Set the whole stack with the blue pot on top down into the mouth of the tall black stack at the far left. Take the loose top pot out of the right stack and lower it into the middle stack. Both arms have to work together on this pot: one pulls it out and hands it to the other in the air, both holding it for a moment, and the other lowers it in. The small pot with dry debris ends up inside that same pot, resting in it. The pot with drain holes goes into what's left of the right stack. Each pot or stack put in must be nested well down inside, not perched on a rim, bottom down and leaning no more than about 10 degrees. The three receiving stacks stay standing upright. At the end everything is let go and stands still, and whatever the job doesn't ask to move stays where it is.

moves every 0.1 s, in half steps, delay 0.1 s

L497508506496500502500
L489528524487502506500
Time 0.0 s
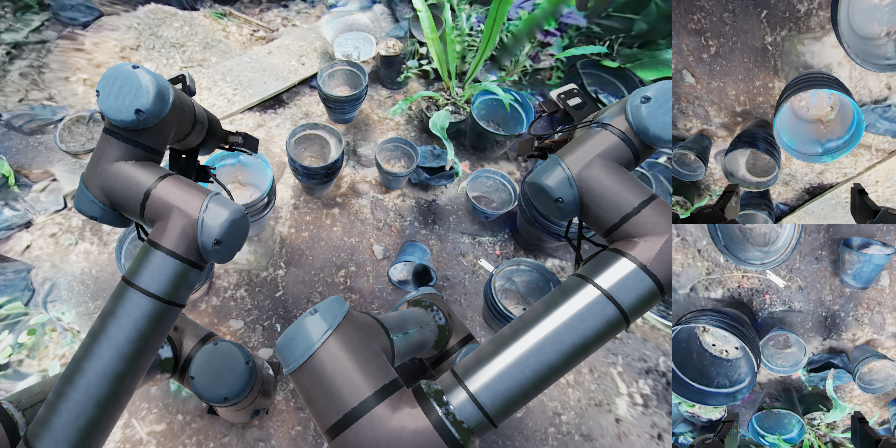C561 R599658373508587548401500516088 L447656379510587548402502518088

L472560550471502508500
L449598579455504510500
L422636600440506505500
L391670612431506496500
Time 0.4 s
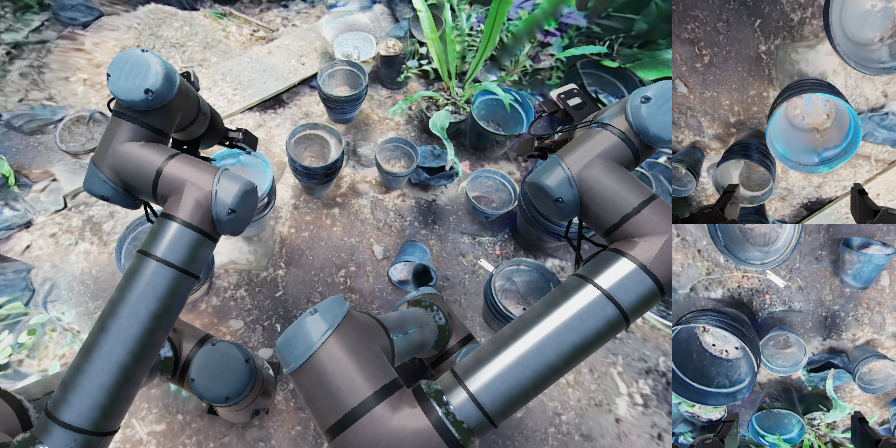C561 R599658373508587548401500516088 L444664386507593536402500519088

L365692611430504486500
L387654584446502485500
L380654571451500480500
L388640554461498477500
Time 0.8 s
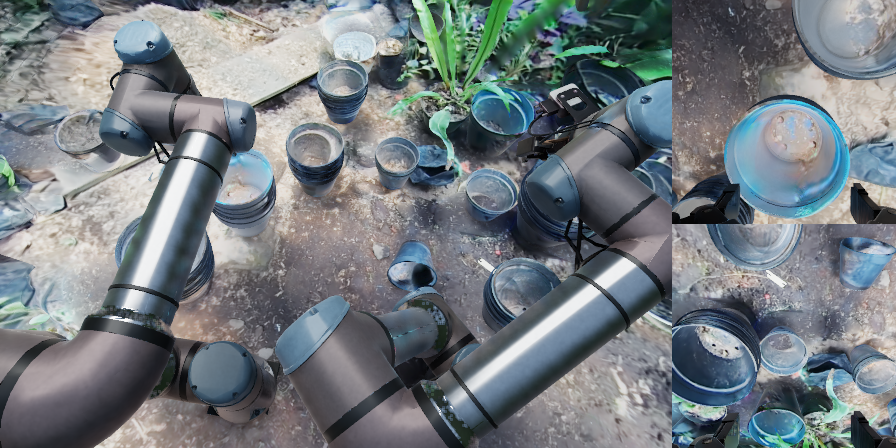C561 R599658373508587548401500516088 L430685398511599510402509519088

L404616540469498480500
L431584527478498485500
L456552516487498490500
L477528507493500495500
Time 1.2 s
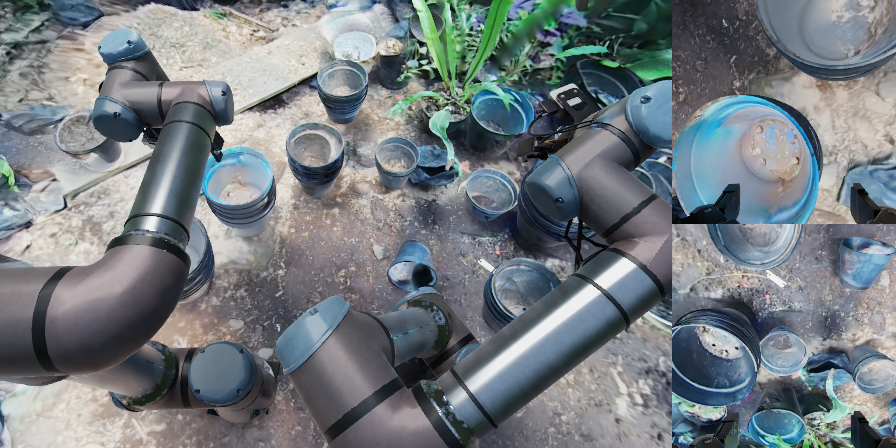C561 R599658373508587548401500516088 L419698403519598498403519517088

L488512503
L494506503
hold
hold
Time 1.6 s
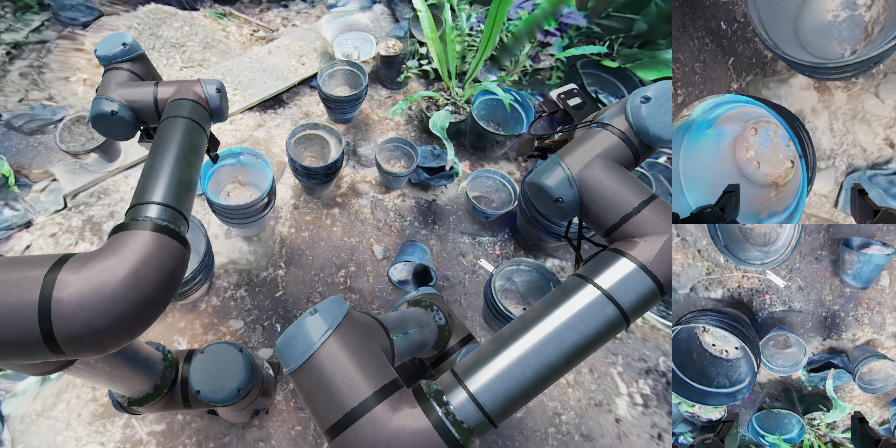C561 R599658373508587548401500516088 L418700403520598496404520517088

hold
hold
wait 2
L502510500500500500460
L502522500500500498460
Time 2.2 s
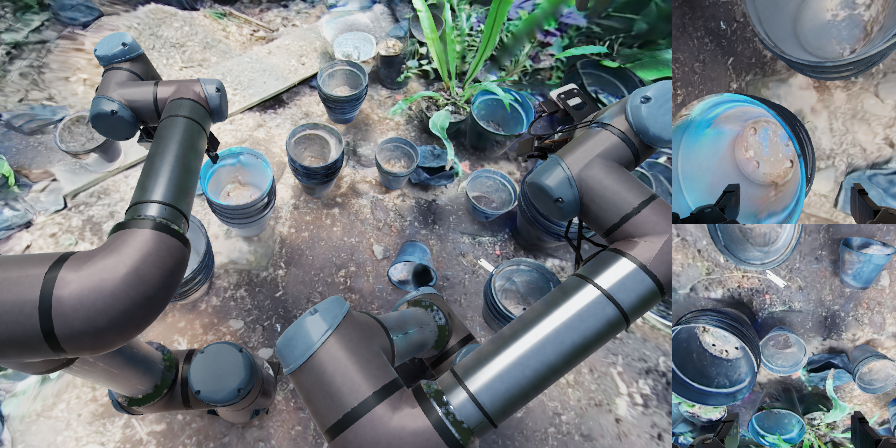C561 R599658373508587548401500516088 L417700403520598496404520517088

L502534500500500498460
L502538500
L500542500500500500465
L500544500500498500480
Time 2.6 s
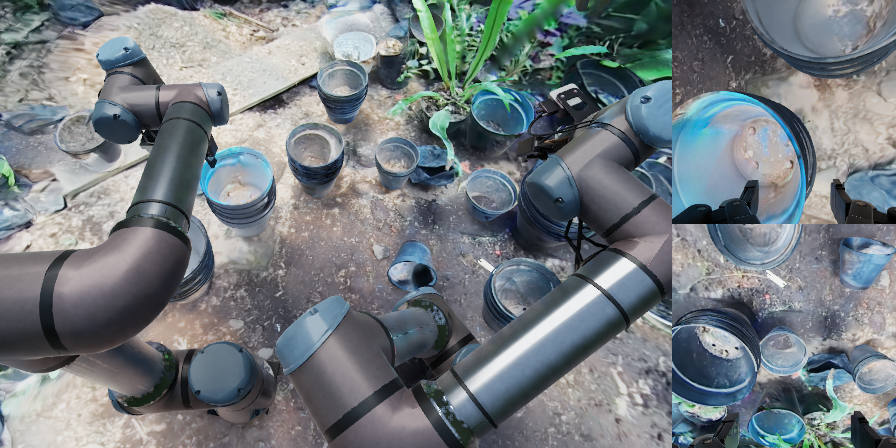C561 R599658373508587548401500516088 L418703403521598496404521517048

L500548498500498500493
L500542498500498500493
L500536498
L500528498
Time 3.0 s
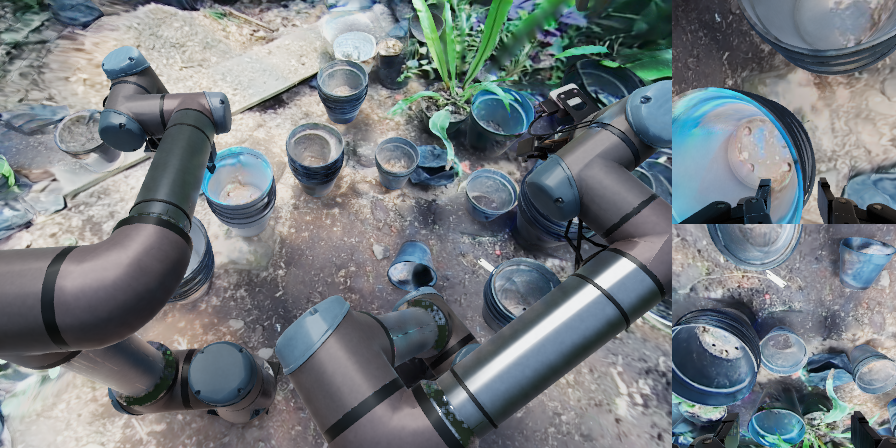C561 R599658373508587548401500516088 L418708404521598497404521516041

L500522498500500500460
L500518498500500500460
L500514498500500500460
L500510498
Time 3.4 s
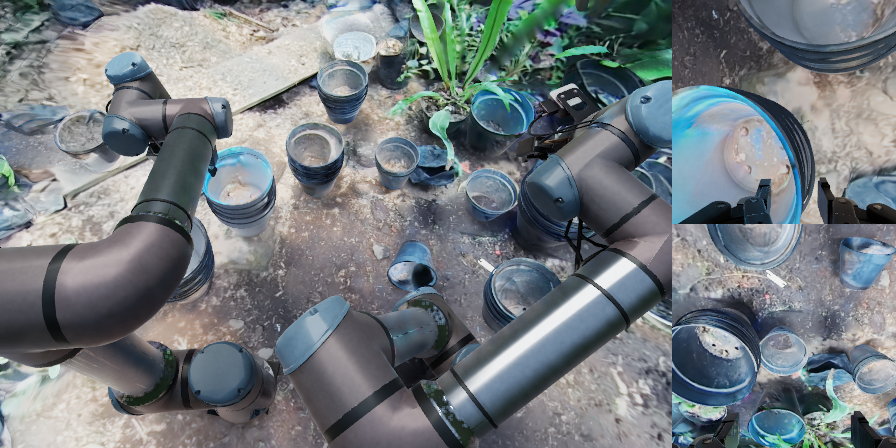C561 R599658373508587548401500516088 L418710403521598497404521516029

L500506498500500500472
L500504498498500500487
L500504498
hold
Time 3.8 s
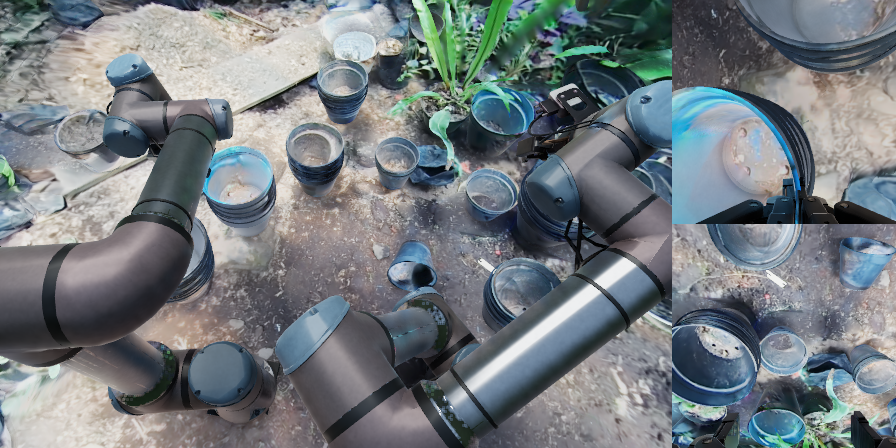C561 R599658373508587548401500516088 L418711404521598497404521516004

L500496498
L500486498
L500466498
L500448500
L500406502
L500370502
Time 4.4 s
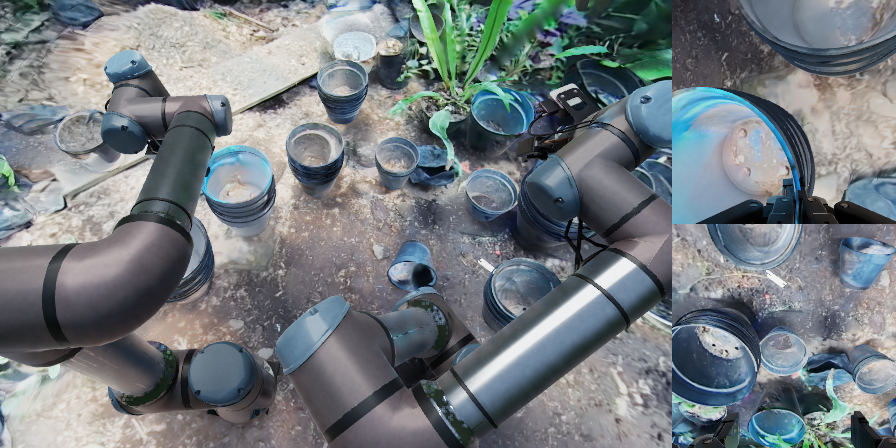C561 R599658373508587548401500516088 L418707403521598496404521516004

L500342500
L500324500
L500316498
L500356498
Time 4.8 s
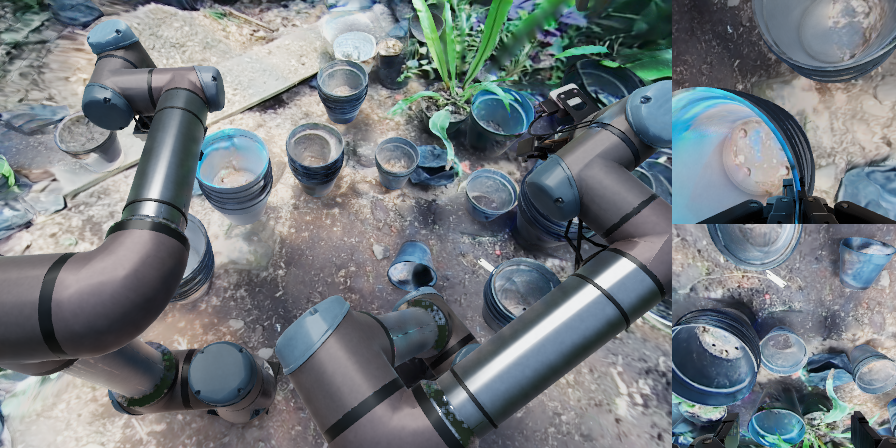C561 R599658373508587548401500516088 L418688404521598496404521516004

L500354498
L500350498
L500336498
L500324498
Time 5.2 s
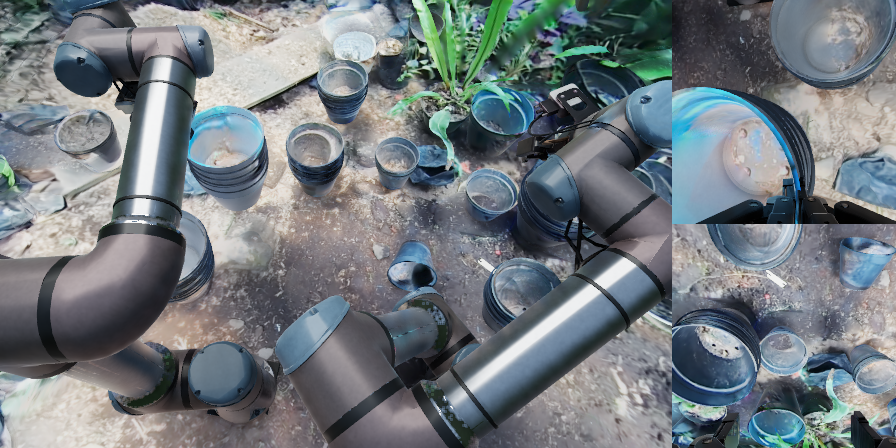C561 R599658373508587548401500516088 L418670403521598496404521516004

L500318498
L500358498
L500402498
L500444498
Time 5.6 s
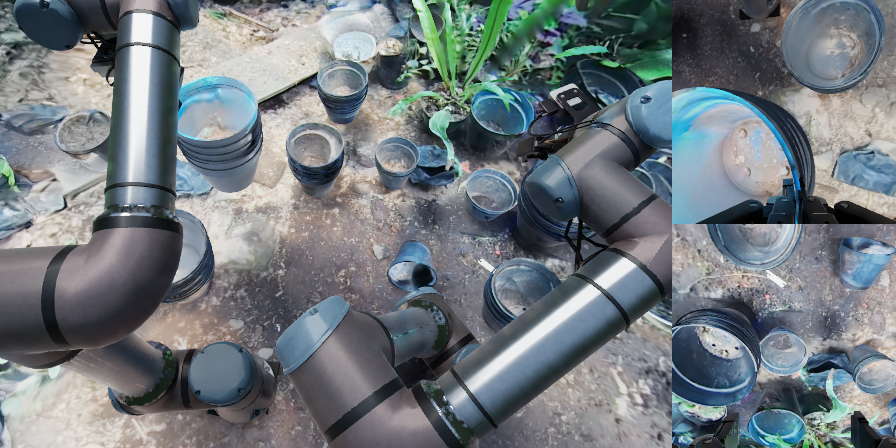C561 R599658373508587548401500516088 L418651404521598496404521516004

L500472498
L500486498
L500494498
L498498500
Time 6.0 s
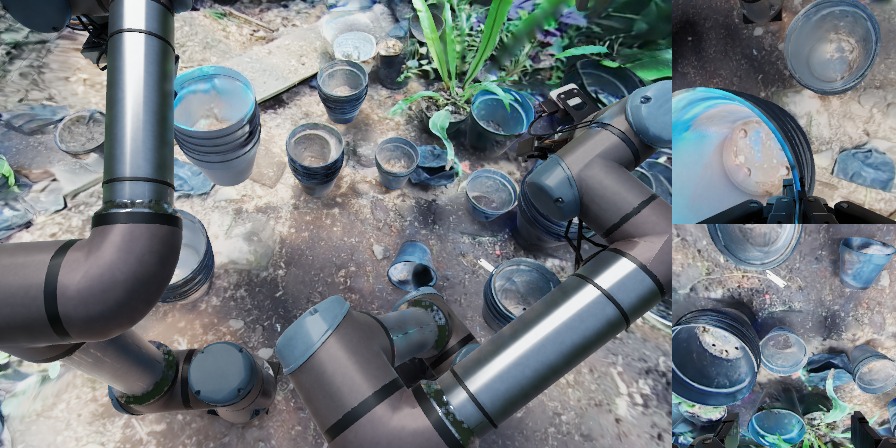C561 R599658373508587548401500516088 L418648403521598496404521516004

L498502500
L500504500
L500504500
L500504500
L500504500
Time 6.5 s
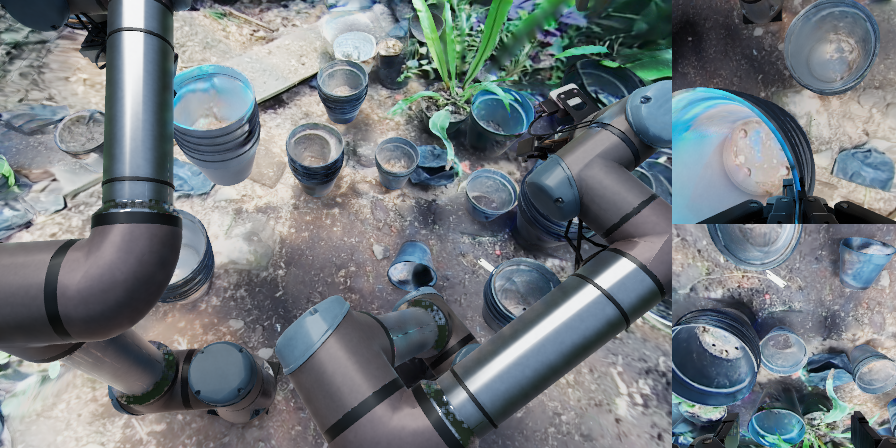C561 R599658373508587548401500516088 L418647403521598496404521516004

hold
hold
hold
hold
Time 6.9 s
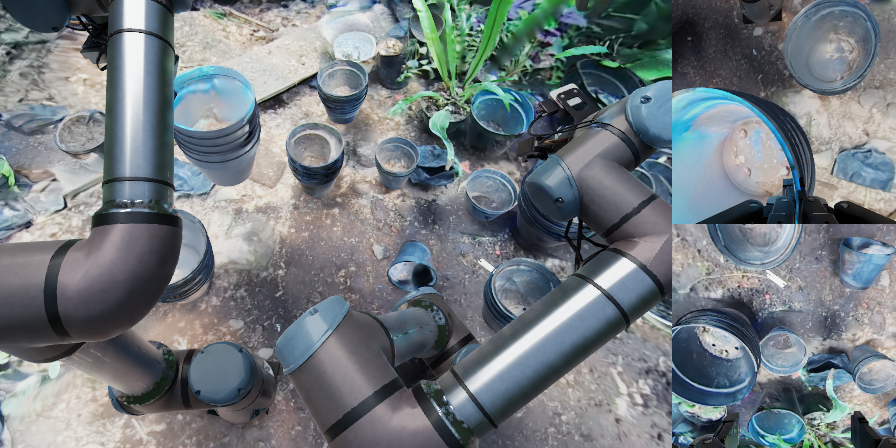C561 R599658373508587548401500516088 L417648403521598496404521516004

L475494475
L415486412500500504497
L348476325499500510497
L359480336499500508497
L337476274497500510497
L382484325499500508497
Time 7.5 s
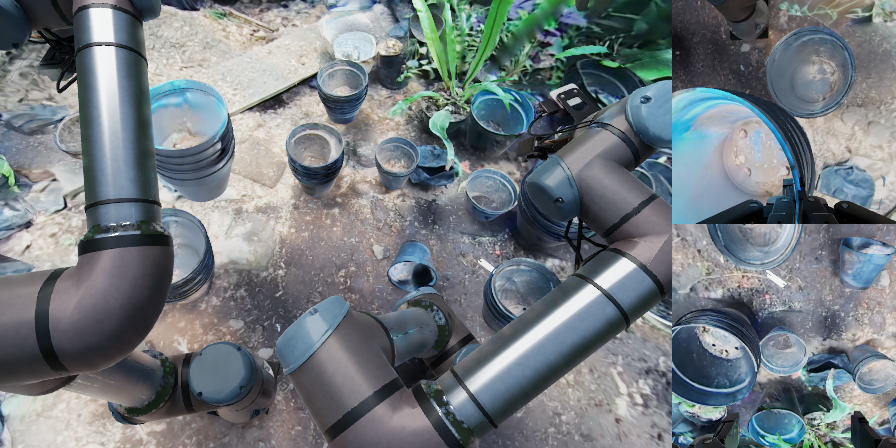C561 R599658373508587548401500516088 L401645386518598496403518516004

L384484295497500508497
L409488318497500506497
L434492359497500506497
L460496406
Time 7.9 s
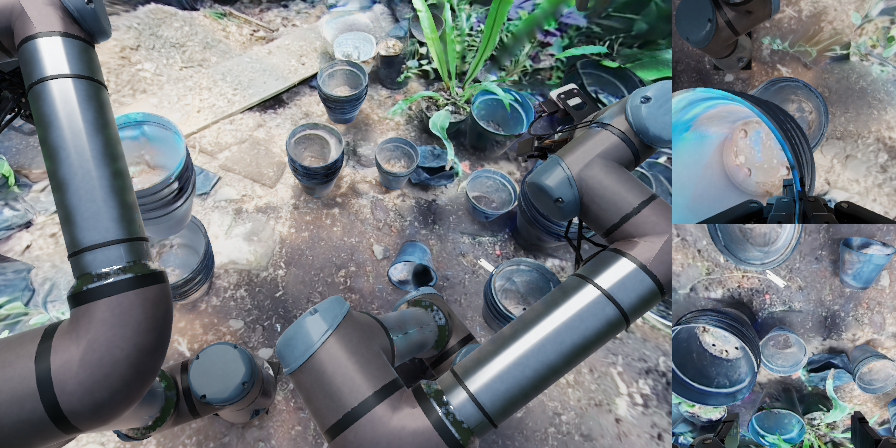C561 R599658373508587548401500516088 L388643363514599496402515516004

L480498448
L491500475
L497500488
L499500494
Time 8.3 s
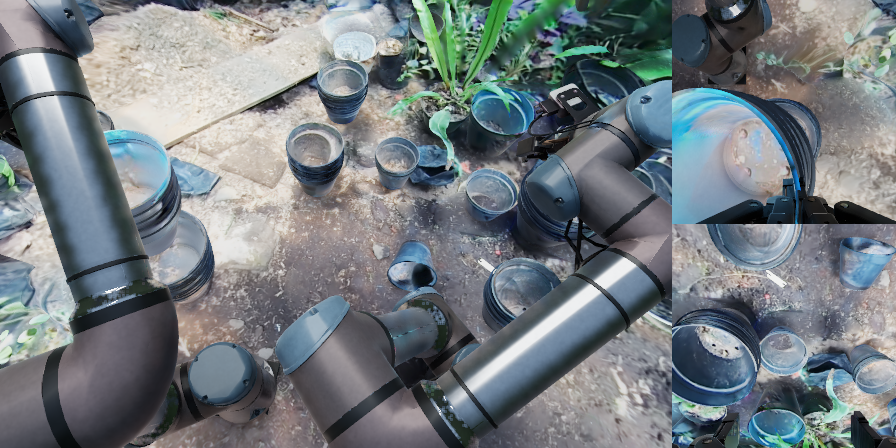C561 R599658373508587548401500516088 L386643357513599495402514516004

hold
hold
hold
hold
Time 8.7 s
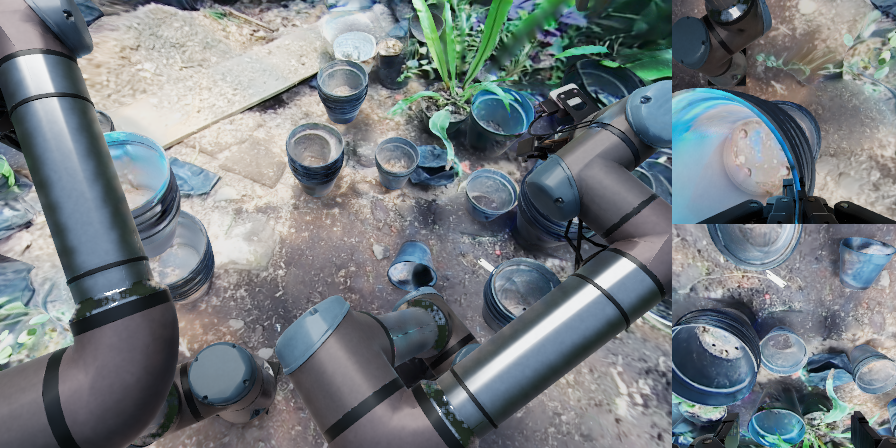C561 R599658373508587548401500516088 L386643356513599495402514516004

hold
L500512502
L498524502
L498536502
L498538502
L496542500
L496544500
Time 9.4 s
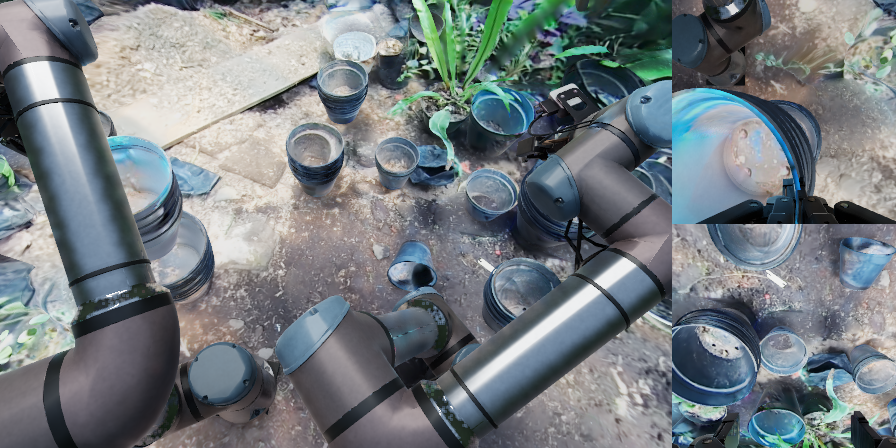C561 R599658373508587548401500516088 L385647356513599495402514516004

L496546499
L496544499
L496544499
L496544500
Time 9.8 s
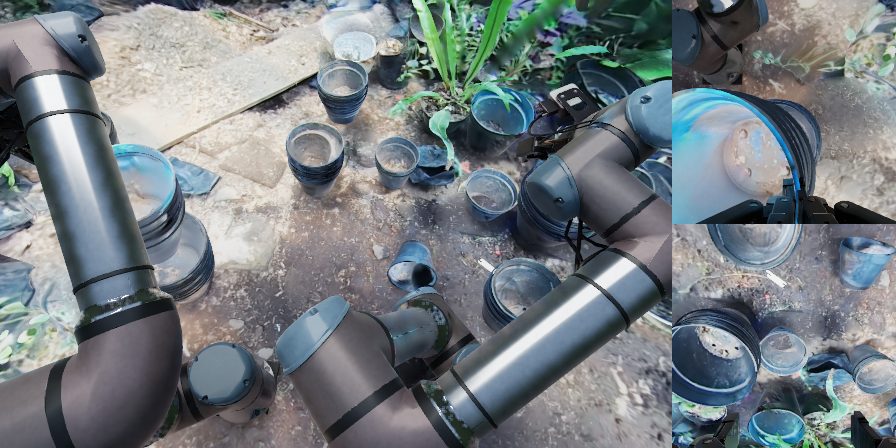C561 R599658373508587548401500516088 L385653356513599495402514516004

L496546500
L498544500
L498544500
L498546500
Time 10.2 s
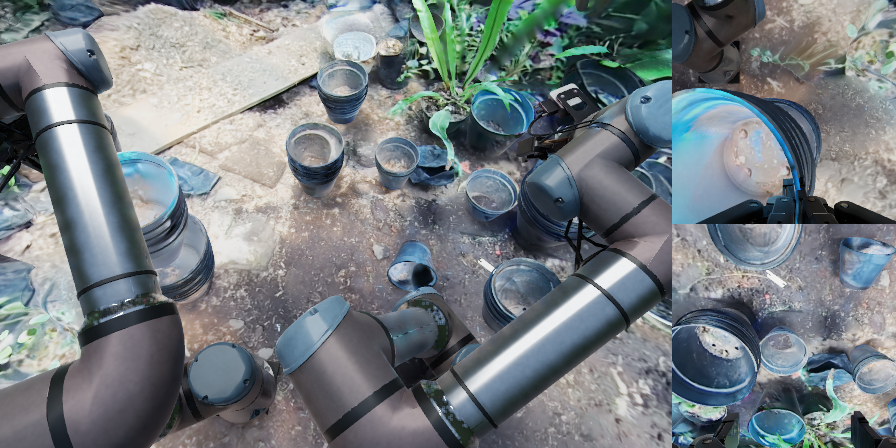C561 R599658373508587548401500516088 L385658356513599495402514516004

L496546499
L496544499
L496544499500500498497
L496544499
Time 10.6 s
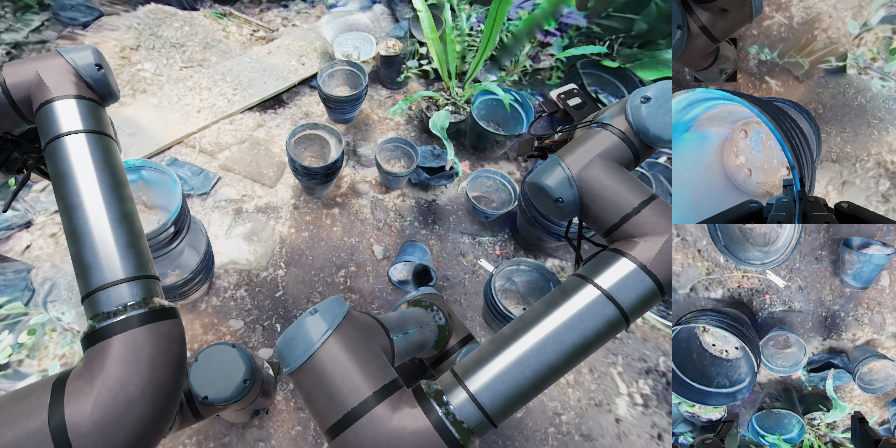C561 R599658373508587548401500516088 L384663356513599495402514516004

L496546500
L498544500
L498544500
L498546500
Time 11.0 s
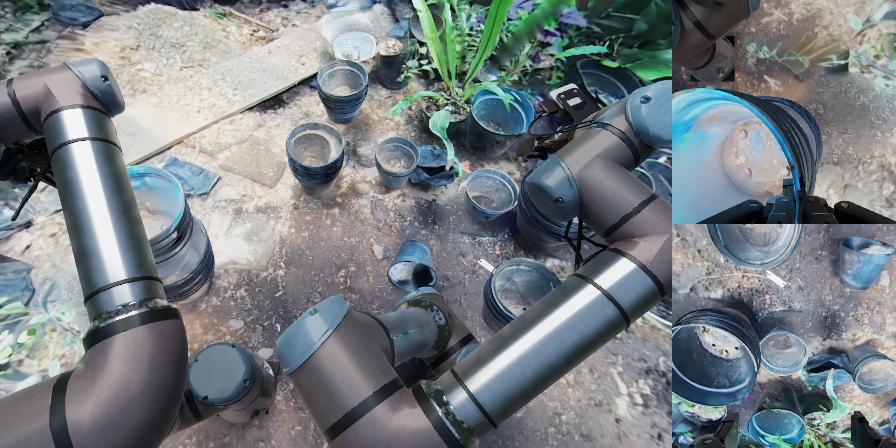C561 R599658373508587548401500516088 L384669356514599494402515516004

L498546500
L496544500
L496544500
L496546500
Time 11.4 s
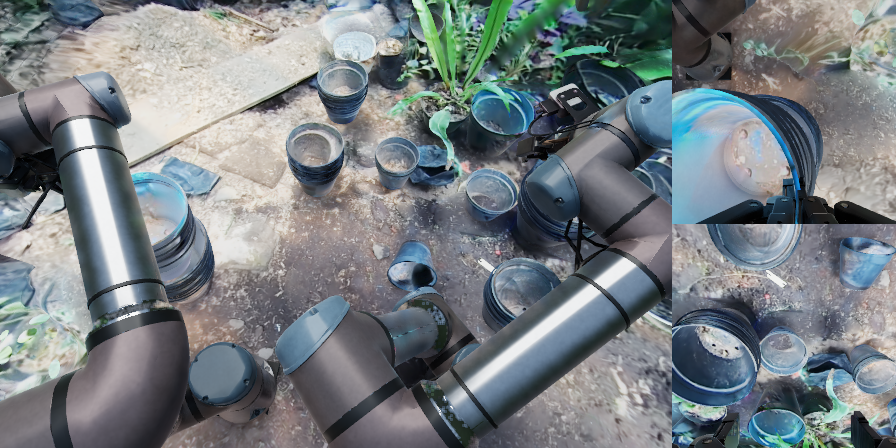C561 R599658373508587548401500516088 L384674356514599494402515516004

L496546499
L498544498
L498538498
L498534500
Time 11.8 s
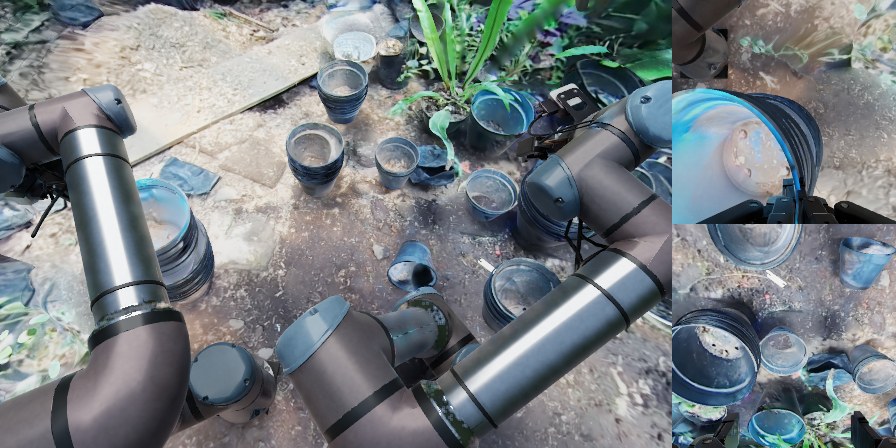C561 R599658373508587548401500516088 L383680356514599494402515516004

L498526500
L498520500
L498510500502500500521
L498504500502500500521
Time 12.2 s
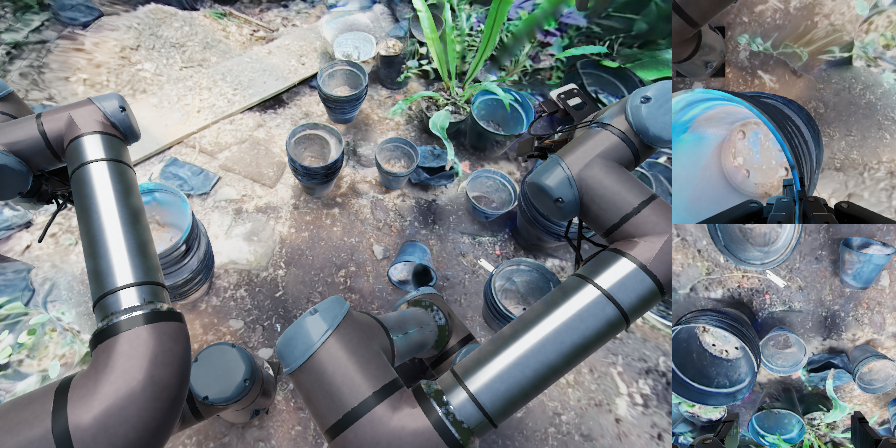C561 R599658373508587548401500516088 L383683356514599494402515516004

L498494500502500500531
L498488500500500500531
L500472500500500500521
L500456500500500500510
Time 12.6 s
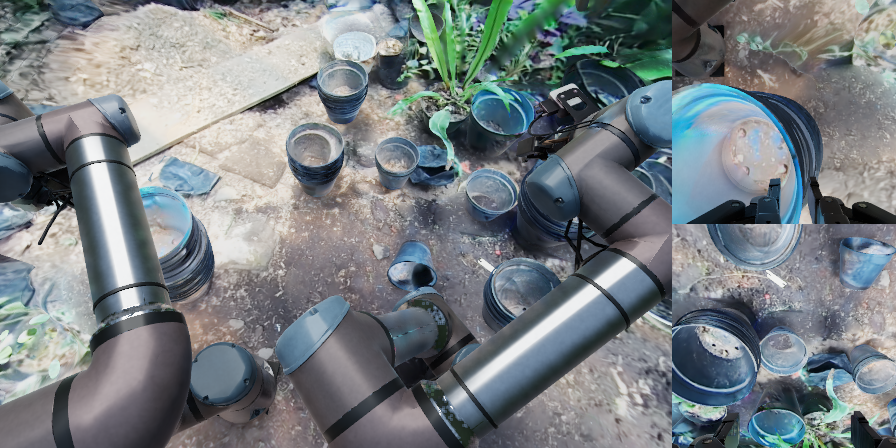C561 R599658373508587548401500516088 L383682356514599495402515516032

L500422500
L498390502
L498404502
L498428500
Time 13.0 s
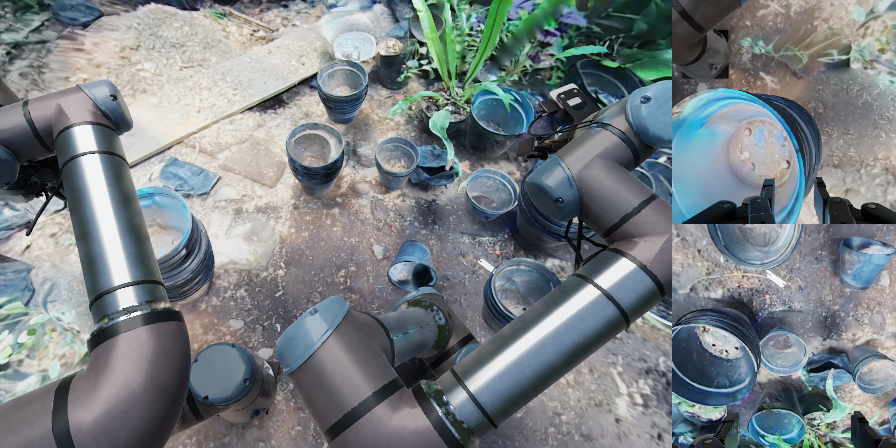C561 R599658373508587548401500516088 L383674356514599495402515516035

L500456500
L500478500
L500490500
L500496500
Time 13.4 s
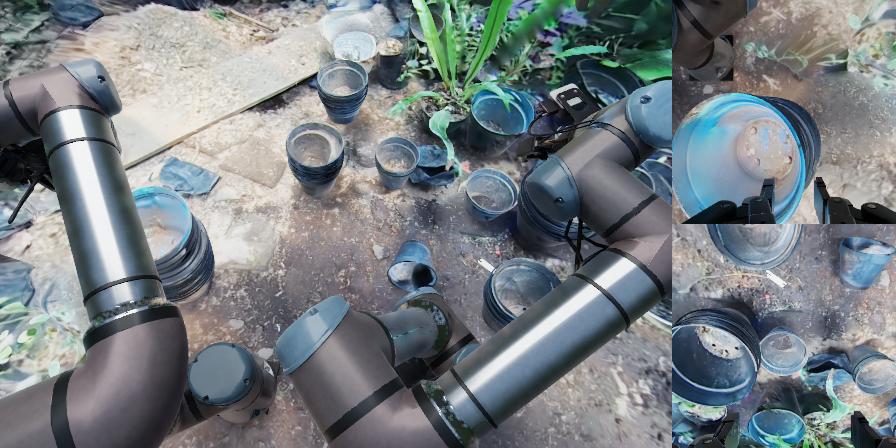C561 R599658373508587548401500516088 L383667356514599495402515516035

hold
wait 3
R523528487494502499500
R578600448475504497500
R637696386453506498500
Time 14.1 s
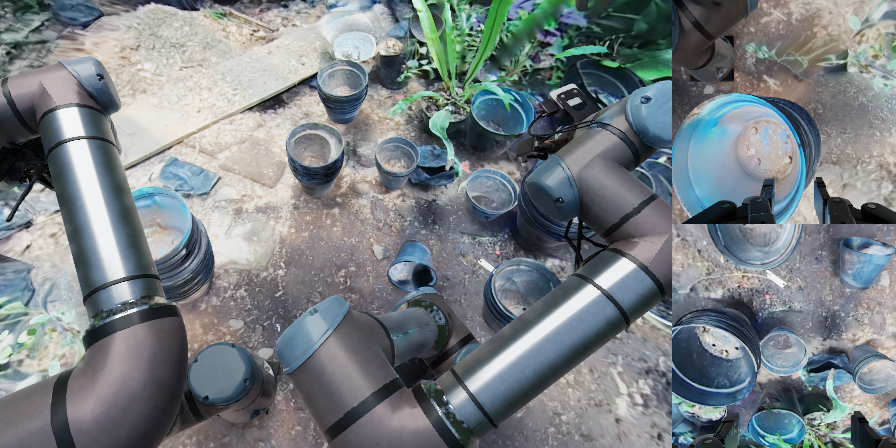C561 R601660372508588547401501517088 L383667356514599495402515516035

R628682392455506497500
R644744331440506503500
R602688363454504506500
R594726315443500513500
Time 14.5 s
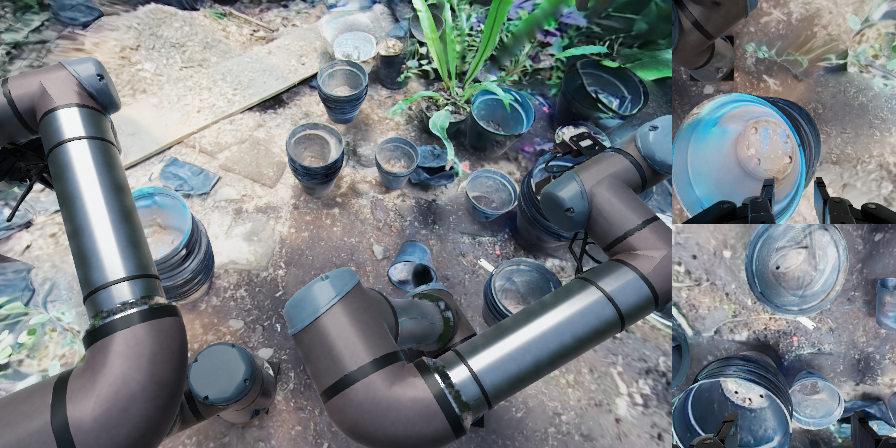C561 R618685357510596527402505519088 L383667356514599495402515516035

R563670355457500511500
R546682333454498518500
R526654352462496519500
R514614387472498516500
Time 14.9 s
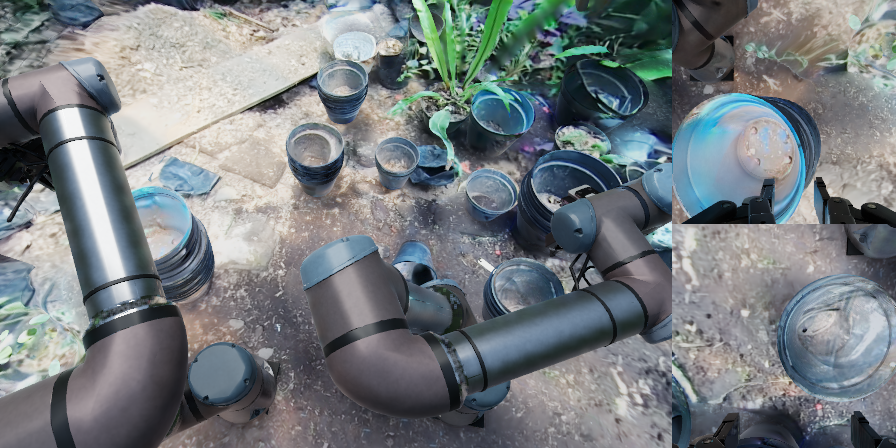C561 R626707338505600508402503518088 L383667356514599495402515516035

R507574427481498510500
R503542459491498505500
R502520480
R501510490
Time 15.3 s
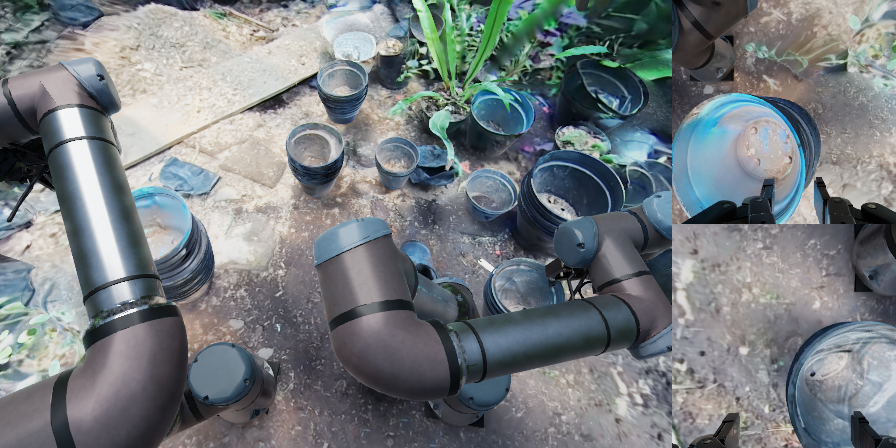C561 R627716329500600501401500517088 L383667356514599495402515516035

R500506496
hold
hold
hold
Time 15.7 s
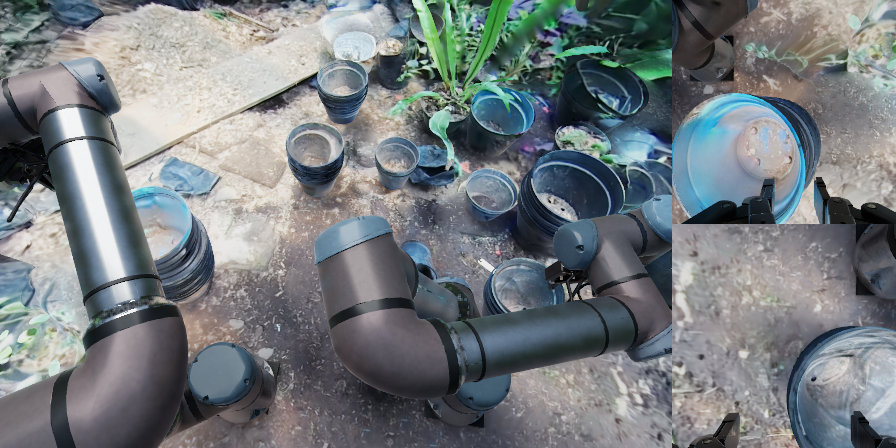C561 R627717329500600500401500516088 L383667356514599495402515516035

hold
hold
R500500502500500500460
R500502502500500500460
R500504502500500500460
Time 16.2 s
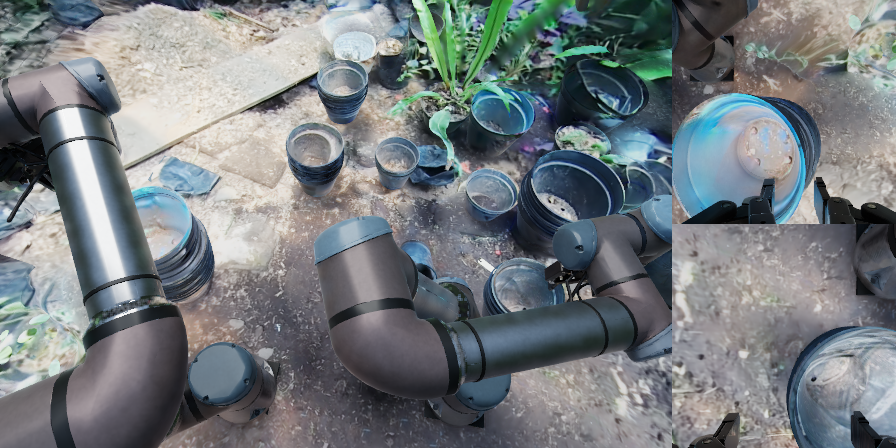C561 R627717329500600500401500516088 L383667356514599495402515516035

R502504500
R502506500500502502460
R500508500500502502460
R500508500500502502460
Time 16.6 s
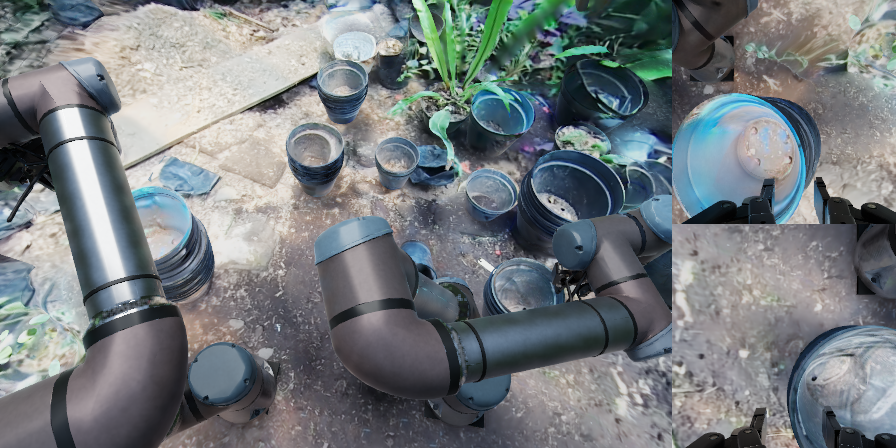C561 R627717329500600500401500517048 L383667356514599495402515516035

R500508500500500500460
R502508500500500500460
R502508500500500500471
R502508500498500500486
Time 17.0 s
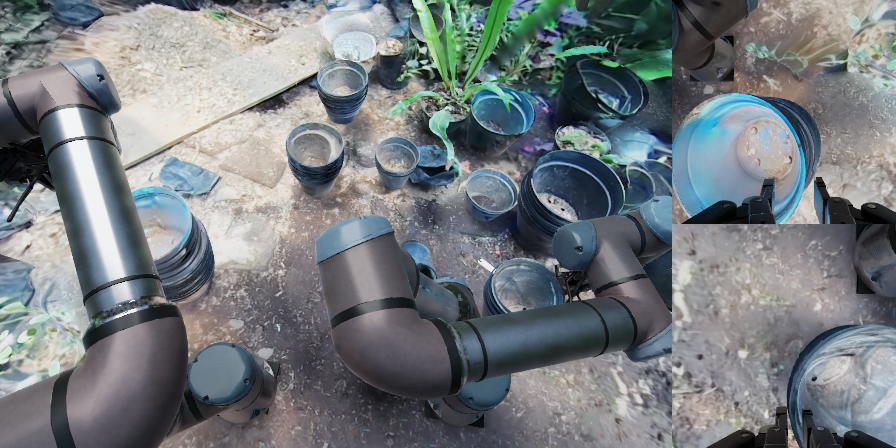C561 R627718329500600500401500517008 L383667356514599495402515516035

R502508500498500500492
R500508500
R500508500
R500510500
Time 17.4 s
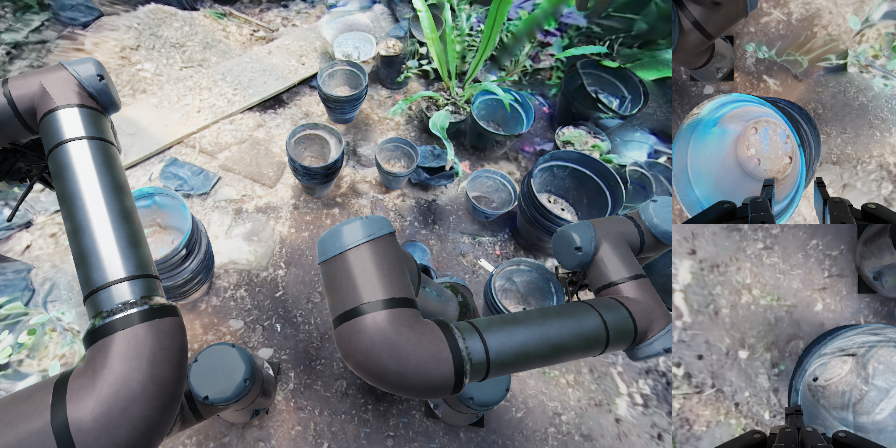C561 R627719329500600500401500517000 L383667356514599495402515516035

R500510500
R500510500
R500510498
R500510498
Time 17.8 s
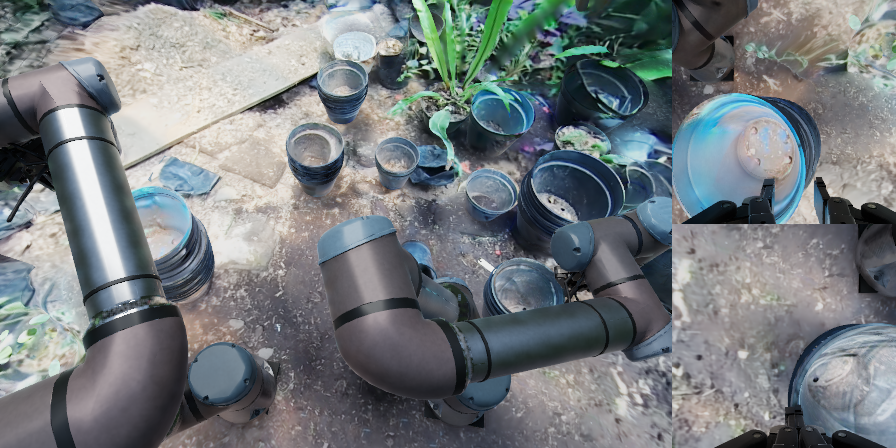C561 R627720329500600500401500517000 L383667356514599495402515516035

R500510498
R500508498
R500508498
R500508500
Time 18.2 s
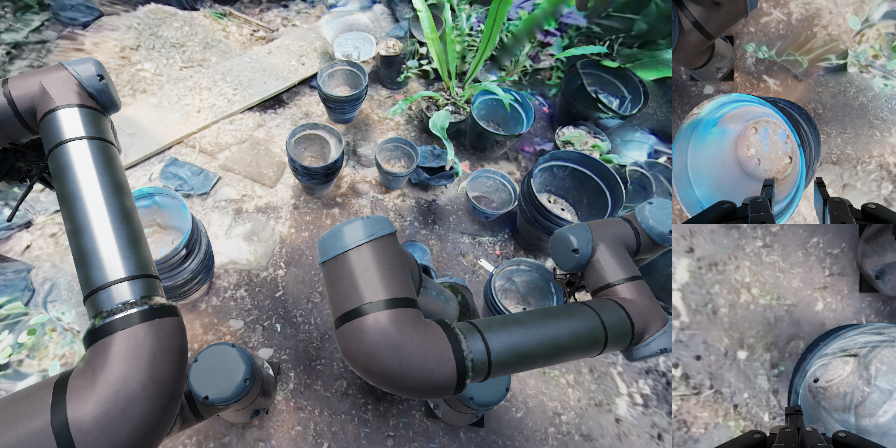C561 R627721329500600500401500517000 L383667356514599495402515516035

R500510500
R500510500
R500510500
R500510498
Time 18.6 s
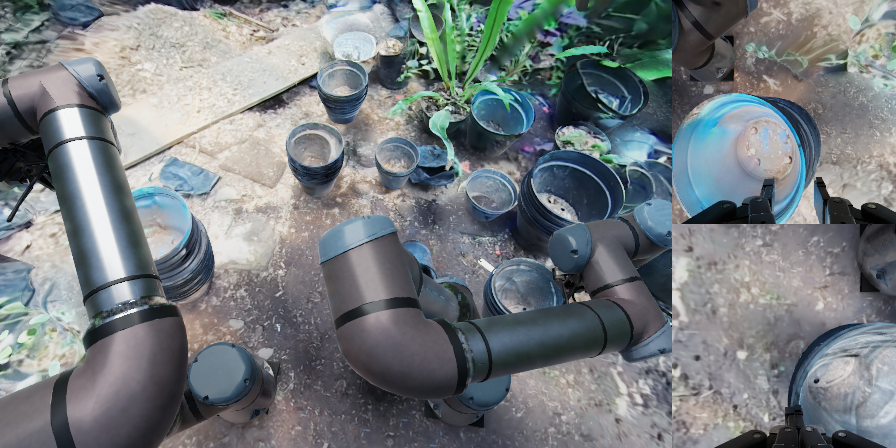C561 R627721329500600500401500517000 L383667356514599495402515516035

R500510498
R500510498
R500500500
R500500500
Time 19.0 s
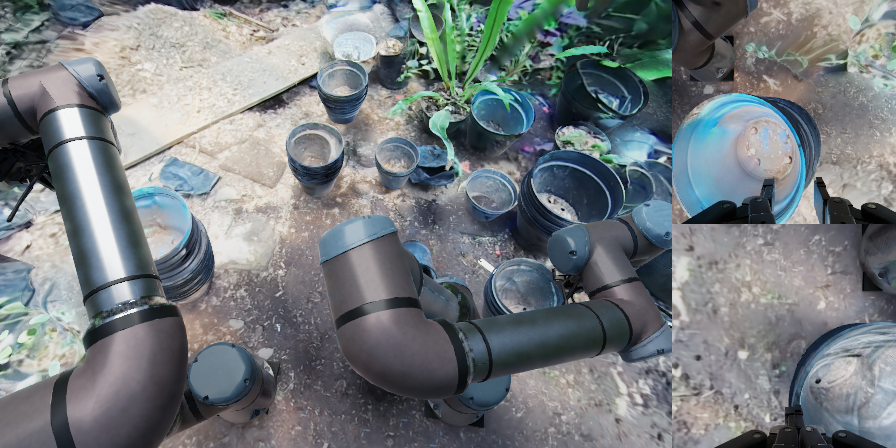C561 R627722329501600500401501517000 L383667356514599495402515516035

R500498500
R500496500
R500494500
R500492500
R500494500
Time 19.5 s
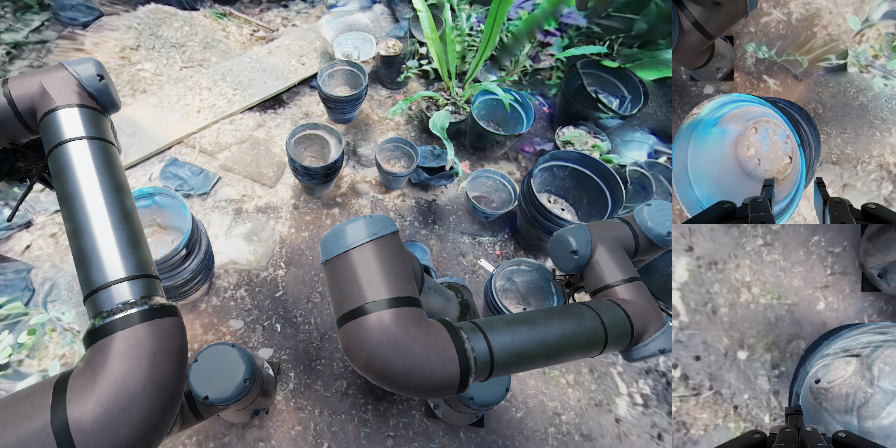C561 R627722329500600499401500517000 L383667356514599495402515516035

R500494500
R500496500
hold
hold
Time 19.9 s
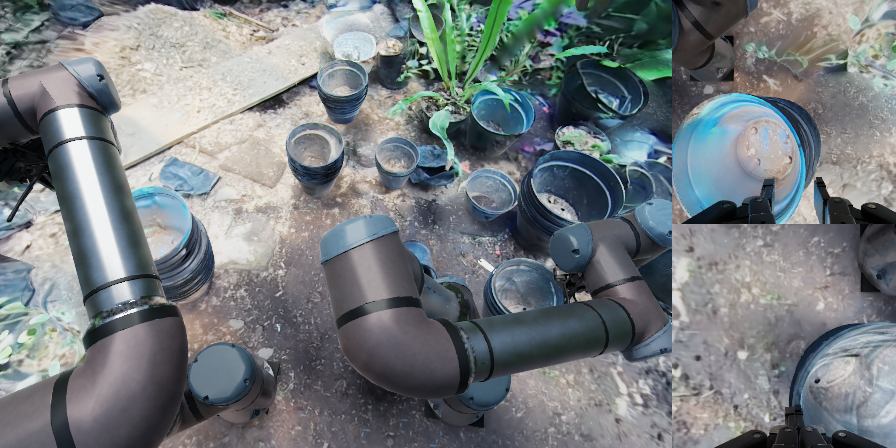C561 R627721329500600499401500517000 L383667356514599495402515516035

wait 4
R500498500502500498524
R500498500502500500524
R500500498502500500520
R500504498500500500520
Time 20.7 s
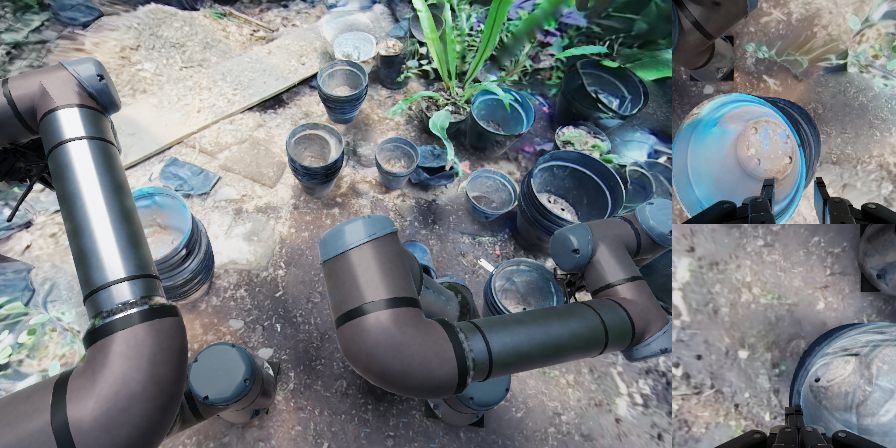C561 R627720329501600500401501517010 L383667356514599495402515516035

R498506498500500500510
R498508498
R500508498
R500508498
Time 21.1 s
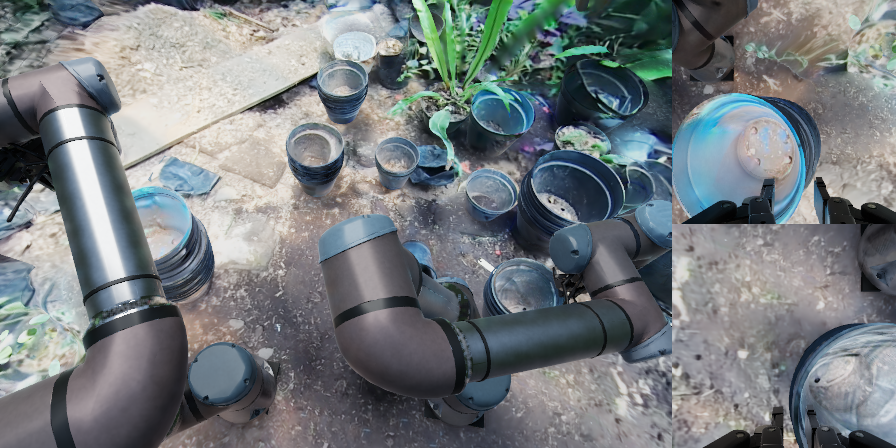C561 R627721329500600500401500517020 L383667356514599495402515516035

R500508500
R500510500
R498510500
R498510500
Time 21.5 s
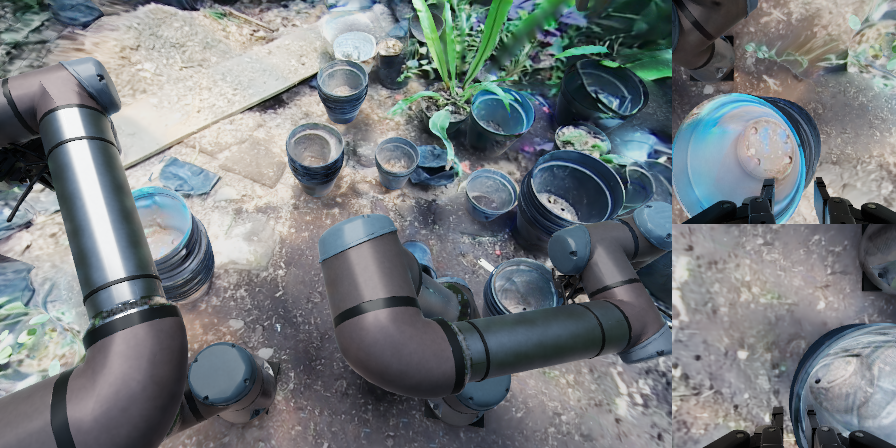C561 R627722329501600500401501517020 L383667356514599495402515516035

R498508500
R500506500
R500504500
hold
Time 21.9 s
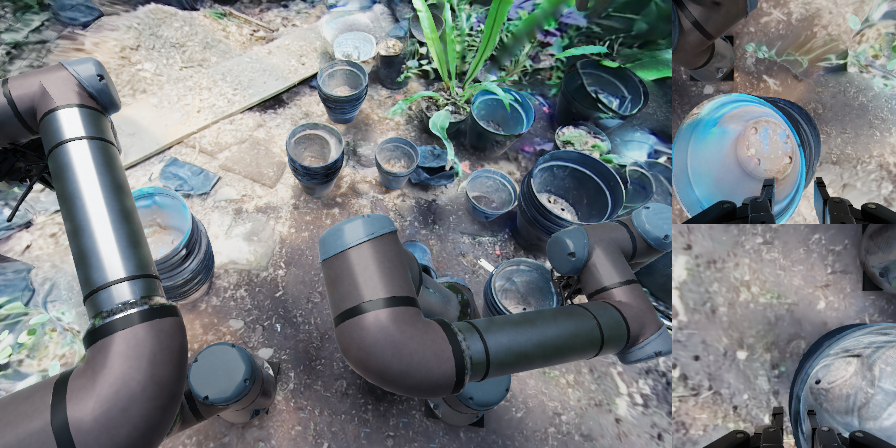C561 R627723329501600500401501517020 L383667356514599495402515516035

hold
R500502500500500500480
R500500500500500500480
R500500500500500500480
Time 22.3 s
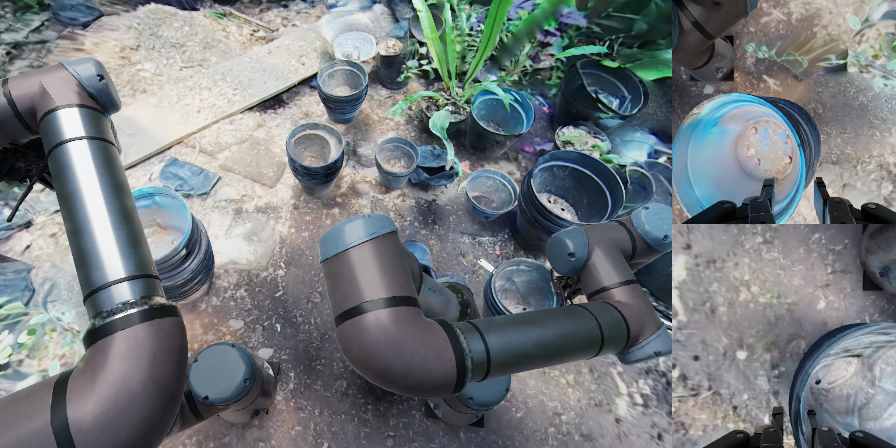C561 R627723329501600500401501517020 L383667356514599495402515516035

hold
R500500500500500500489
hold
hold
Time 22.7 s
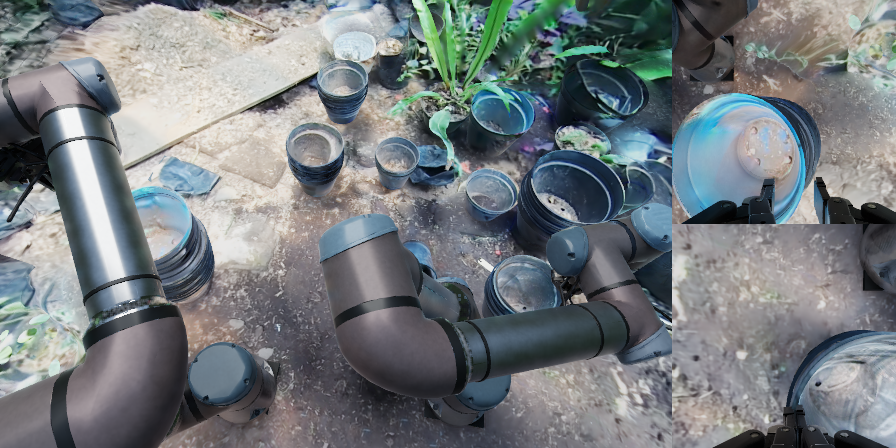C561 R627723329501600500401501517003 L383667356514599495402515516035

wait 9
R500492500
R500484500
R500464500
R502444500
R502416500
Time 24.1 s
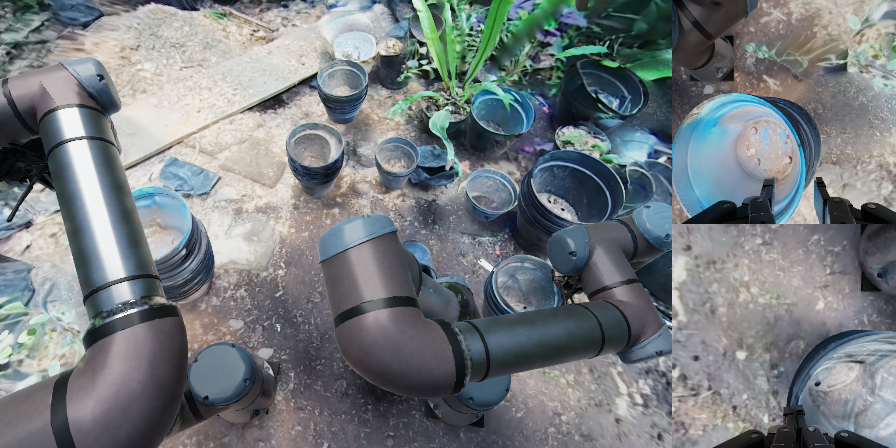C561 R627721329500600500401500517003 L383667356514599495402515516035

R500392500
R500360500
R500336500
R500320500
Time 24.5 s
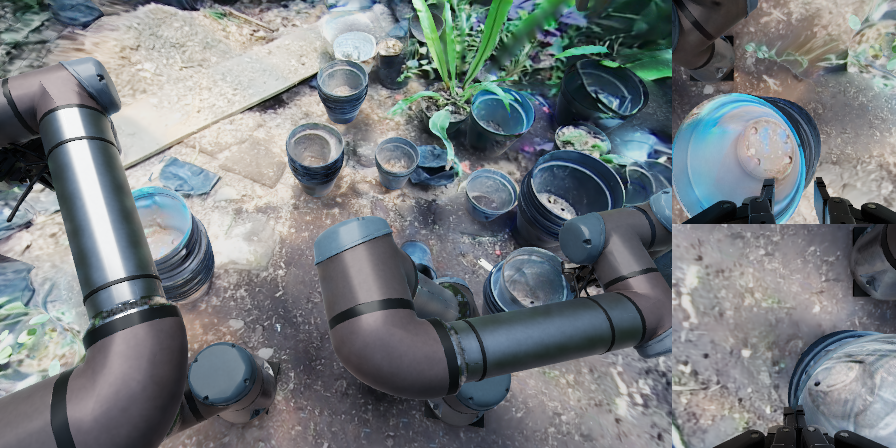C561 R627707329500600500401500517003 L383667356514599495402515516035

R500356500
R500352500
R500394500
R500426500
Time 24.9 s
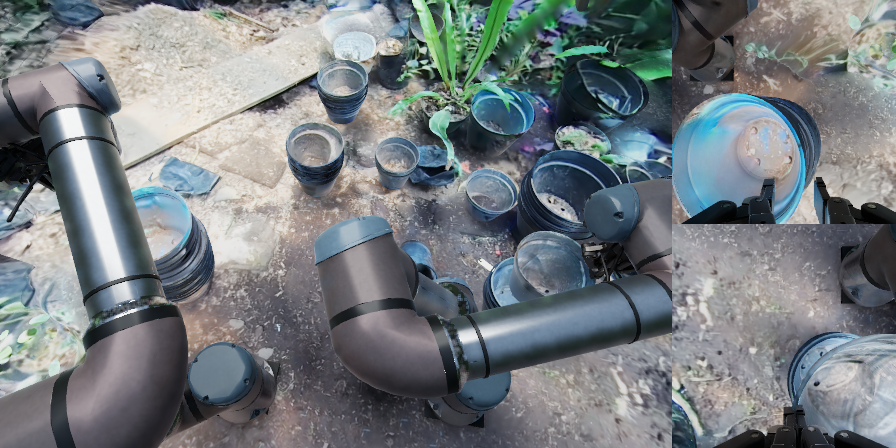C561 R627689329500600500401500517003 L383667356514599495402515516035

R500456500
R500478500
R500490500
hold
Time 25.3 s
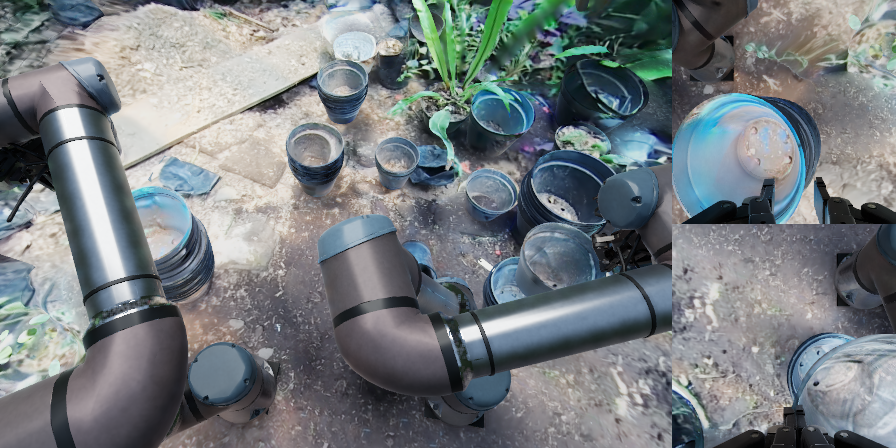C561 R627683329500600500401500517003 L383667356514599495402515516035

R500506500
R500508500
R500508500
R500508500
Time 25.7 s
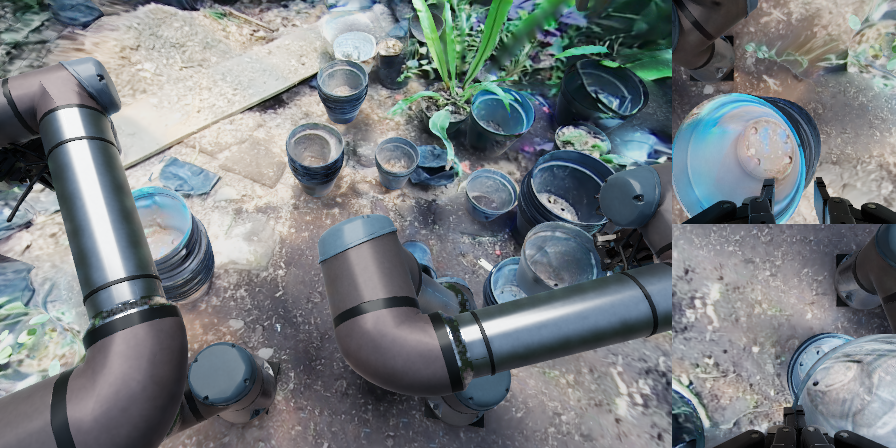C561 R627683329501600500401500517003 L383667356514599495402515516035

R500506500
hold
hold
hold
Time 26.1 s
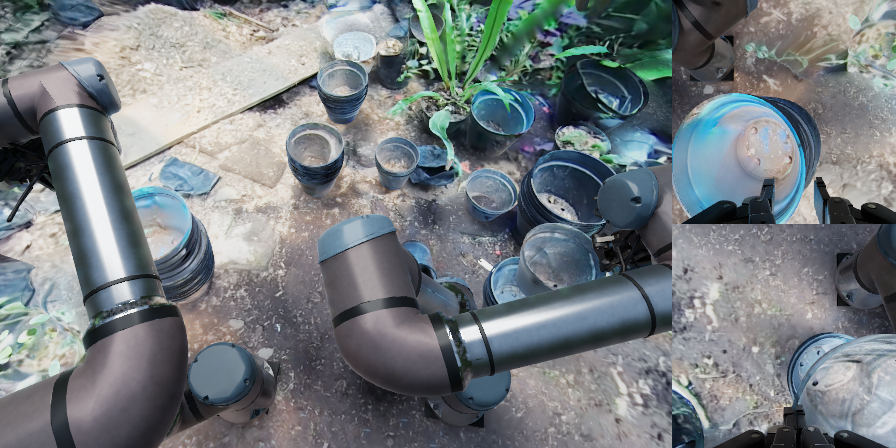C561 R627684329501600500401501517003 L383667356514599495402515516035

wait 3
R500496504500498502498
R502490518
R505482538500494502498
R506472566500492500498
R506464598500488500498
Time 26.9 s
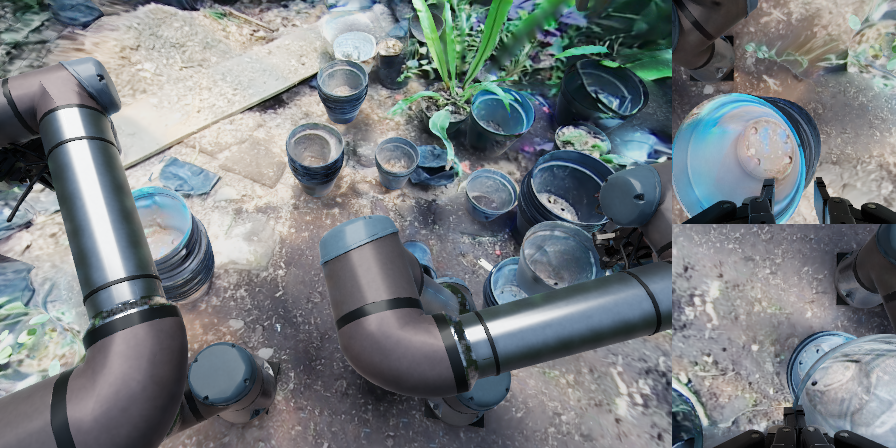C561 R627682332500600500401500515003 L383667356514599495402515516035

R500456631500484500498
R490452666500480500498
R474450699500478500498
R452452730500476500498
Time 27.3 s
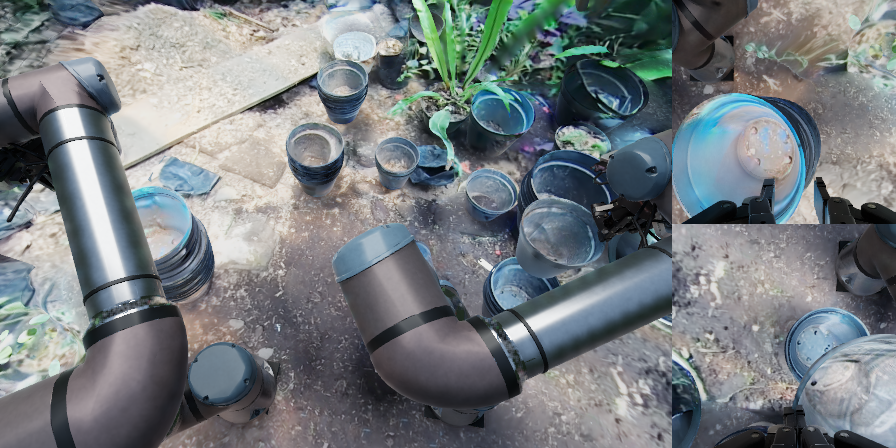C561 R627677348500600500400500509003 L383667356514599495402515516035

R421456756500474498498
R428468704500480498498
R398474718500478498498
R363482730500476500498
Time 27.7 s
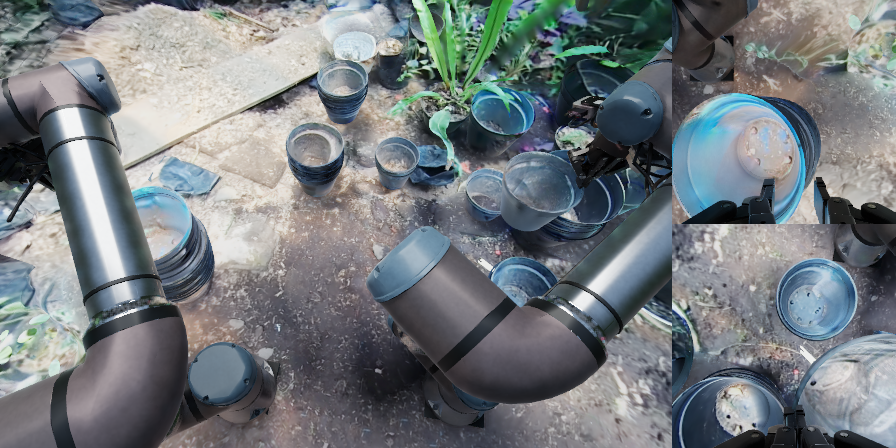C561 R619672375500600500400500499003 L383667356514599495402515516035

R384488684500482500498
R342496703500480500498
R296504712500478500498
R327506670500482500498
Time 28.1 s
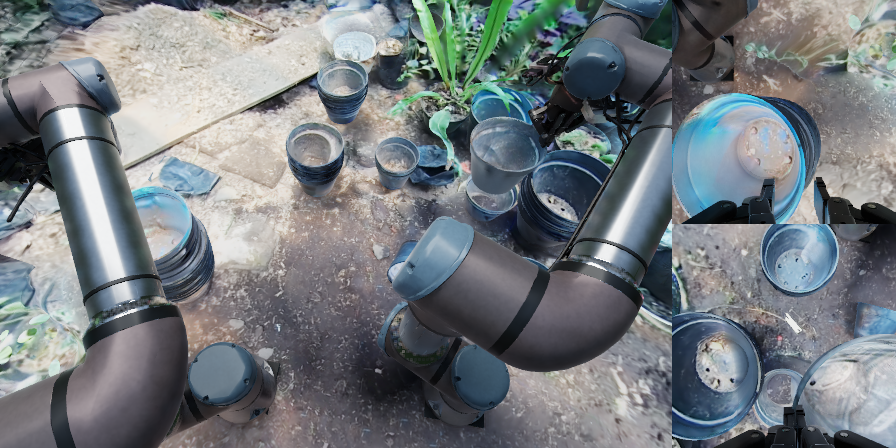C561 R603670400500600500400500490003 L383667356514599495402515516035

R282512678500480500498
R332512627502484500498
R285520635502482500498
R240528635502480500498
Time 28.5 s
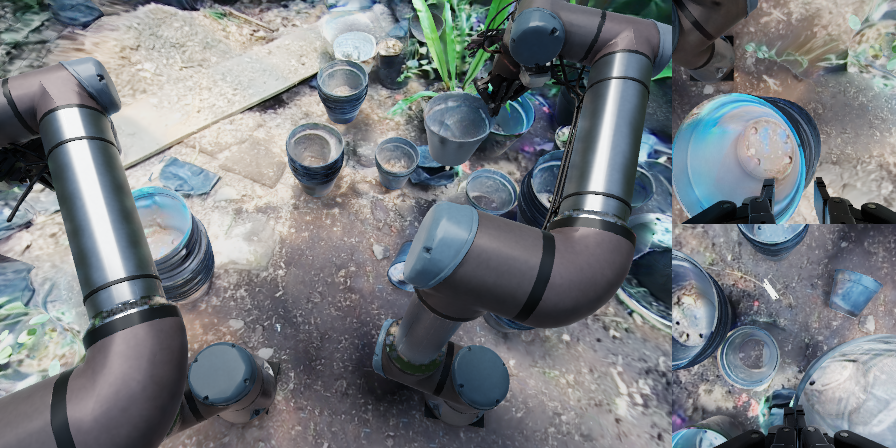C561 R580671420501600500402500482002 L383667356514599495402515516035

R283524605500484500498
R246532600500482500498
R311524566500488500498
R278532560500486500498
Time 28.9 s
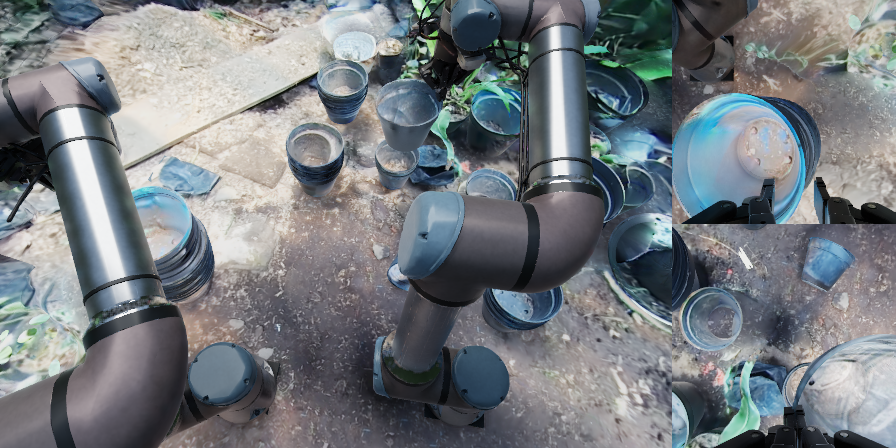C561 R555674432501600500403501476002 L383667356514599495402515516035

R256538550500486500498
R301532537500488500498
R292534528500488500498
R303534516500488500498
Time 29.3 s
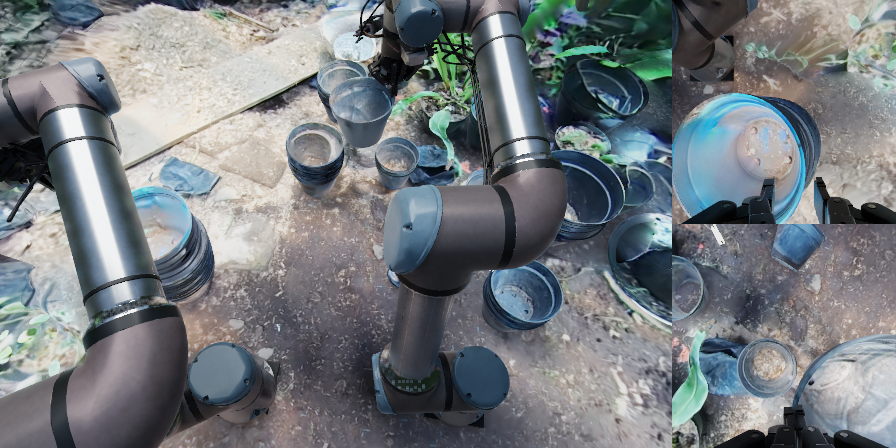C561 R526678439501600500405501470002 L383667356514599495402515516035

R318532508500490500498
R353526504500492500498
R399518500
R440512501
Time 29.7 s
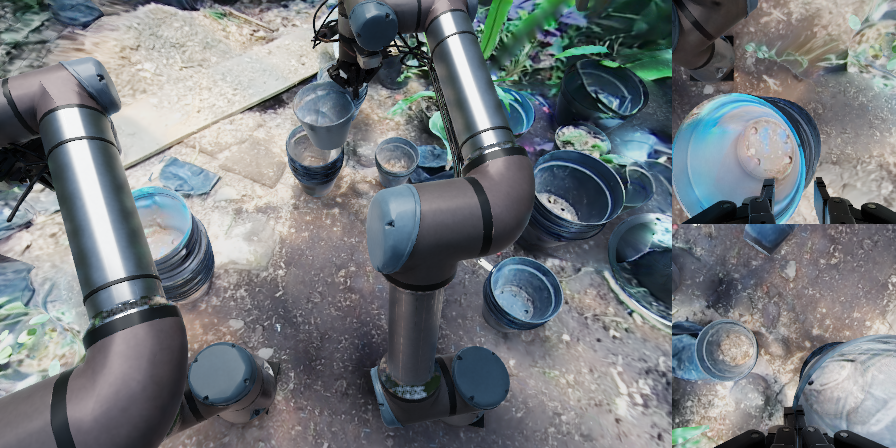C561 R505682440501600500406501466002 L383667356514599495402515516035

R468508500
R484504502
R492502501
R496502502
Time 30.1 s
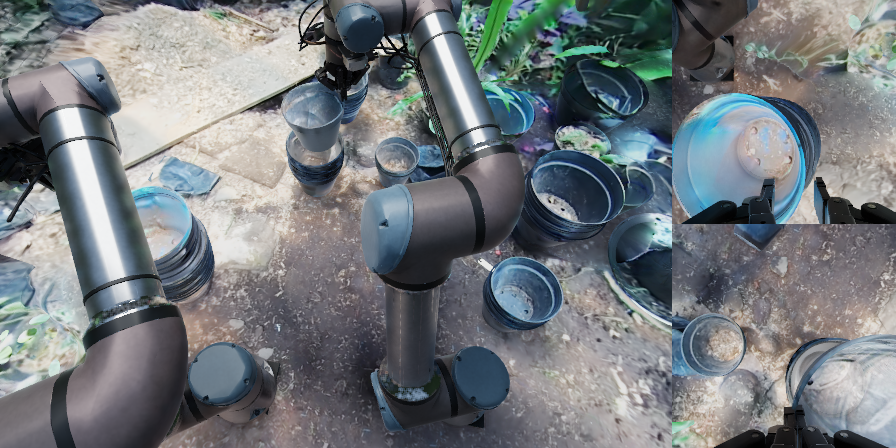C561 R502682439501600500406501465002 L383667356514599495402515516035

hold
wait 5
L503500508
L509500525500496500500
L519502554500492502500
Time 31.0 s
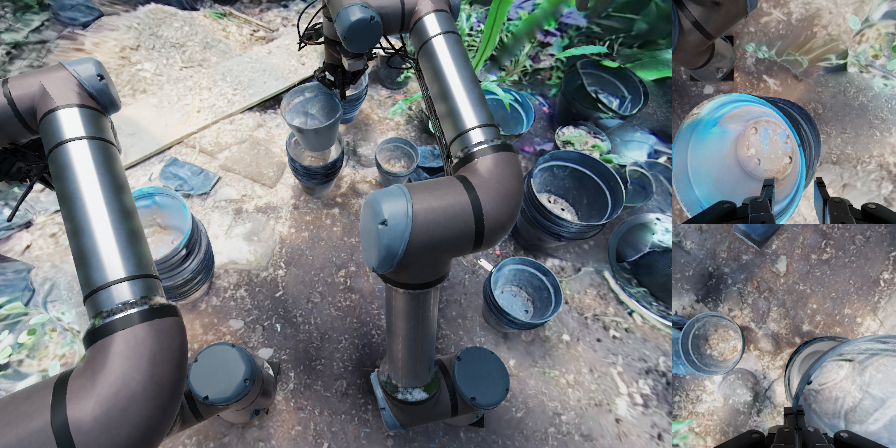C561 R501683440501600500406501465002 L383667356514599495402515516035

L535504588502486502500
L553506622502482504500
L575510652504476503500
L600514677504472503500
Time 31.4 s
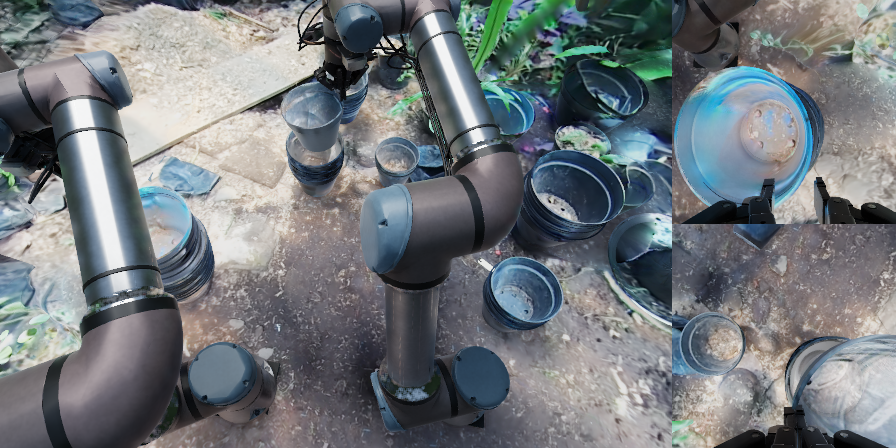C561 R501683440501600500406501466002 L387668365514599496402514511035

L627518696504468503500
L654520707506466501500
L629516662504472500500
L649518661504472500500
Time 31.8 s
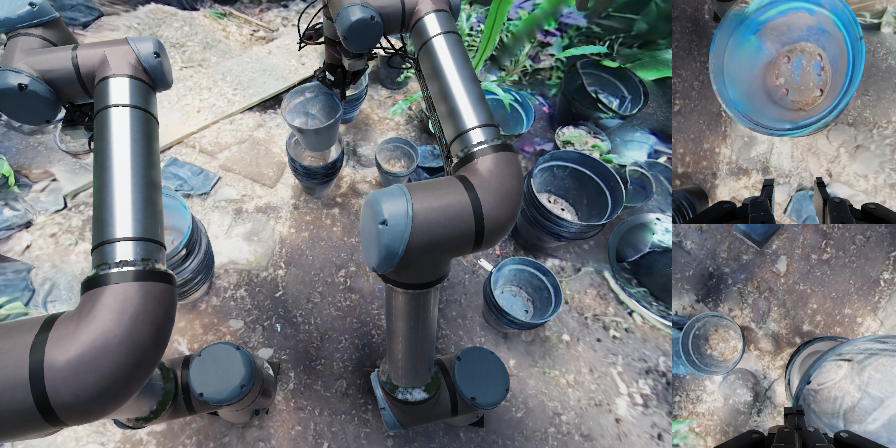C561 R501683440501600500406501465002 L403670390512599500401512497035

L669520659504470498500
L699524663503468496500
L665520627503474496500
L680520621503474494500
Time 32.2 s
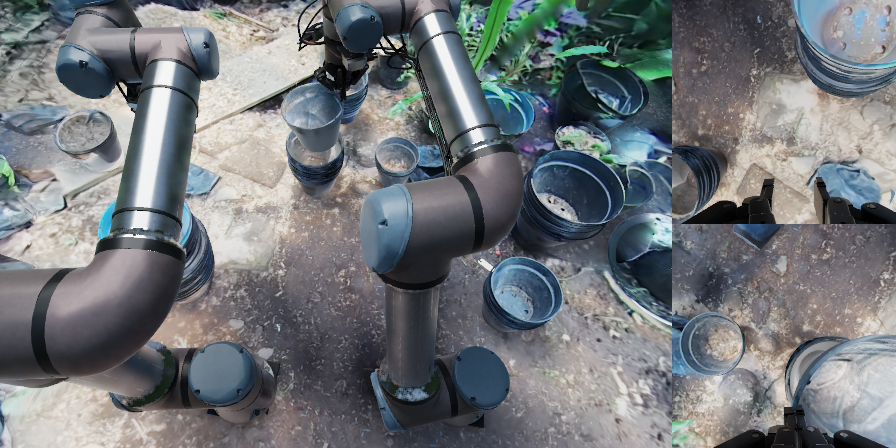C561 R501683440501600500406501465002 L423673409513599502402513485035

L689522612503474494500
L704524606503472494500
L709524595501474492500
L695524581501476492500
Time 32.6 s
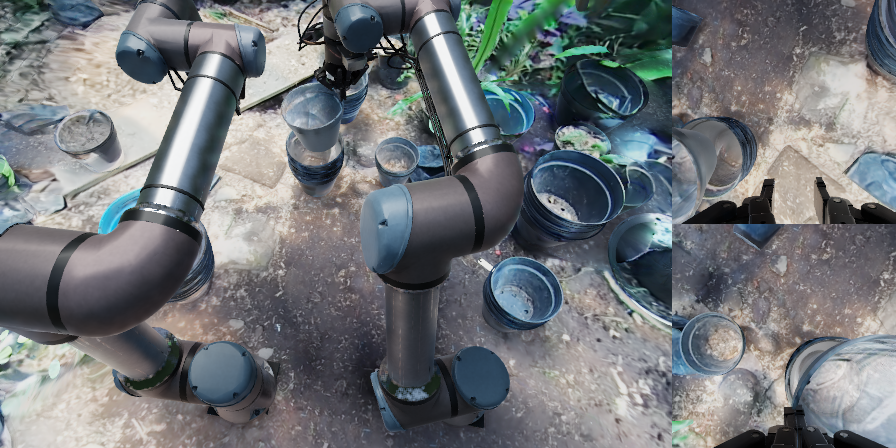C561 R501683440501600500406501465002 L445676422515599505405516474035

L669520562499480494500
L626514543499484494500
L584508526500490496500
L548504514500494498500
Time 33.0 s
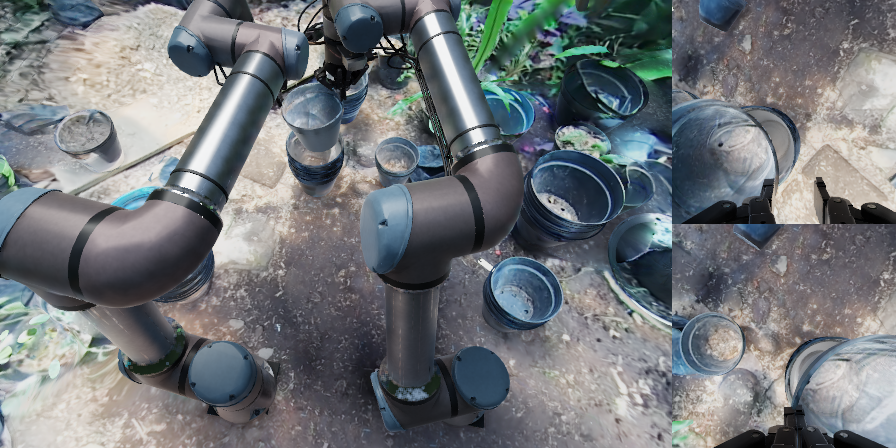C561 R501683440501600500406501465002 L464678429517598506407518467035

L525502509
L513500504
L506500503
L502500504
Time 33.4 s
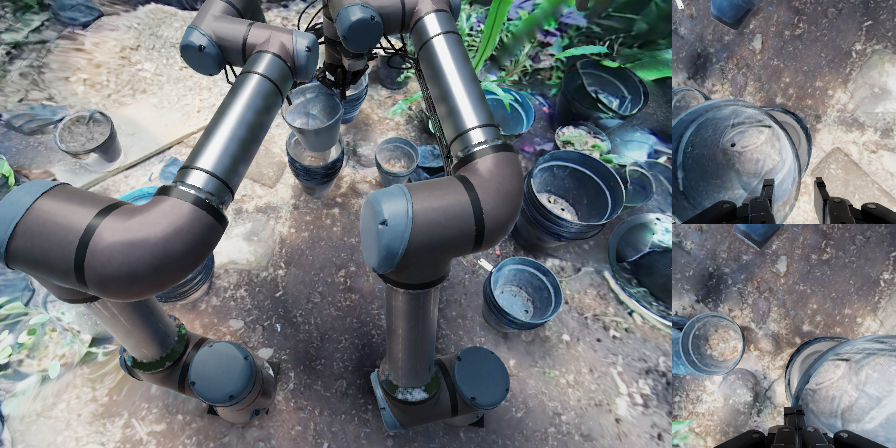C561 R501683440501600500406501465002 L467678430518598506408519466035

hold
hold
hold
hold
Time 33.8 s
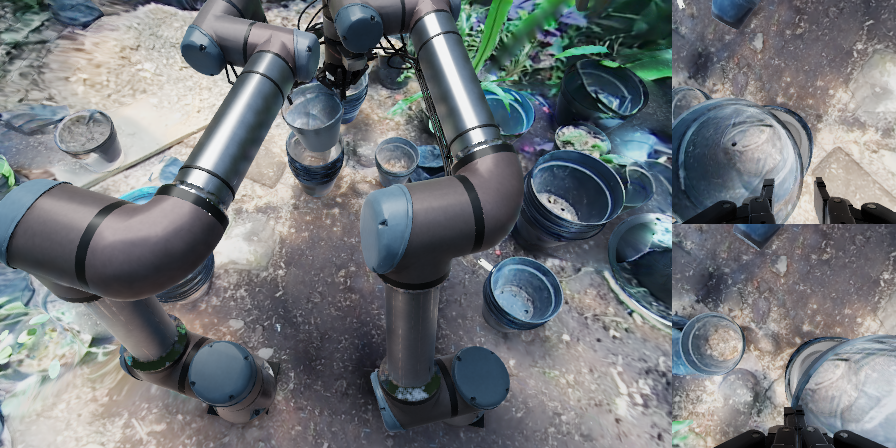C561 R501683440501600500406501465002 L467678430518598506408519466035

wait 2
L500508498
L500514500
L500520500
L500526498
L500526498
L500522498
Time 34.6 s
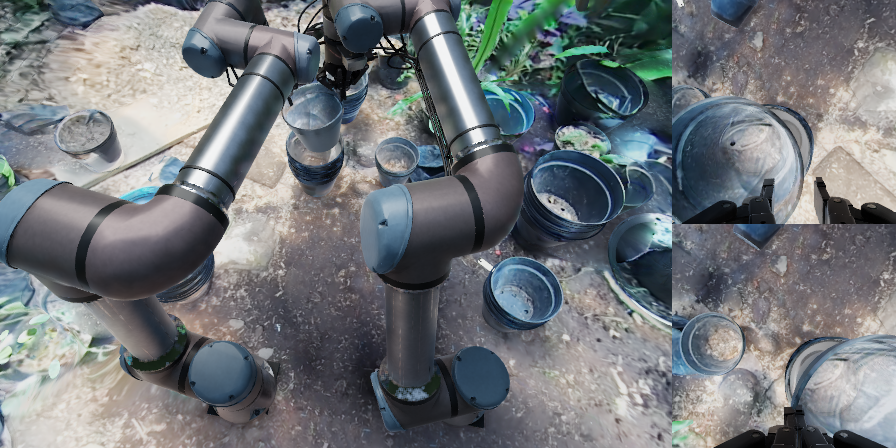C561 R501683440501600500406501465002 L467680430518598507408519466035

L500520498
L500518498
L502518498
L502518500
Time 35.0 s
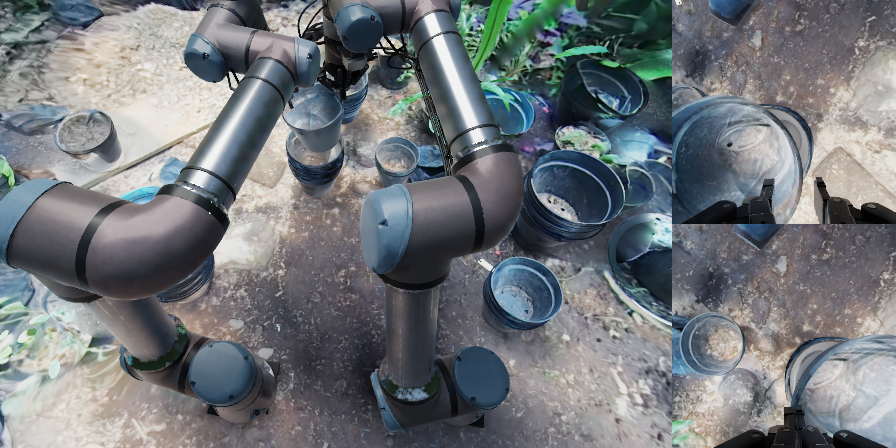C561 R501683440501600500406501465002 L467682430518598507408519466035

L502518500
L502516500
L502516498
L500514498
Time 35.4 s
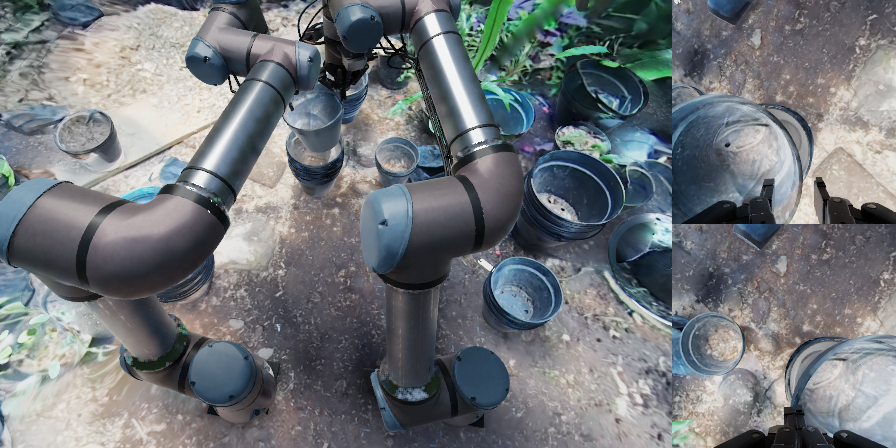C561 R501683440501600500406501465002 L467684430518598507408519466035

L500514498
L500512498
L500512498
L500512498
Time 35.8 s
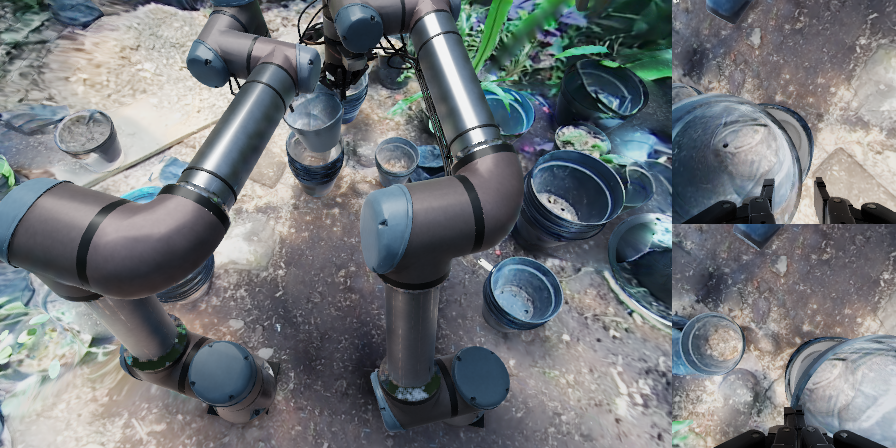C561 R501683440501600500406501465002 L467685430518598507408519466035

L500512498
L500512498
L500510498
L500510498
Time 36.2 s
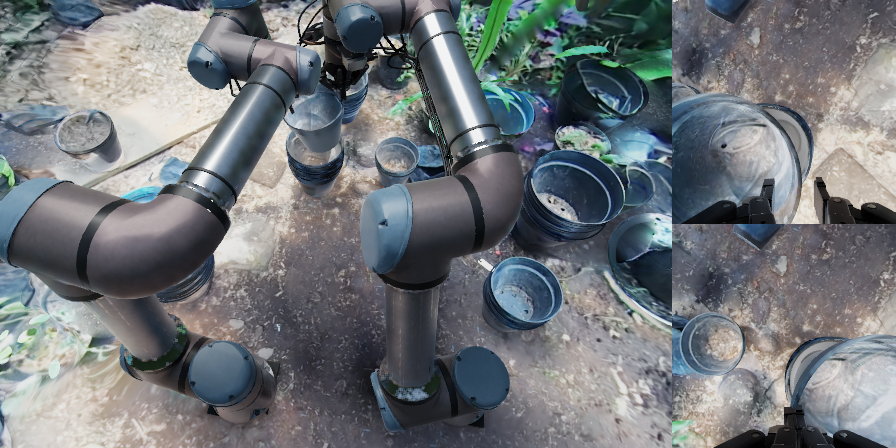C561 R501683440501600500406501465002 L467686430518598507408519466035

L500510498502500500466
L500510498502500500466
L500510498500500500466
L500506498
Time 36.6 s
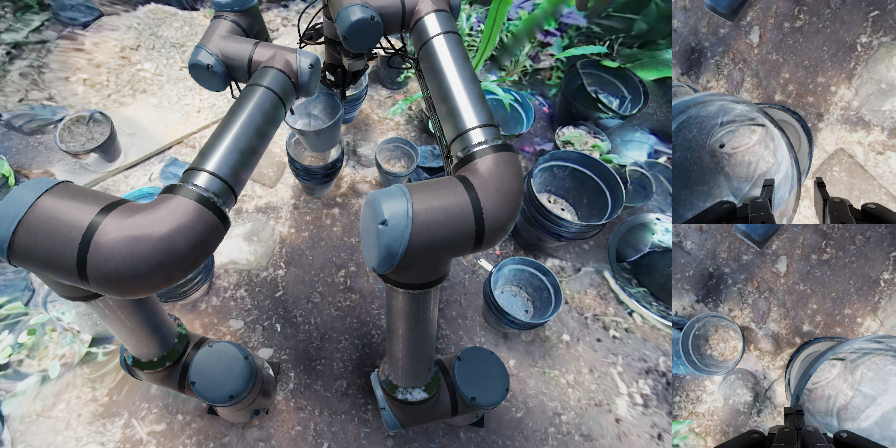C561 R501683440501600500406501465002 L467687430518598507408519466023

L502504498500500500478
L502502498500500500493
hold
hold
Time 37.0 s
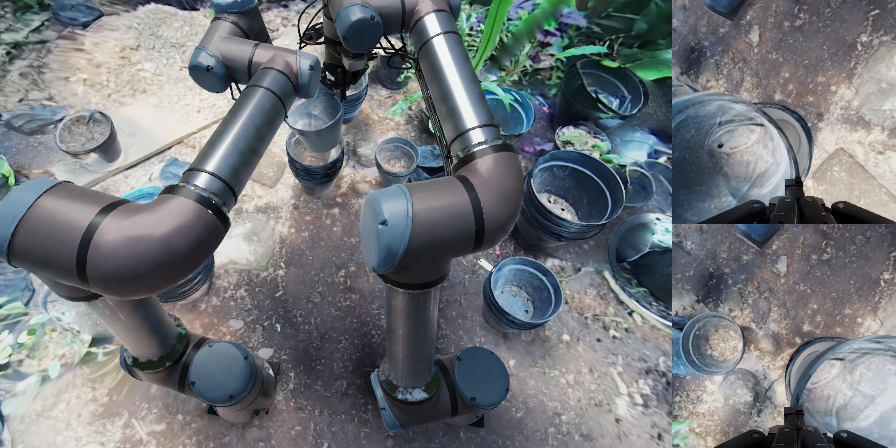C561 R501683440501600500406501465002 L467688430518598507408519466000

hold
hold
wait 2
L500496500500500500526
L498494500500500500526
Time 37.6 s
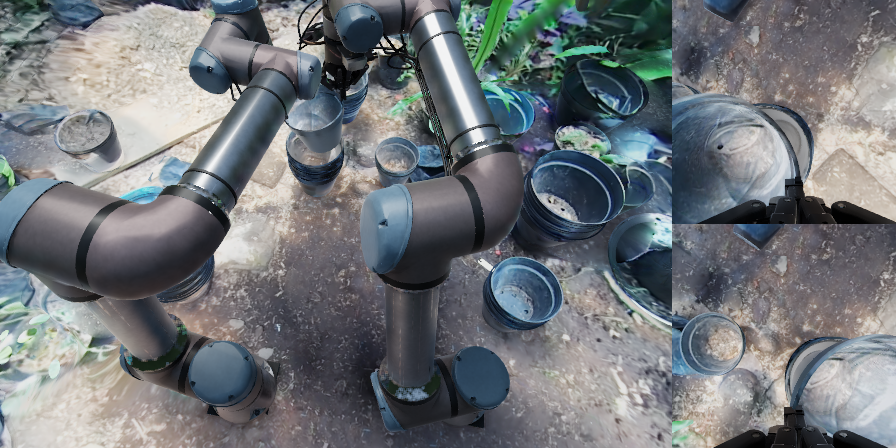C561 R501683440501600500406501465002 L467688430518598507408519466000

L498498500500500500530
L498500500500500500530
L500502502500500500518
L500506502
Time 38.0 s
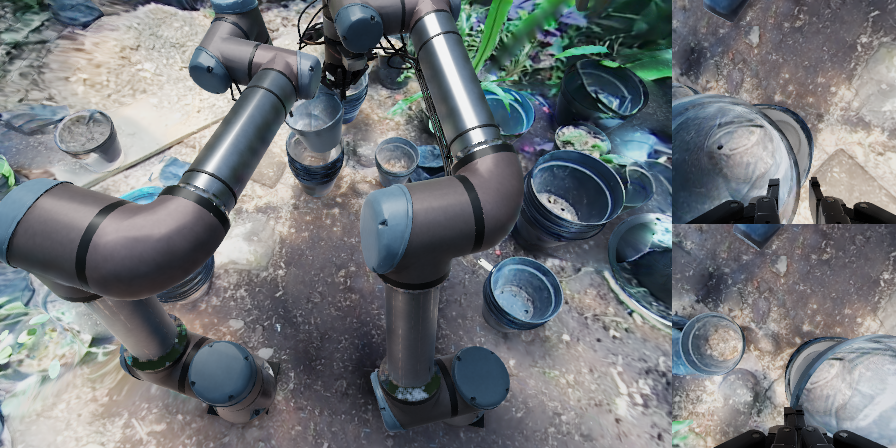C561 R501683440501600500406501465002 L467688430518598507408519466028

L500508502
L500510502
L500512500
L500512500
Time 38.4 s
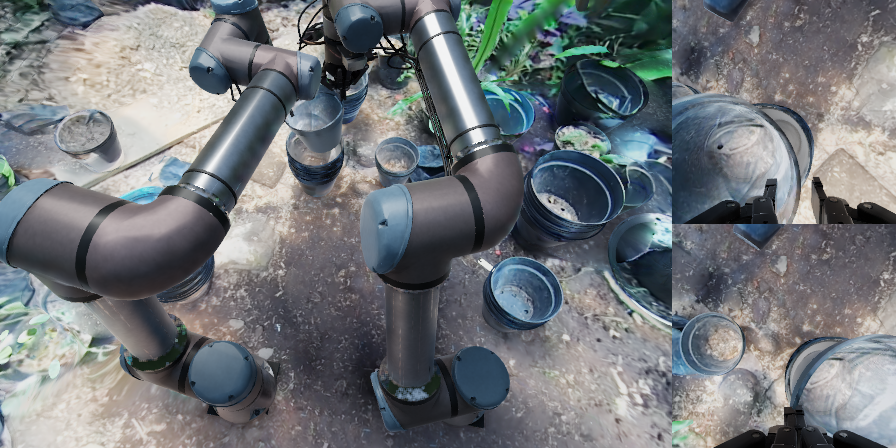C561 R501683440501600500406501465002 L467688430518598507408519466031

L500512500
L500512502
L500512502
L500512502
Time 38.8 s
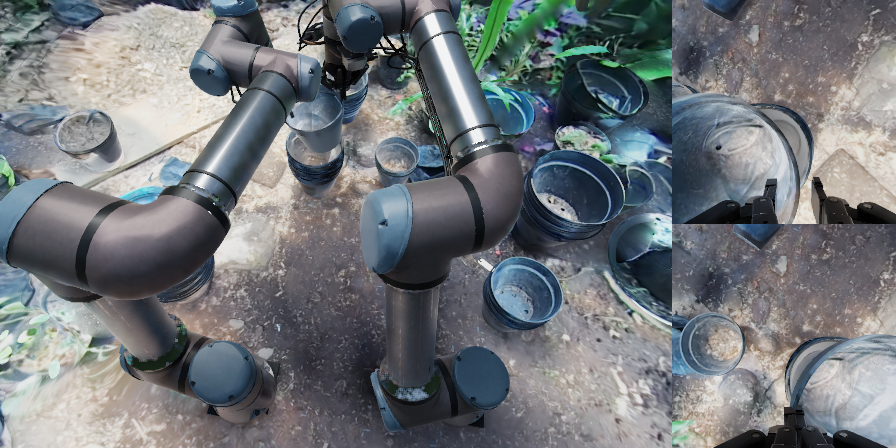C561 R501683440501600500406501465002 L467689430518598507408519466031

L500510502
L502510502500500500470
L502510502500500500470
L502510500500500500470
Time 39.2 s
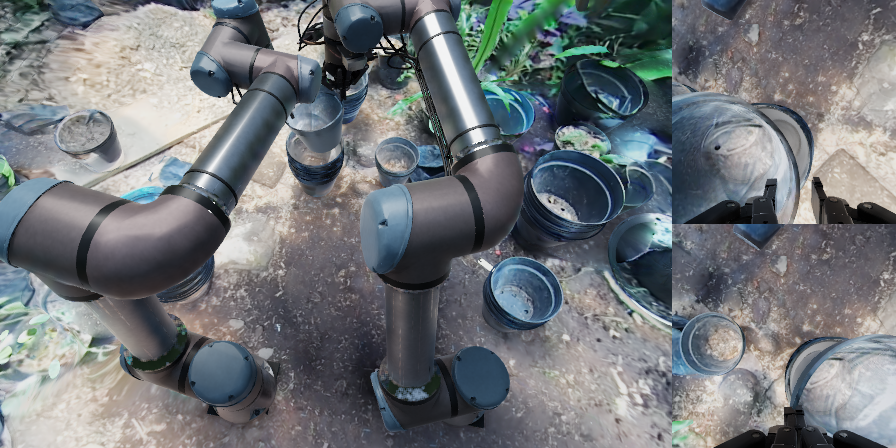C561 R501683440501600500406501465002 L468690430518598507408519466031

L500508500
L500506500500500500482
L500504500
L500504500
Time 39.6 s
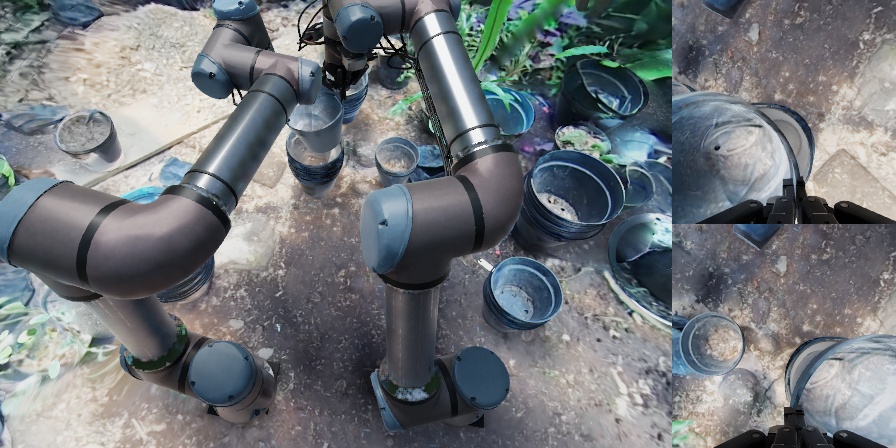C561 R501683440501600500406501465002 L468690430518598508408519466004

hold
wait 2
R500498500500500500522
R500494500500500500522
R500490500500500500532
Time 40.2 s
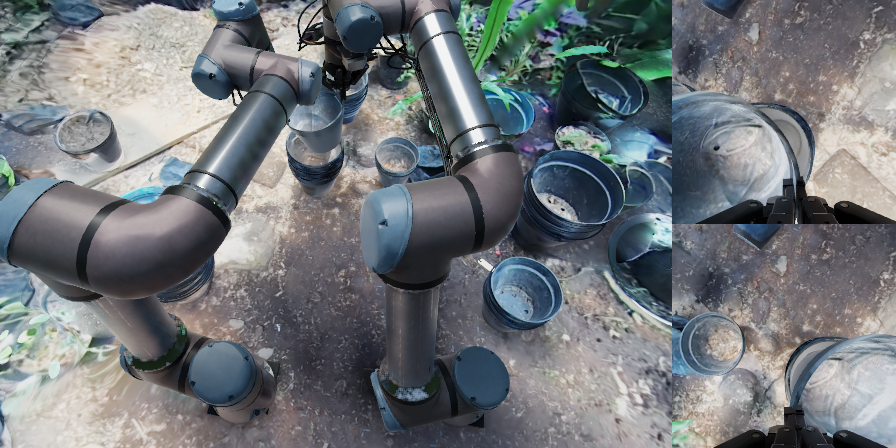C561 R501683440501600500406501465002 L468691430518598508408520466004

R502484500500500500532
R502472498500500500524
R502460498500500500510
R502424500500500500505
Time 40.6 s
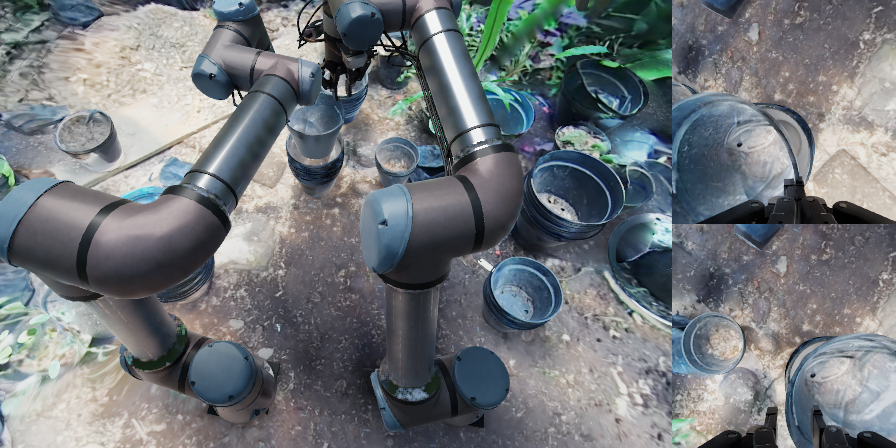C561 R501680440501600500406501465034 L468691430518598507408519466002

R502392500
R500406500
R502430500
R502460498
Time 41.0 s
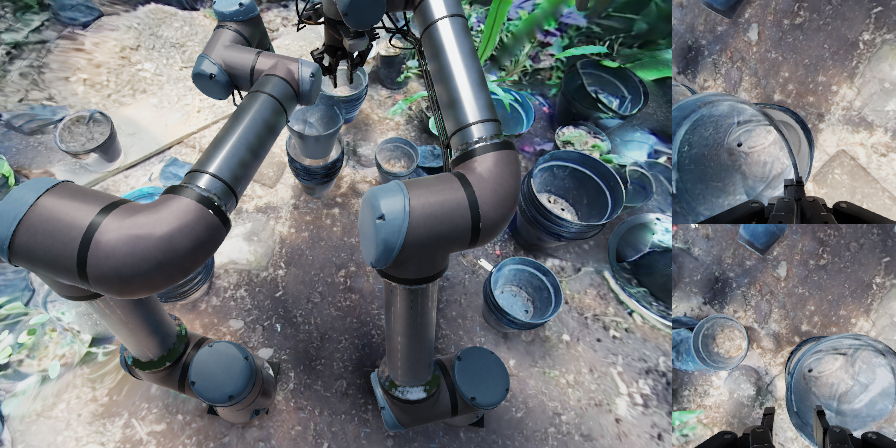C561 R501669440501600501406501465034 L468691430518598507408519466002

R502482498
R502492498
R500498500
hold
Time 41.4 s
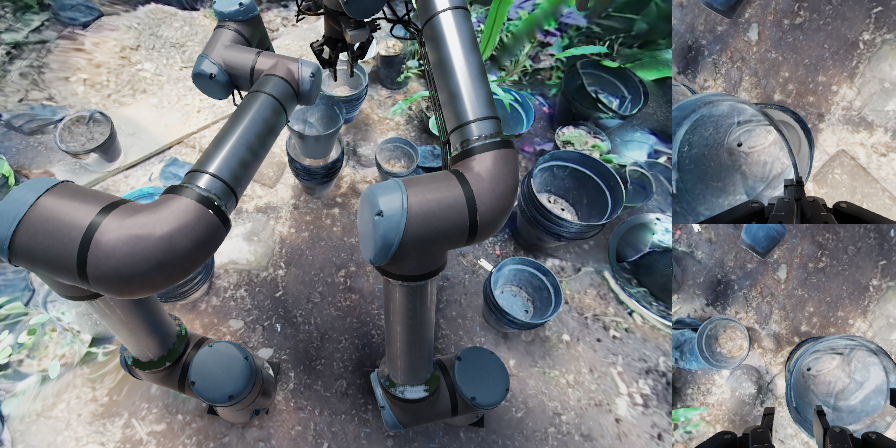C561 R501666440501600501406501465034 L468691430518598507408519466002

hold
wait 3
L500512500
L500524500
L500536500
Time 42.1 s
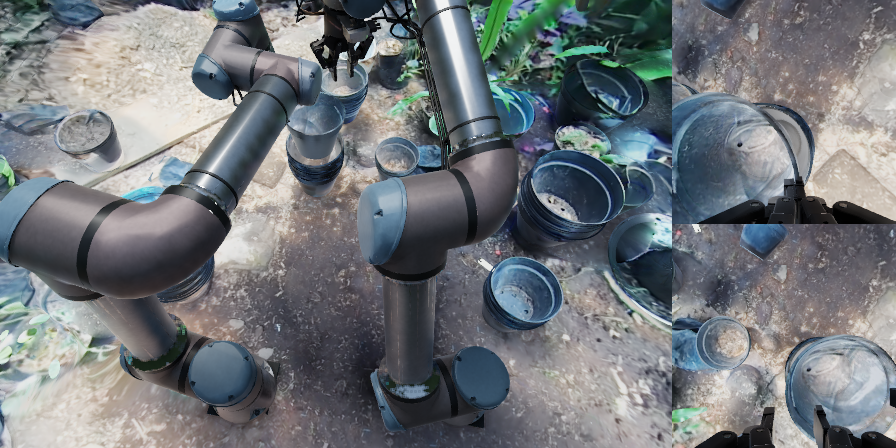C561 R501666440501600500406501465034 L468691430518598508408519466002

L498546500
L498550500
L498552500
L498552500
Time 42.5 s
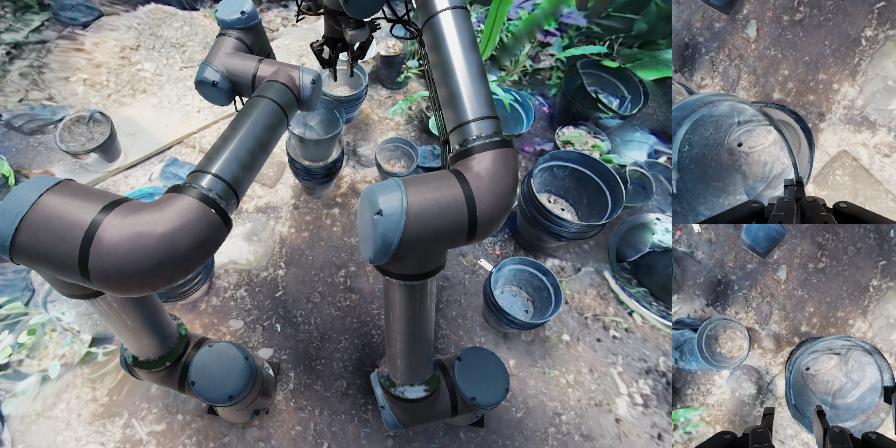C561 R501666440501600500406501465034 L468696431518598508408519466002

L498552498
L498552498
L498554498
L498554500
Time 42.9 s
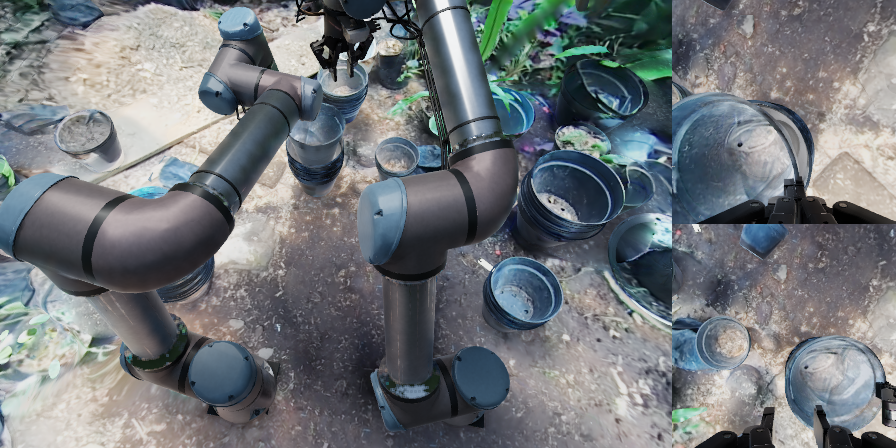C561 R501667440501600500406501465034 L468702431518598508408519466002

L498554500
L498554500
L498552498
L498552498
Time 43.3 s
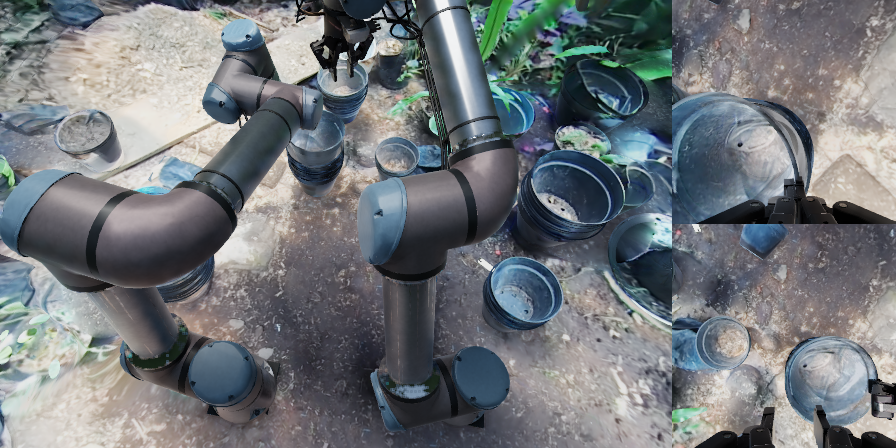C561 R501667440501600500406501465034 L468708431518598508408519466002

L496552499
L498546498
L498542498
L498532498
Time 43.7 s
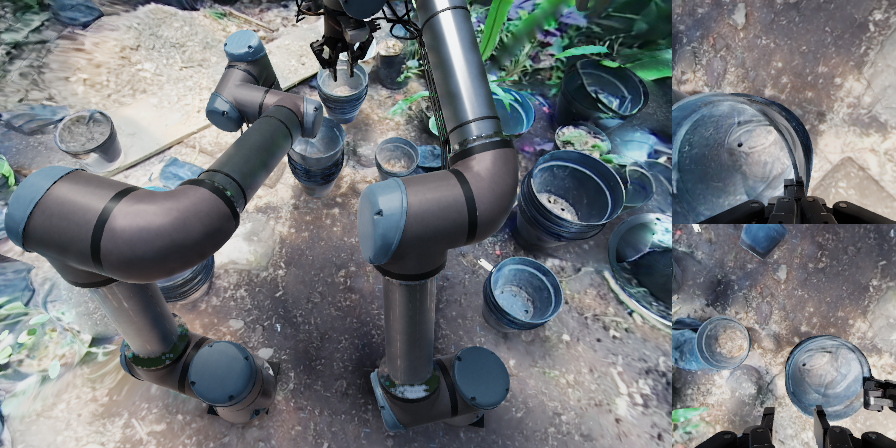C561 R501666440501600500406501465034 L468714431518598508408520466002

L498526498
L498516498498500502523
L498508498498500502523
L498498498498500502533
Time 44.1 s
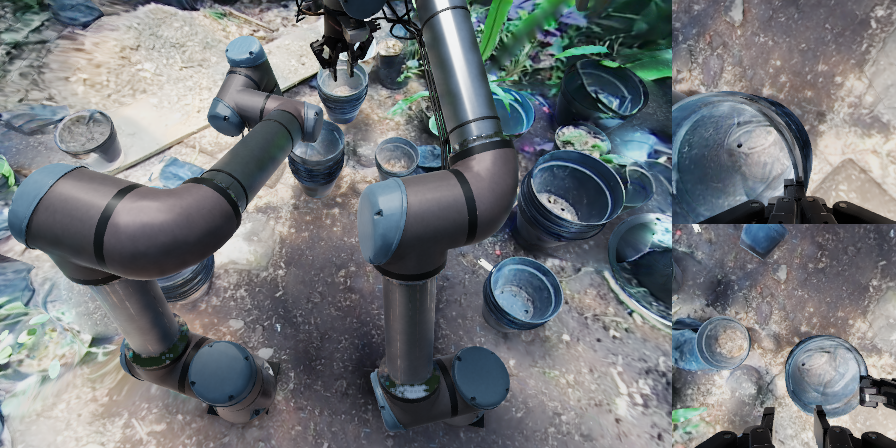C561 R501666440501600500406501465034 L467716431518598508408519466002

L500492498498500500533
L500474500500500500521
L500460500500500500510
L500422500
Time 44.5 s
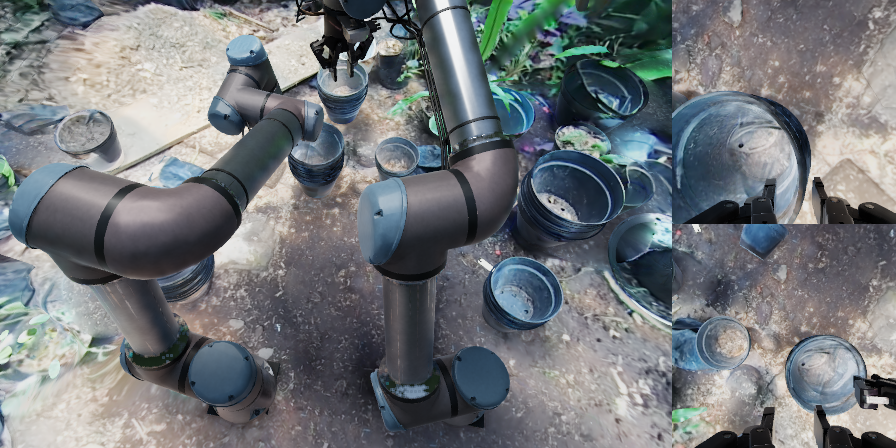C561 R501666440501600500406501465034 L467715431517598507408519466035

L500388500
L500402498
L500426498
L500456498
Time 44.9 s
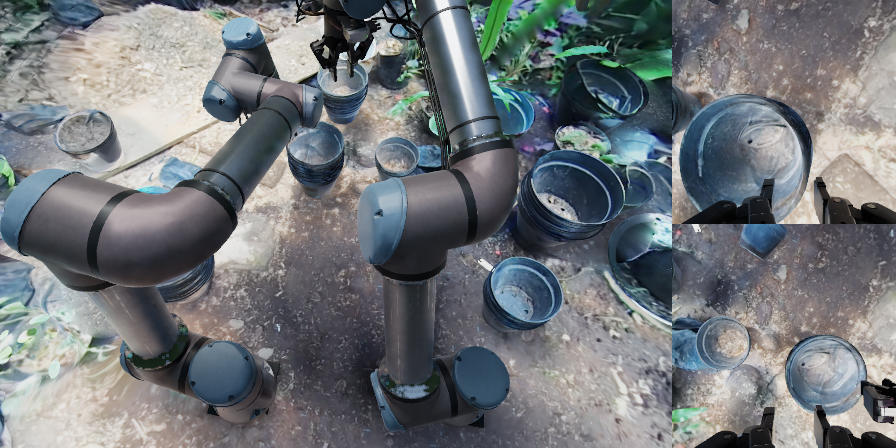C561 R501666440501600500406501465034 L467704431517598507408519466035

L500478498
L500488498
L500494500
hold
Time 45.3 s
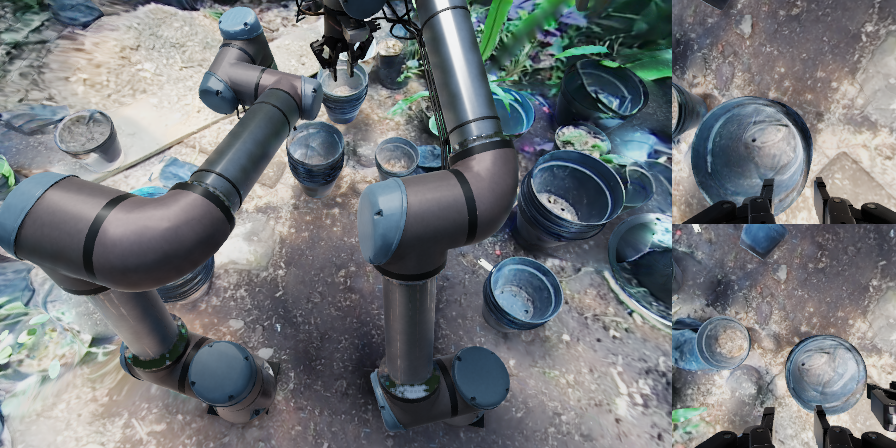C561 R501666440501600500406501465034 L467701431517598507408519466035

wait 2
L500504500
L500504500
L500504500
L500504500
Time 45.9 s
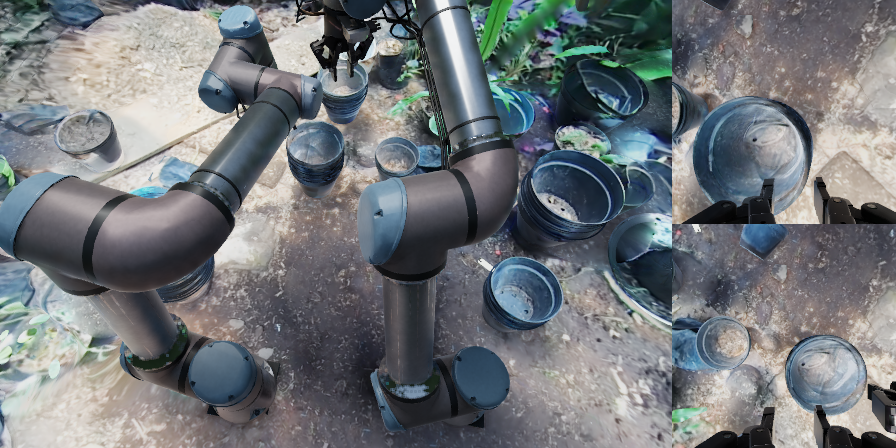C561 R501666440501600500406501465034 L467700431517598507408519466035

L500504498
hold
hold
hold
hold
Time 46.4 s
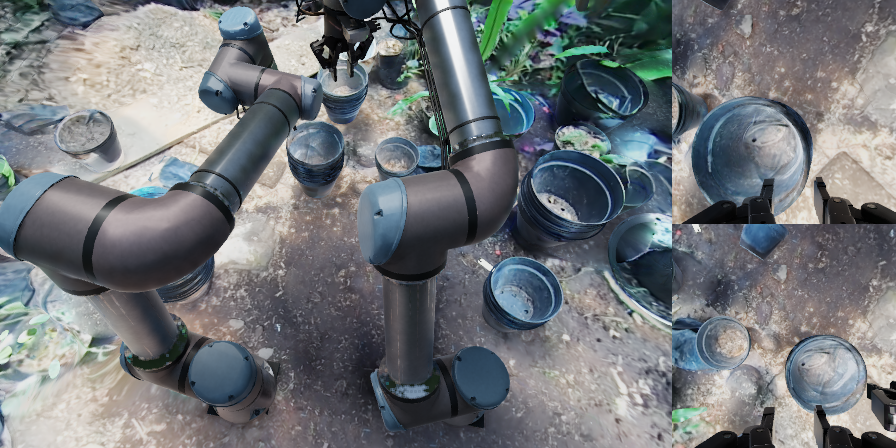C561 R501666440501600500406501465034 L467701431517598507408519466035

hold
R506504501
R521512507
R546526516502500500500
R575542523504500498500
R608560529505498495500
R639580531505498493500
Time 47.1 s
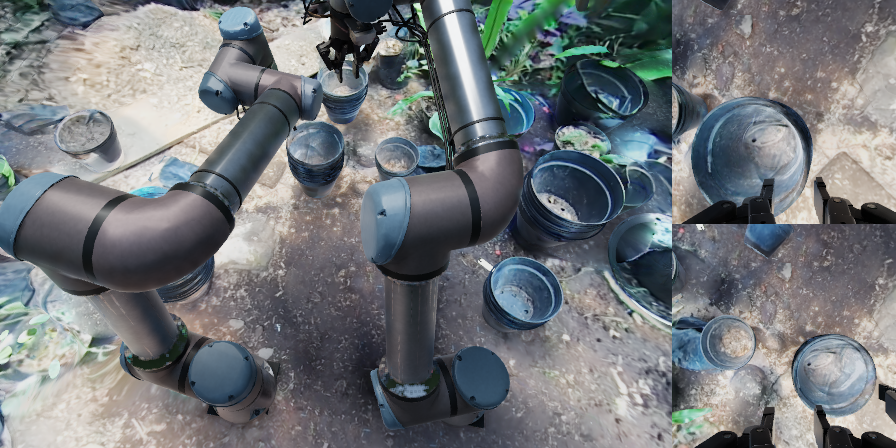C561 R508670442501600501406501466034 L467701431517598507408519466035

R668598526505498493500
R691614517507500491500
R712628500507500491500
R723640481507500489500
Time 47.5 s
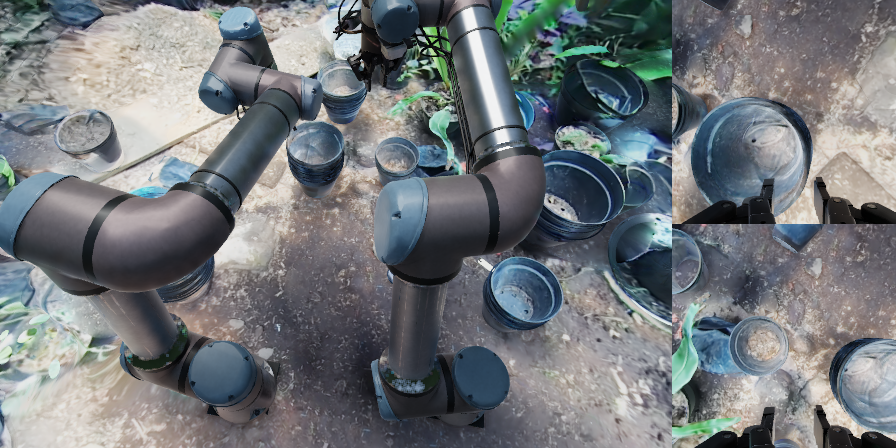C561 R528682445504600504406505465034 L467701430517598507408519466035

R674610477505500491500
R676616458505500489500
R678624440503500490500
R689636418503500488500
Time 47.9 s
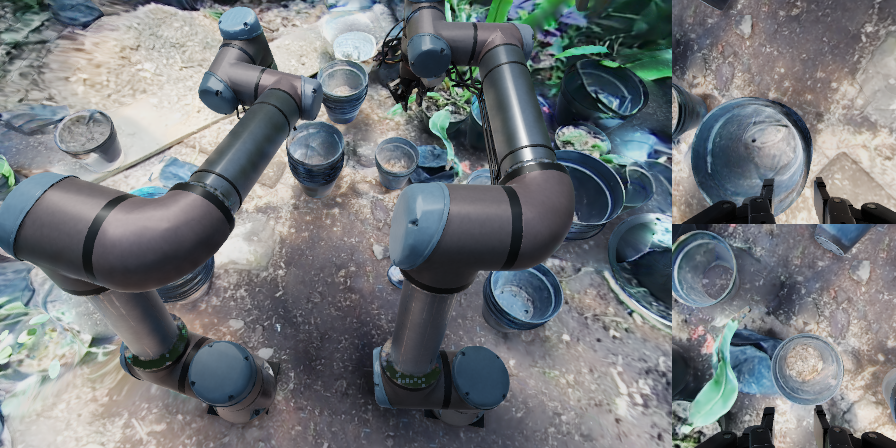C561 R551697442508599506407510465034 L467701430517598507408519466035

R693646398503500488500
R647612413503500490500
R637612401501500490500
R626608392501500490500
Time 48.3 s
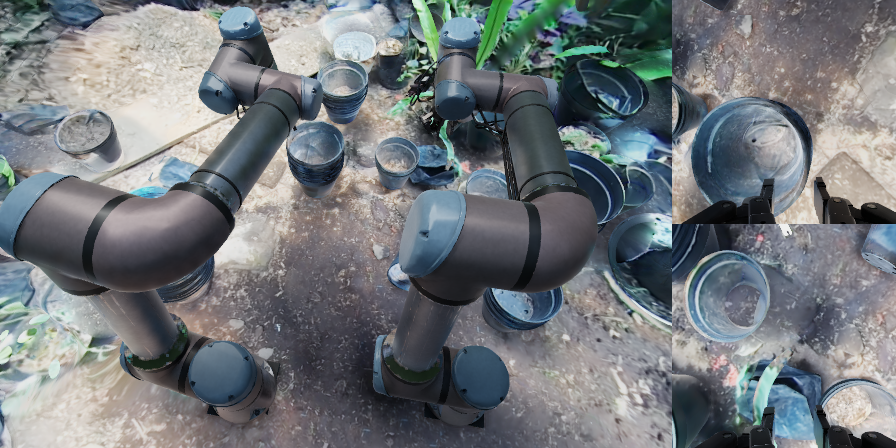C561 R572712431513599507407515466034 L467701431517598507408519466035

R621610382501500490500
R612606377499500490500
R595594384499502490500
R574578400499502492500
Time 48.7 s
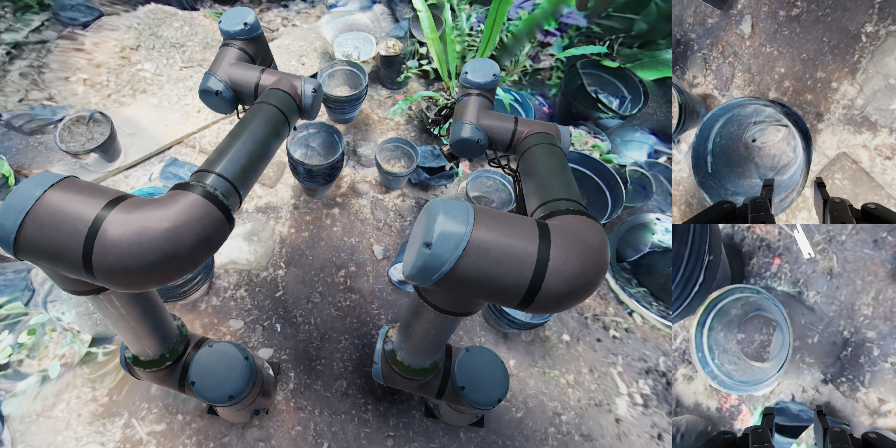C561 R586725418517598507408519466034 L467701431517598507408519466035

R553556423
R532536450
R518520470
R510510485
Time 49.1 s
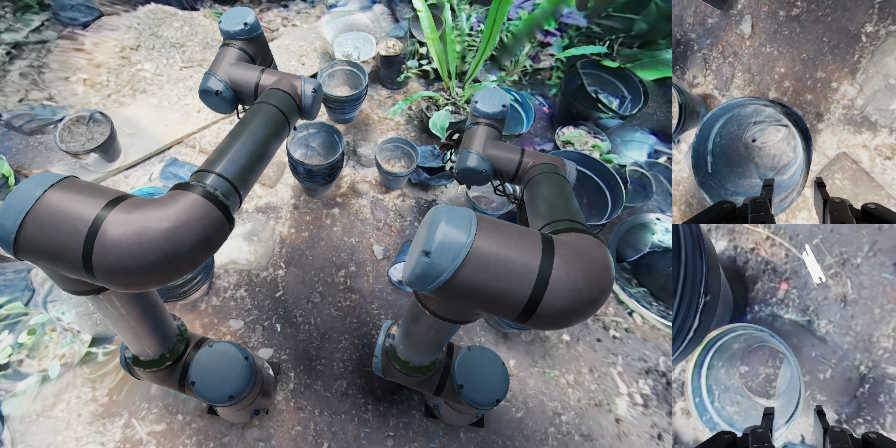C561 R592731409519598507408521466034 L467701431517598507408519466035

R505506491
R503504496
hold
hold
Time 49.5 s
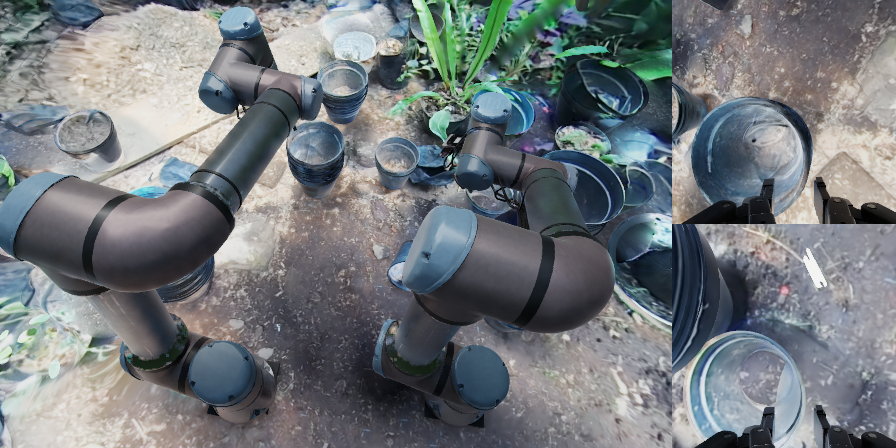C561 R593732408519598507408521466034 L467701431517598507408519466035

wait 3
R498510502
R498522502
R498534500
R496542500
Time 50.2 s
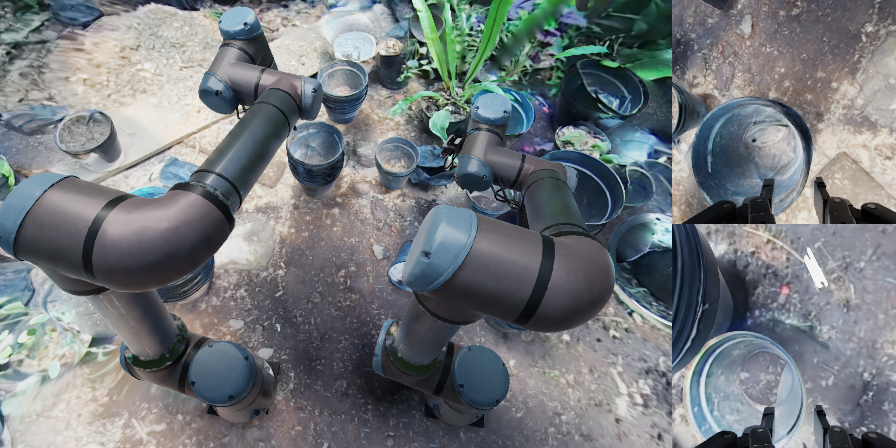C561 R593734408520598507408521466034 L467701431517598507408519466035

R496546499
R496548499
R498550498
R498548500
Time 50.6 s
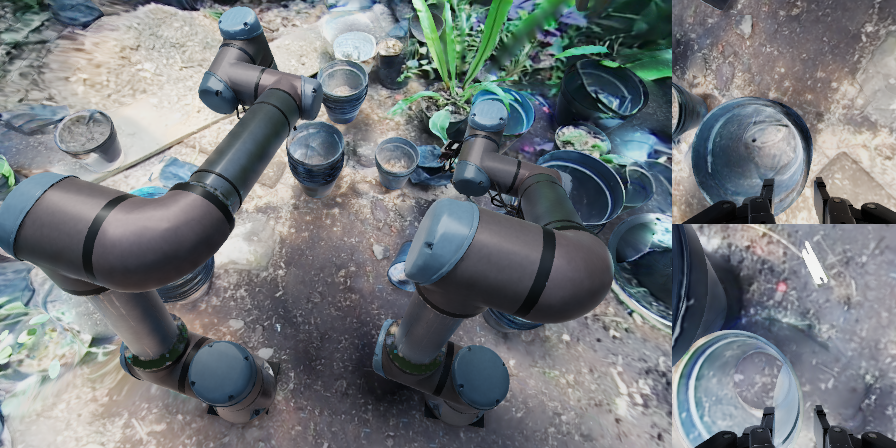C561 R593739408520598507408521466034 L467701431517598507408519466035

R498540500
R498532500
R498524500500498500466
R498518500500498500466
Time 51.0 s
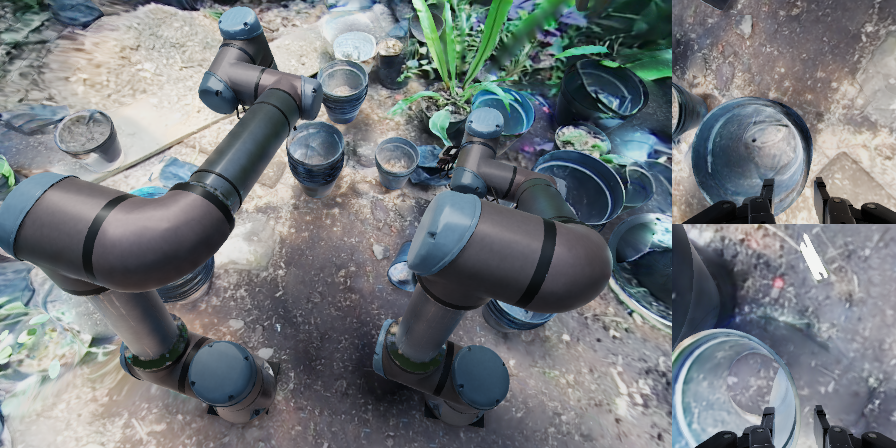C561 R593743408520598507408521466034 L467701431517598507408519466035

R498514498500498500466
R498510498
R498506498500500500476
R498504500500500500491
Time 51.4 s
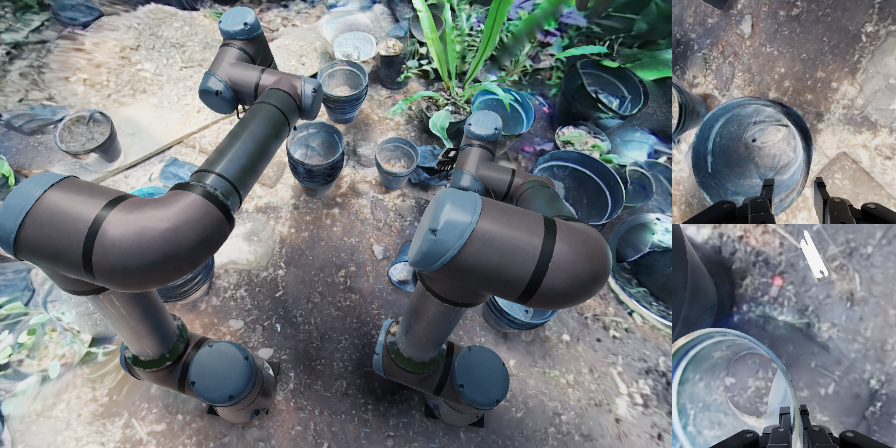C561 R593744408520598508408521466005 L467701431517598507408519466035

R498504500498500500495
R498504500498500500495
R494498503498500500495
R489490505
R479484511
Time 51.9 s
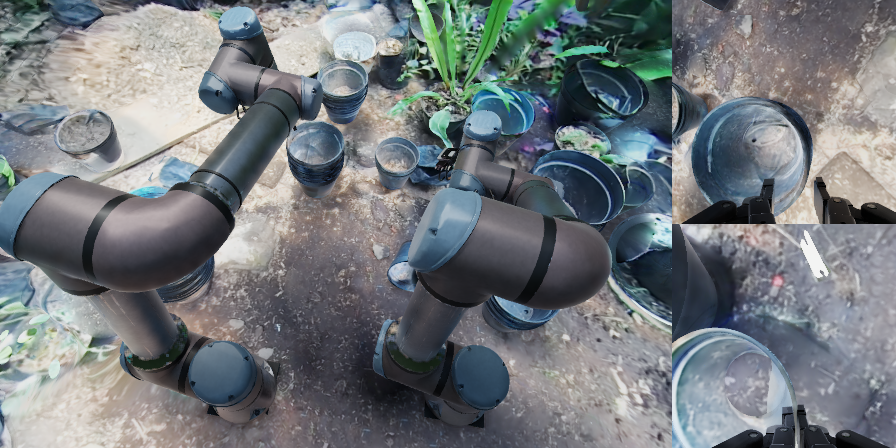C561 R592744408520598507408521466005 L467701431517598507408519466035

R472476516
R474458515
R476442515
R483402510
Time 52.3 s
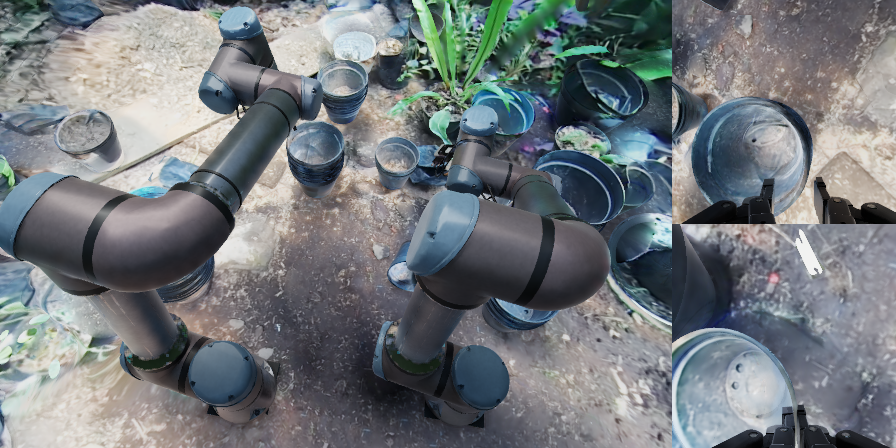C561 R589741410520598507408521466005 L467701431517598507408519466035

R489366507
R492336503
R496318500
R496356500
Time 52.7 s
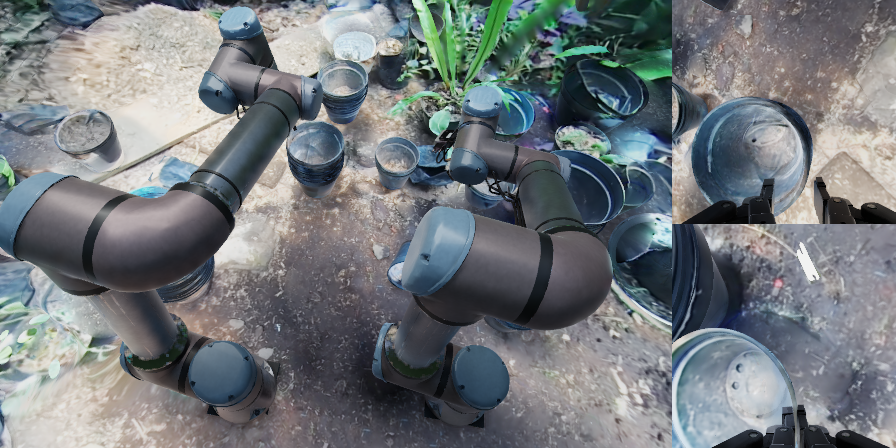C561 R588725411520598507408521466000 L467701431517598507408519466035

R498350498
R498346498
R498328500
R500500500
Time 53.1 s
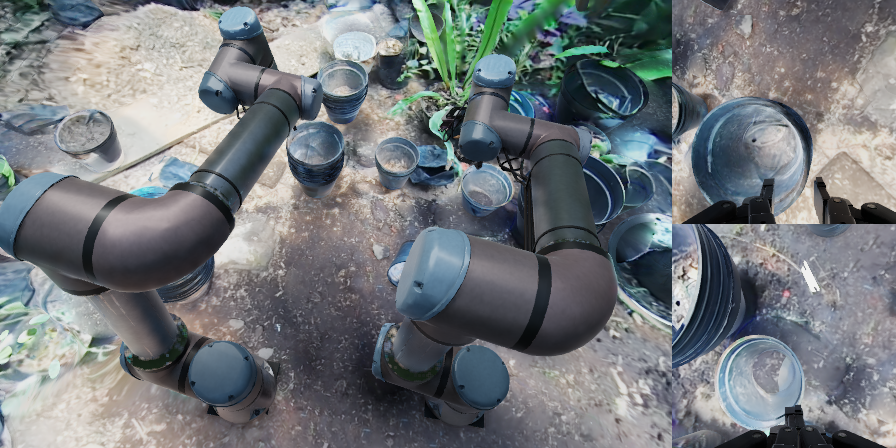C561 R588707411520598507408521466000 L467701431517598507408519466035

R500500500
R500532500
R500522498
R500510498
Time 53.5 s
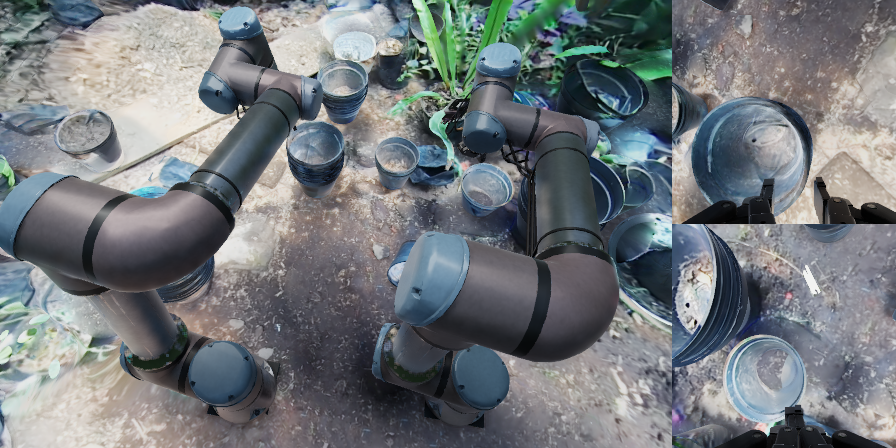C561 R588706411520598507408521466000 L467701431517598507408519466035

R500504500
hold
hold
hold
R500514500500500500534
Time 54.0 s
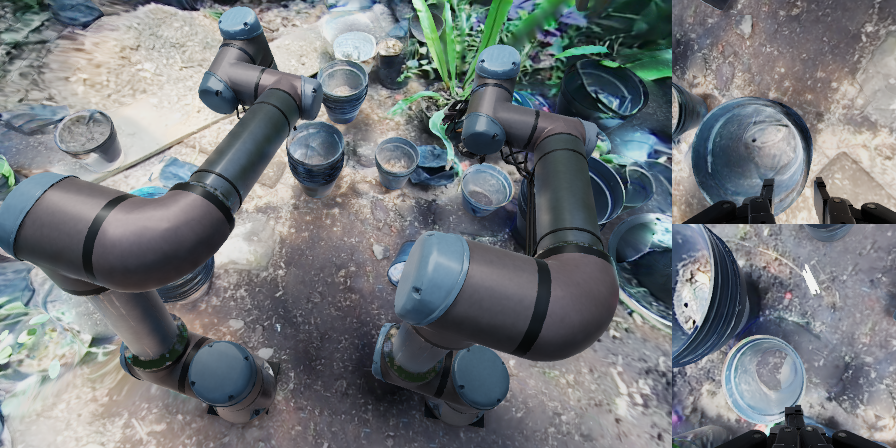C561 R588707411520598507408521466000 L467701431517598507408519466035

R502526500500500500534
R502536500500500500534
R502538500500500500534
R502540500500500500524
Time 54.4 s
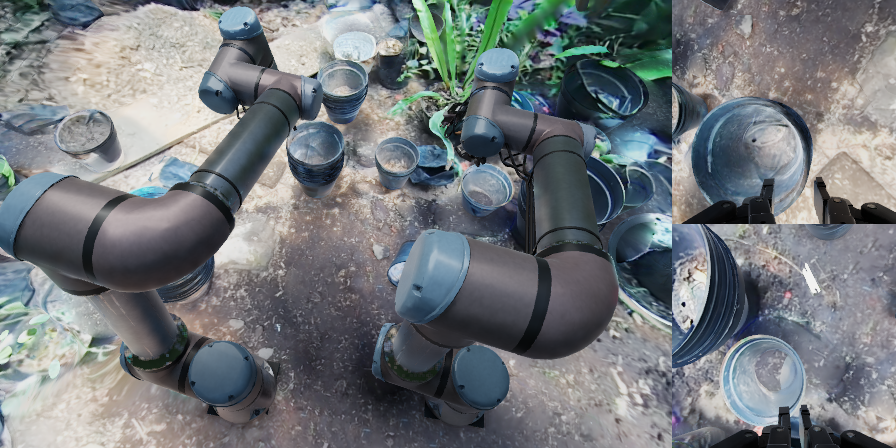C561 R588710411520598507408521466025 L467701431517598507408519466035

R502542500500500500509
R502546500
R502542500
R502542502
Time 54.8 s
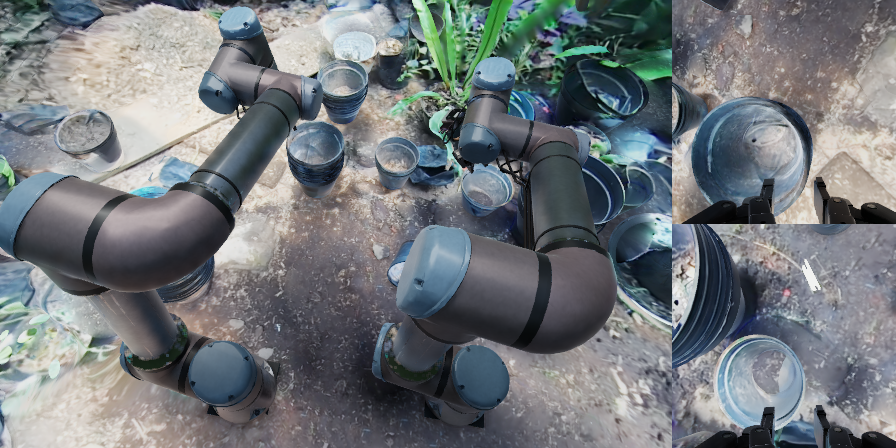C561 R589715411520598507408521466034 L467701431517598507408519466035

R502544502
R502546502
R502542500
R502542500
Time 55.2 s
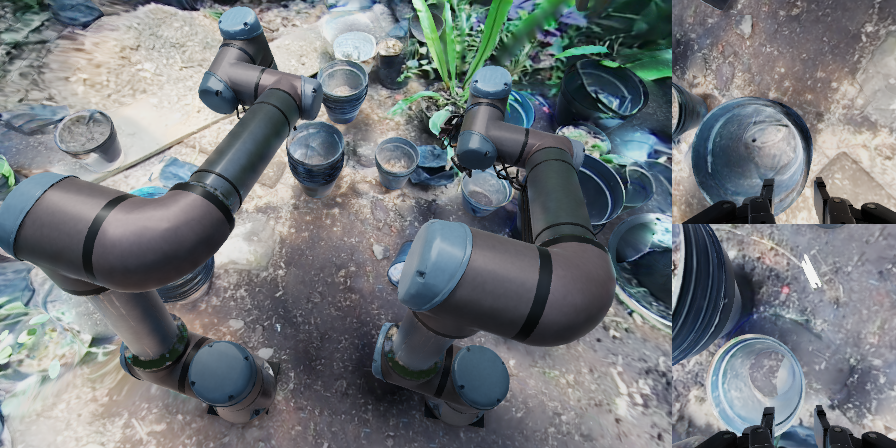C561 R589720411520598507408521466034 L467701431517598507408519466035

R502542500
R502544500
R502542500
R502540500
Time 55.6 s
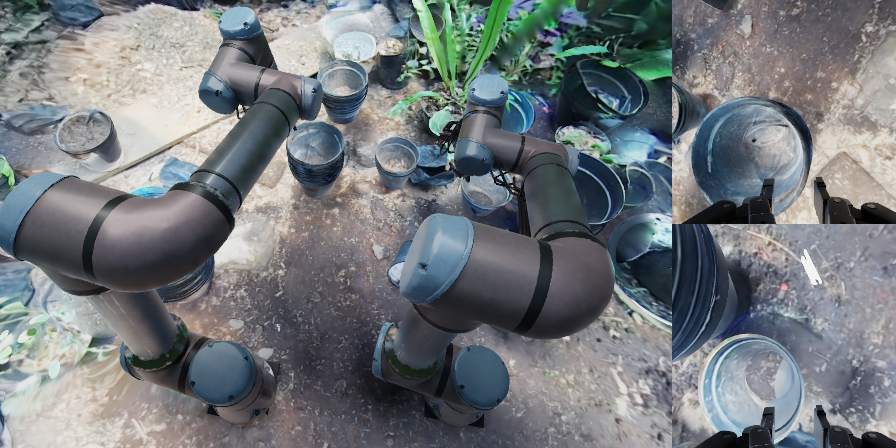C561 R589725411520598507408521466034 L467701431517598507408519466035

R502536500
R502534500
R502530500
R502528500
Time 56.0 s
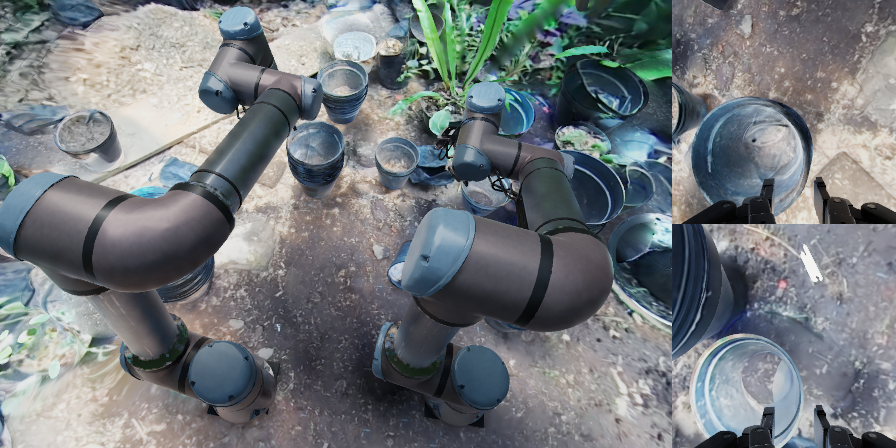C561 R590729411520598507408521466034 L467701431517598507408519466035

R502526500
R500522500
R500518500
R500516500
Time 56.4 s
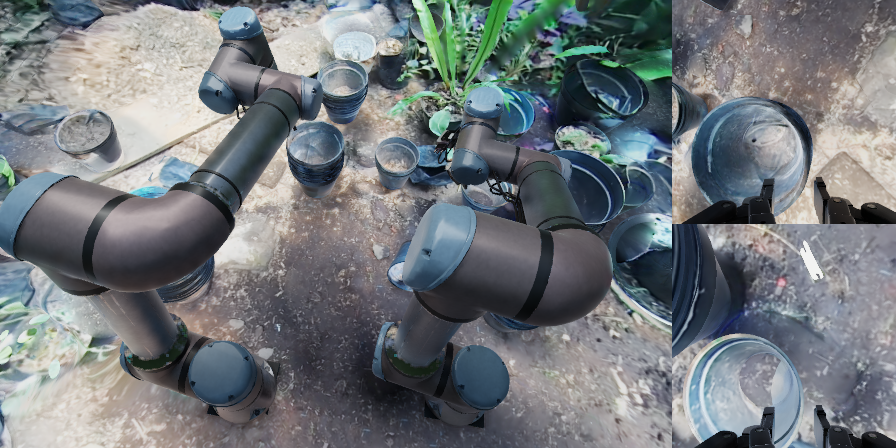C561 R590732411520598507408521466034 L467701431517598507408519466035

R500516500
R500516500
R500514500
R500512500
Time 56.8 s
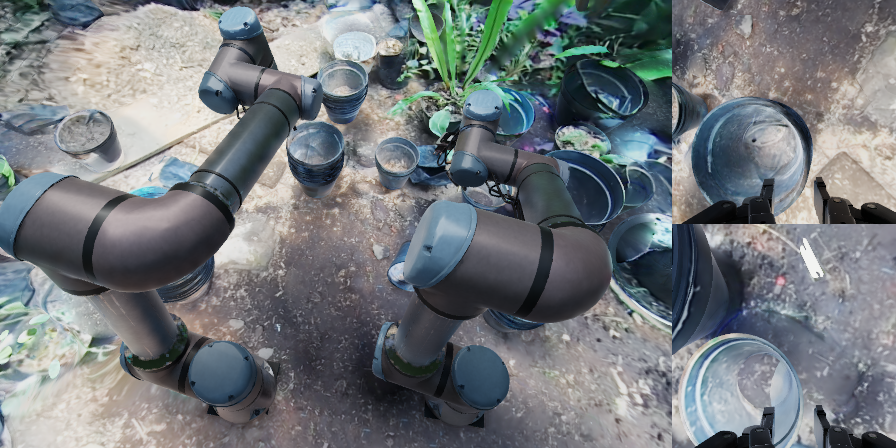C561 R590734411520598507408521466034 L467701431517598507408519466035

R500512500
R500510500
R500510500
R500510500
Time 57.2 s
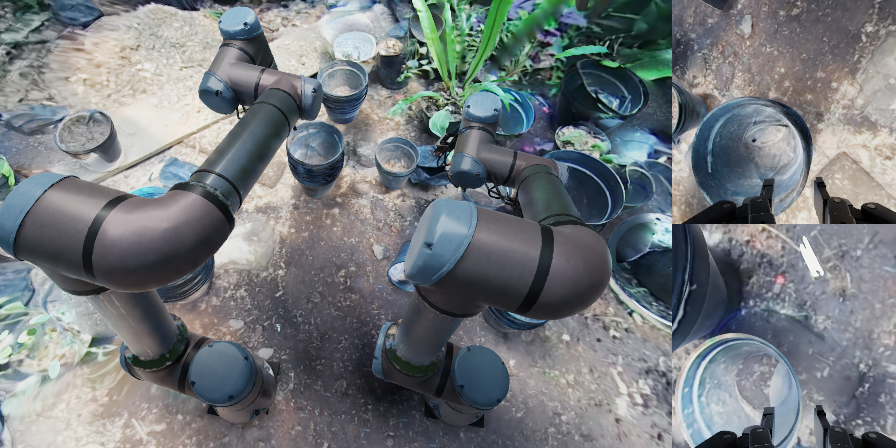C561 R590735411520598507408521466034 L467701431517598507408519466035

R500510500
R500508500
R500508500
R500508500
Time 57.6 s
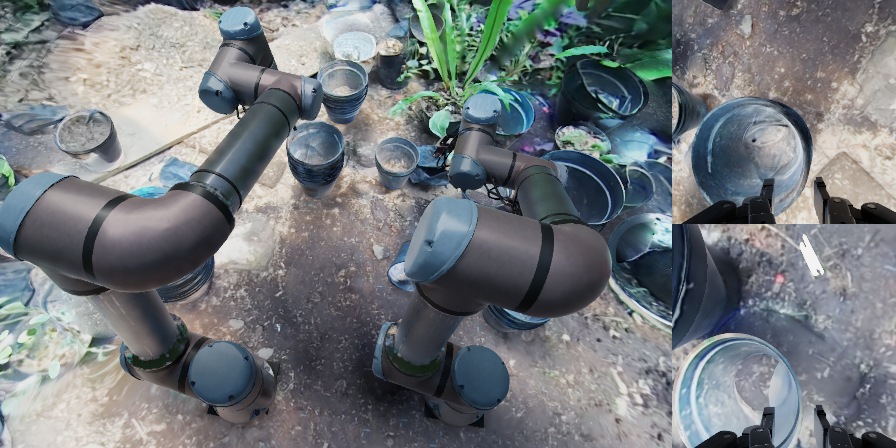C561 R590736411520598507408521466034 L467701431517598507408519466035

R500508500
R500510500
R500510500
R500508500
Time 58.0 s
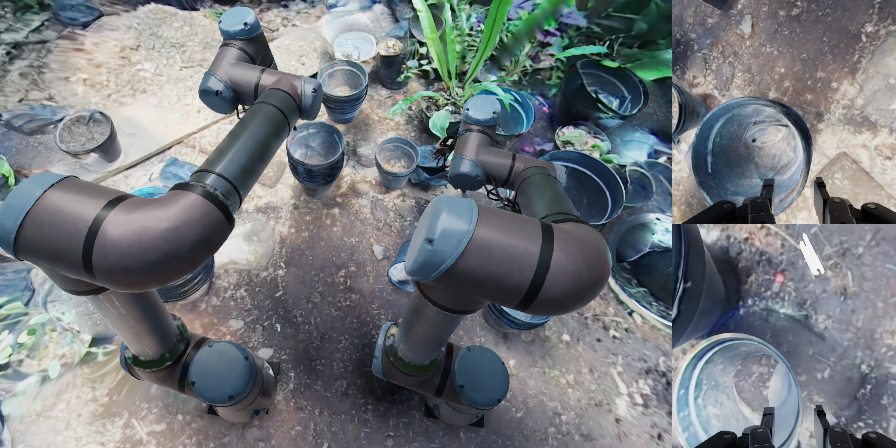C561 R590737411520598507408521466034 L467701431517598507408519466035

R500504500
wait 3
R498512502
R499524504
R499530504
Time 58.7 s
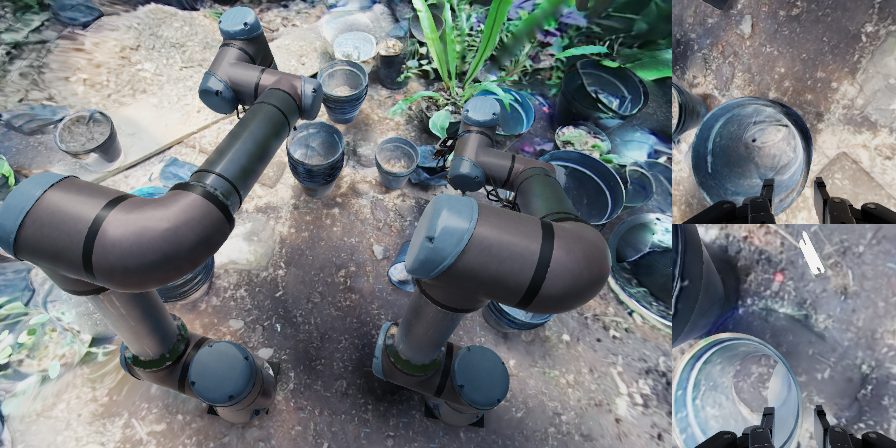C561 R590739412520598507408521466034 L467701431517598507408519466035

R499536506500502502500
R499540506
R499538506
R500532504
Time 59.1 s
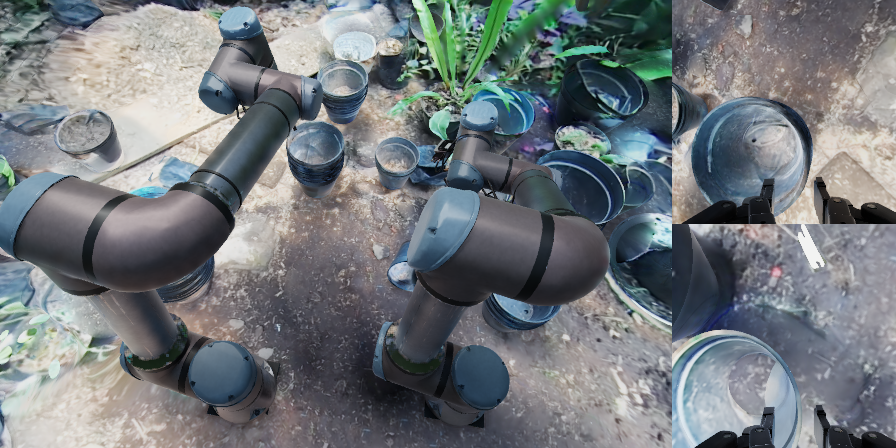C561 R590743412519598507408520466034 L467701431517598507408519466035

R500526502
R500520502502500500466
R500516500502500500466
R500510500502500500466
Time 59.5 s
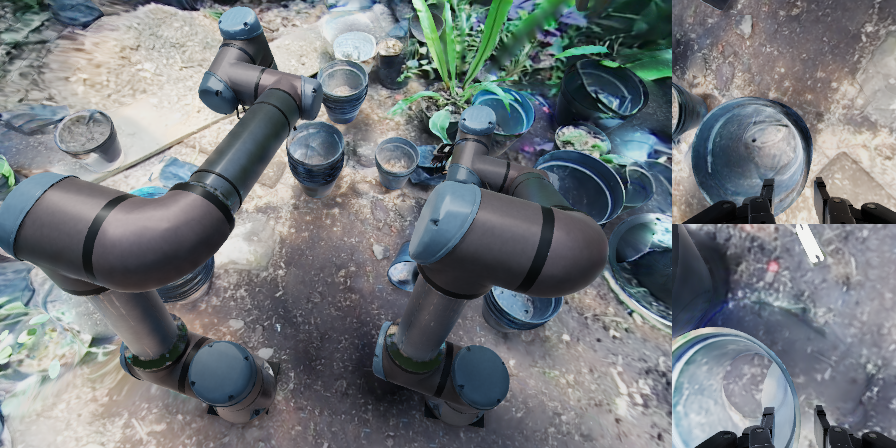C561 R590746413519598507408520466034 L467701431517598507408519466035

R500506500
R500502500500500500476
R500500500500500500491
R500500500498500500495
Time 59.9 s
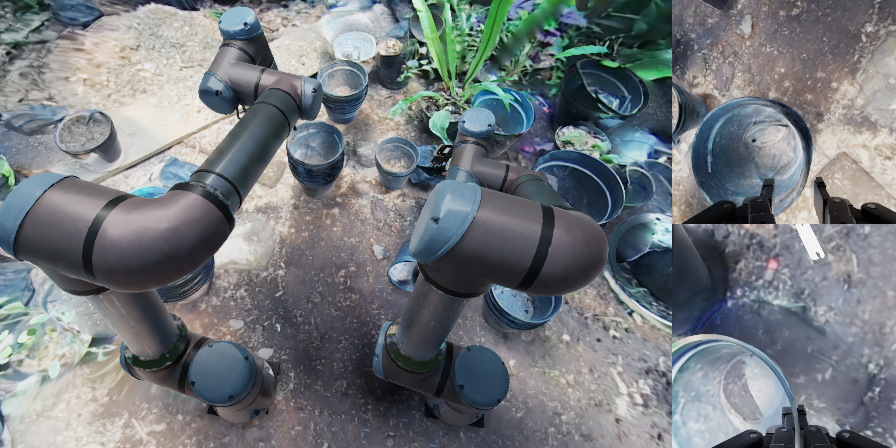C561 R590747413519598508408521466005 L467701431517598507408519466035

R500500500498500500495
R496494497498500500495
R493486495
R480476486
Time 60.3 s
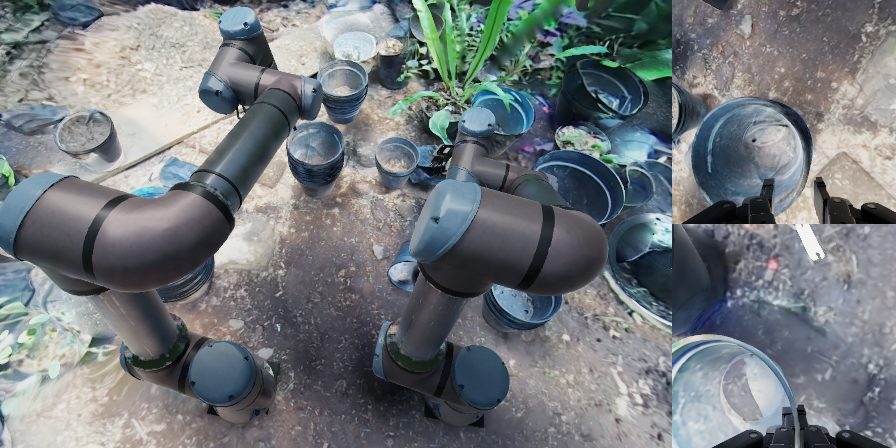C561 R590747413519598507408520466005 L467701431517598507408519466035

R469468480
R458456473
R451448466
R456426469
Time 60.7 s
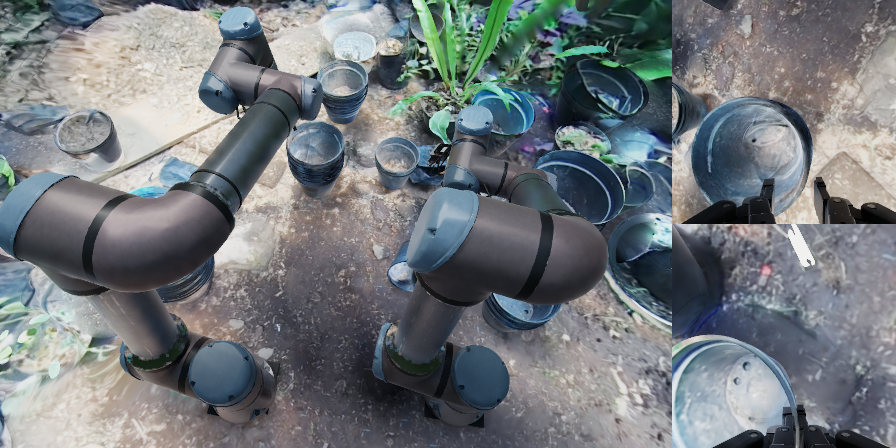C561 R586743410519598507408520466004 L467701431517598507408519466035

R462408472
R473380481
R485354490
R491338495
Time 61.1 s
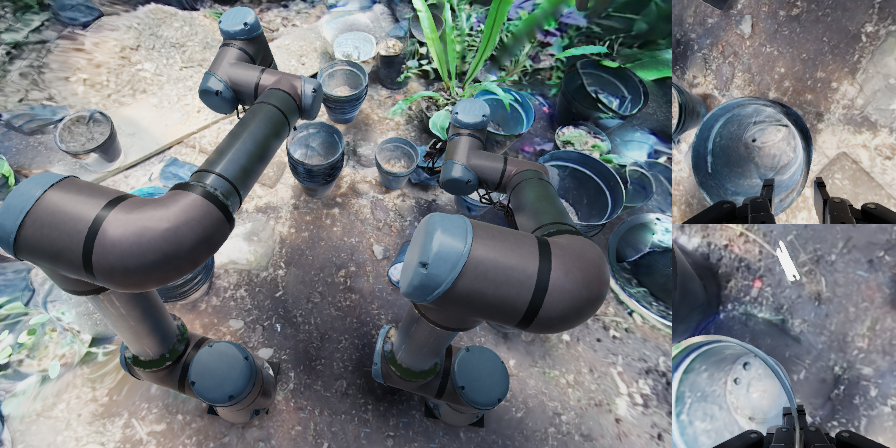C561 R582732407519598506408520466004 L467701431517598507408519466035

R496328497
R500322498
R500320498
R500318498
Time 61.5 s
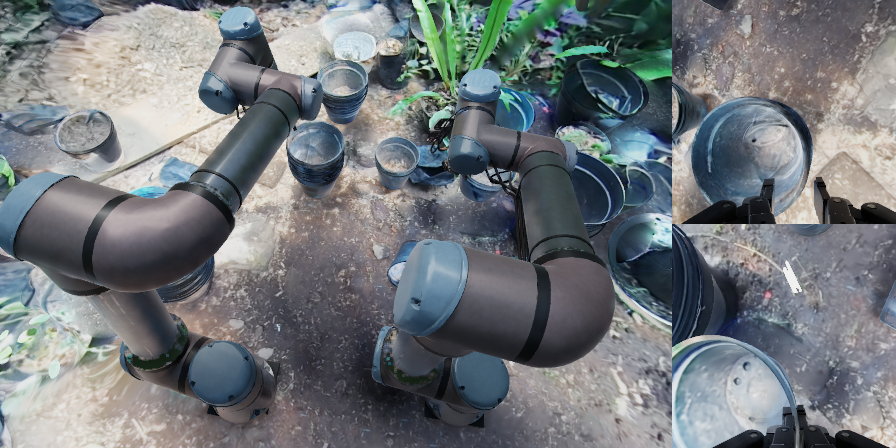C561 R581712407519598506408520466004 L467701431517598507408519466035

R502318498
R502360498
R502360498
R502358498
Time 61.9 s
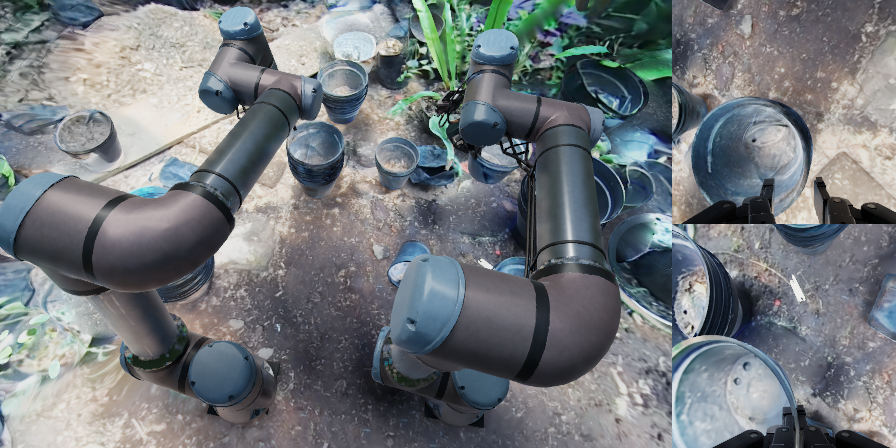C561 R581692407519598506408520466004 L467701431517598507408519466035

R502386498
R500416498
R500450498
R500472498
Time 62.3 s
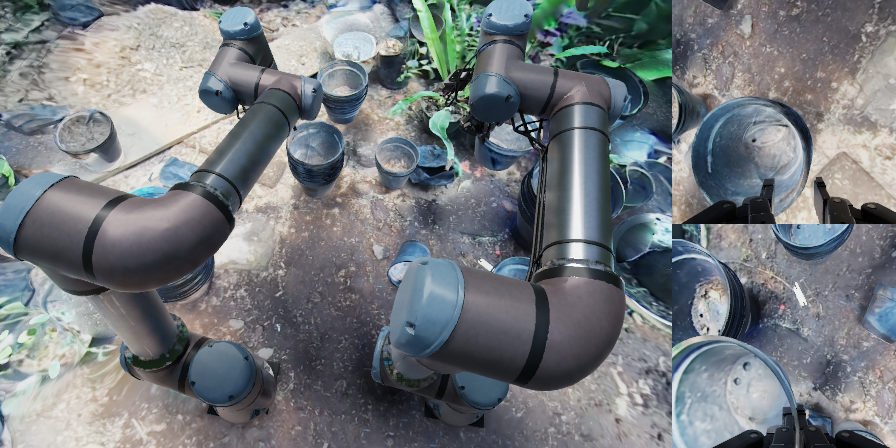C561 R582680407519598506408520466004 L467701431517598507408519466035

R500484498
R500490500
R500492500
R500496500
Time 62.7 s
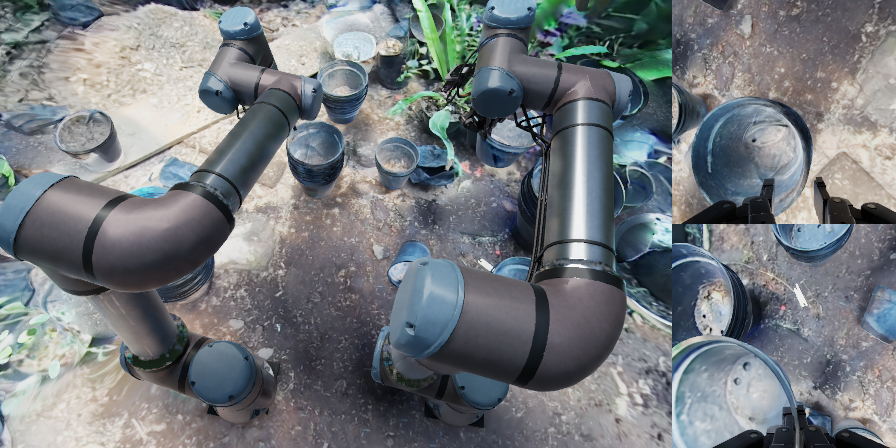C561 R582678406519598507408520466004 L467701431517598507408519466035

hold
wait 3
R506502487500502500496
R520498451500508498496
R538496399500516498496
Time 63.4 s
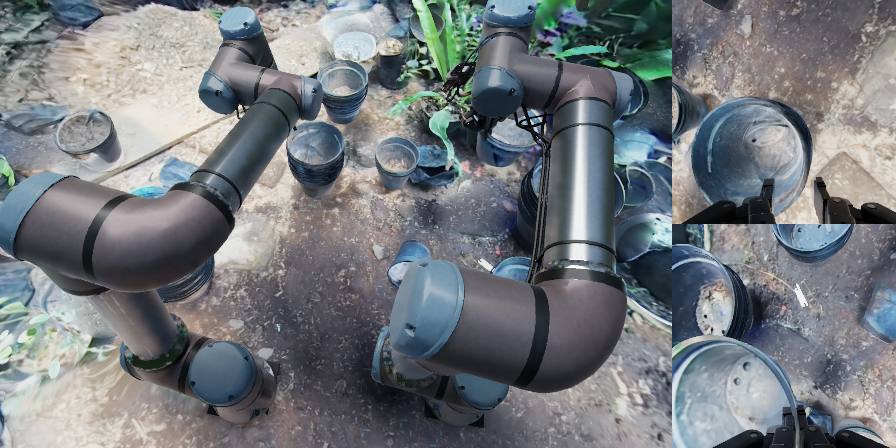C561 R582678406519598507408520467004 L467701431517598507408519466035

R555496338500524496496
R560506281500534496496
R557524239499540494496
R541526289500534496496
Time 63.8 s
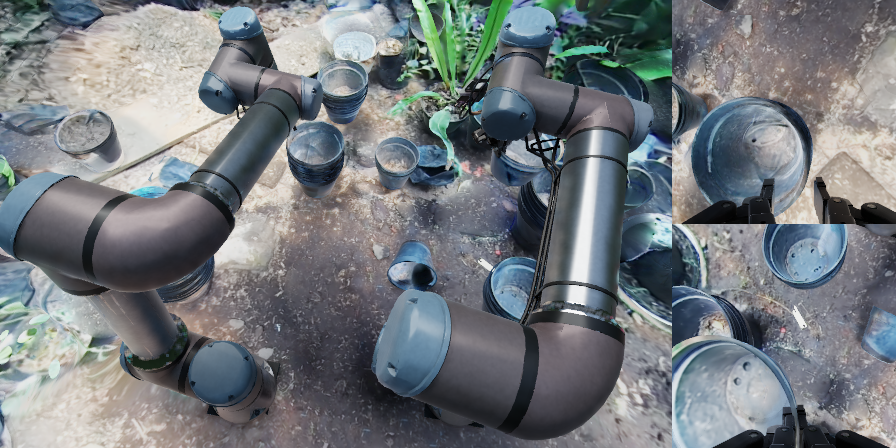C561 R589677385521598505405522477004 L467701431517598507408519466035

R527544279499536494496
R511564279499538494496
R498582275497540494496
R488596286497540494496
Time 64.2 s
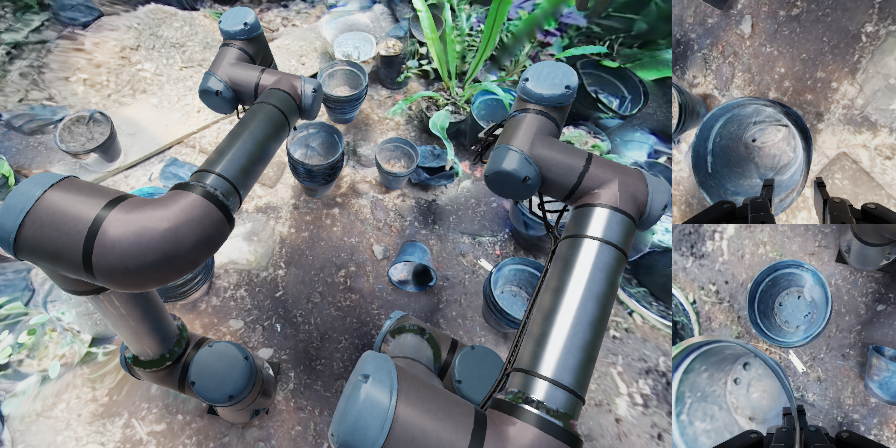C561 R592682358524597501403524492004 L467701431517598507408519466035

R482596319498536496496
R483580365498528496496
R487556413500518498496
R492534451500510500496
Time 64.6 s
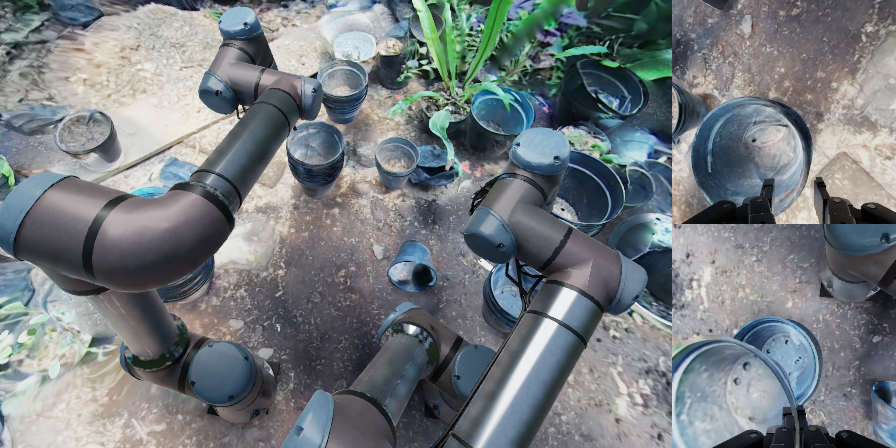C561 R590693337526596497404526505004 L467701431517598507408519466035

R495520474
R497510488
R497506494
R500504498
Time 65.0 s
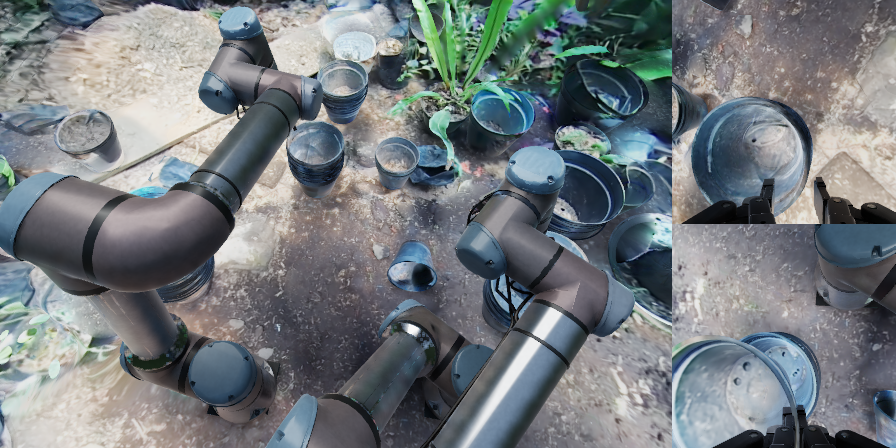C561 R590695334526596497404526508004 L467701431517598507408519466035

hold
hold
hold
hold
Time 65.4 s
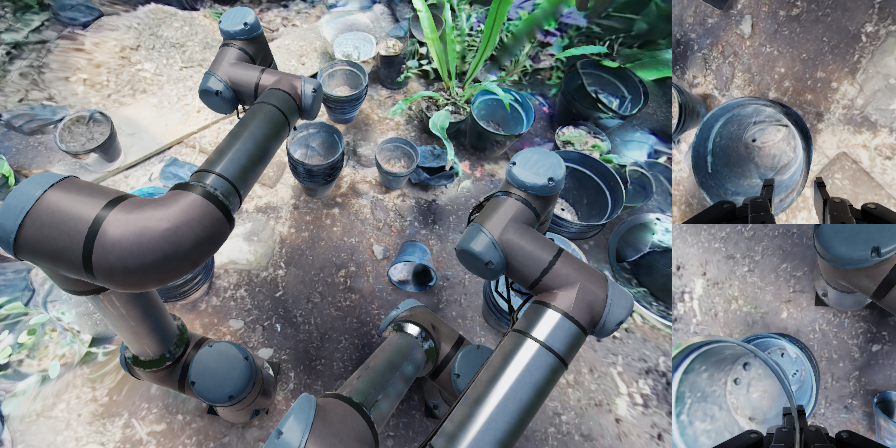C561 R589695334526597497404526507004 L467701431517598507408519466035

hold
R500512500
R500524500
R500534500
R500542500
R500534500
R500536500
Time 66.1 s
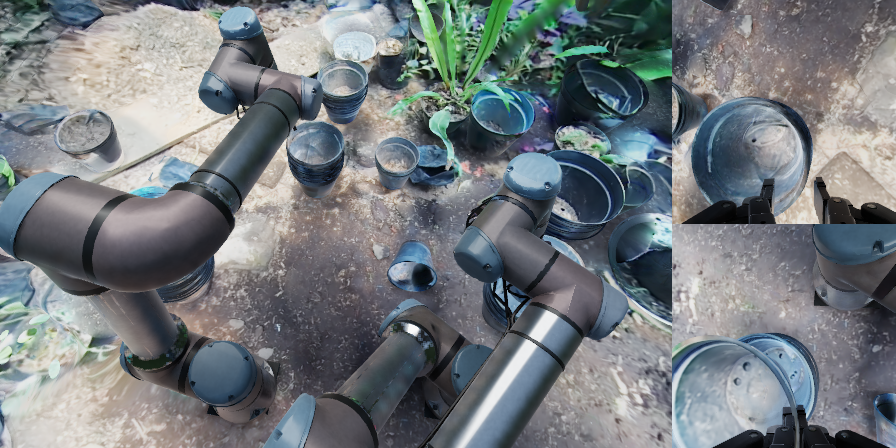C561 R589699334525597496404526507004 L467701431517598507408519466035

R500538500
R500542498
R502544498
R502536498
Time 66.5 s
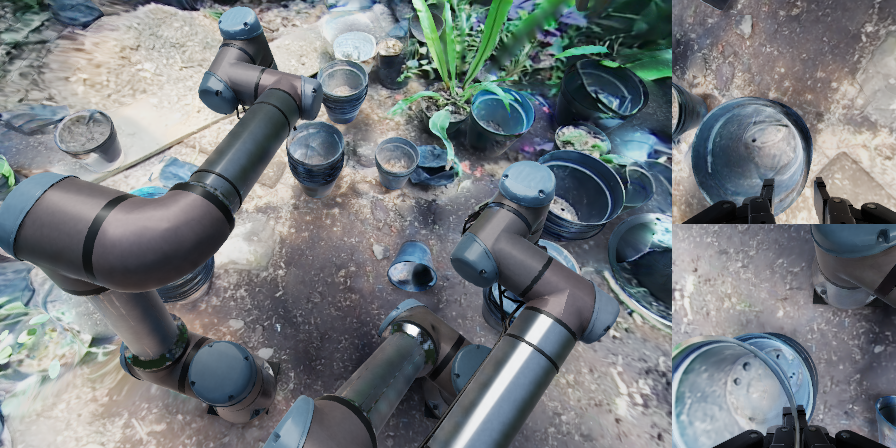C561 R589704334526597496404526507004 L467701431517598507408519466035

R502536500
R502538500
R500542500
R500546500500500498496
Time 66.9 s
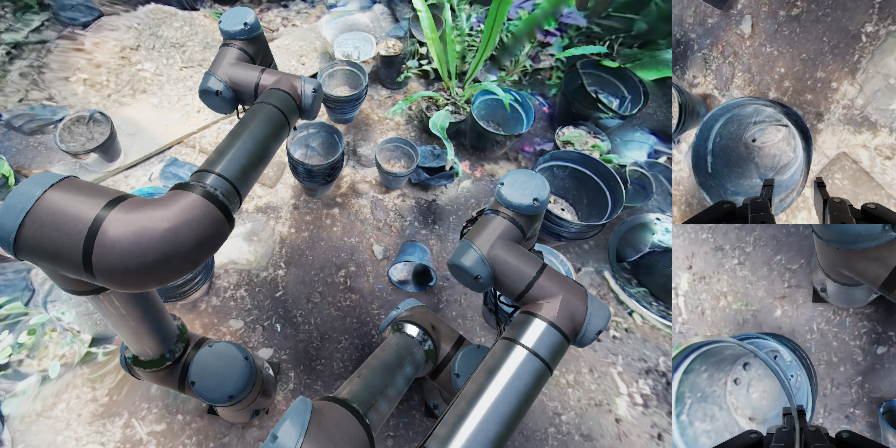C561 R590709334526597496404526507004 L467701431517598507408519466035

R500536500
R500536500
R502538500
R502542500
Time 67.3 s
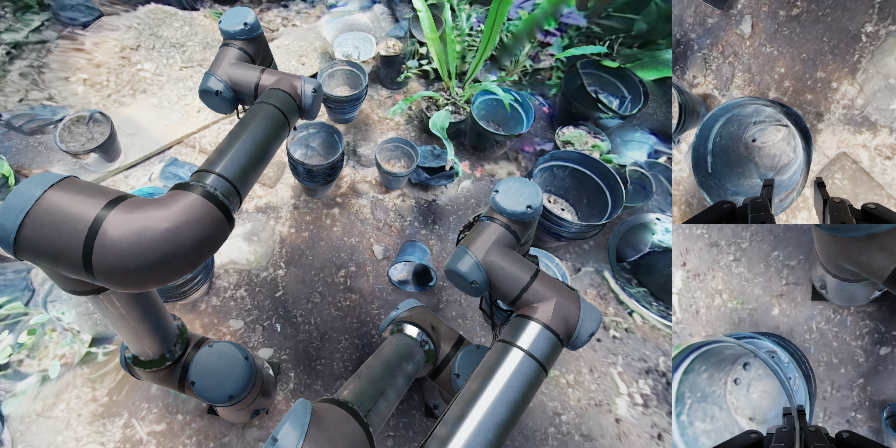C561 R589714334526597496404526507004 L467701431517598507408519466035

R502544500
R502536500
R502530498
R502526498
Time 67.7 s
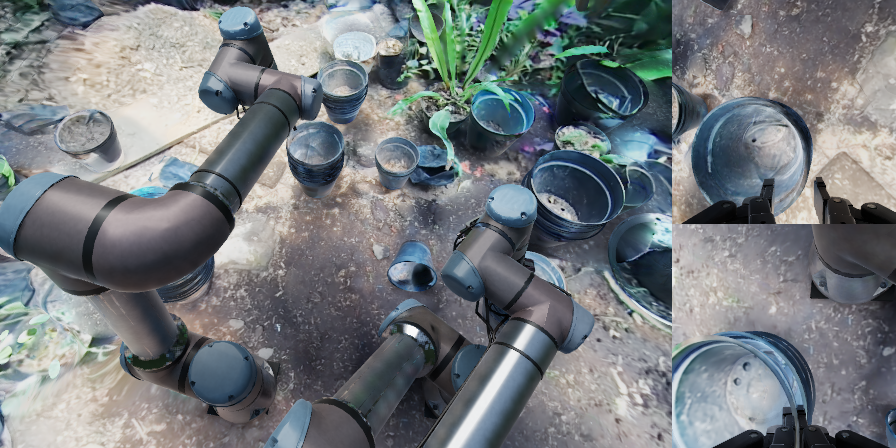C561 R590719334526596496404526507004 L467701431517598507408519466035

R502520498
R500518500
R500510500500500500520
R500502500500500500520
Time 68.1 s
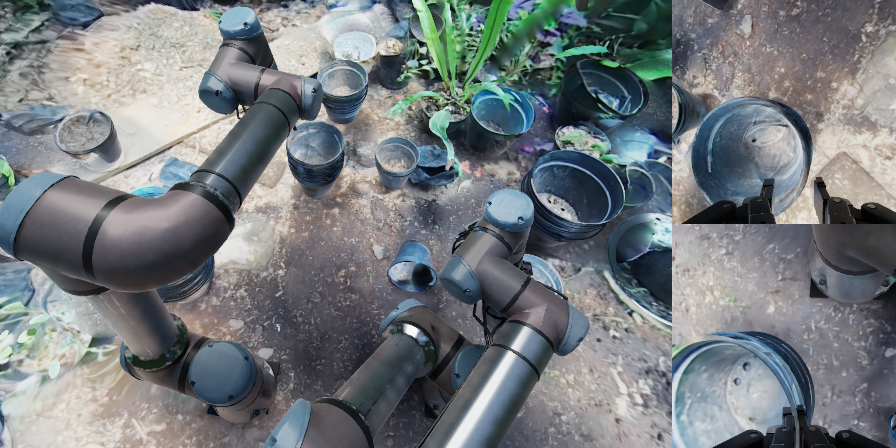C561 R590721333526596496404526507004 L467701431517598507408519466035

R500494500500500500530
R500486500500500500530
R500470500500500500523
R502456502500500500510
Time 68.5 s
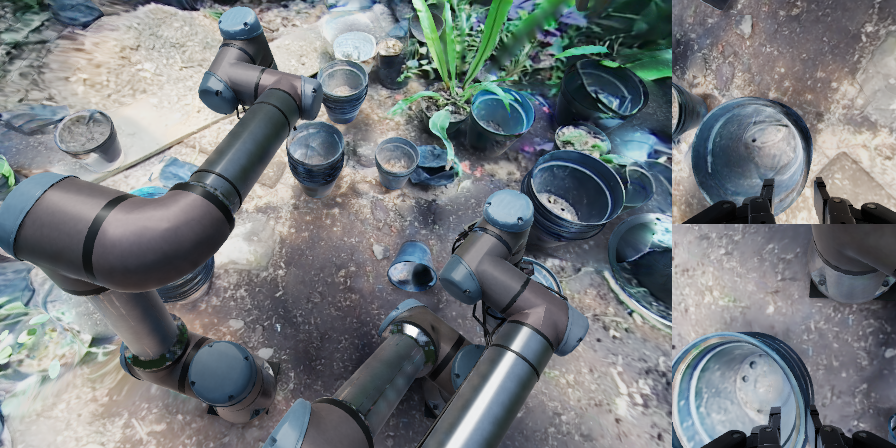C561 R589721333526597496404526507030 L467701431517598507408519466035

R502420502
R500388502
R500402502
R500426500
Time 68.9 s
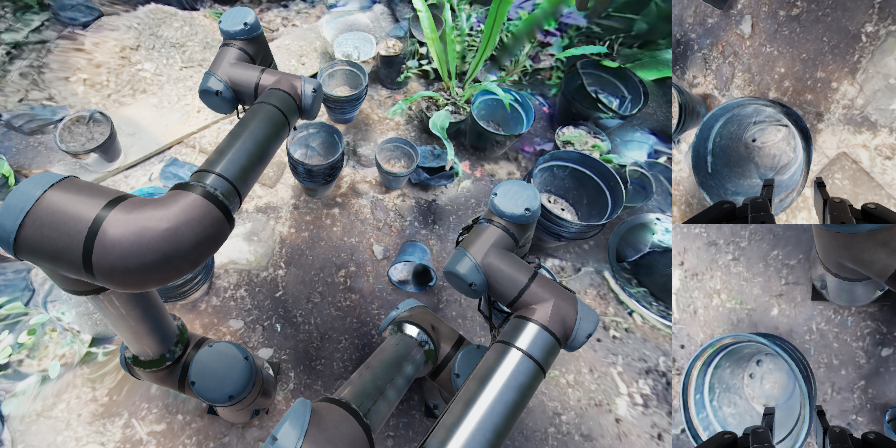C561 R590711333526597496404526507034 L467701431517598507408519466035

R500456500
R500476500
R500488500
R500492500
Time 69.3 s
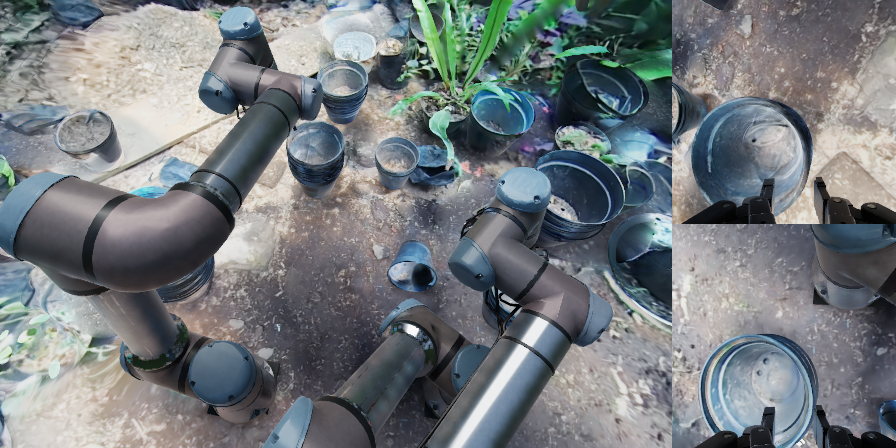C561 R590706333526597496404526507034 L467701431517598507408519466035

R500496500
hold
hold
hold
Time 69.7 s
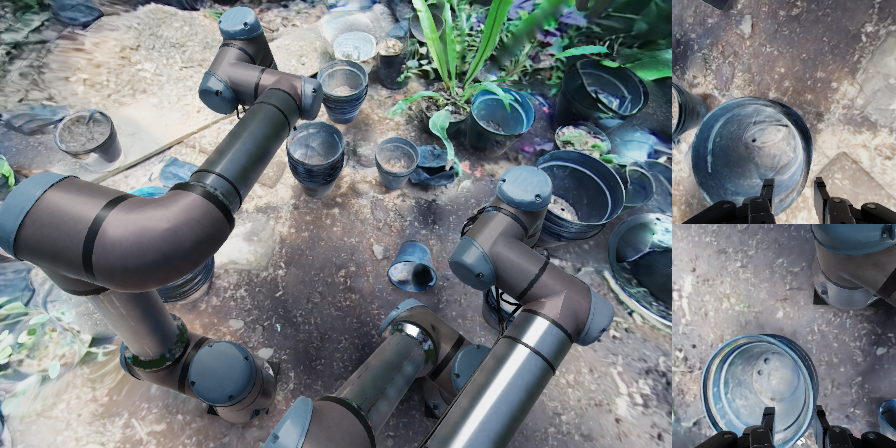C561 R590705333526597496404526507034 L467701431517598507408519466035

hold
L513502504
L548508512498494500500
L603516522498488500500
L665526530498480502500
L721534529498472502500
L763542522498468502500
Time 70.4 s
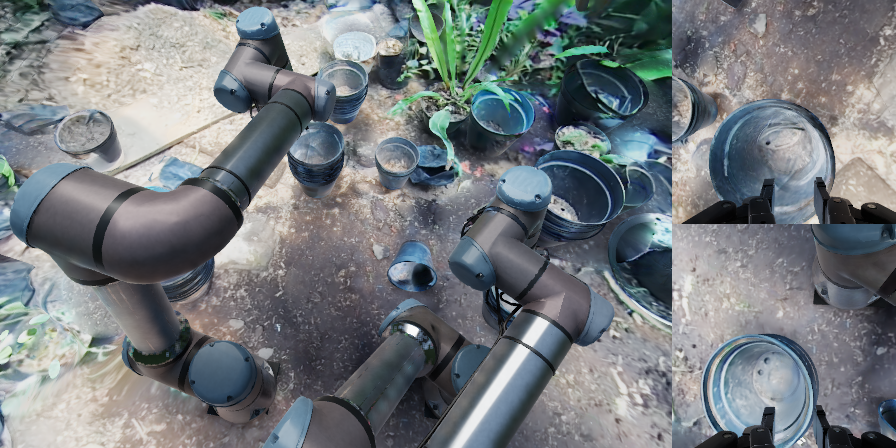C561 R590706333526597496404526507034 L481703433516598507410518460035

L713534514498474502500
L724538501500474500500
L720538489500476500500
L713536482500476500500
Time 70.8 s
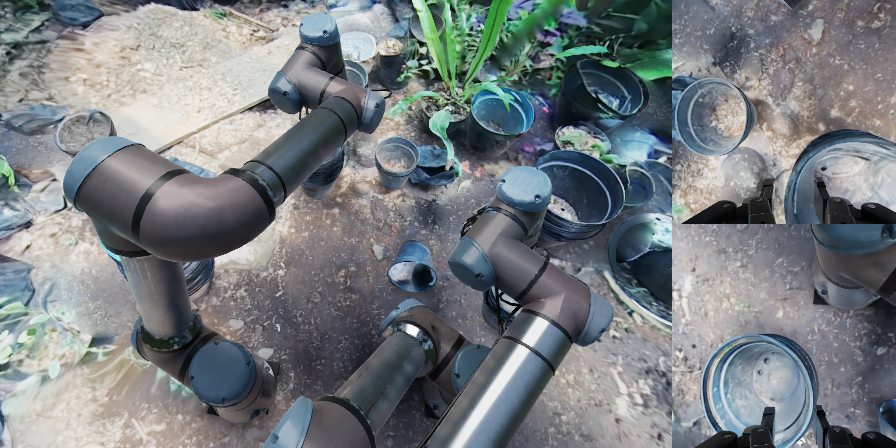C561 R590706333526597496404526507034 L506707435515599508414517451035

L677530480500480500500
L623522485500486500500
L575514489500492500500
L540508495
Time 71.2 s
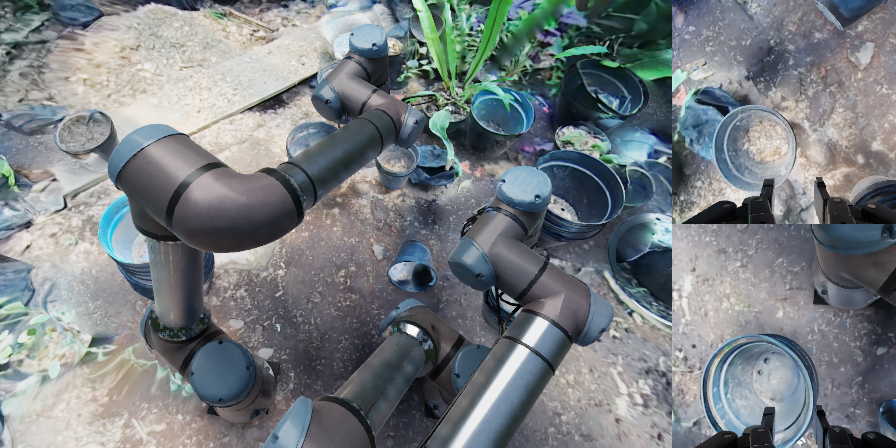C561 R590706333526597496404526507034 L528711433514599509419517444035

L520504498
L510502499
L504500500
hold
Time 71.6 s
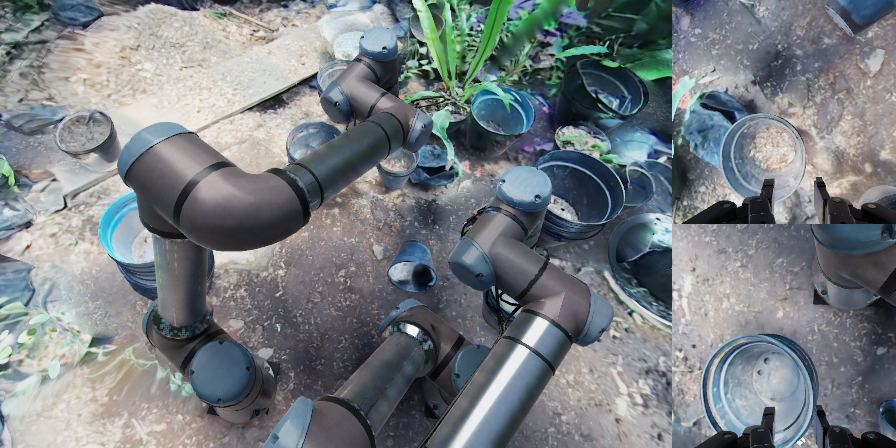C561 R590706333526597496404526507034 L531712432514599510420517443035

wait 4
L498512500
L498524500
L498536500
L498544498
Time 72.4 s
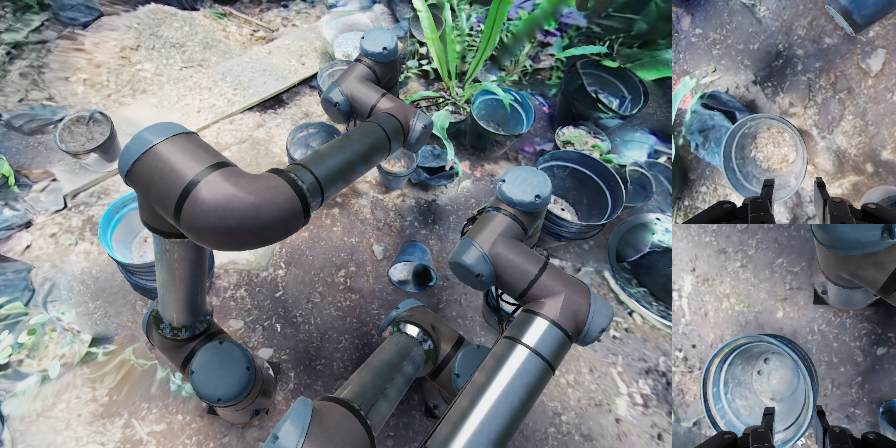C561 R590706333526597496404526507034 L531713432514599510420517443035

L500548498
L500550498
L500552498
L500550498
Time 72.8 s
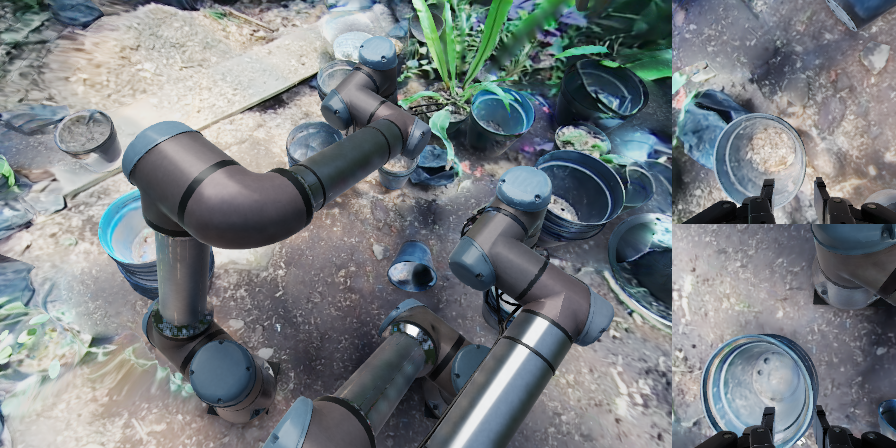C561 R590706333526597496404526507034 L531718432514599510420517443035

L500550498
L500550498
L500552498
L500550498
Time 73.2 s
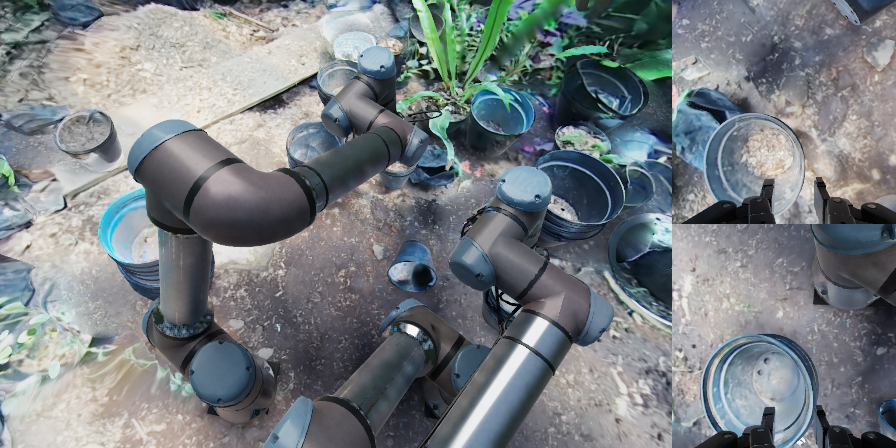C561 R590706333526597496404526507034 L531724432514599510420517443035

L500550498
L500552498
L500552498
L500550498
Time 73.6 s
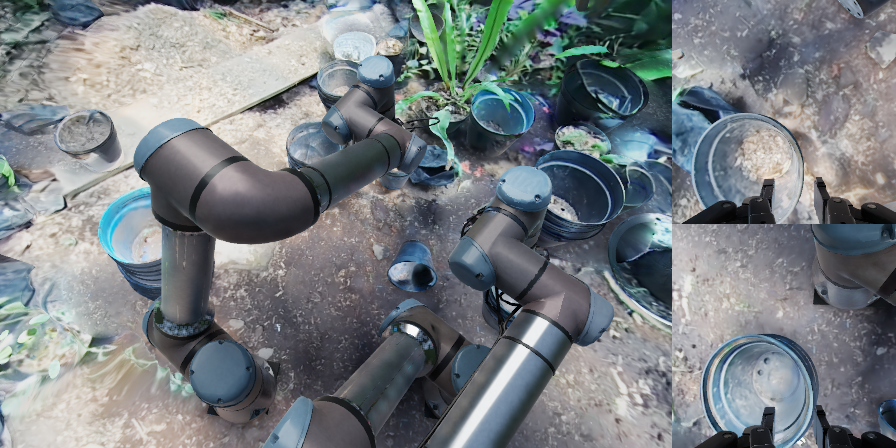C561 R590706333526597496404526507034 L531729432514599510420517443035

L500550498
L500552496
L501552496
L501550496
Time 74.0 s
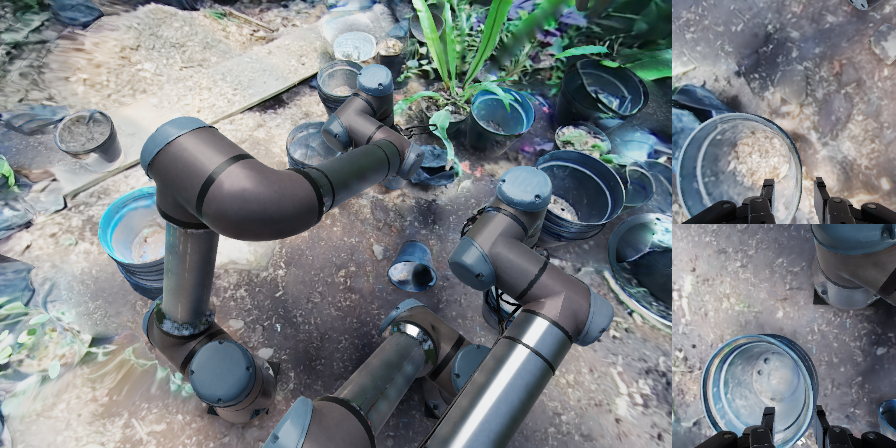C561 R590706333526597496404526507034 L531735432514599510420517443035

L502542498
L502534498
L502526498500500500466
L500520498500500500466
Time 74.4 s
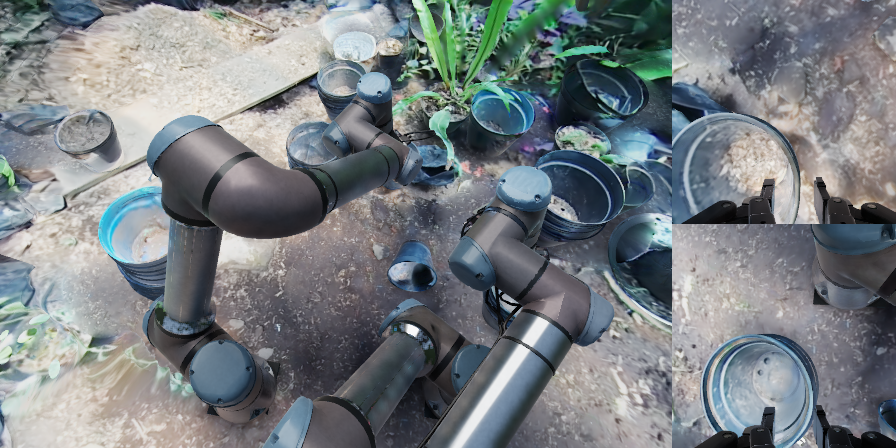C561 R590706333526597496404526507034 L531739432514599510420517443035

L500516496500500500466
L500512496
L500508496500500500478
L502506498500500500493
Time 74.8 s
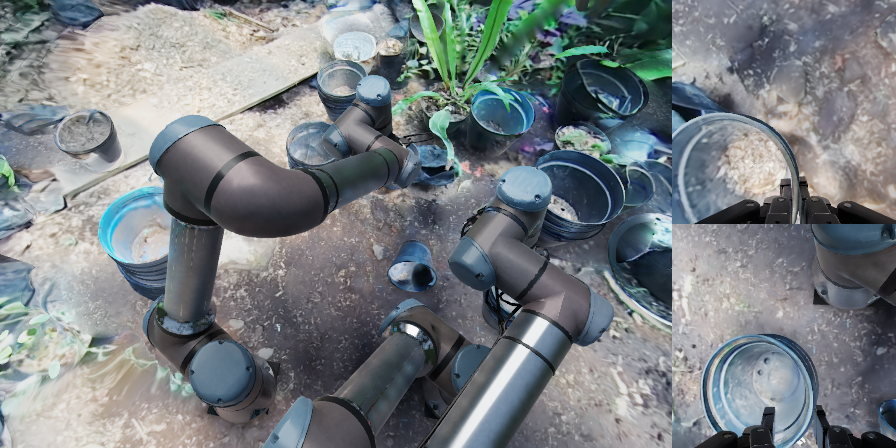C561 R590706333526597496404526507034 L531741432514598510420518443006

L500506496
L500506496
L500498496
L498490496
L498470496
L498450496
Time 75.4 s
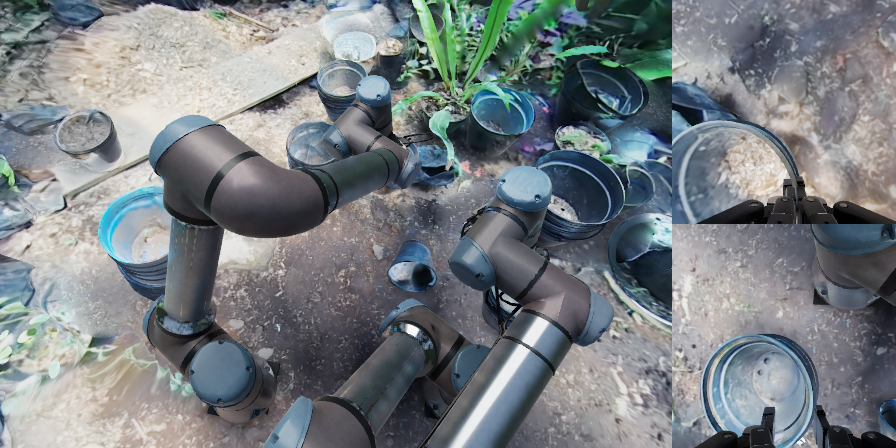C561 R590706333526597496404526507034 L531740432514598510420518443003

L500406498
L502368498
L502338498
L502318498
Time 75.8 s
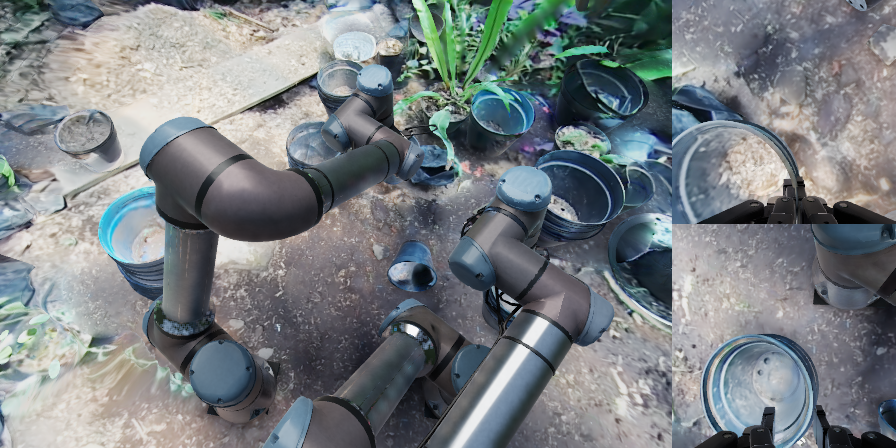C561 R590706333526597496404526507034 L531729432514598510420517443003

L500356498
L500352498
L500346498
L500330498
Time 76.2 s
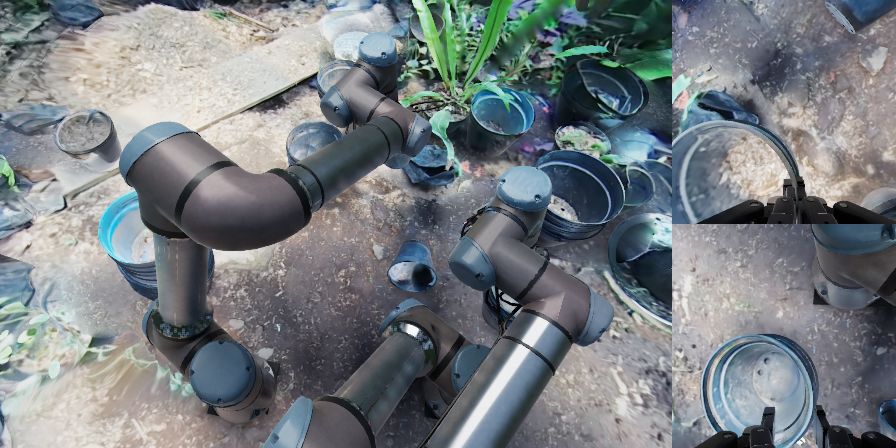C561 R590706333526597496404526507034 L531710432514598510420517443003

L500316498
L500354496
L500350496
L500346496
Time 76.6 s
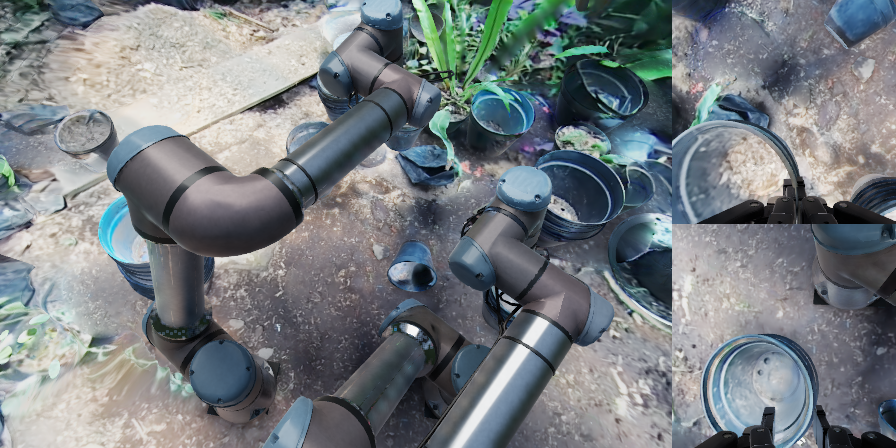C561 R590706333526597496404526507034 L531690432514598510420517443003

L500378498
L500412498
L500448498
L500472498
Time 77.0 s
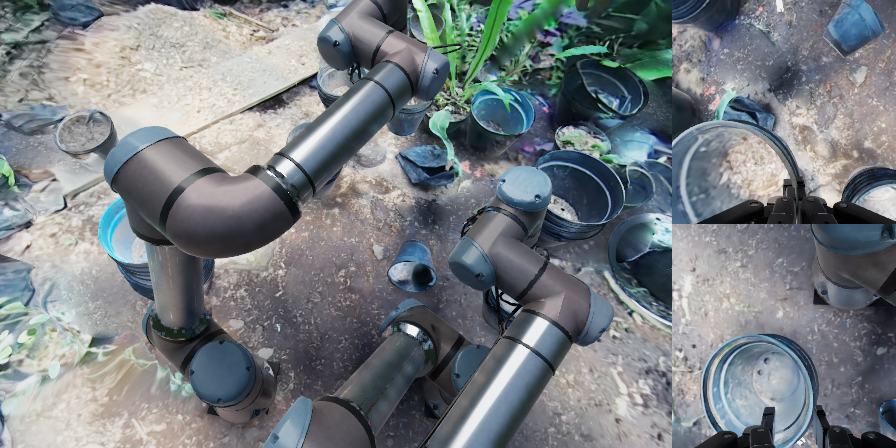C561 R590706333526597496404526507034 L531677432514598510420517443003

L502486498
L502494498
hold
hold
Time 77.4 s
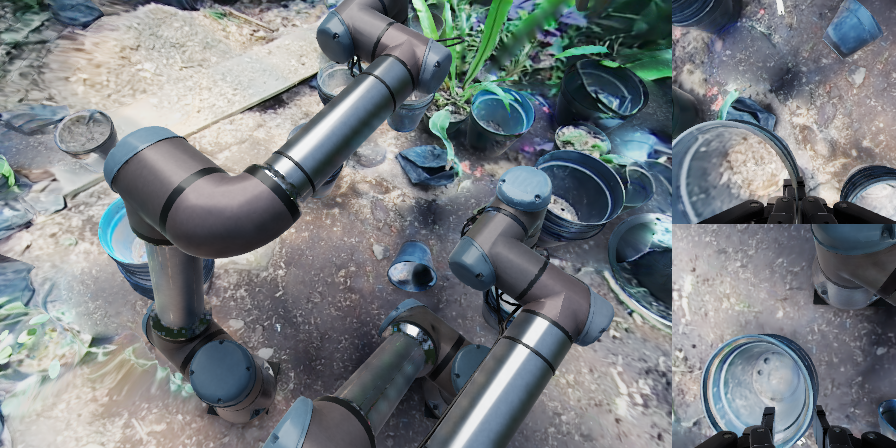C561 R590706333526597496404526507034 L531675432514598510420517443003

hold
L500504500
L500504500
L498504500
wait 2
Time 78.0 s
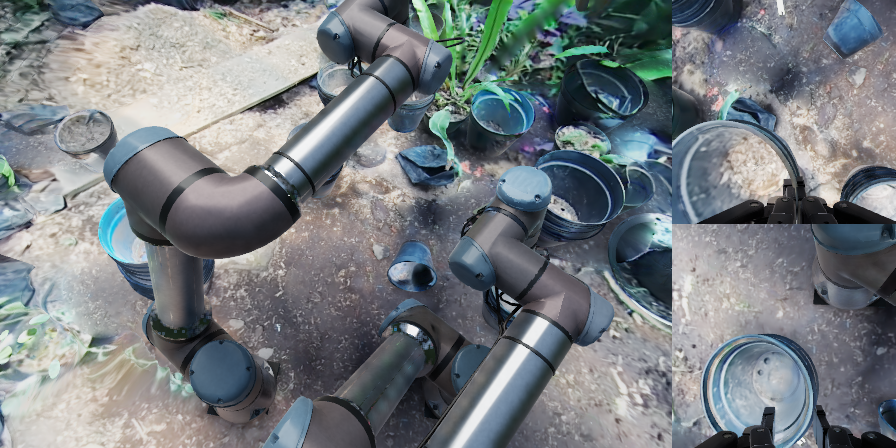C561 R590706333526597496404526507034 L531675432514598510420517443003

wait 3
L464500504
L374506507
L265516503498500500498
L282516501
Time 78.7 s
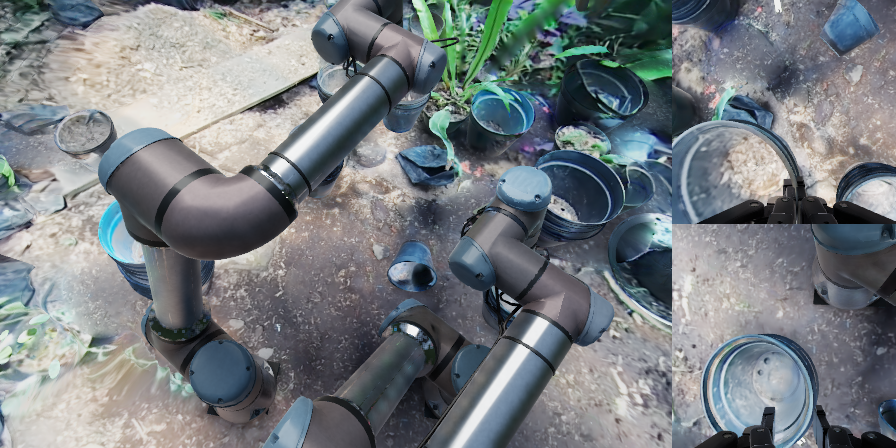C561 R590706333526597496404526507034 L525675432514598510420517443003

L219524480
L288520478
L265526460
L299524456
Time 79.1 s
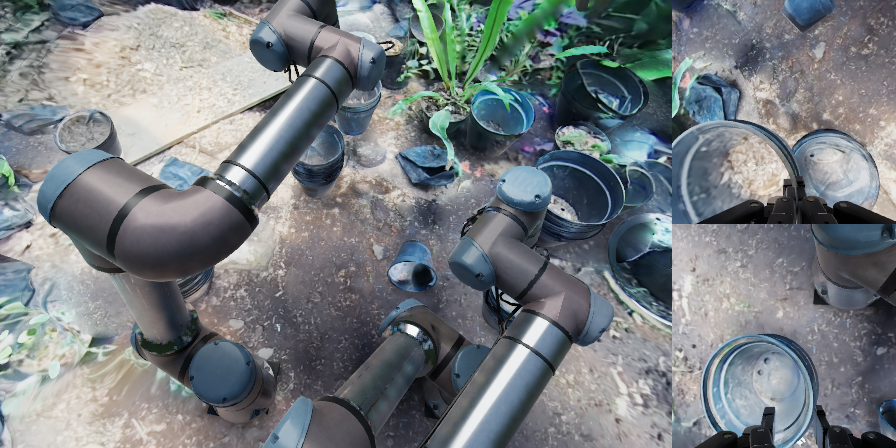C561 R590706333526597496404526507034 L492678431514599509420517443003

L349520464
L402514474
L448508484
L475504493
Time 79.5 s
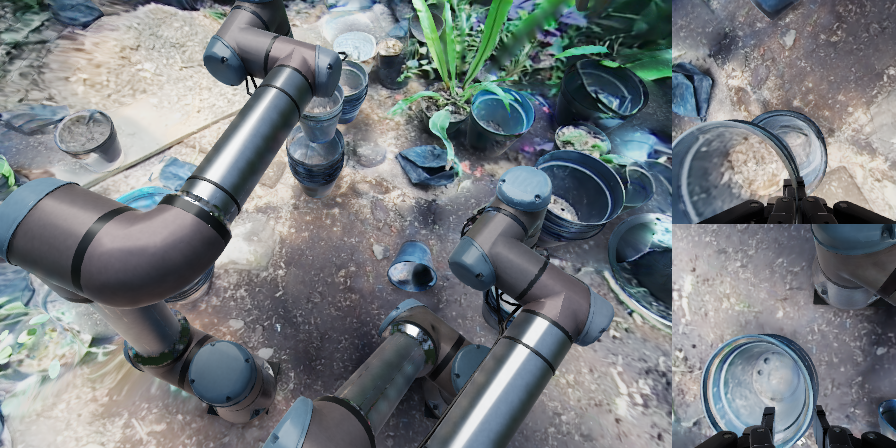C561 R590706333526597496404526507034 L475680427514599509420517443003

L490502497
hold
hold
L504500501
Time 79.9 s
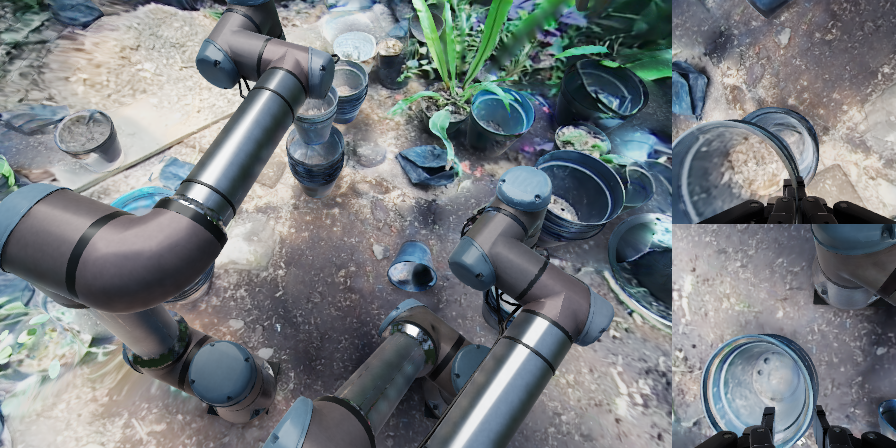C561 R590706333526597496404526507034 L473680426514599509420517443003

L504500501
L504500501
L504500501
L504500501
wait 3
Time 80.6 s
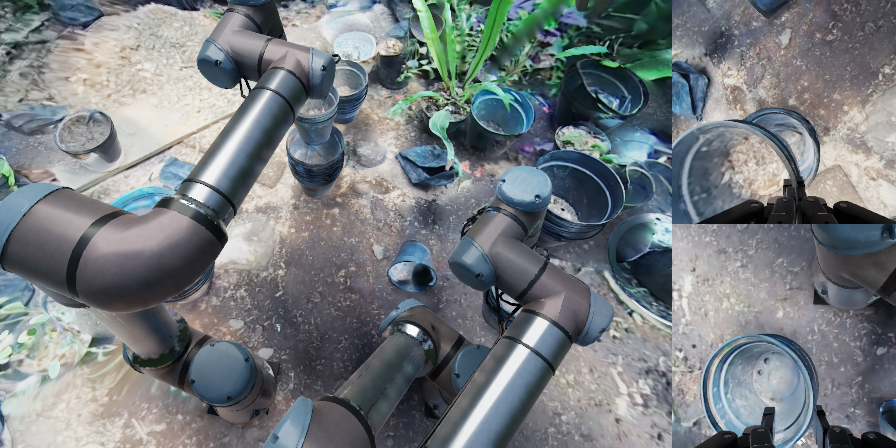C561 R590706333526597496404526507034 L474680426514599509420517443003

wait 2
L498512498
L498524498
L498536496
L498540496
L498542496
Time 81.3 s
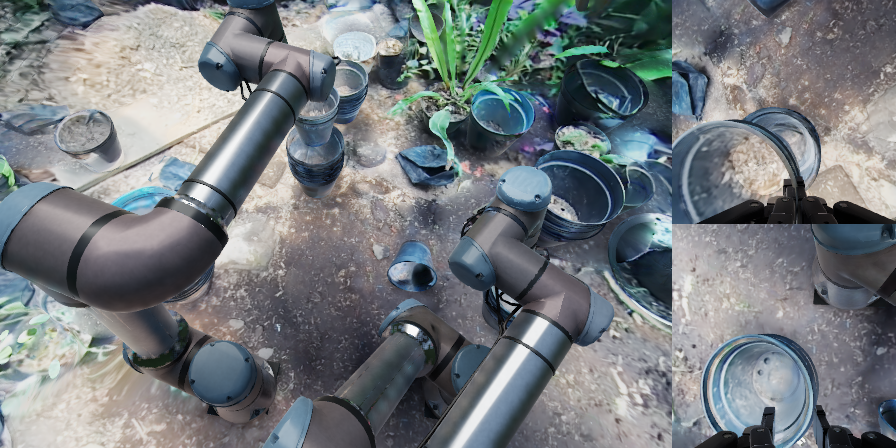C561 R590706333526597496404526507034 L474683427514599509420517443003

L498544496
L498548496
L498546496
L498548496
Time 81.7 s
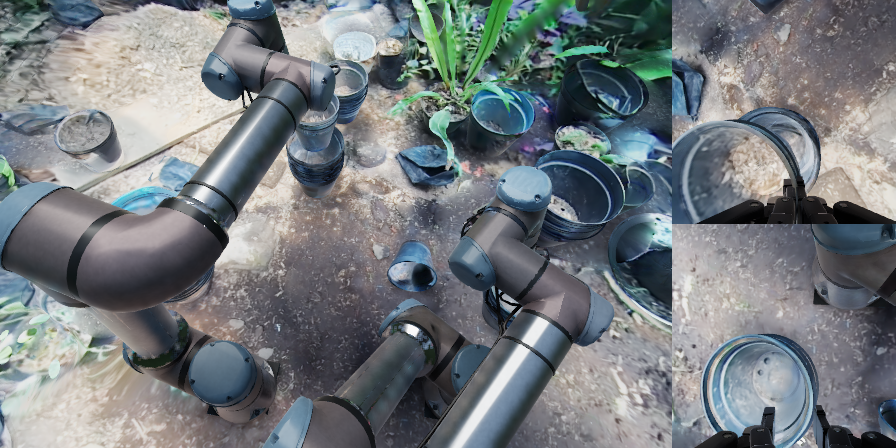C561 R590706333526597496404526507034 L473688426514599510420517443003

L498548496
L498550496
L498546496
L498546496
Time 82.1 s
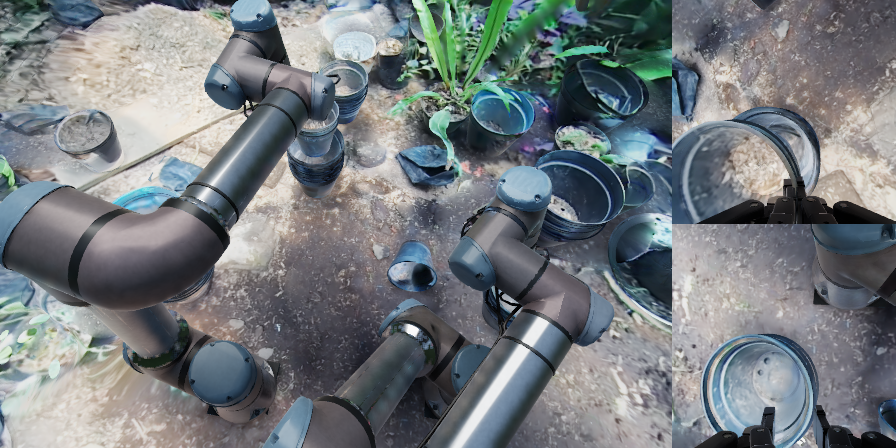C561 R590706333526597496404526507034 L473693426514599510420517443003

L498548496
L496550497
L496546497
L496546497
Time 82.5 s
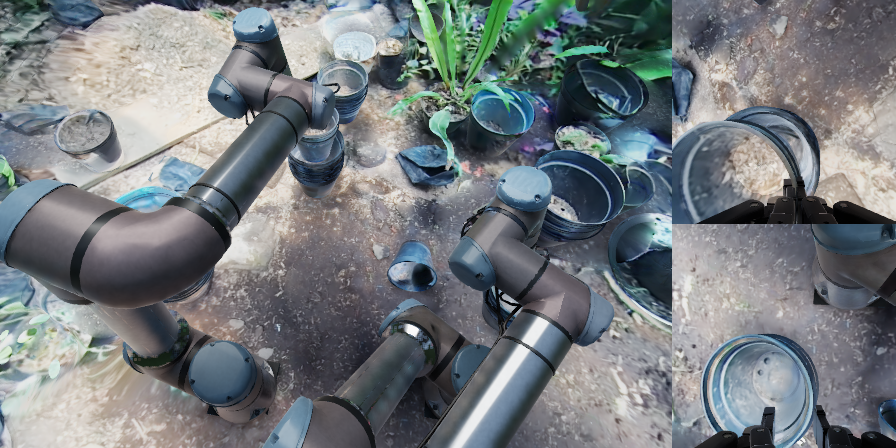C561 R590706333526597496404526507034 L473699426514599510420517443003

L496548497
L498550496
L498546496
L498546496
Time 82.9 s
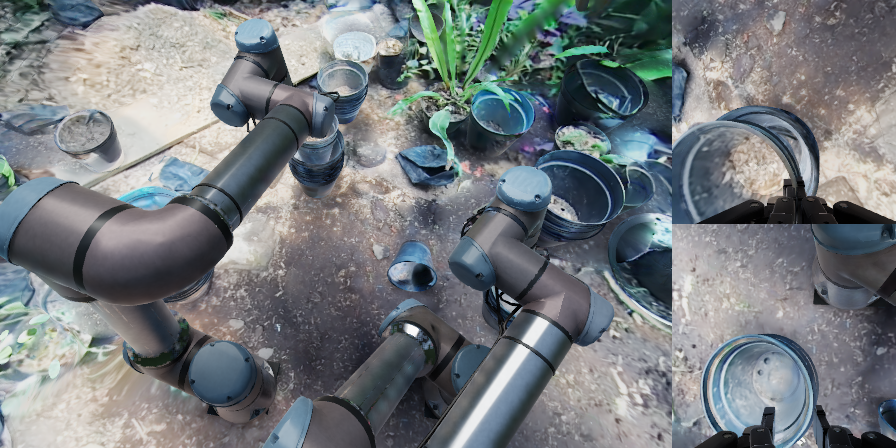C561 R590706333526597496404526507034 L473704426514599510420517443003

L498548496
L498550496
L498546496
L498540496
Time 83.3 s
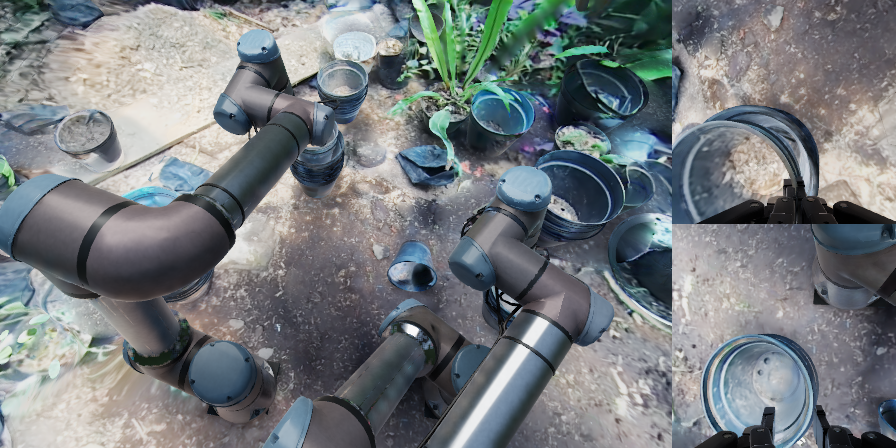C561 R590706333526597496404526507034 L473709426514599510420517443003

L498536496
L498528498
L498524498
L498514498498500500522
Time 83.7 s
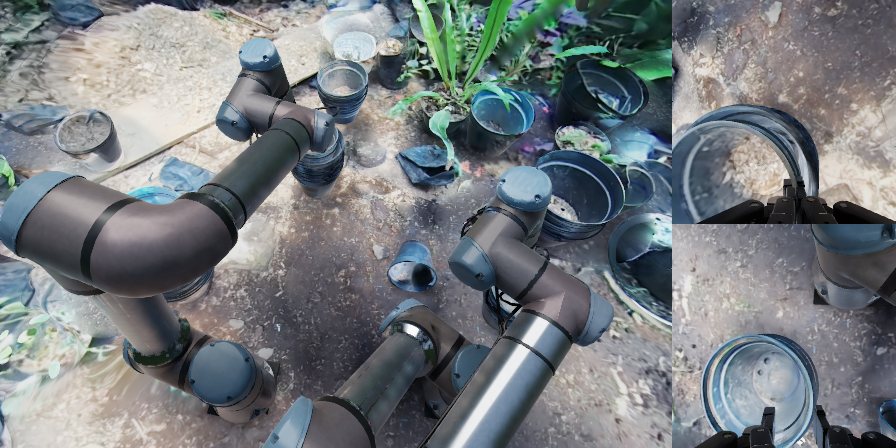C561 R590706333526597496404526507034 L473713425514599510420517443003

L498508498498500500522
L498498498498500500532
L498490498498500500532
L498474498498500500521
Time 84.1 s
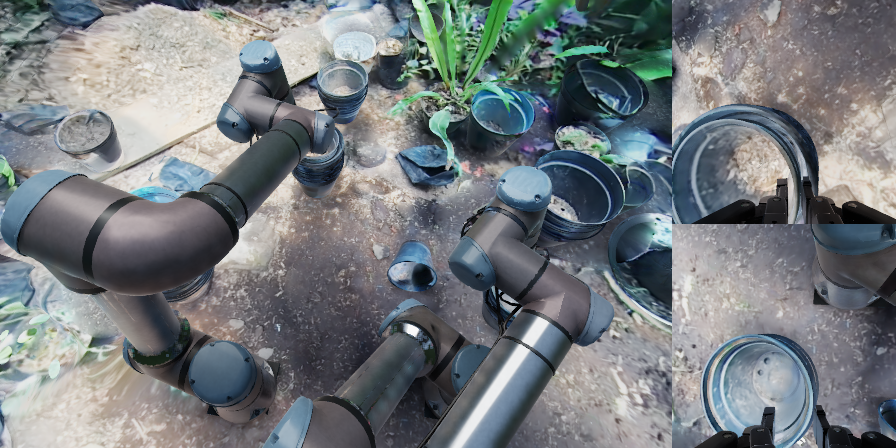C561 R590706333526597496404526507034 L473714425514599509419517443025

L498460498500500500510
L498422498
L498388498
L498402498
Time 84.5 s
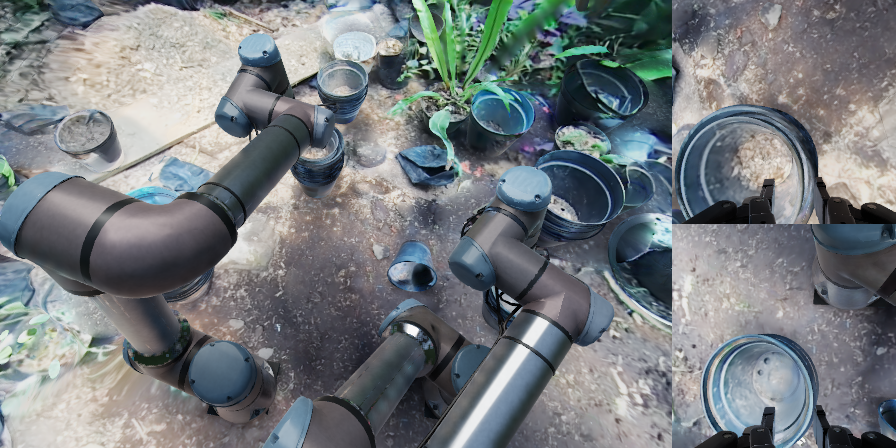C561 R590706333526597496404526507034 L473708425514599509419517443035

L498426498
L498456498
L498478498
L500490498
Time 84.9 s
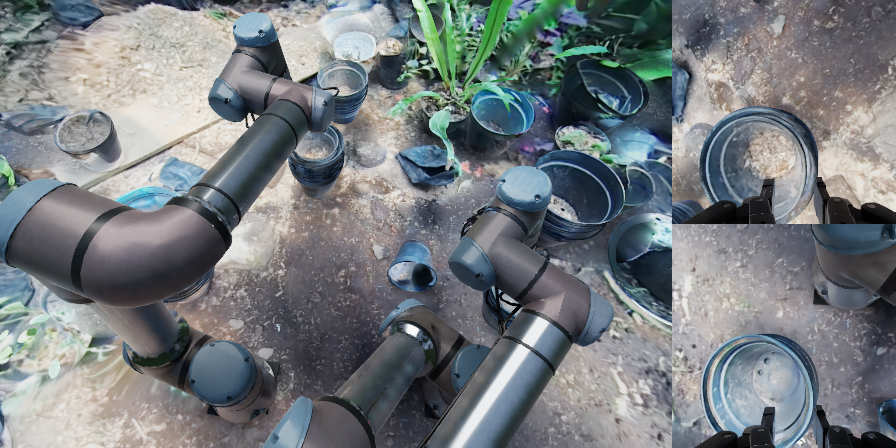C561 R590706333526597496404526507034 L473698425514599509419517443035

hold
L500506500
L500508500
L500508500
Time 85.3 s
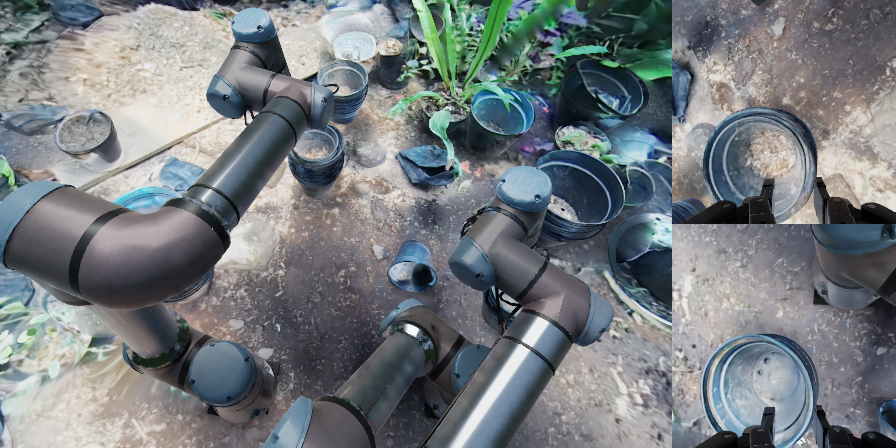C561 R590706333526597496404526507034 L473697425514599509419517443035

L500508500
L500508500
L500506500
L500504500
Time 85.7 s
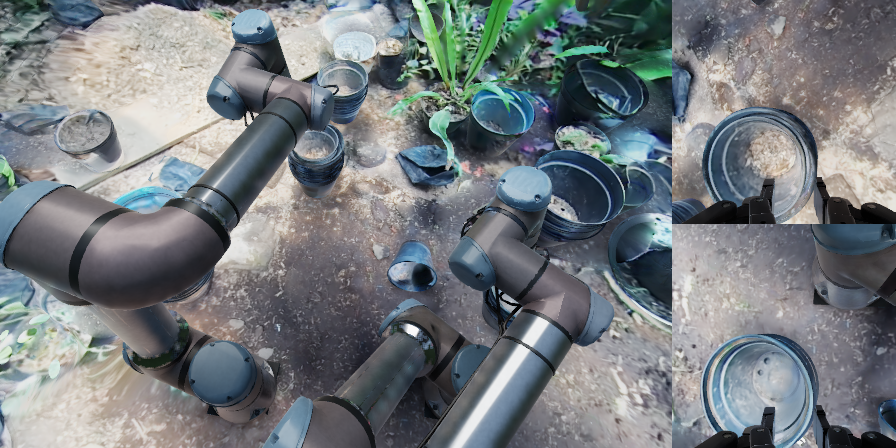C561 R590706333526597496404526507034 L473698425514599509419517443035

hold
hold
hold
hold
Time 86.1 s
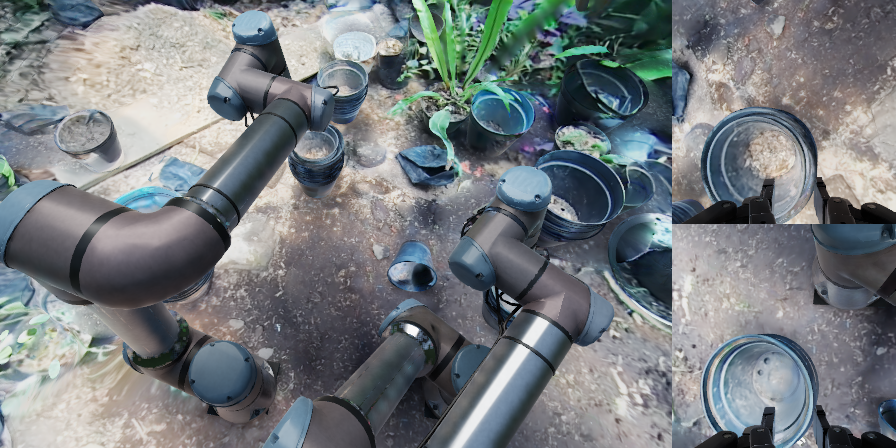C561 R590706333526597496404526507034 L473699425514599509419517443035

hold
hold
hold
hold
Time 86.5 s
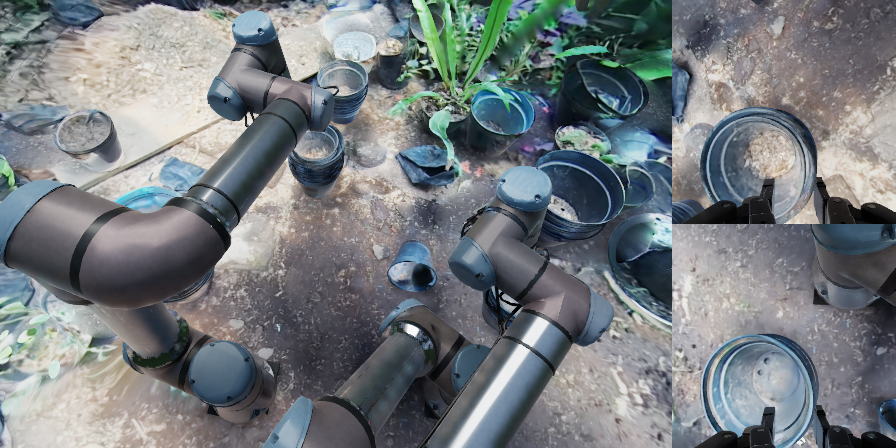C561 R590706333526597496404526507034 L473699425514599509419517443035

hold
hold
hold
hold
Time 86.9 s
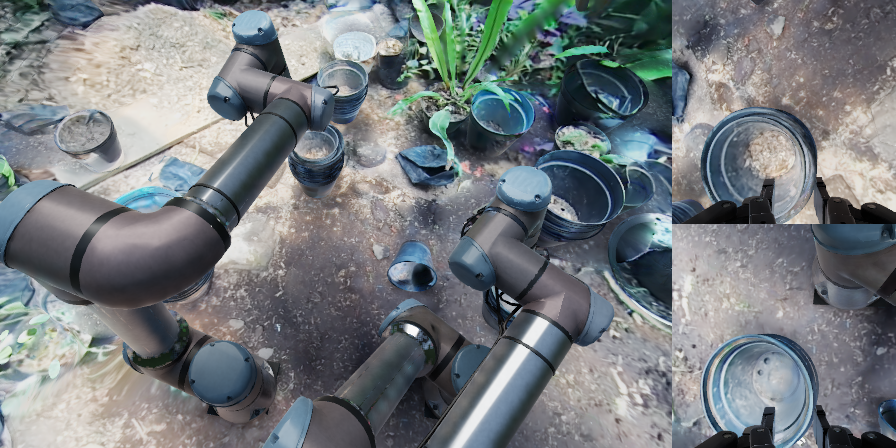C561 R590706333526597496404526507034 L473698425514599509419517443035

hold
hold
hold
hold
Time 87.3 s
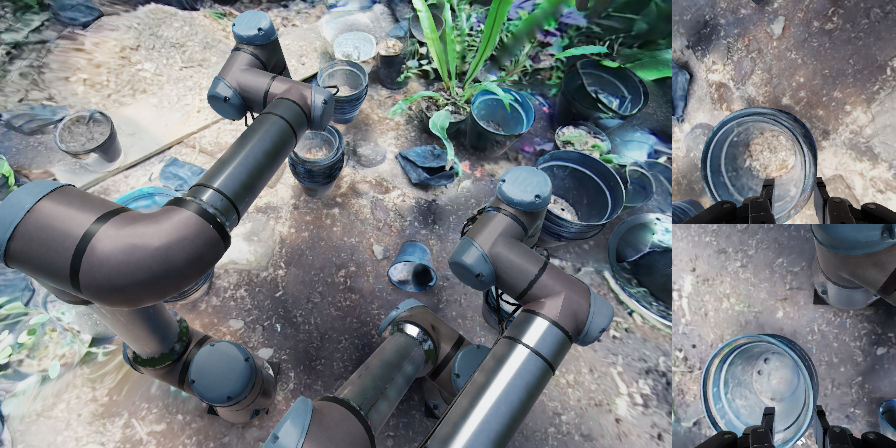C561 R590706333526597496404526507034 L473698425514599509419517443035

done
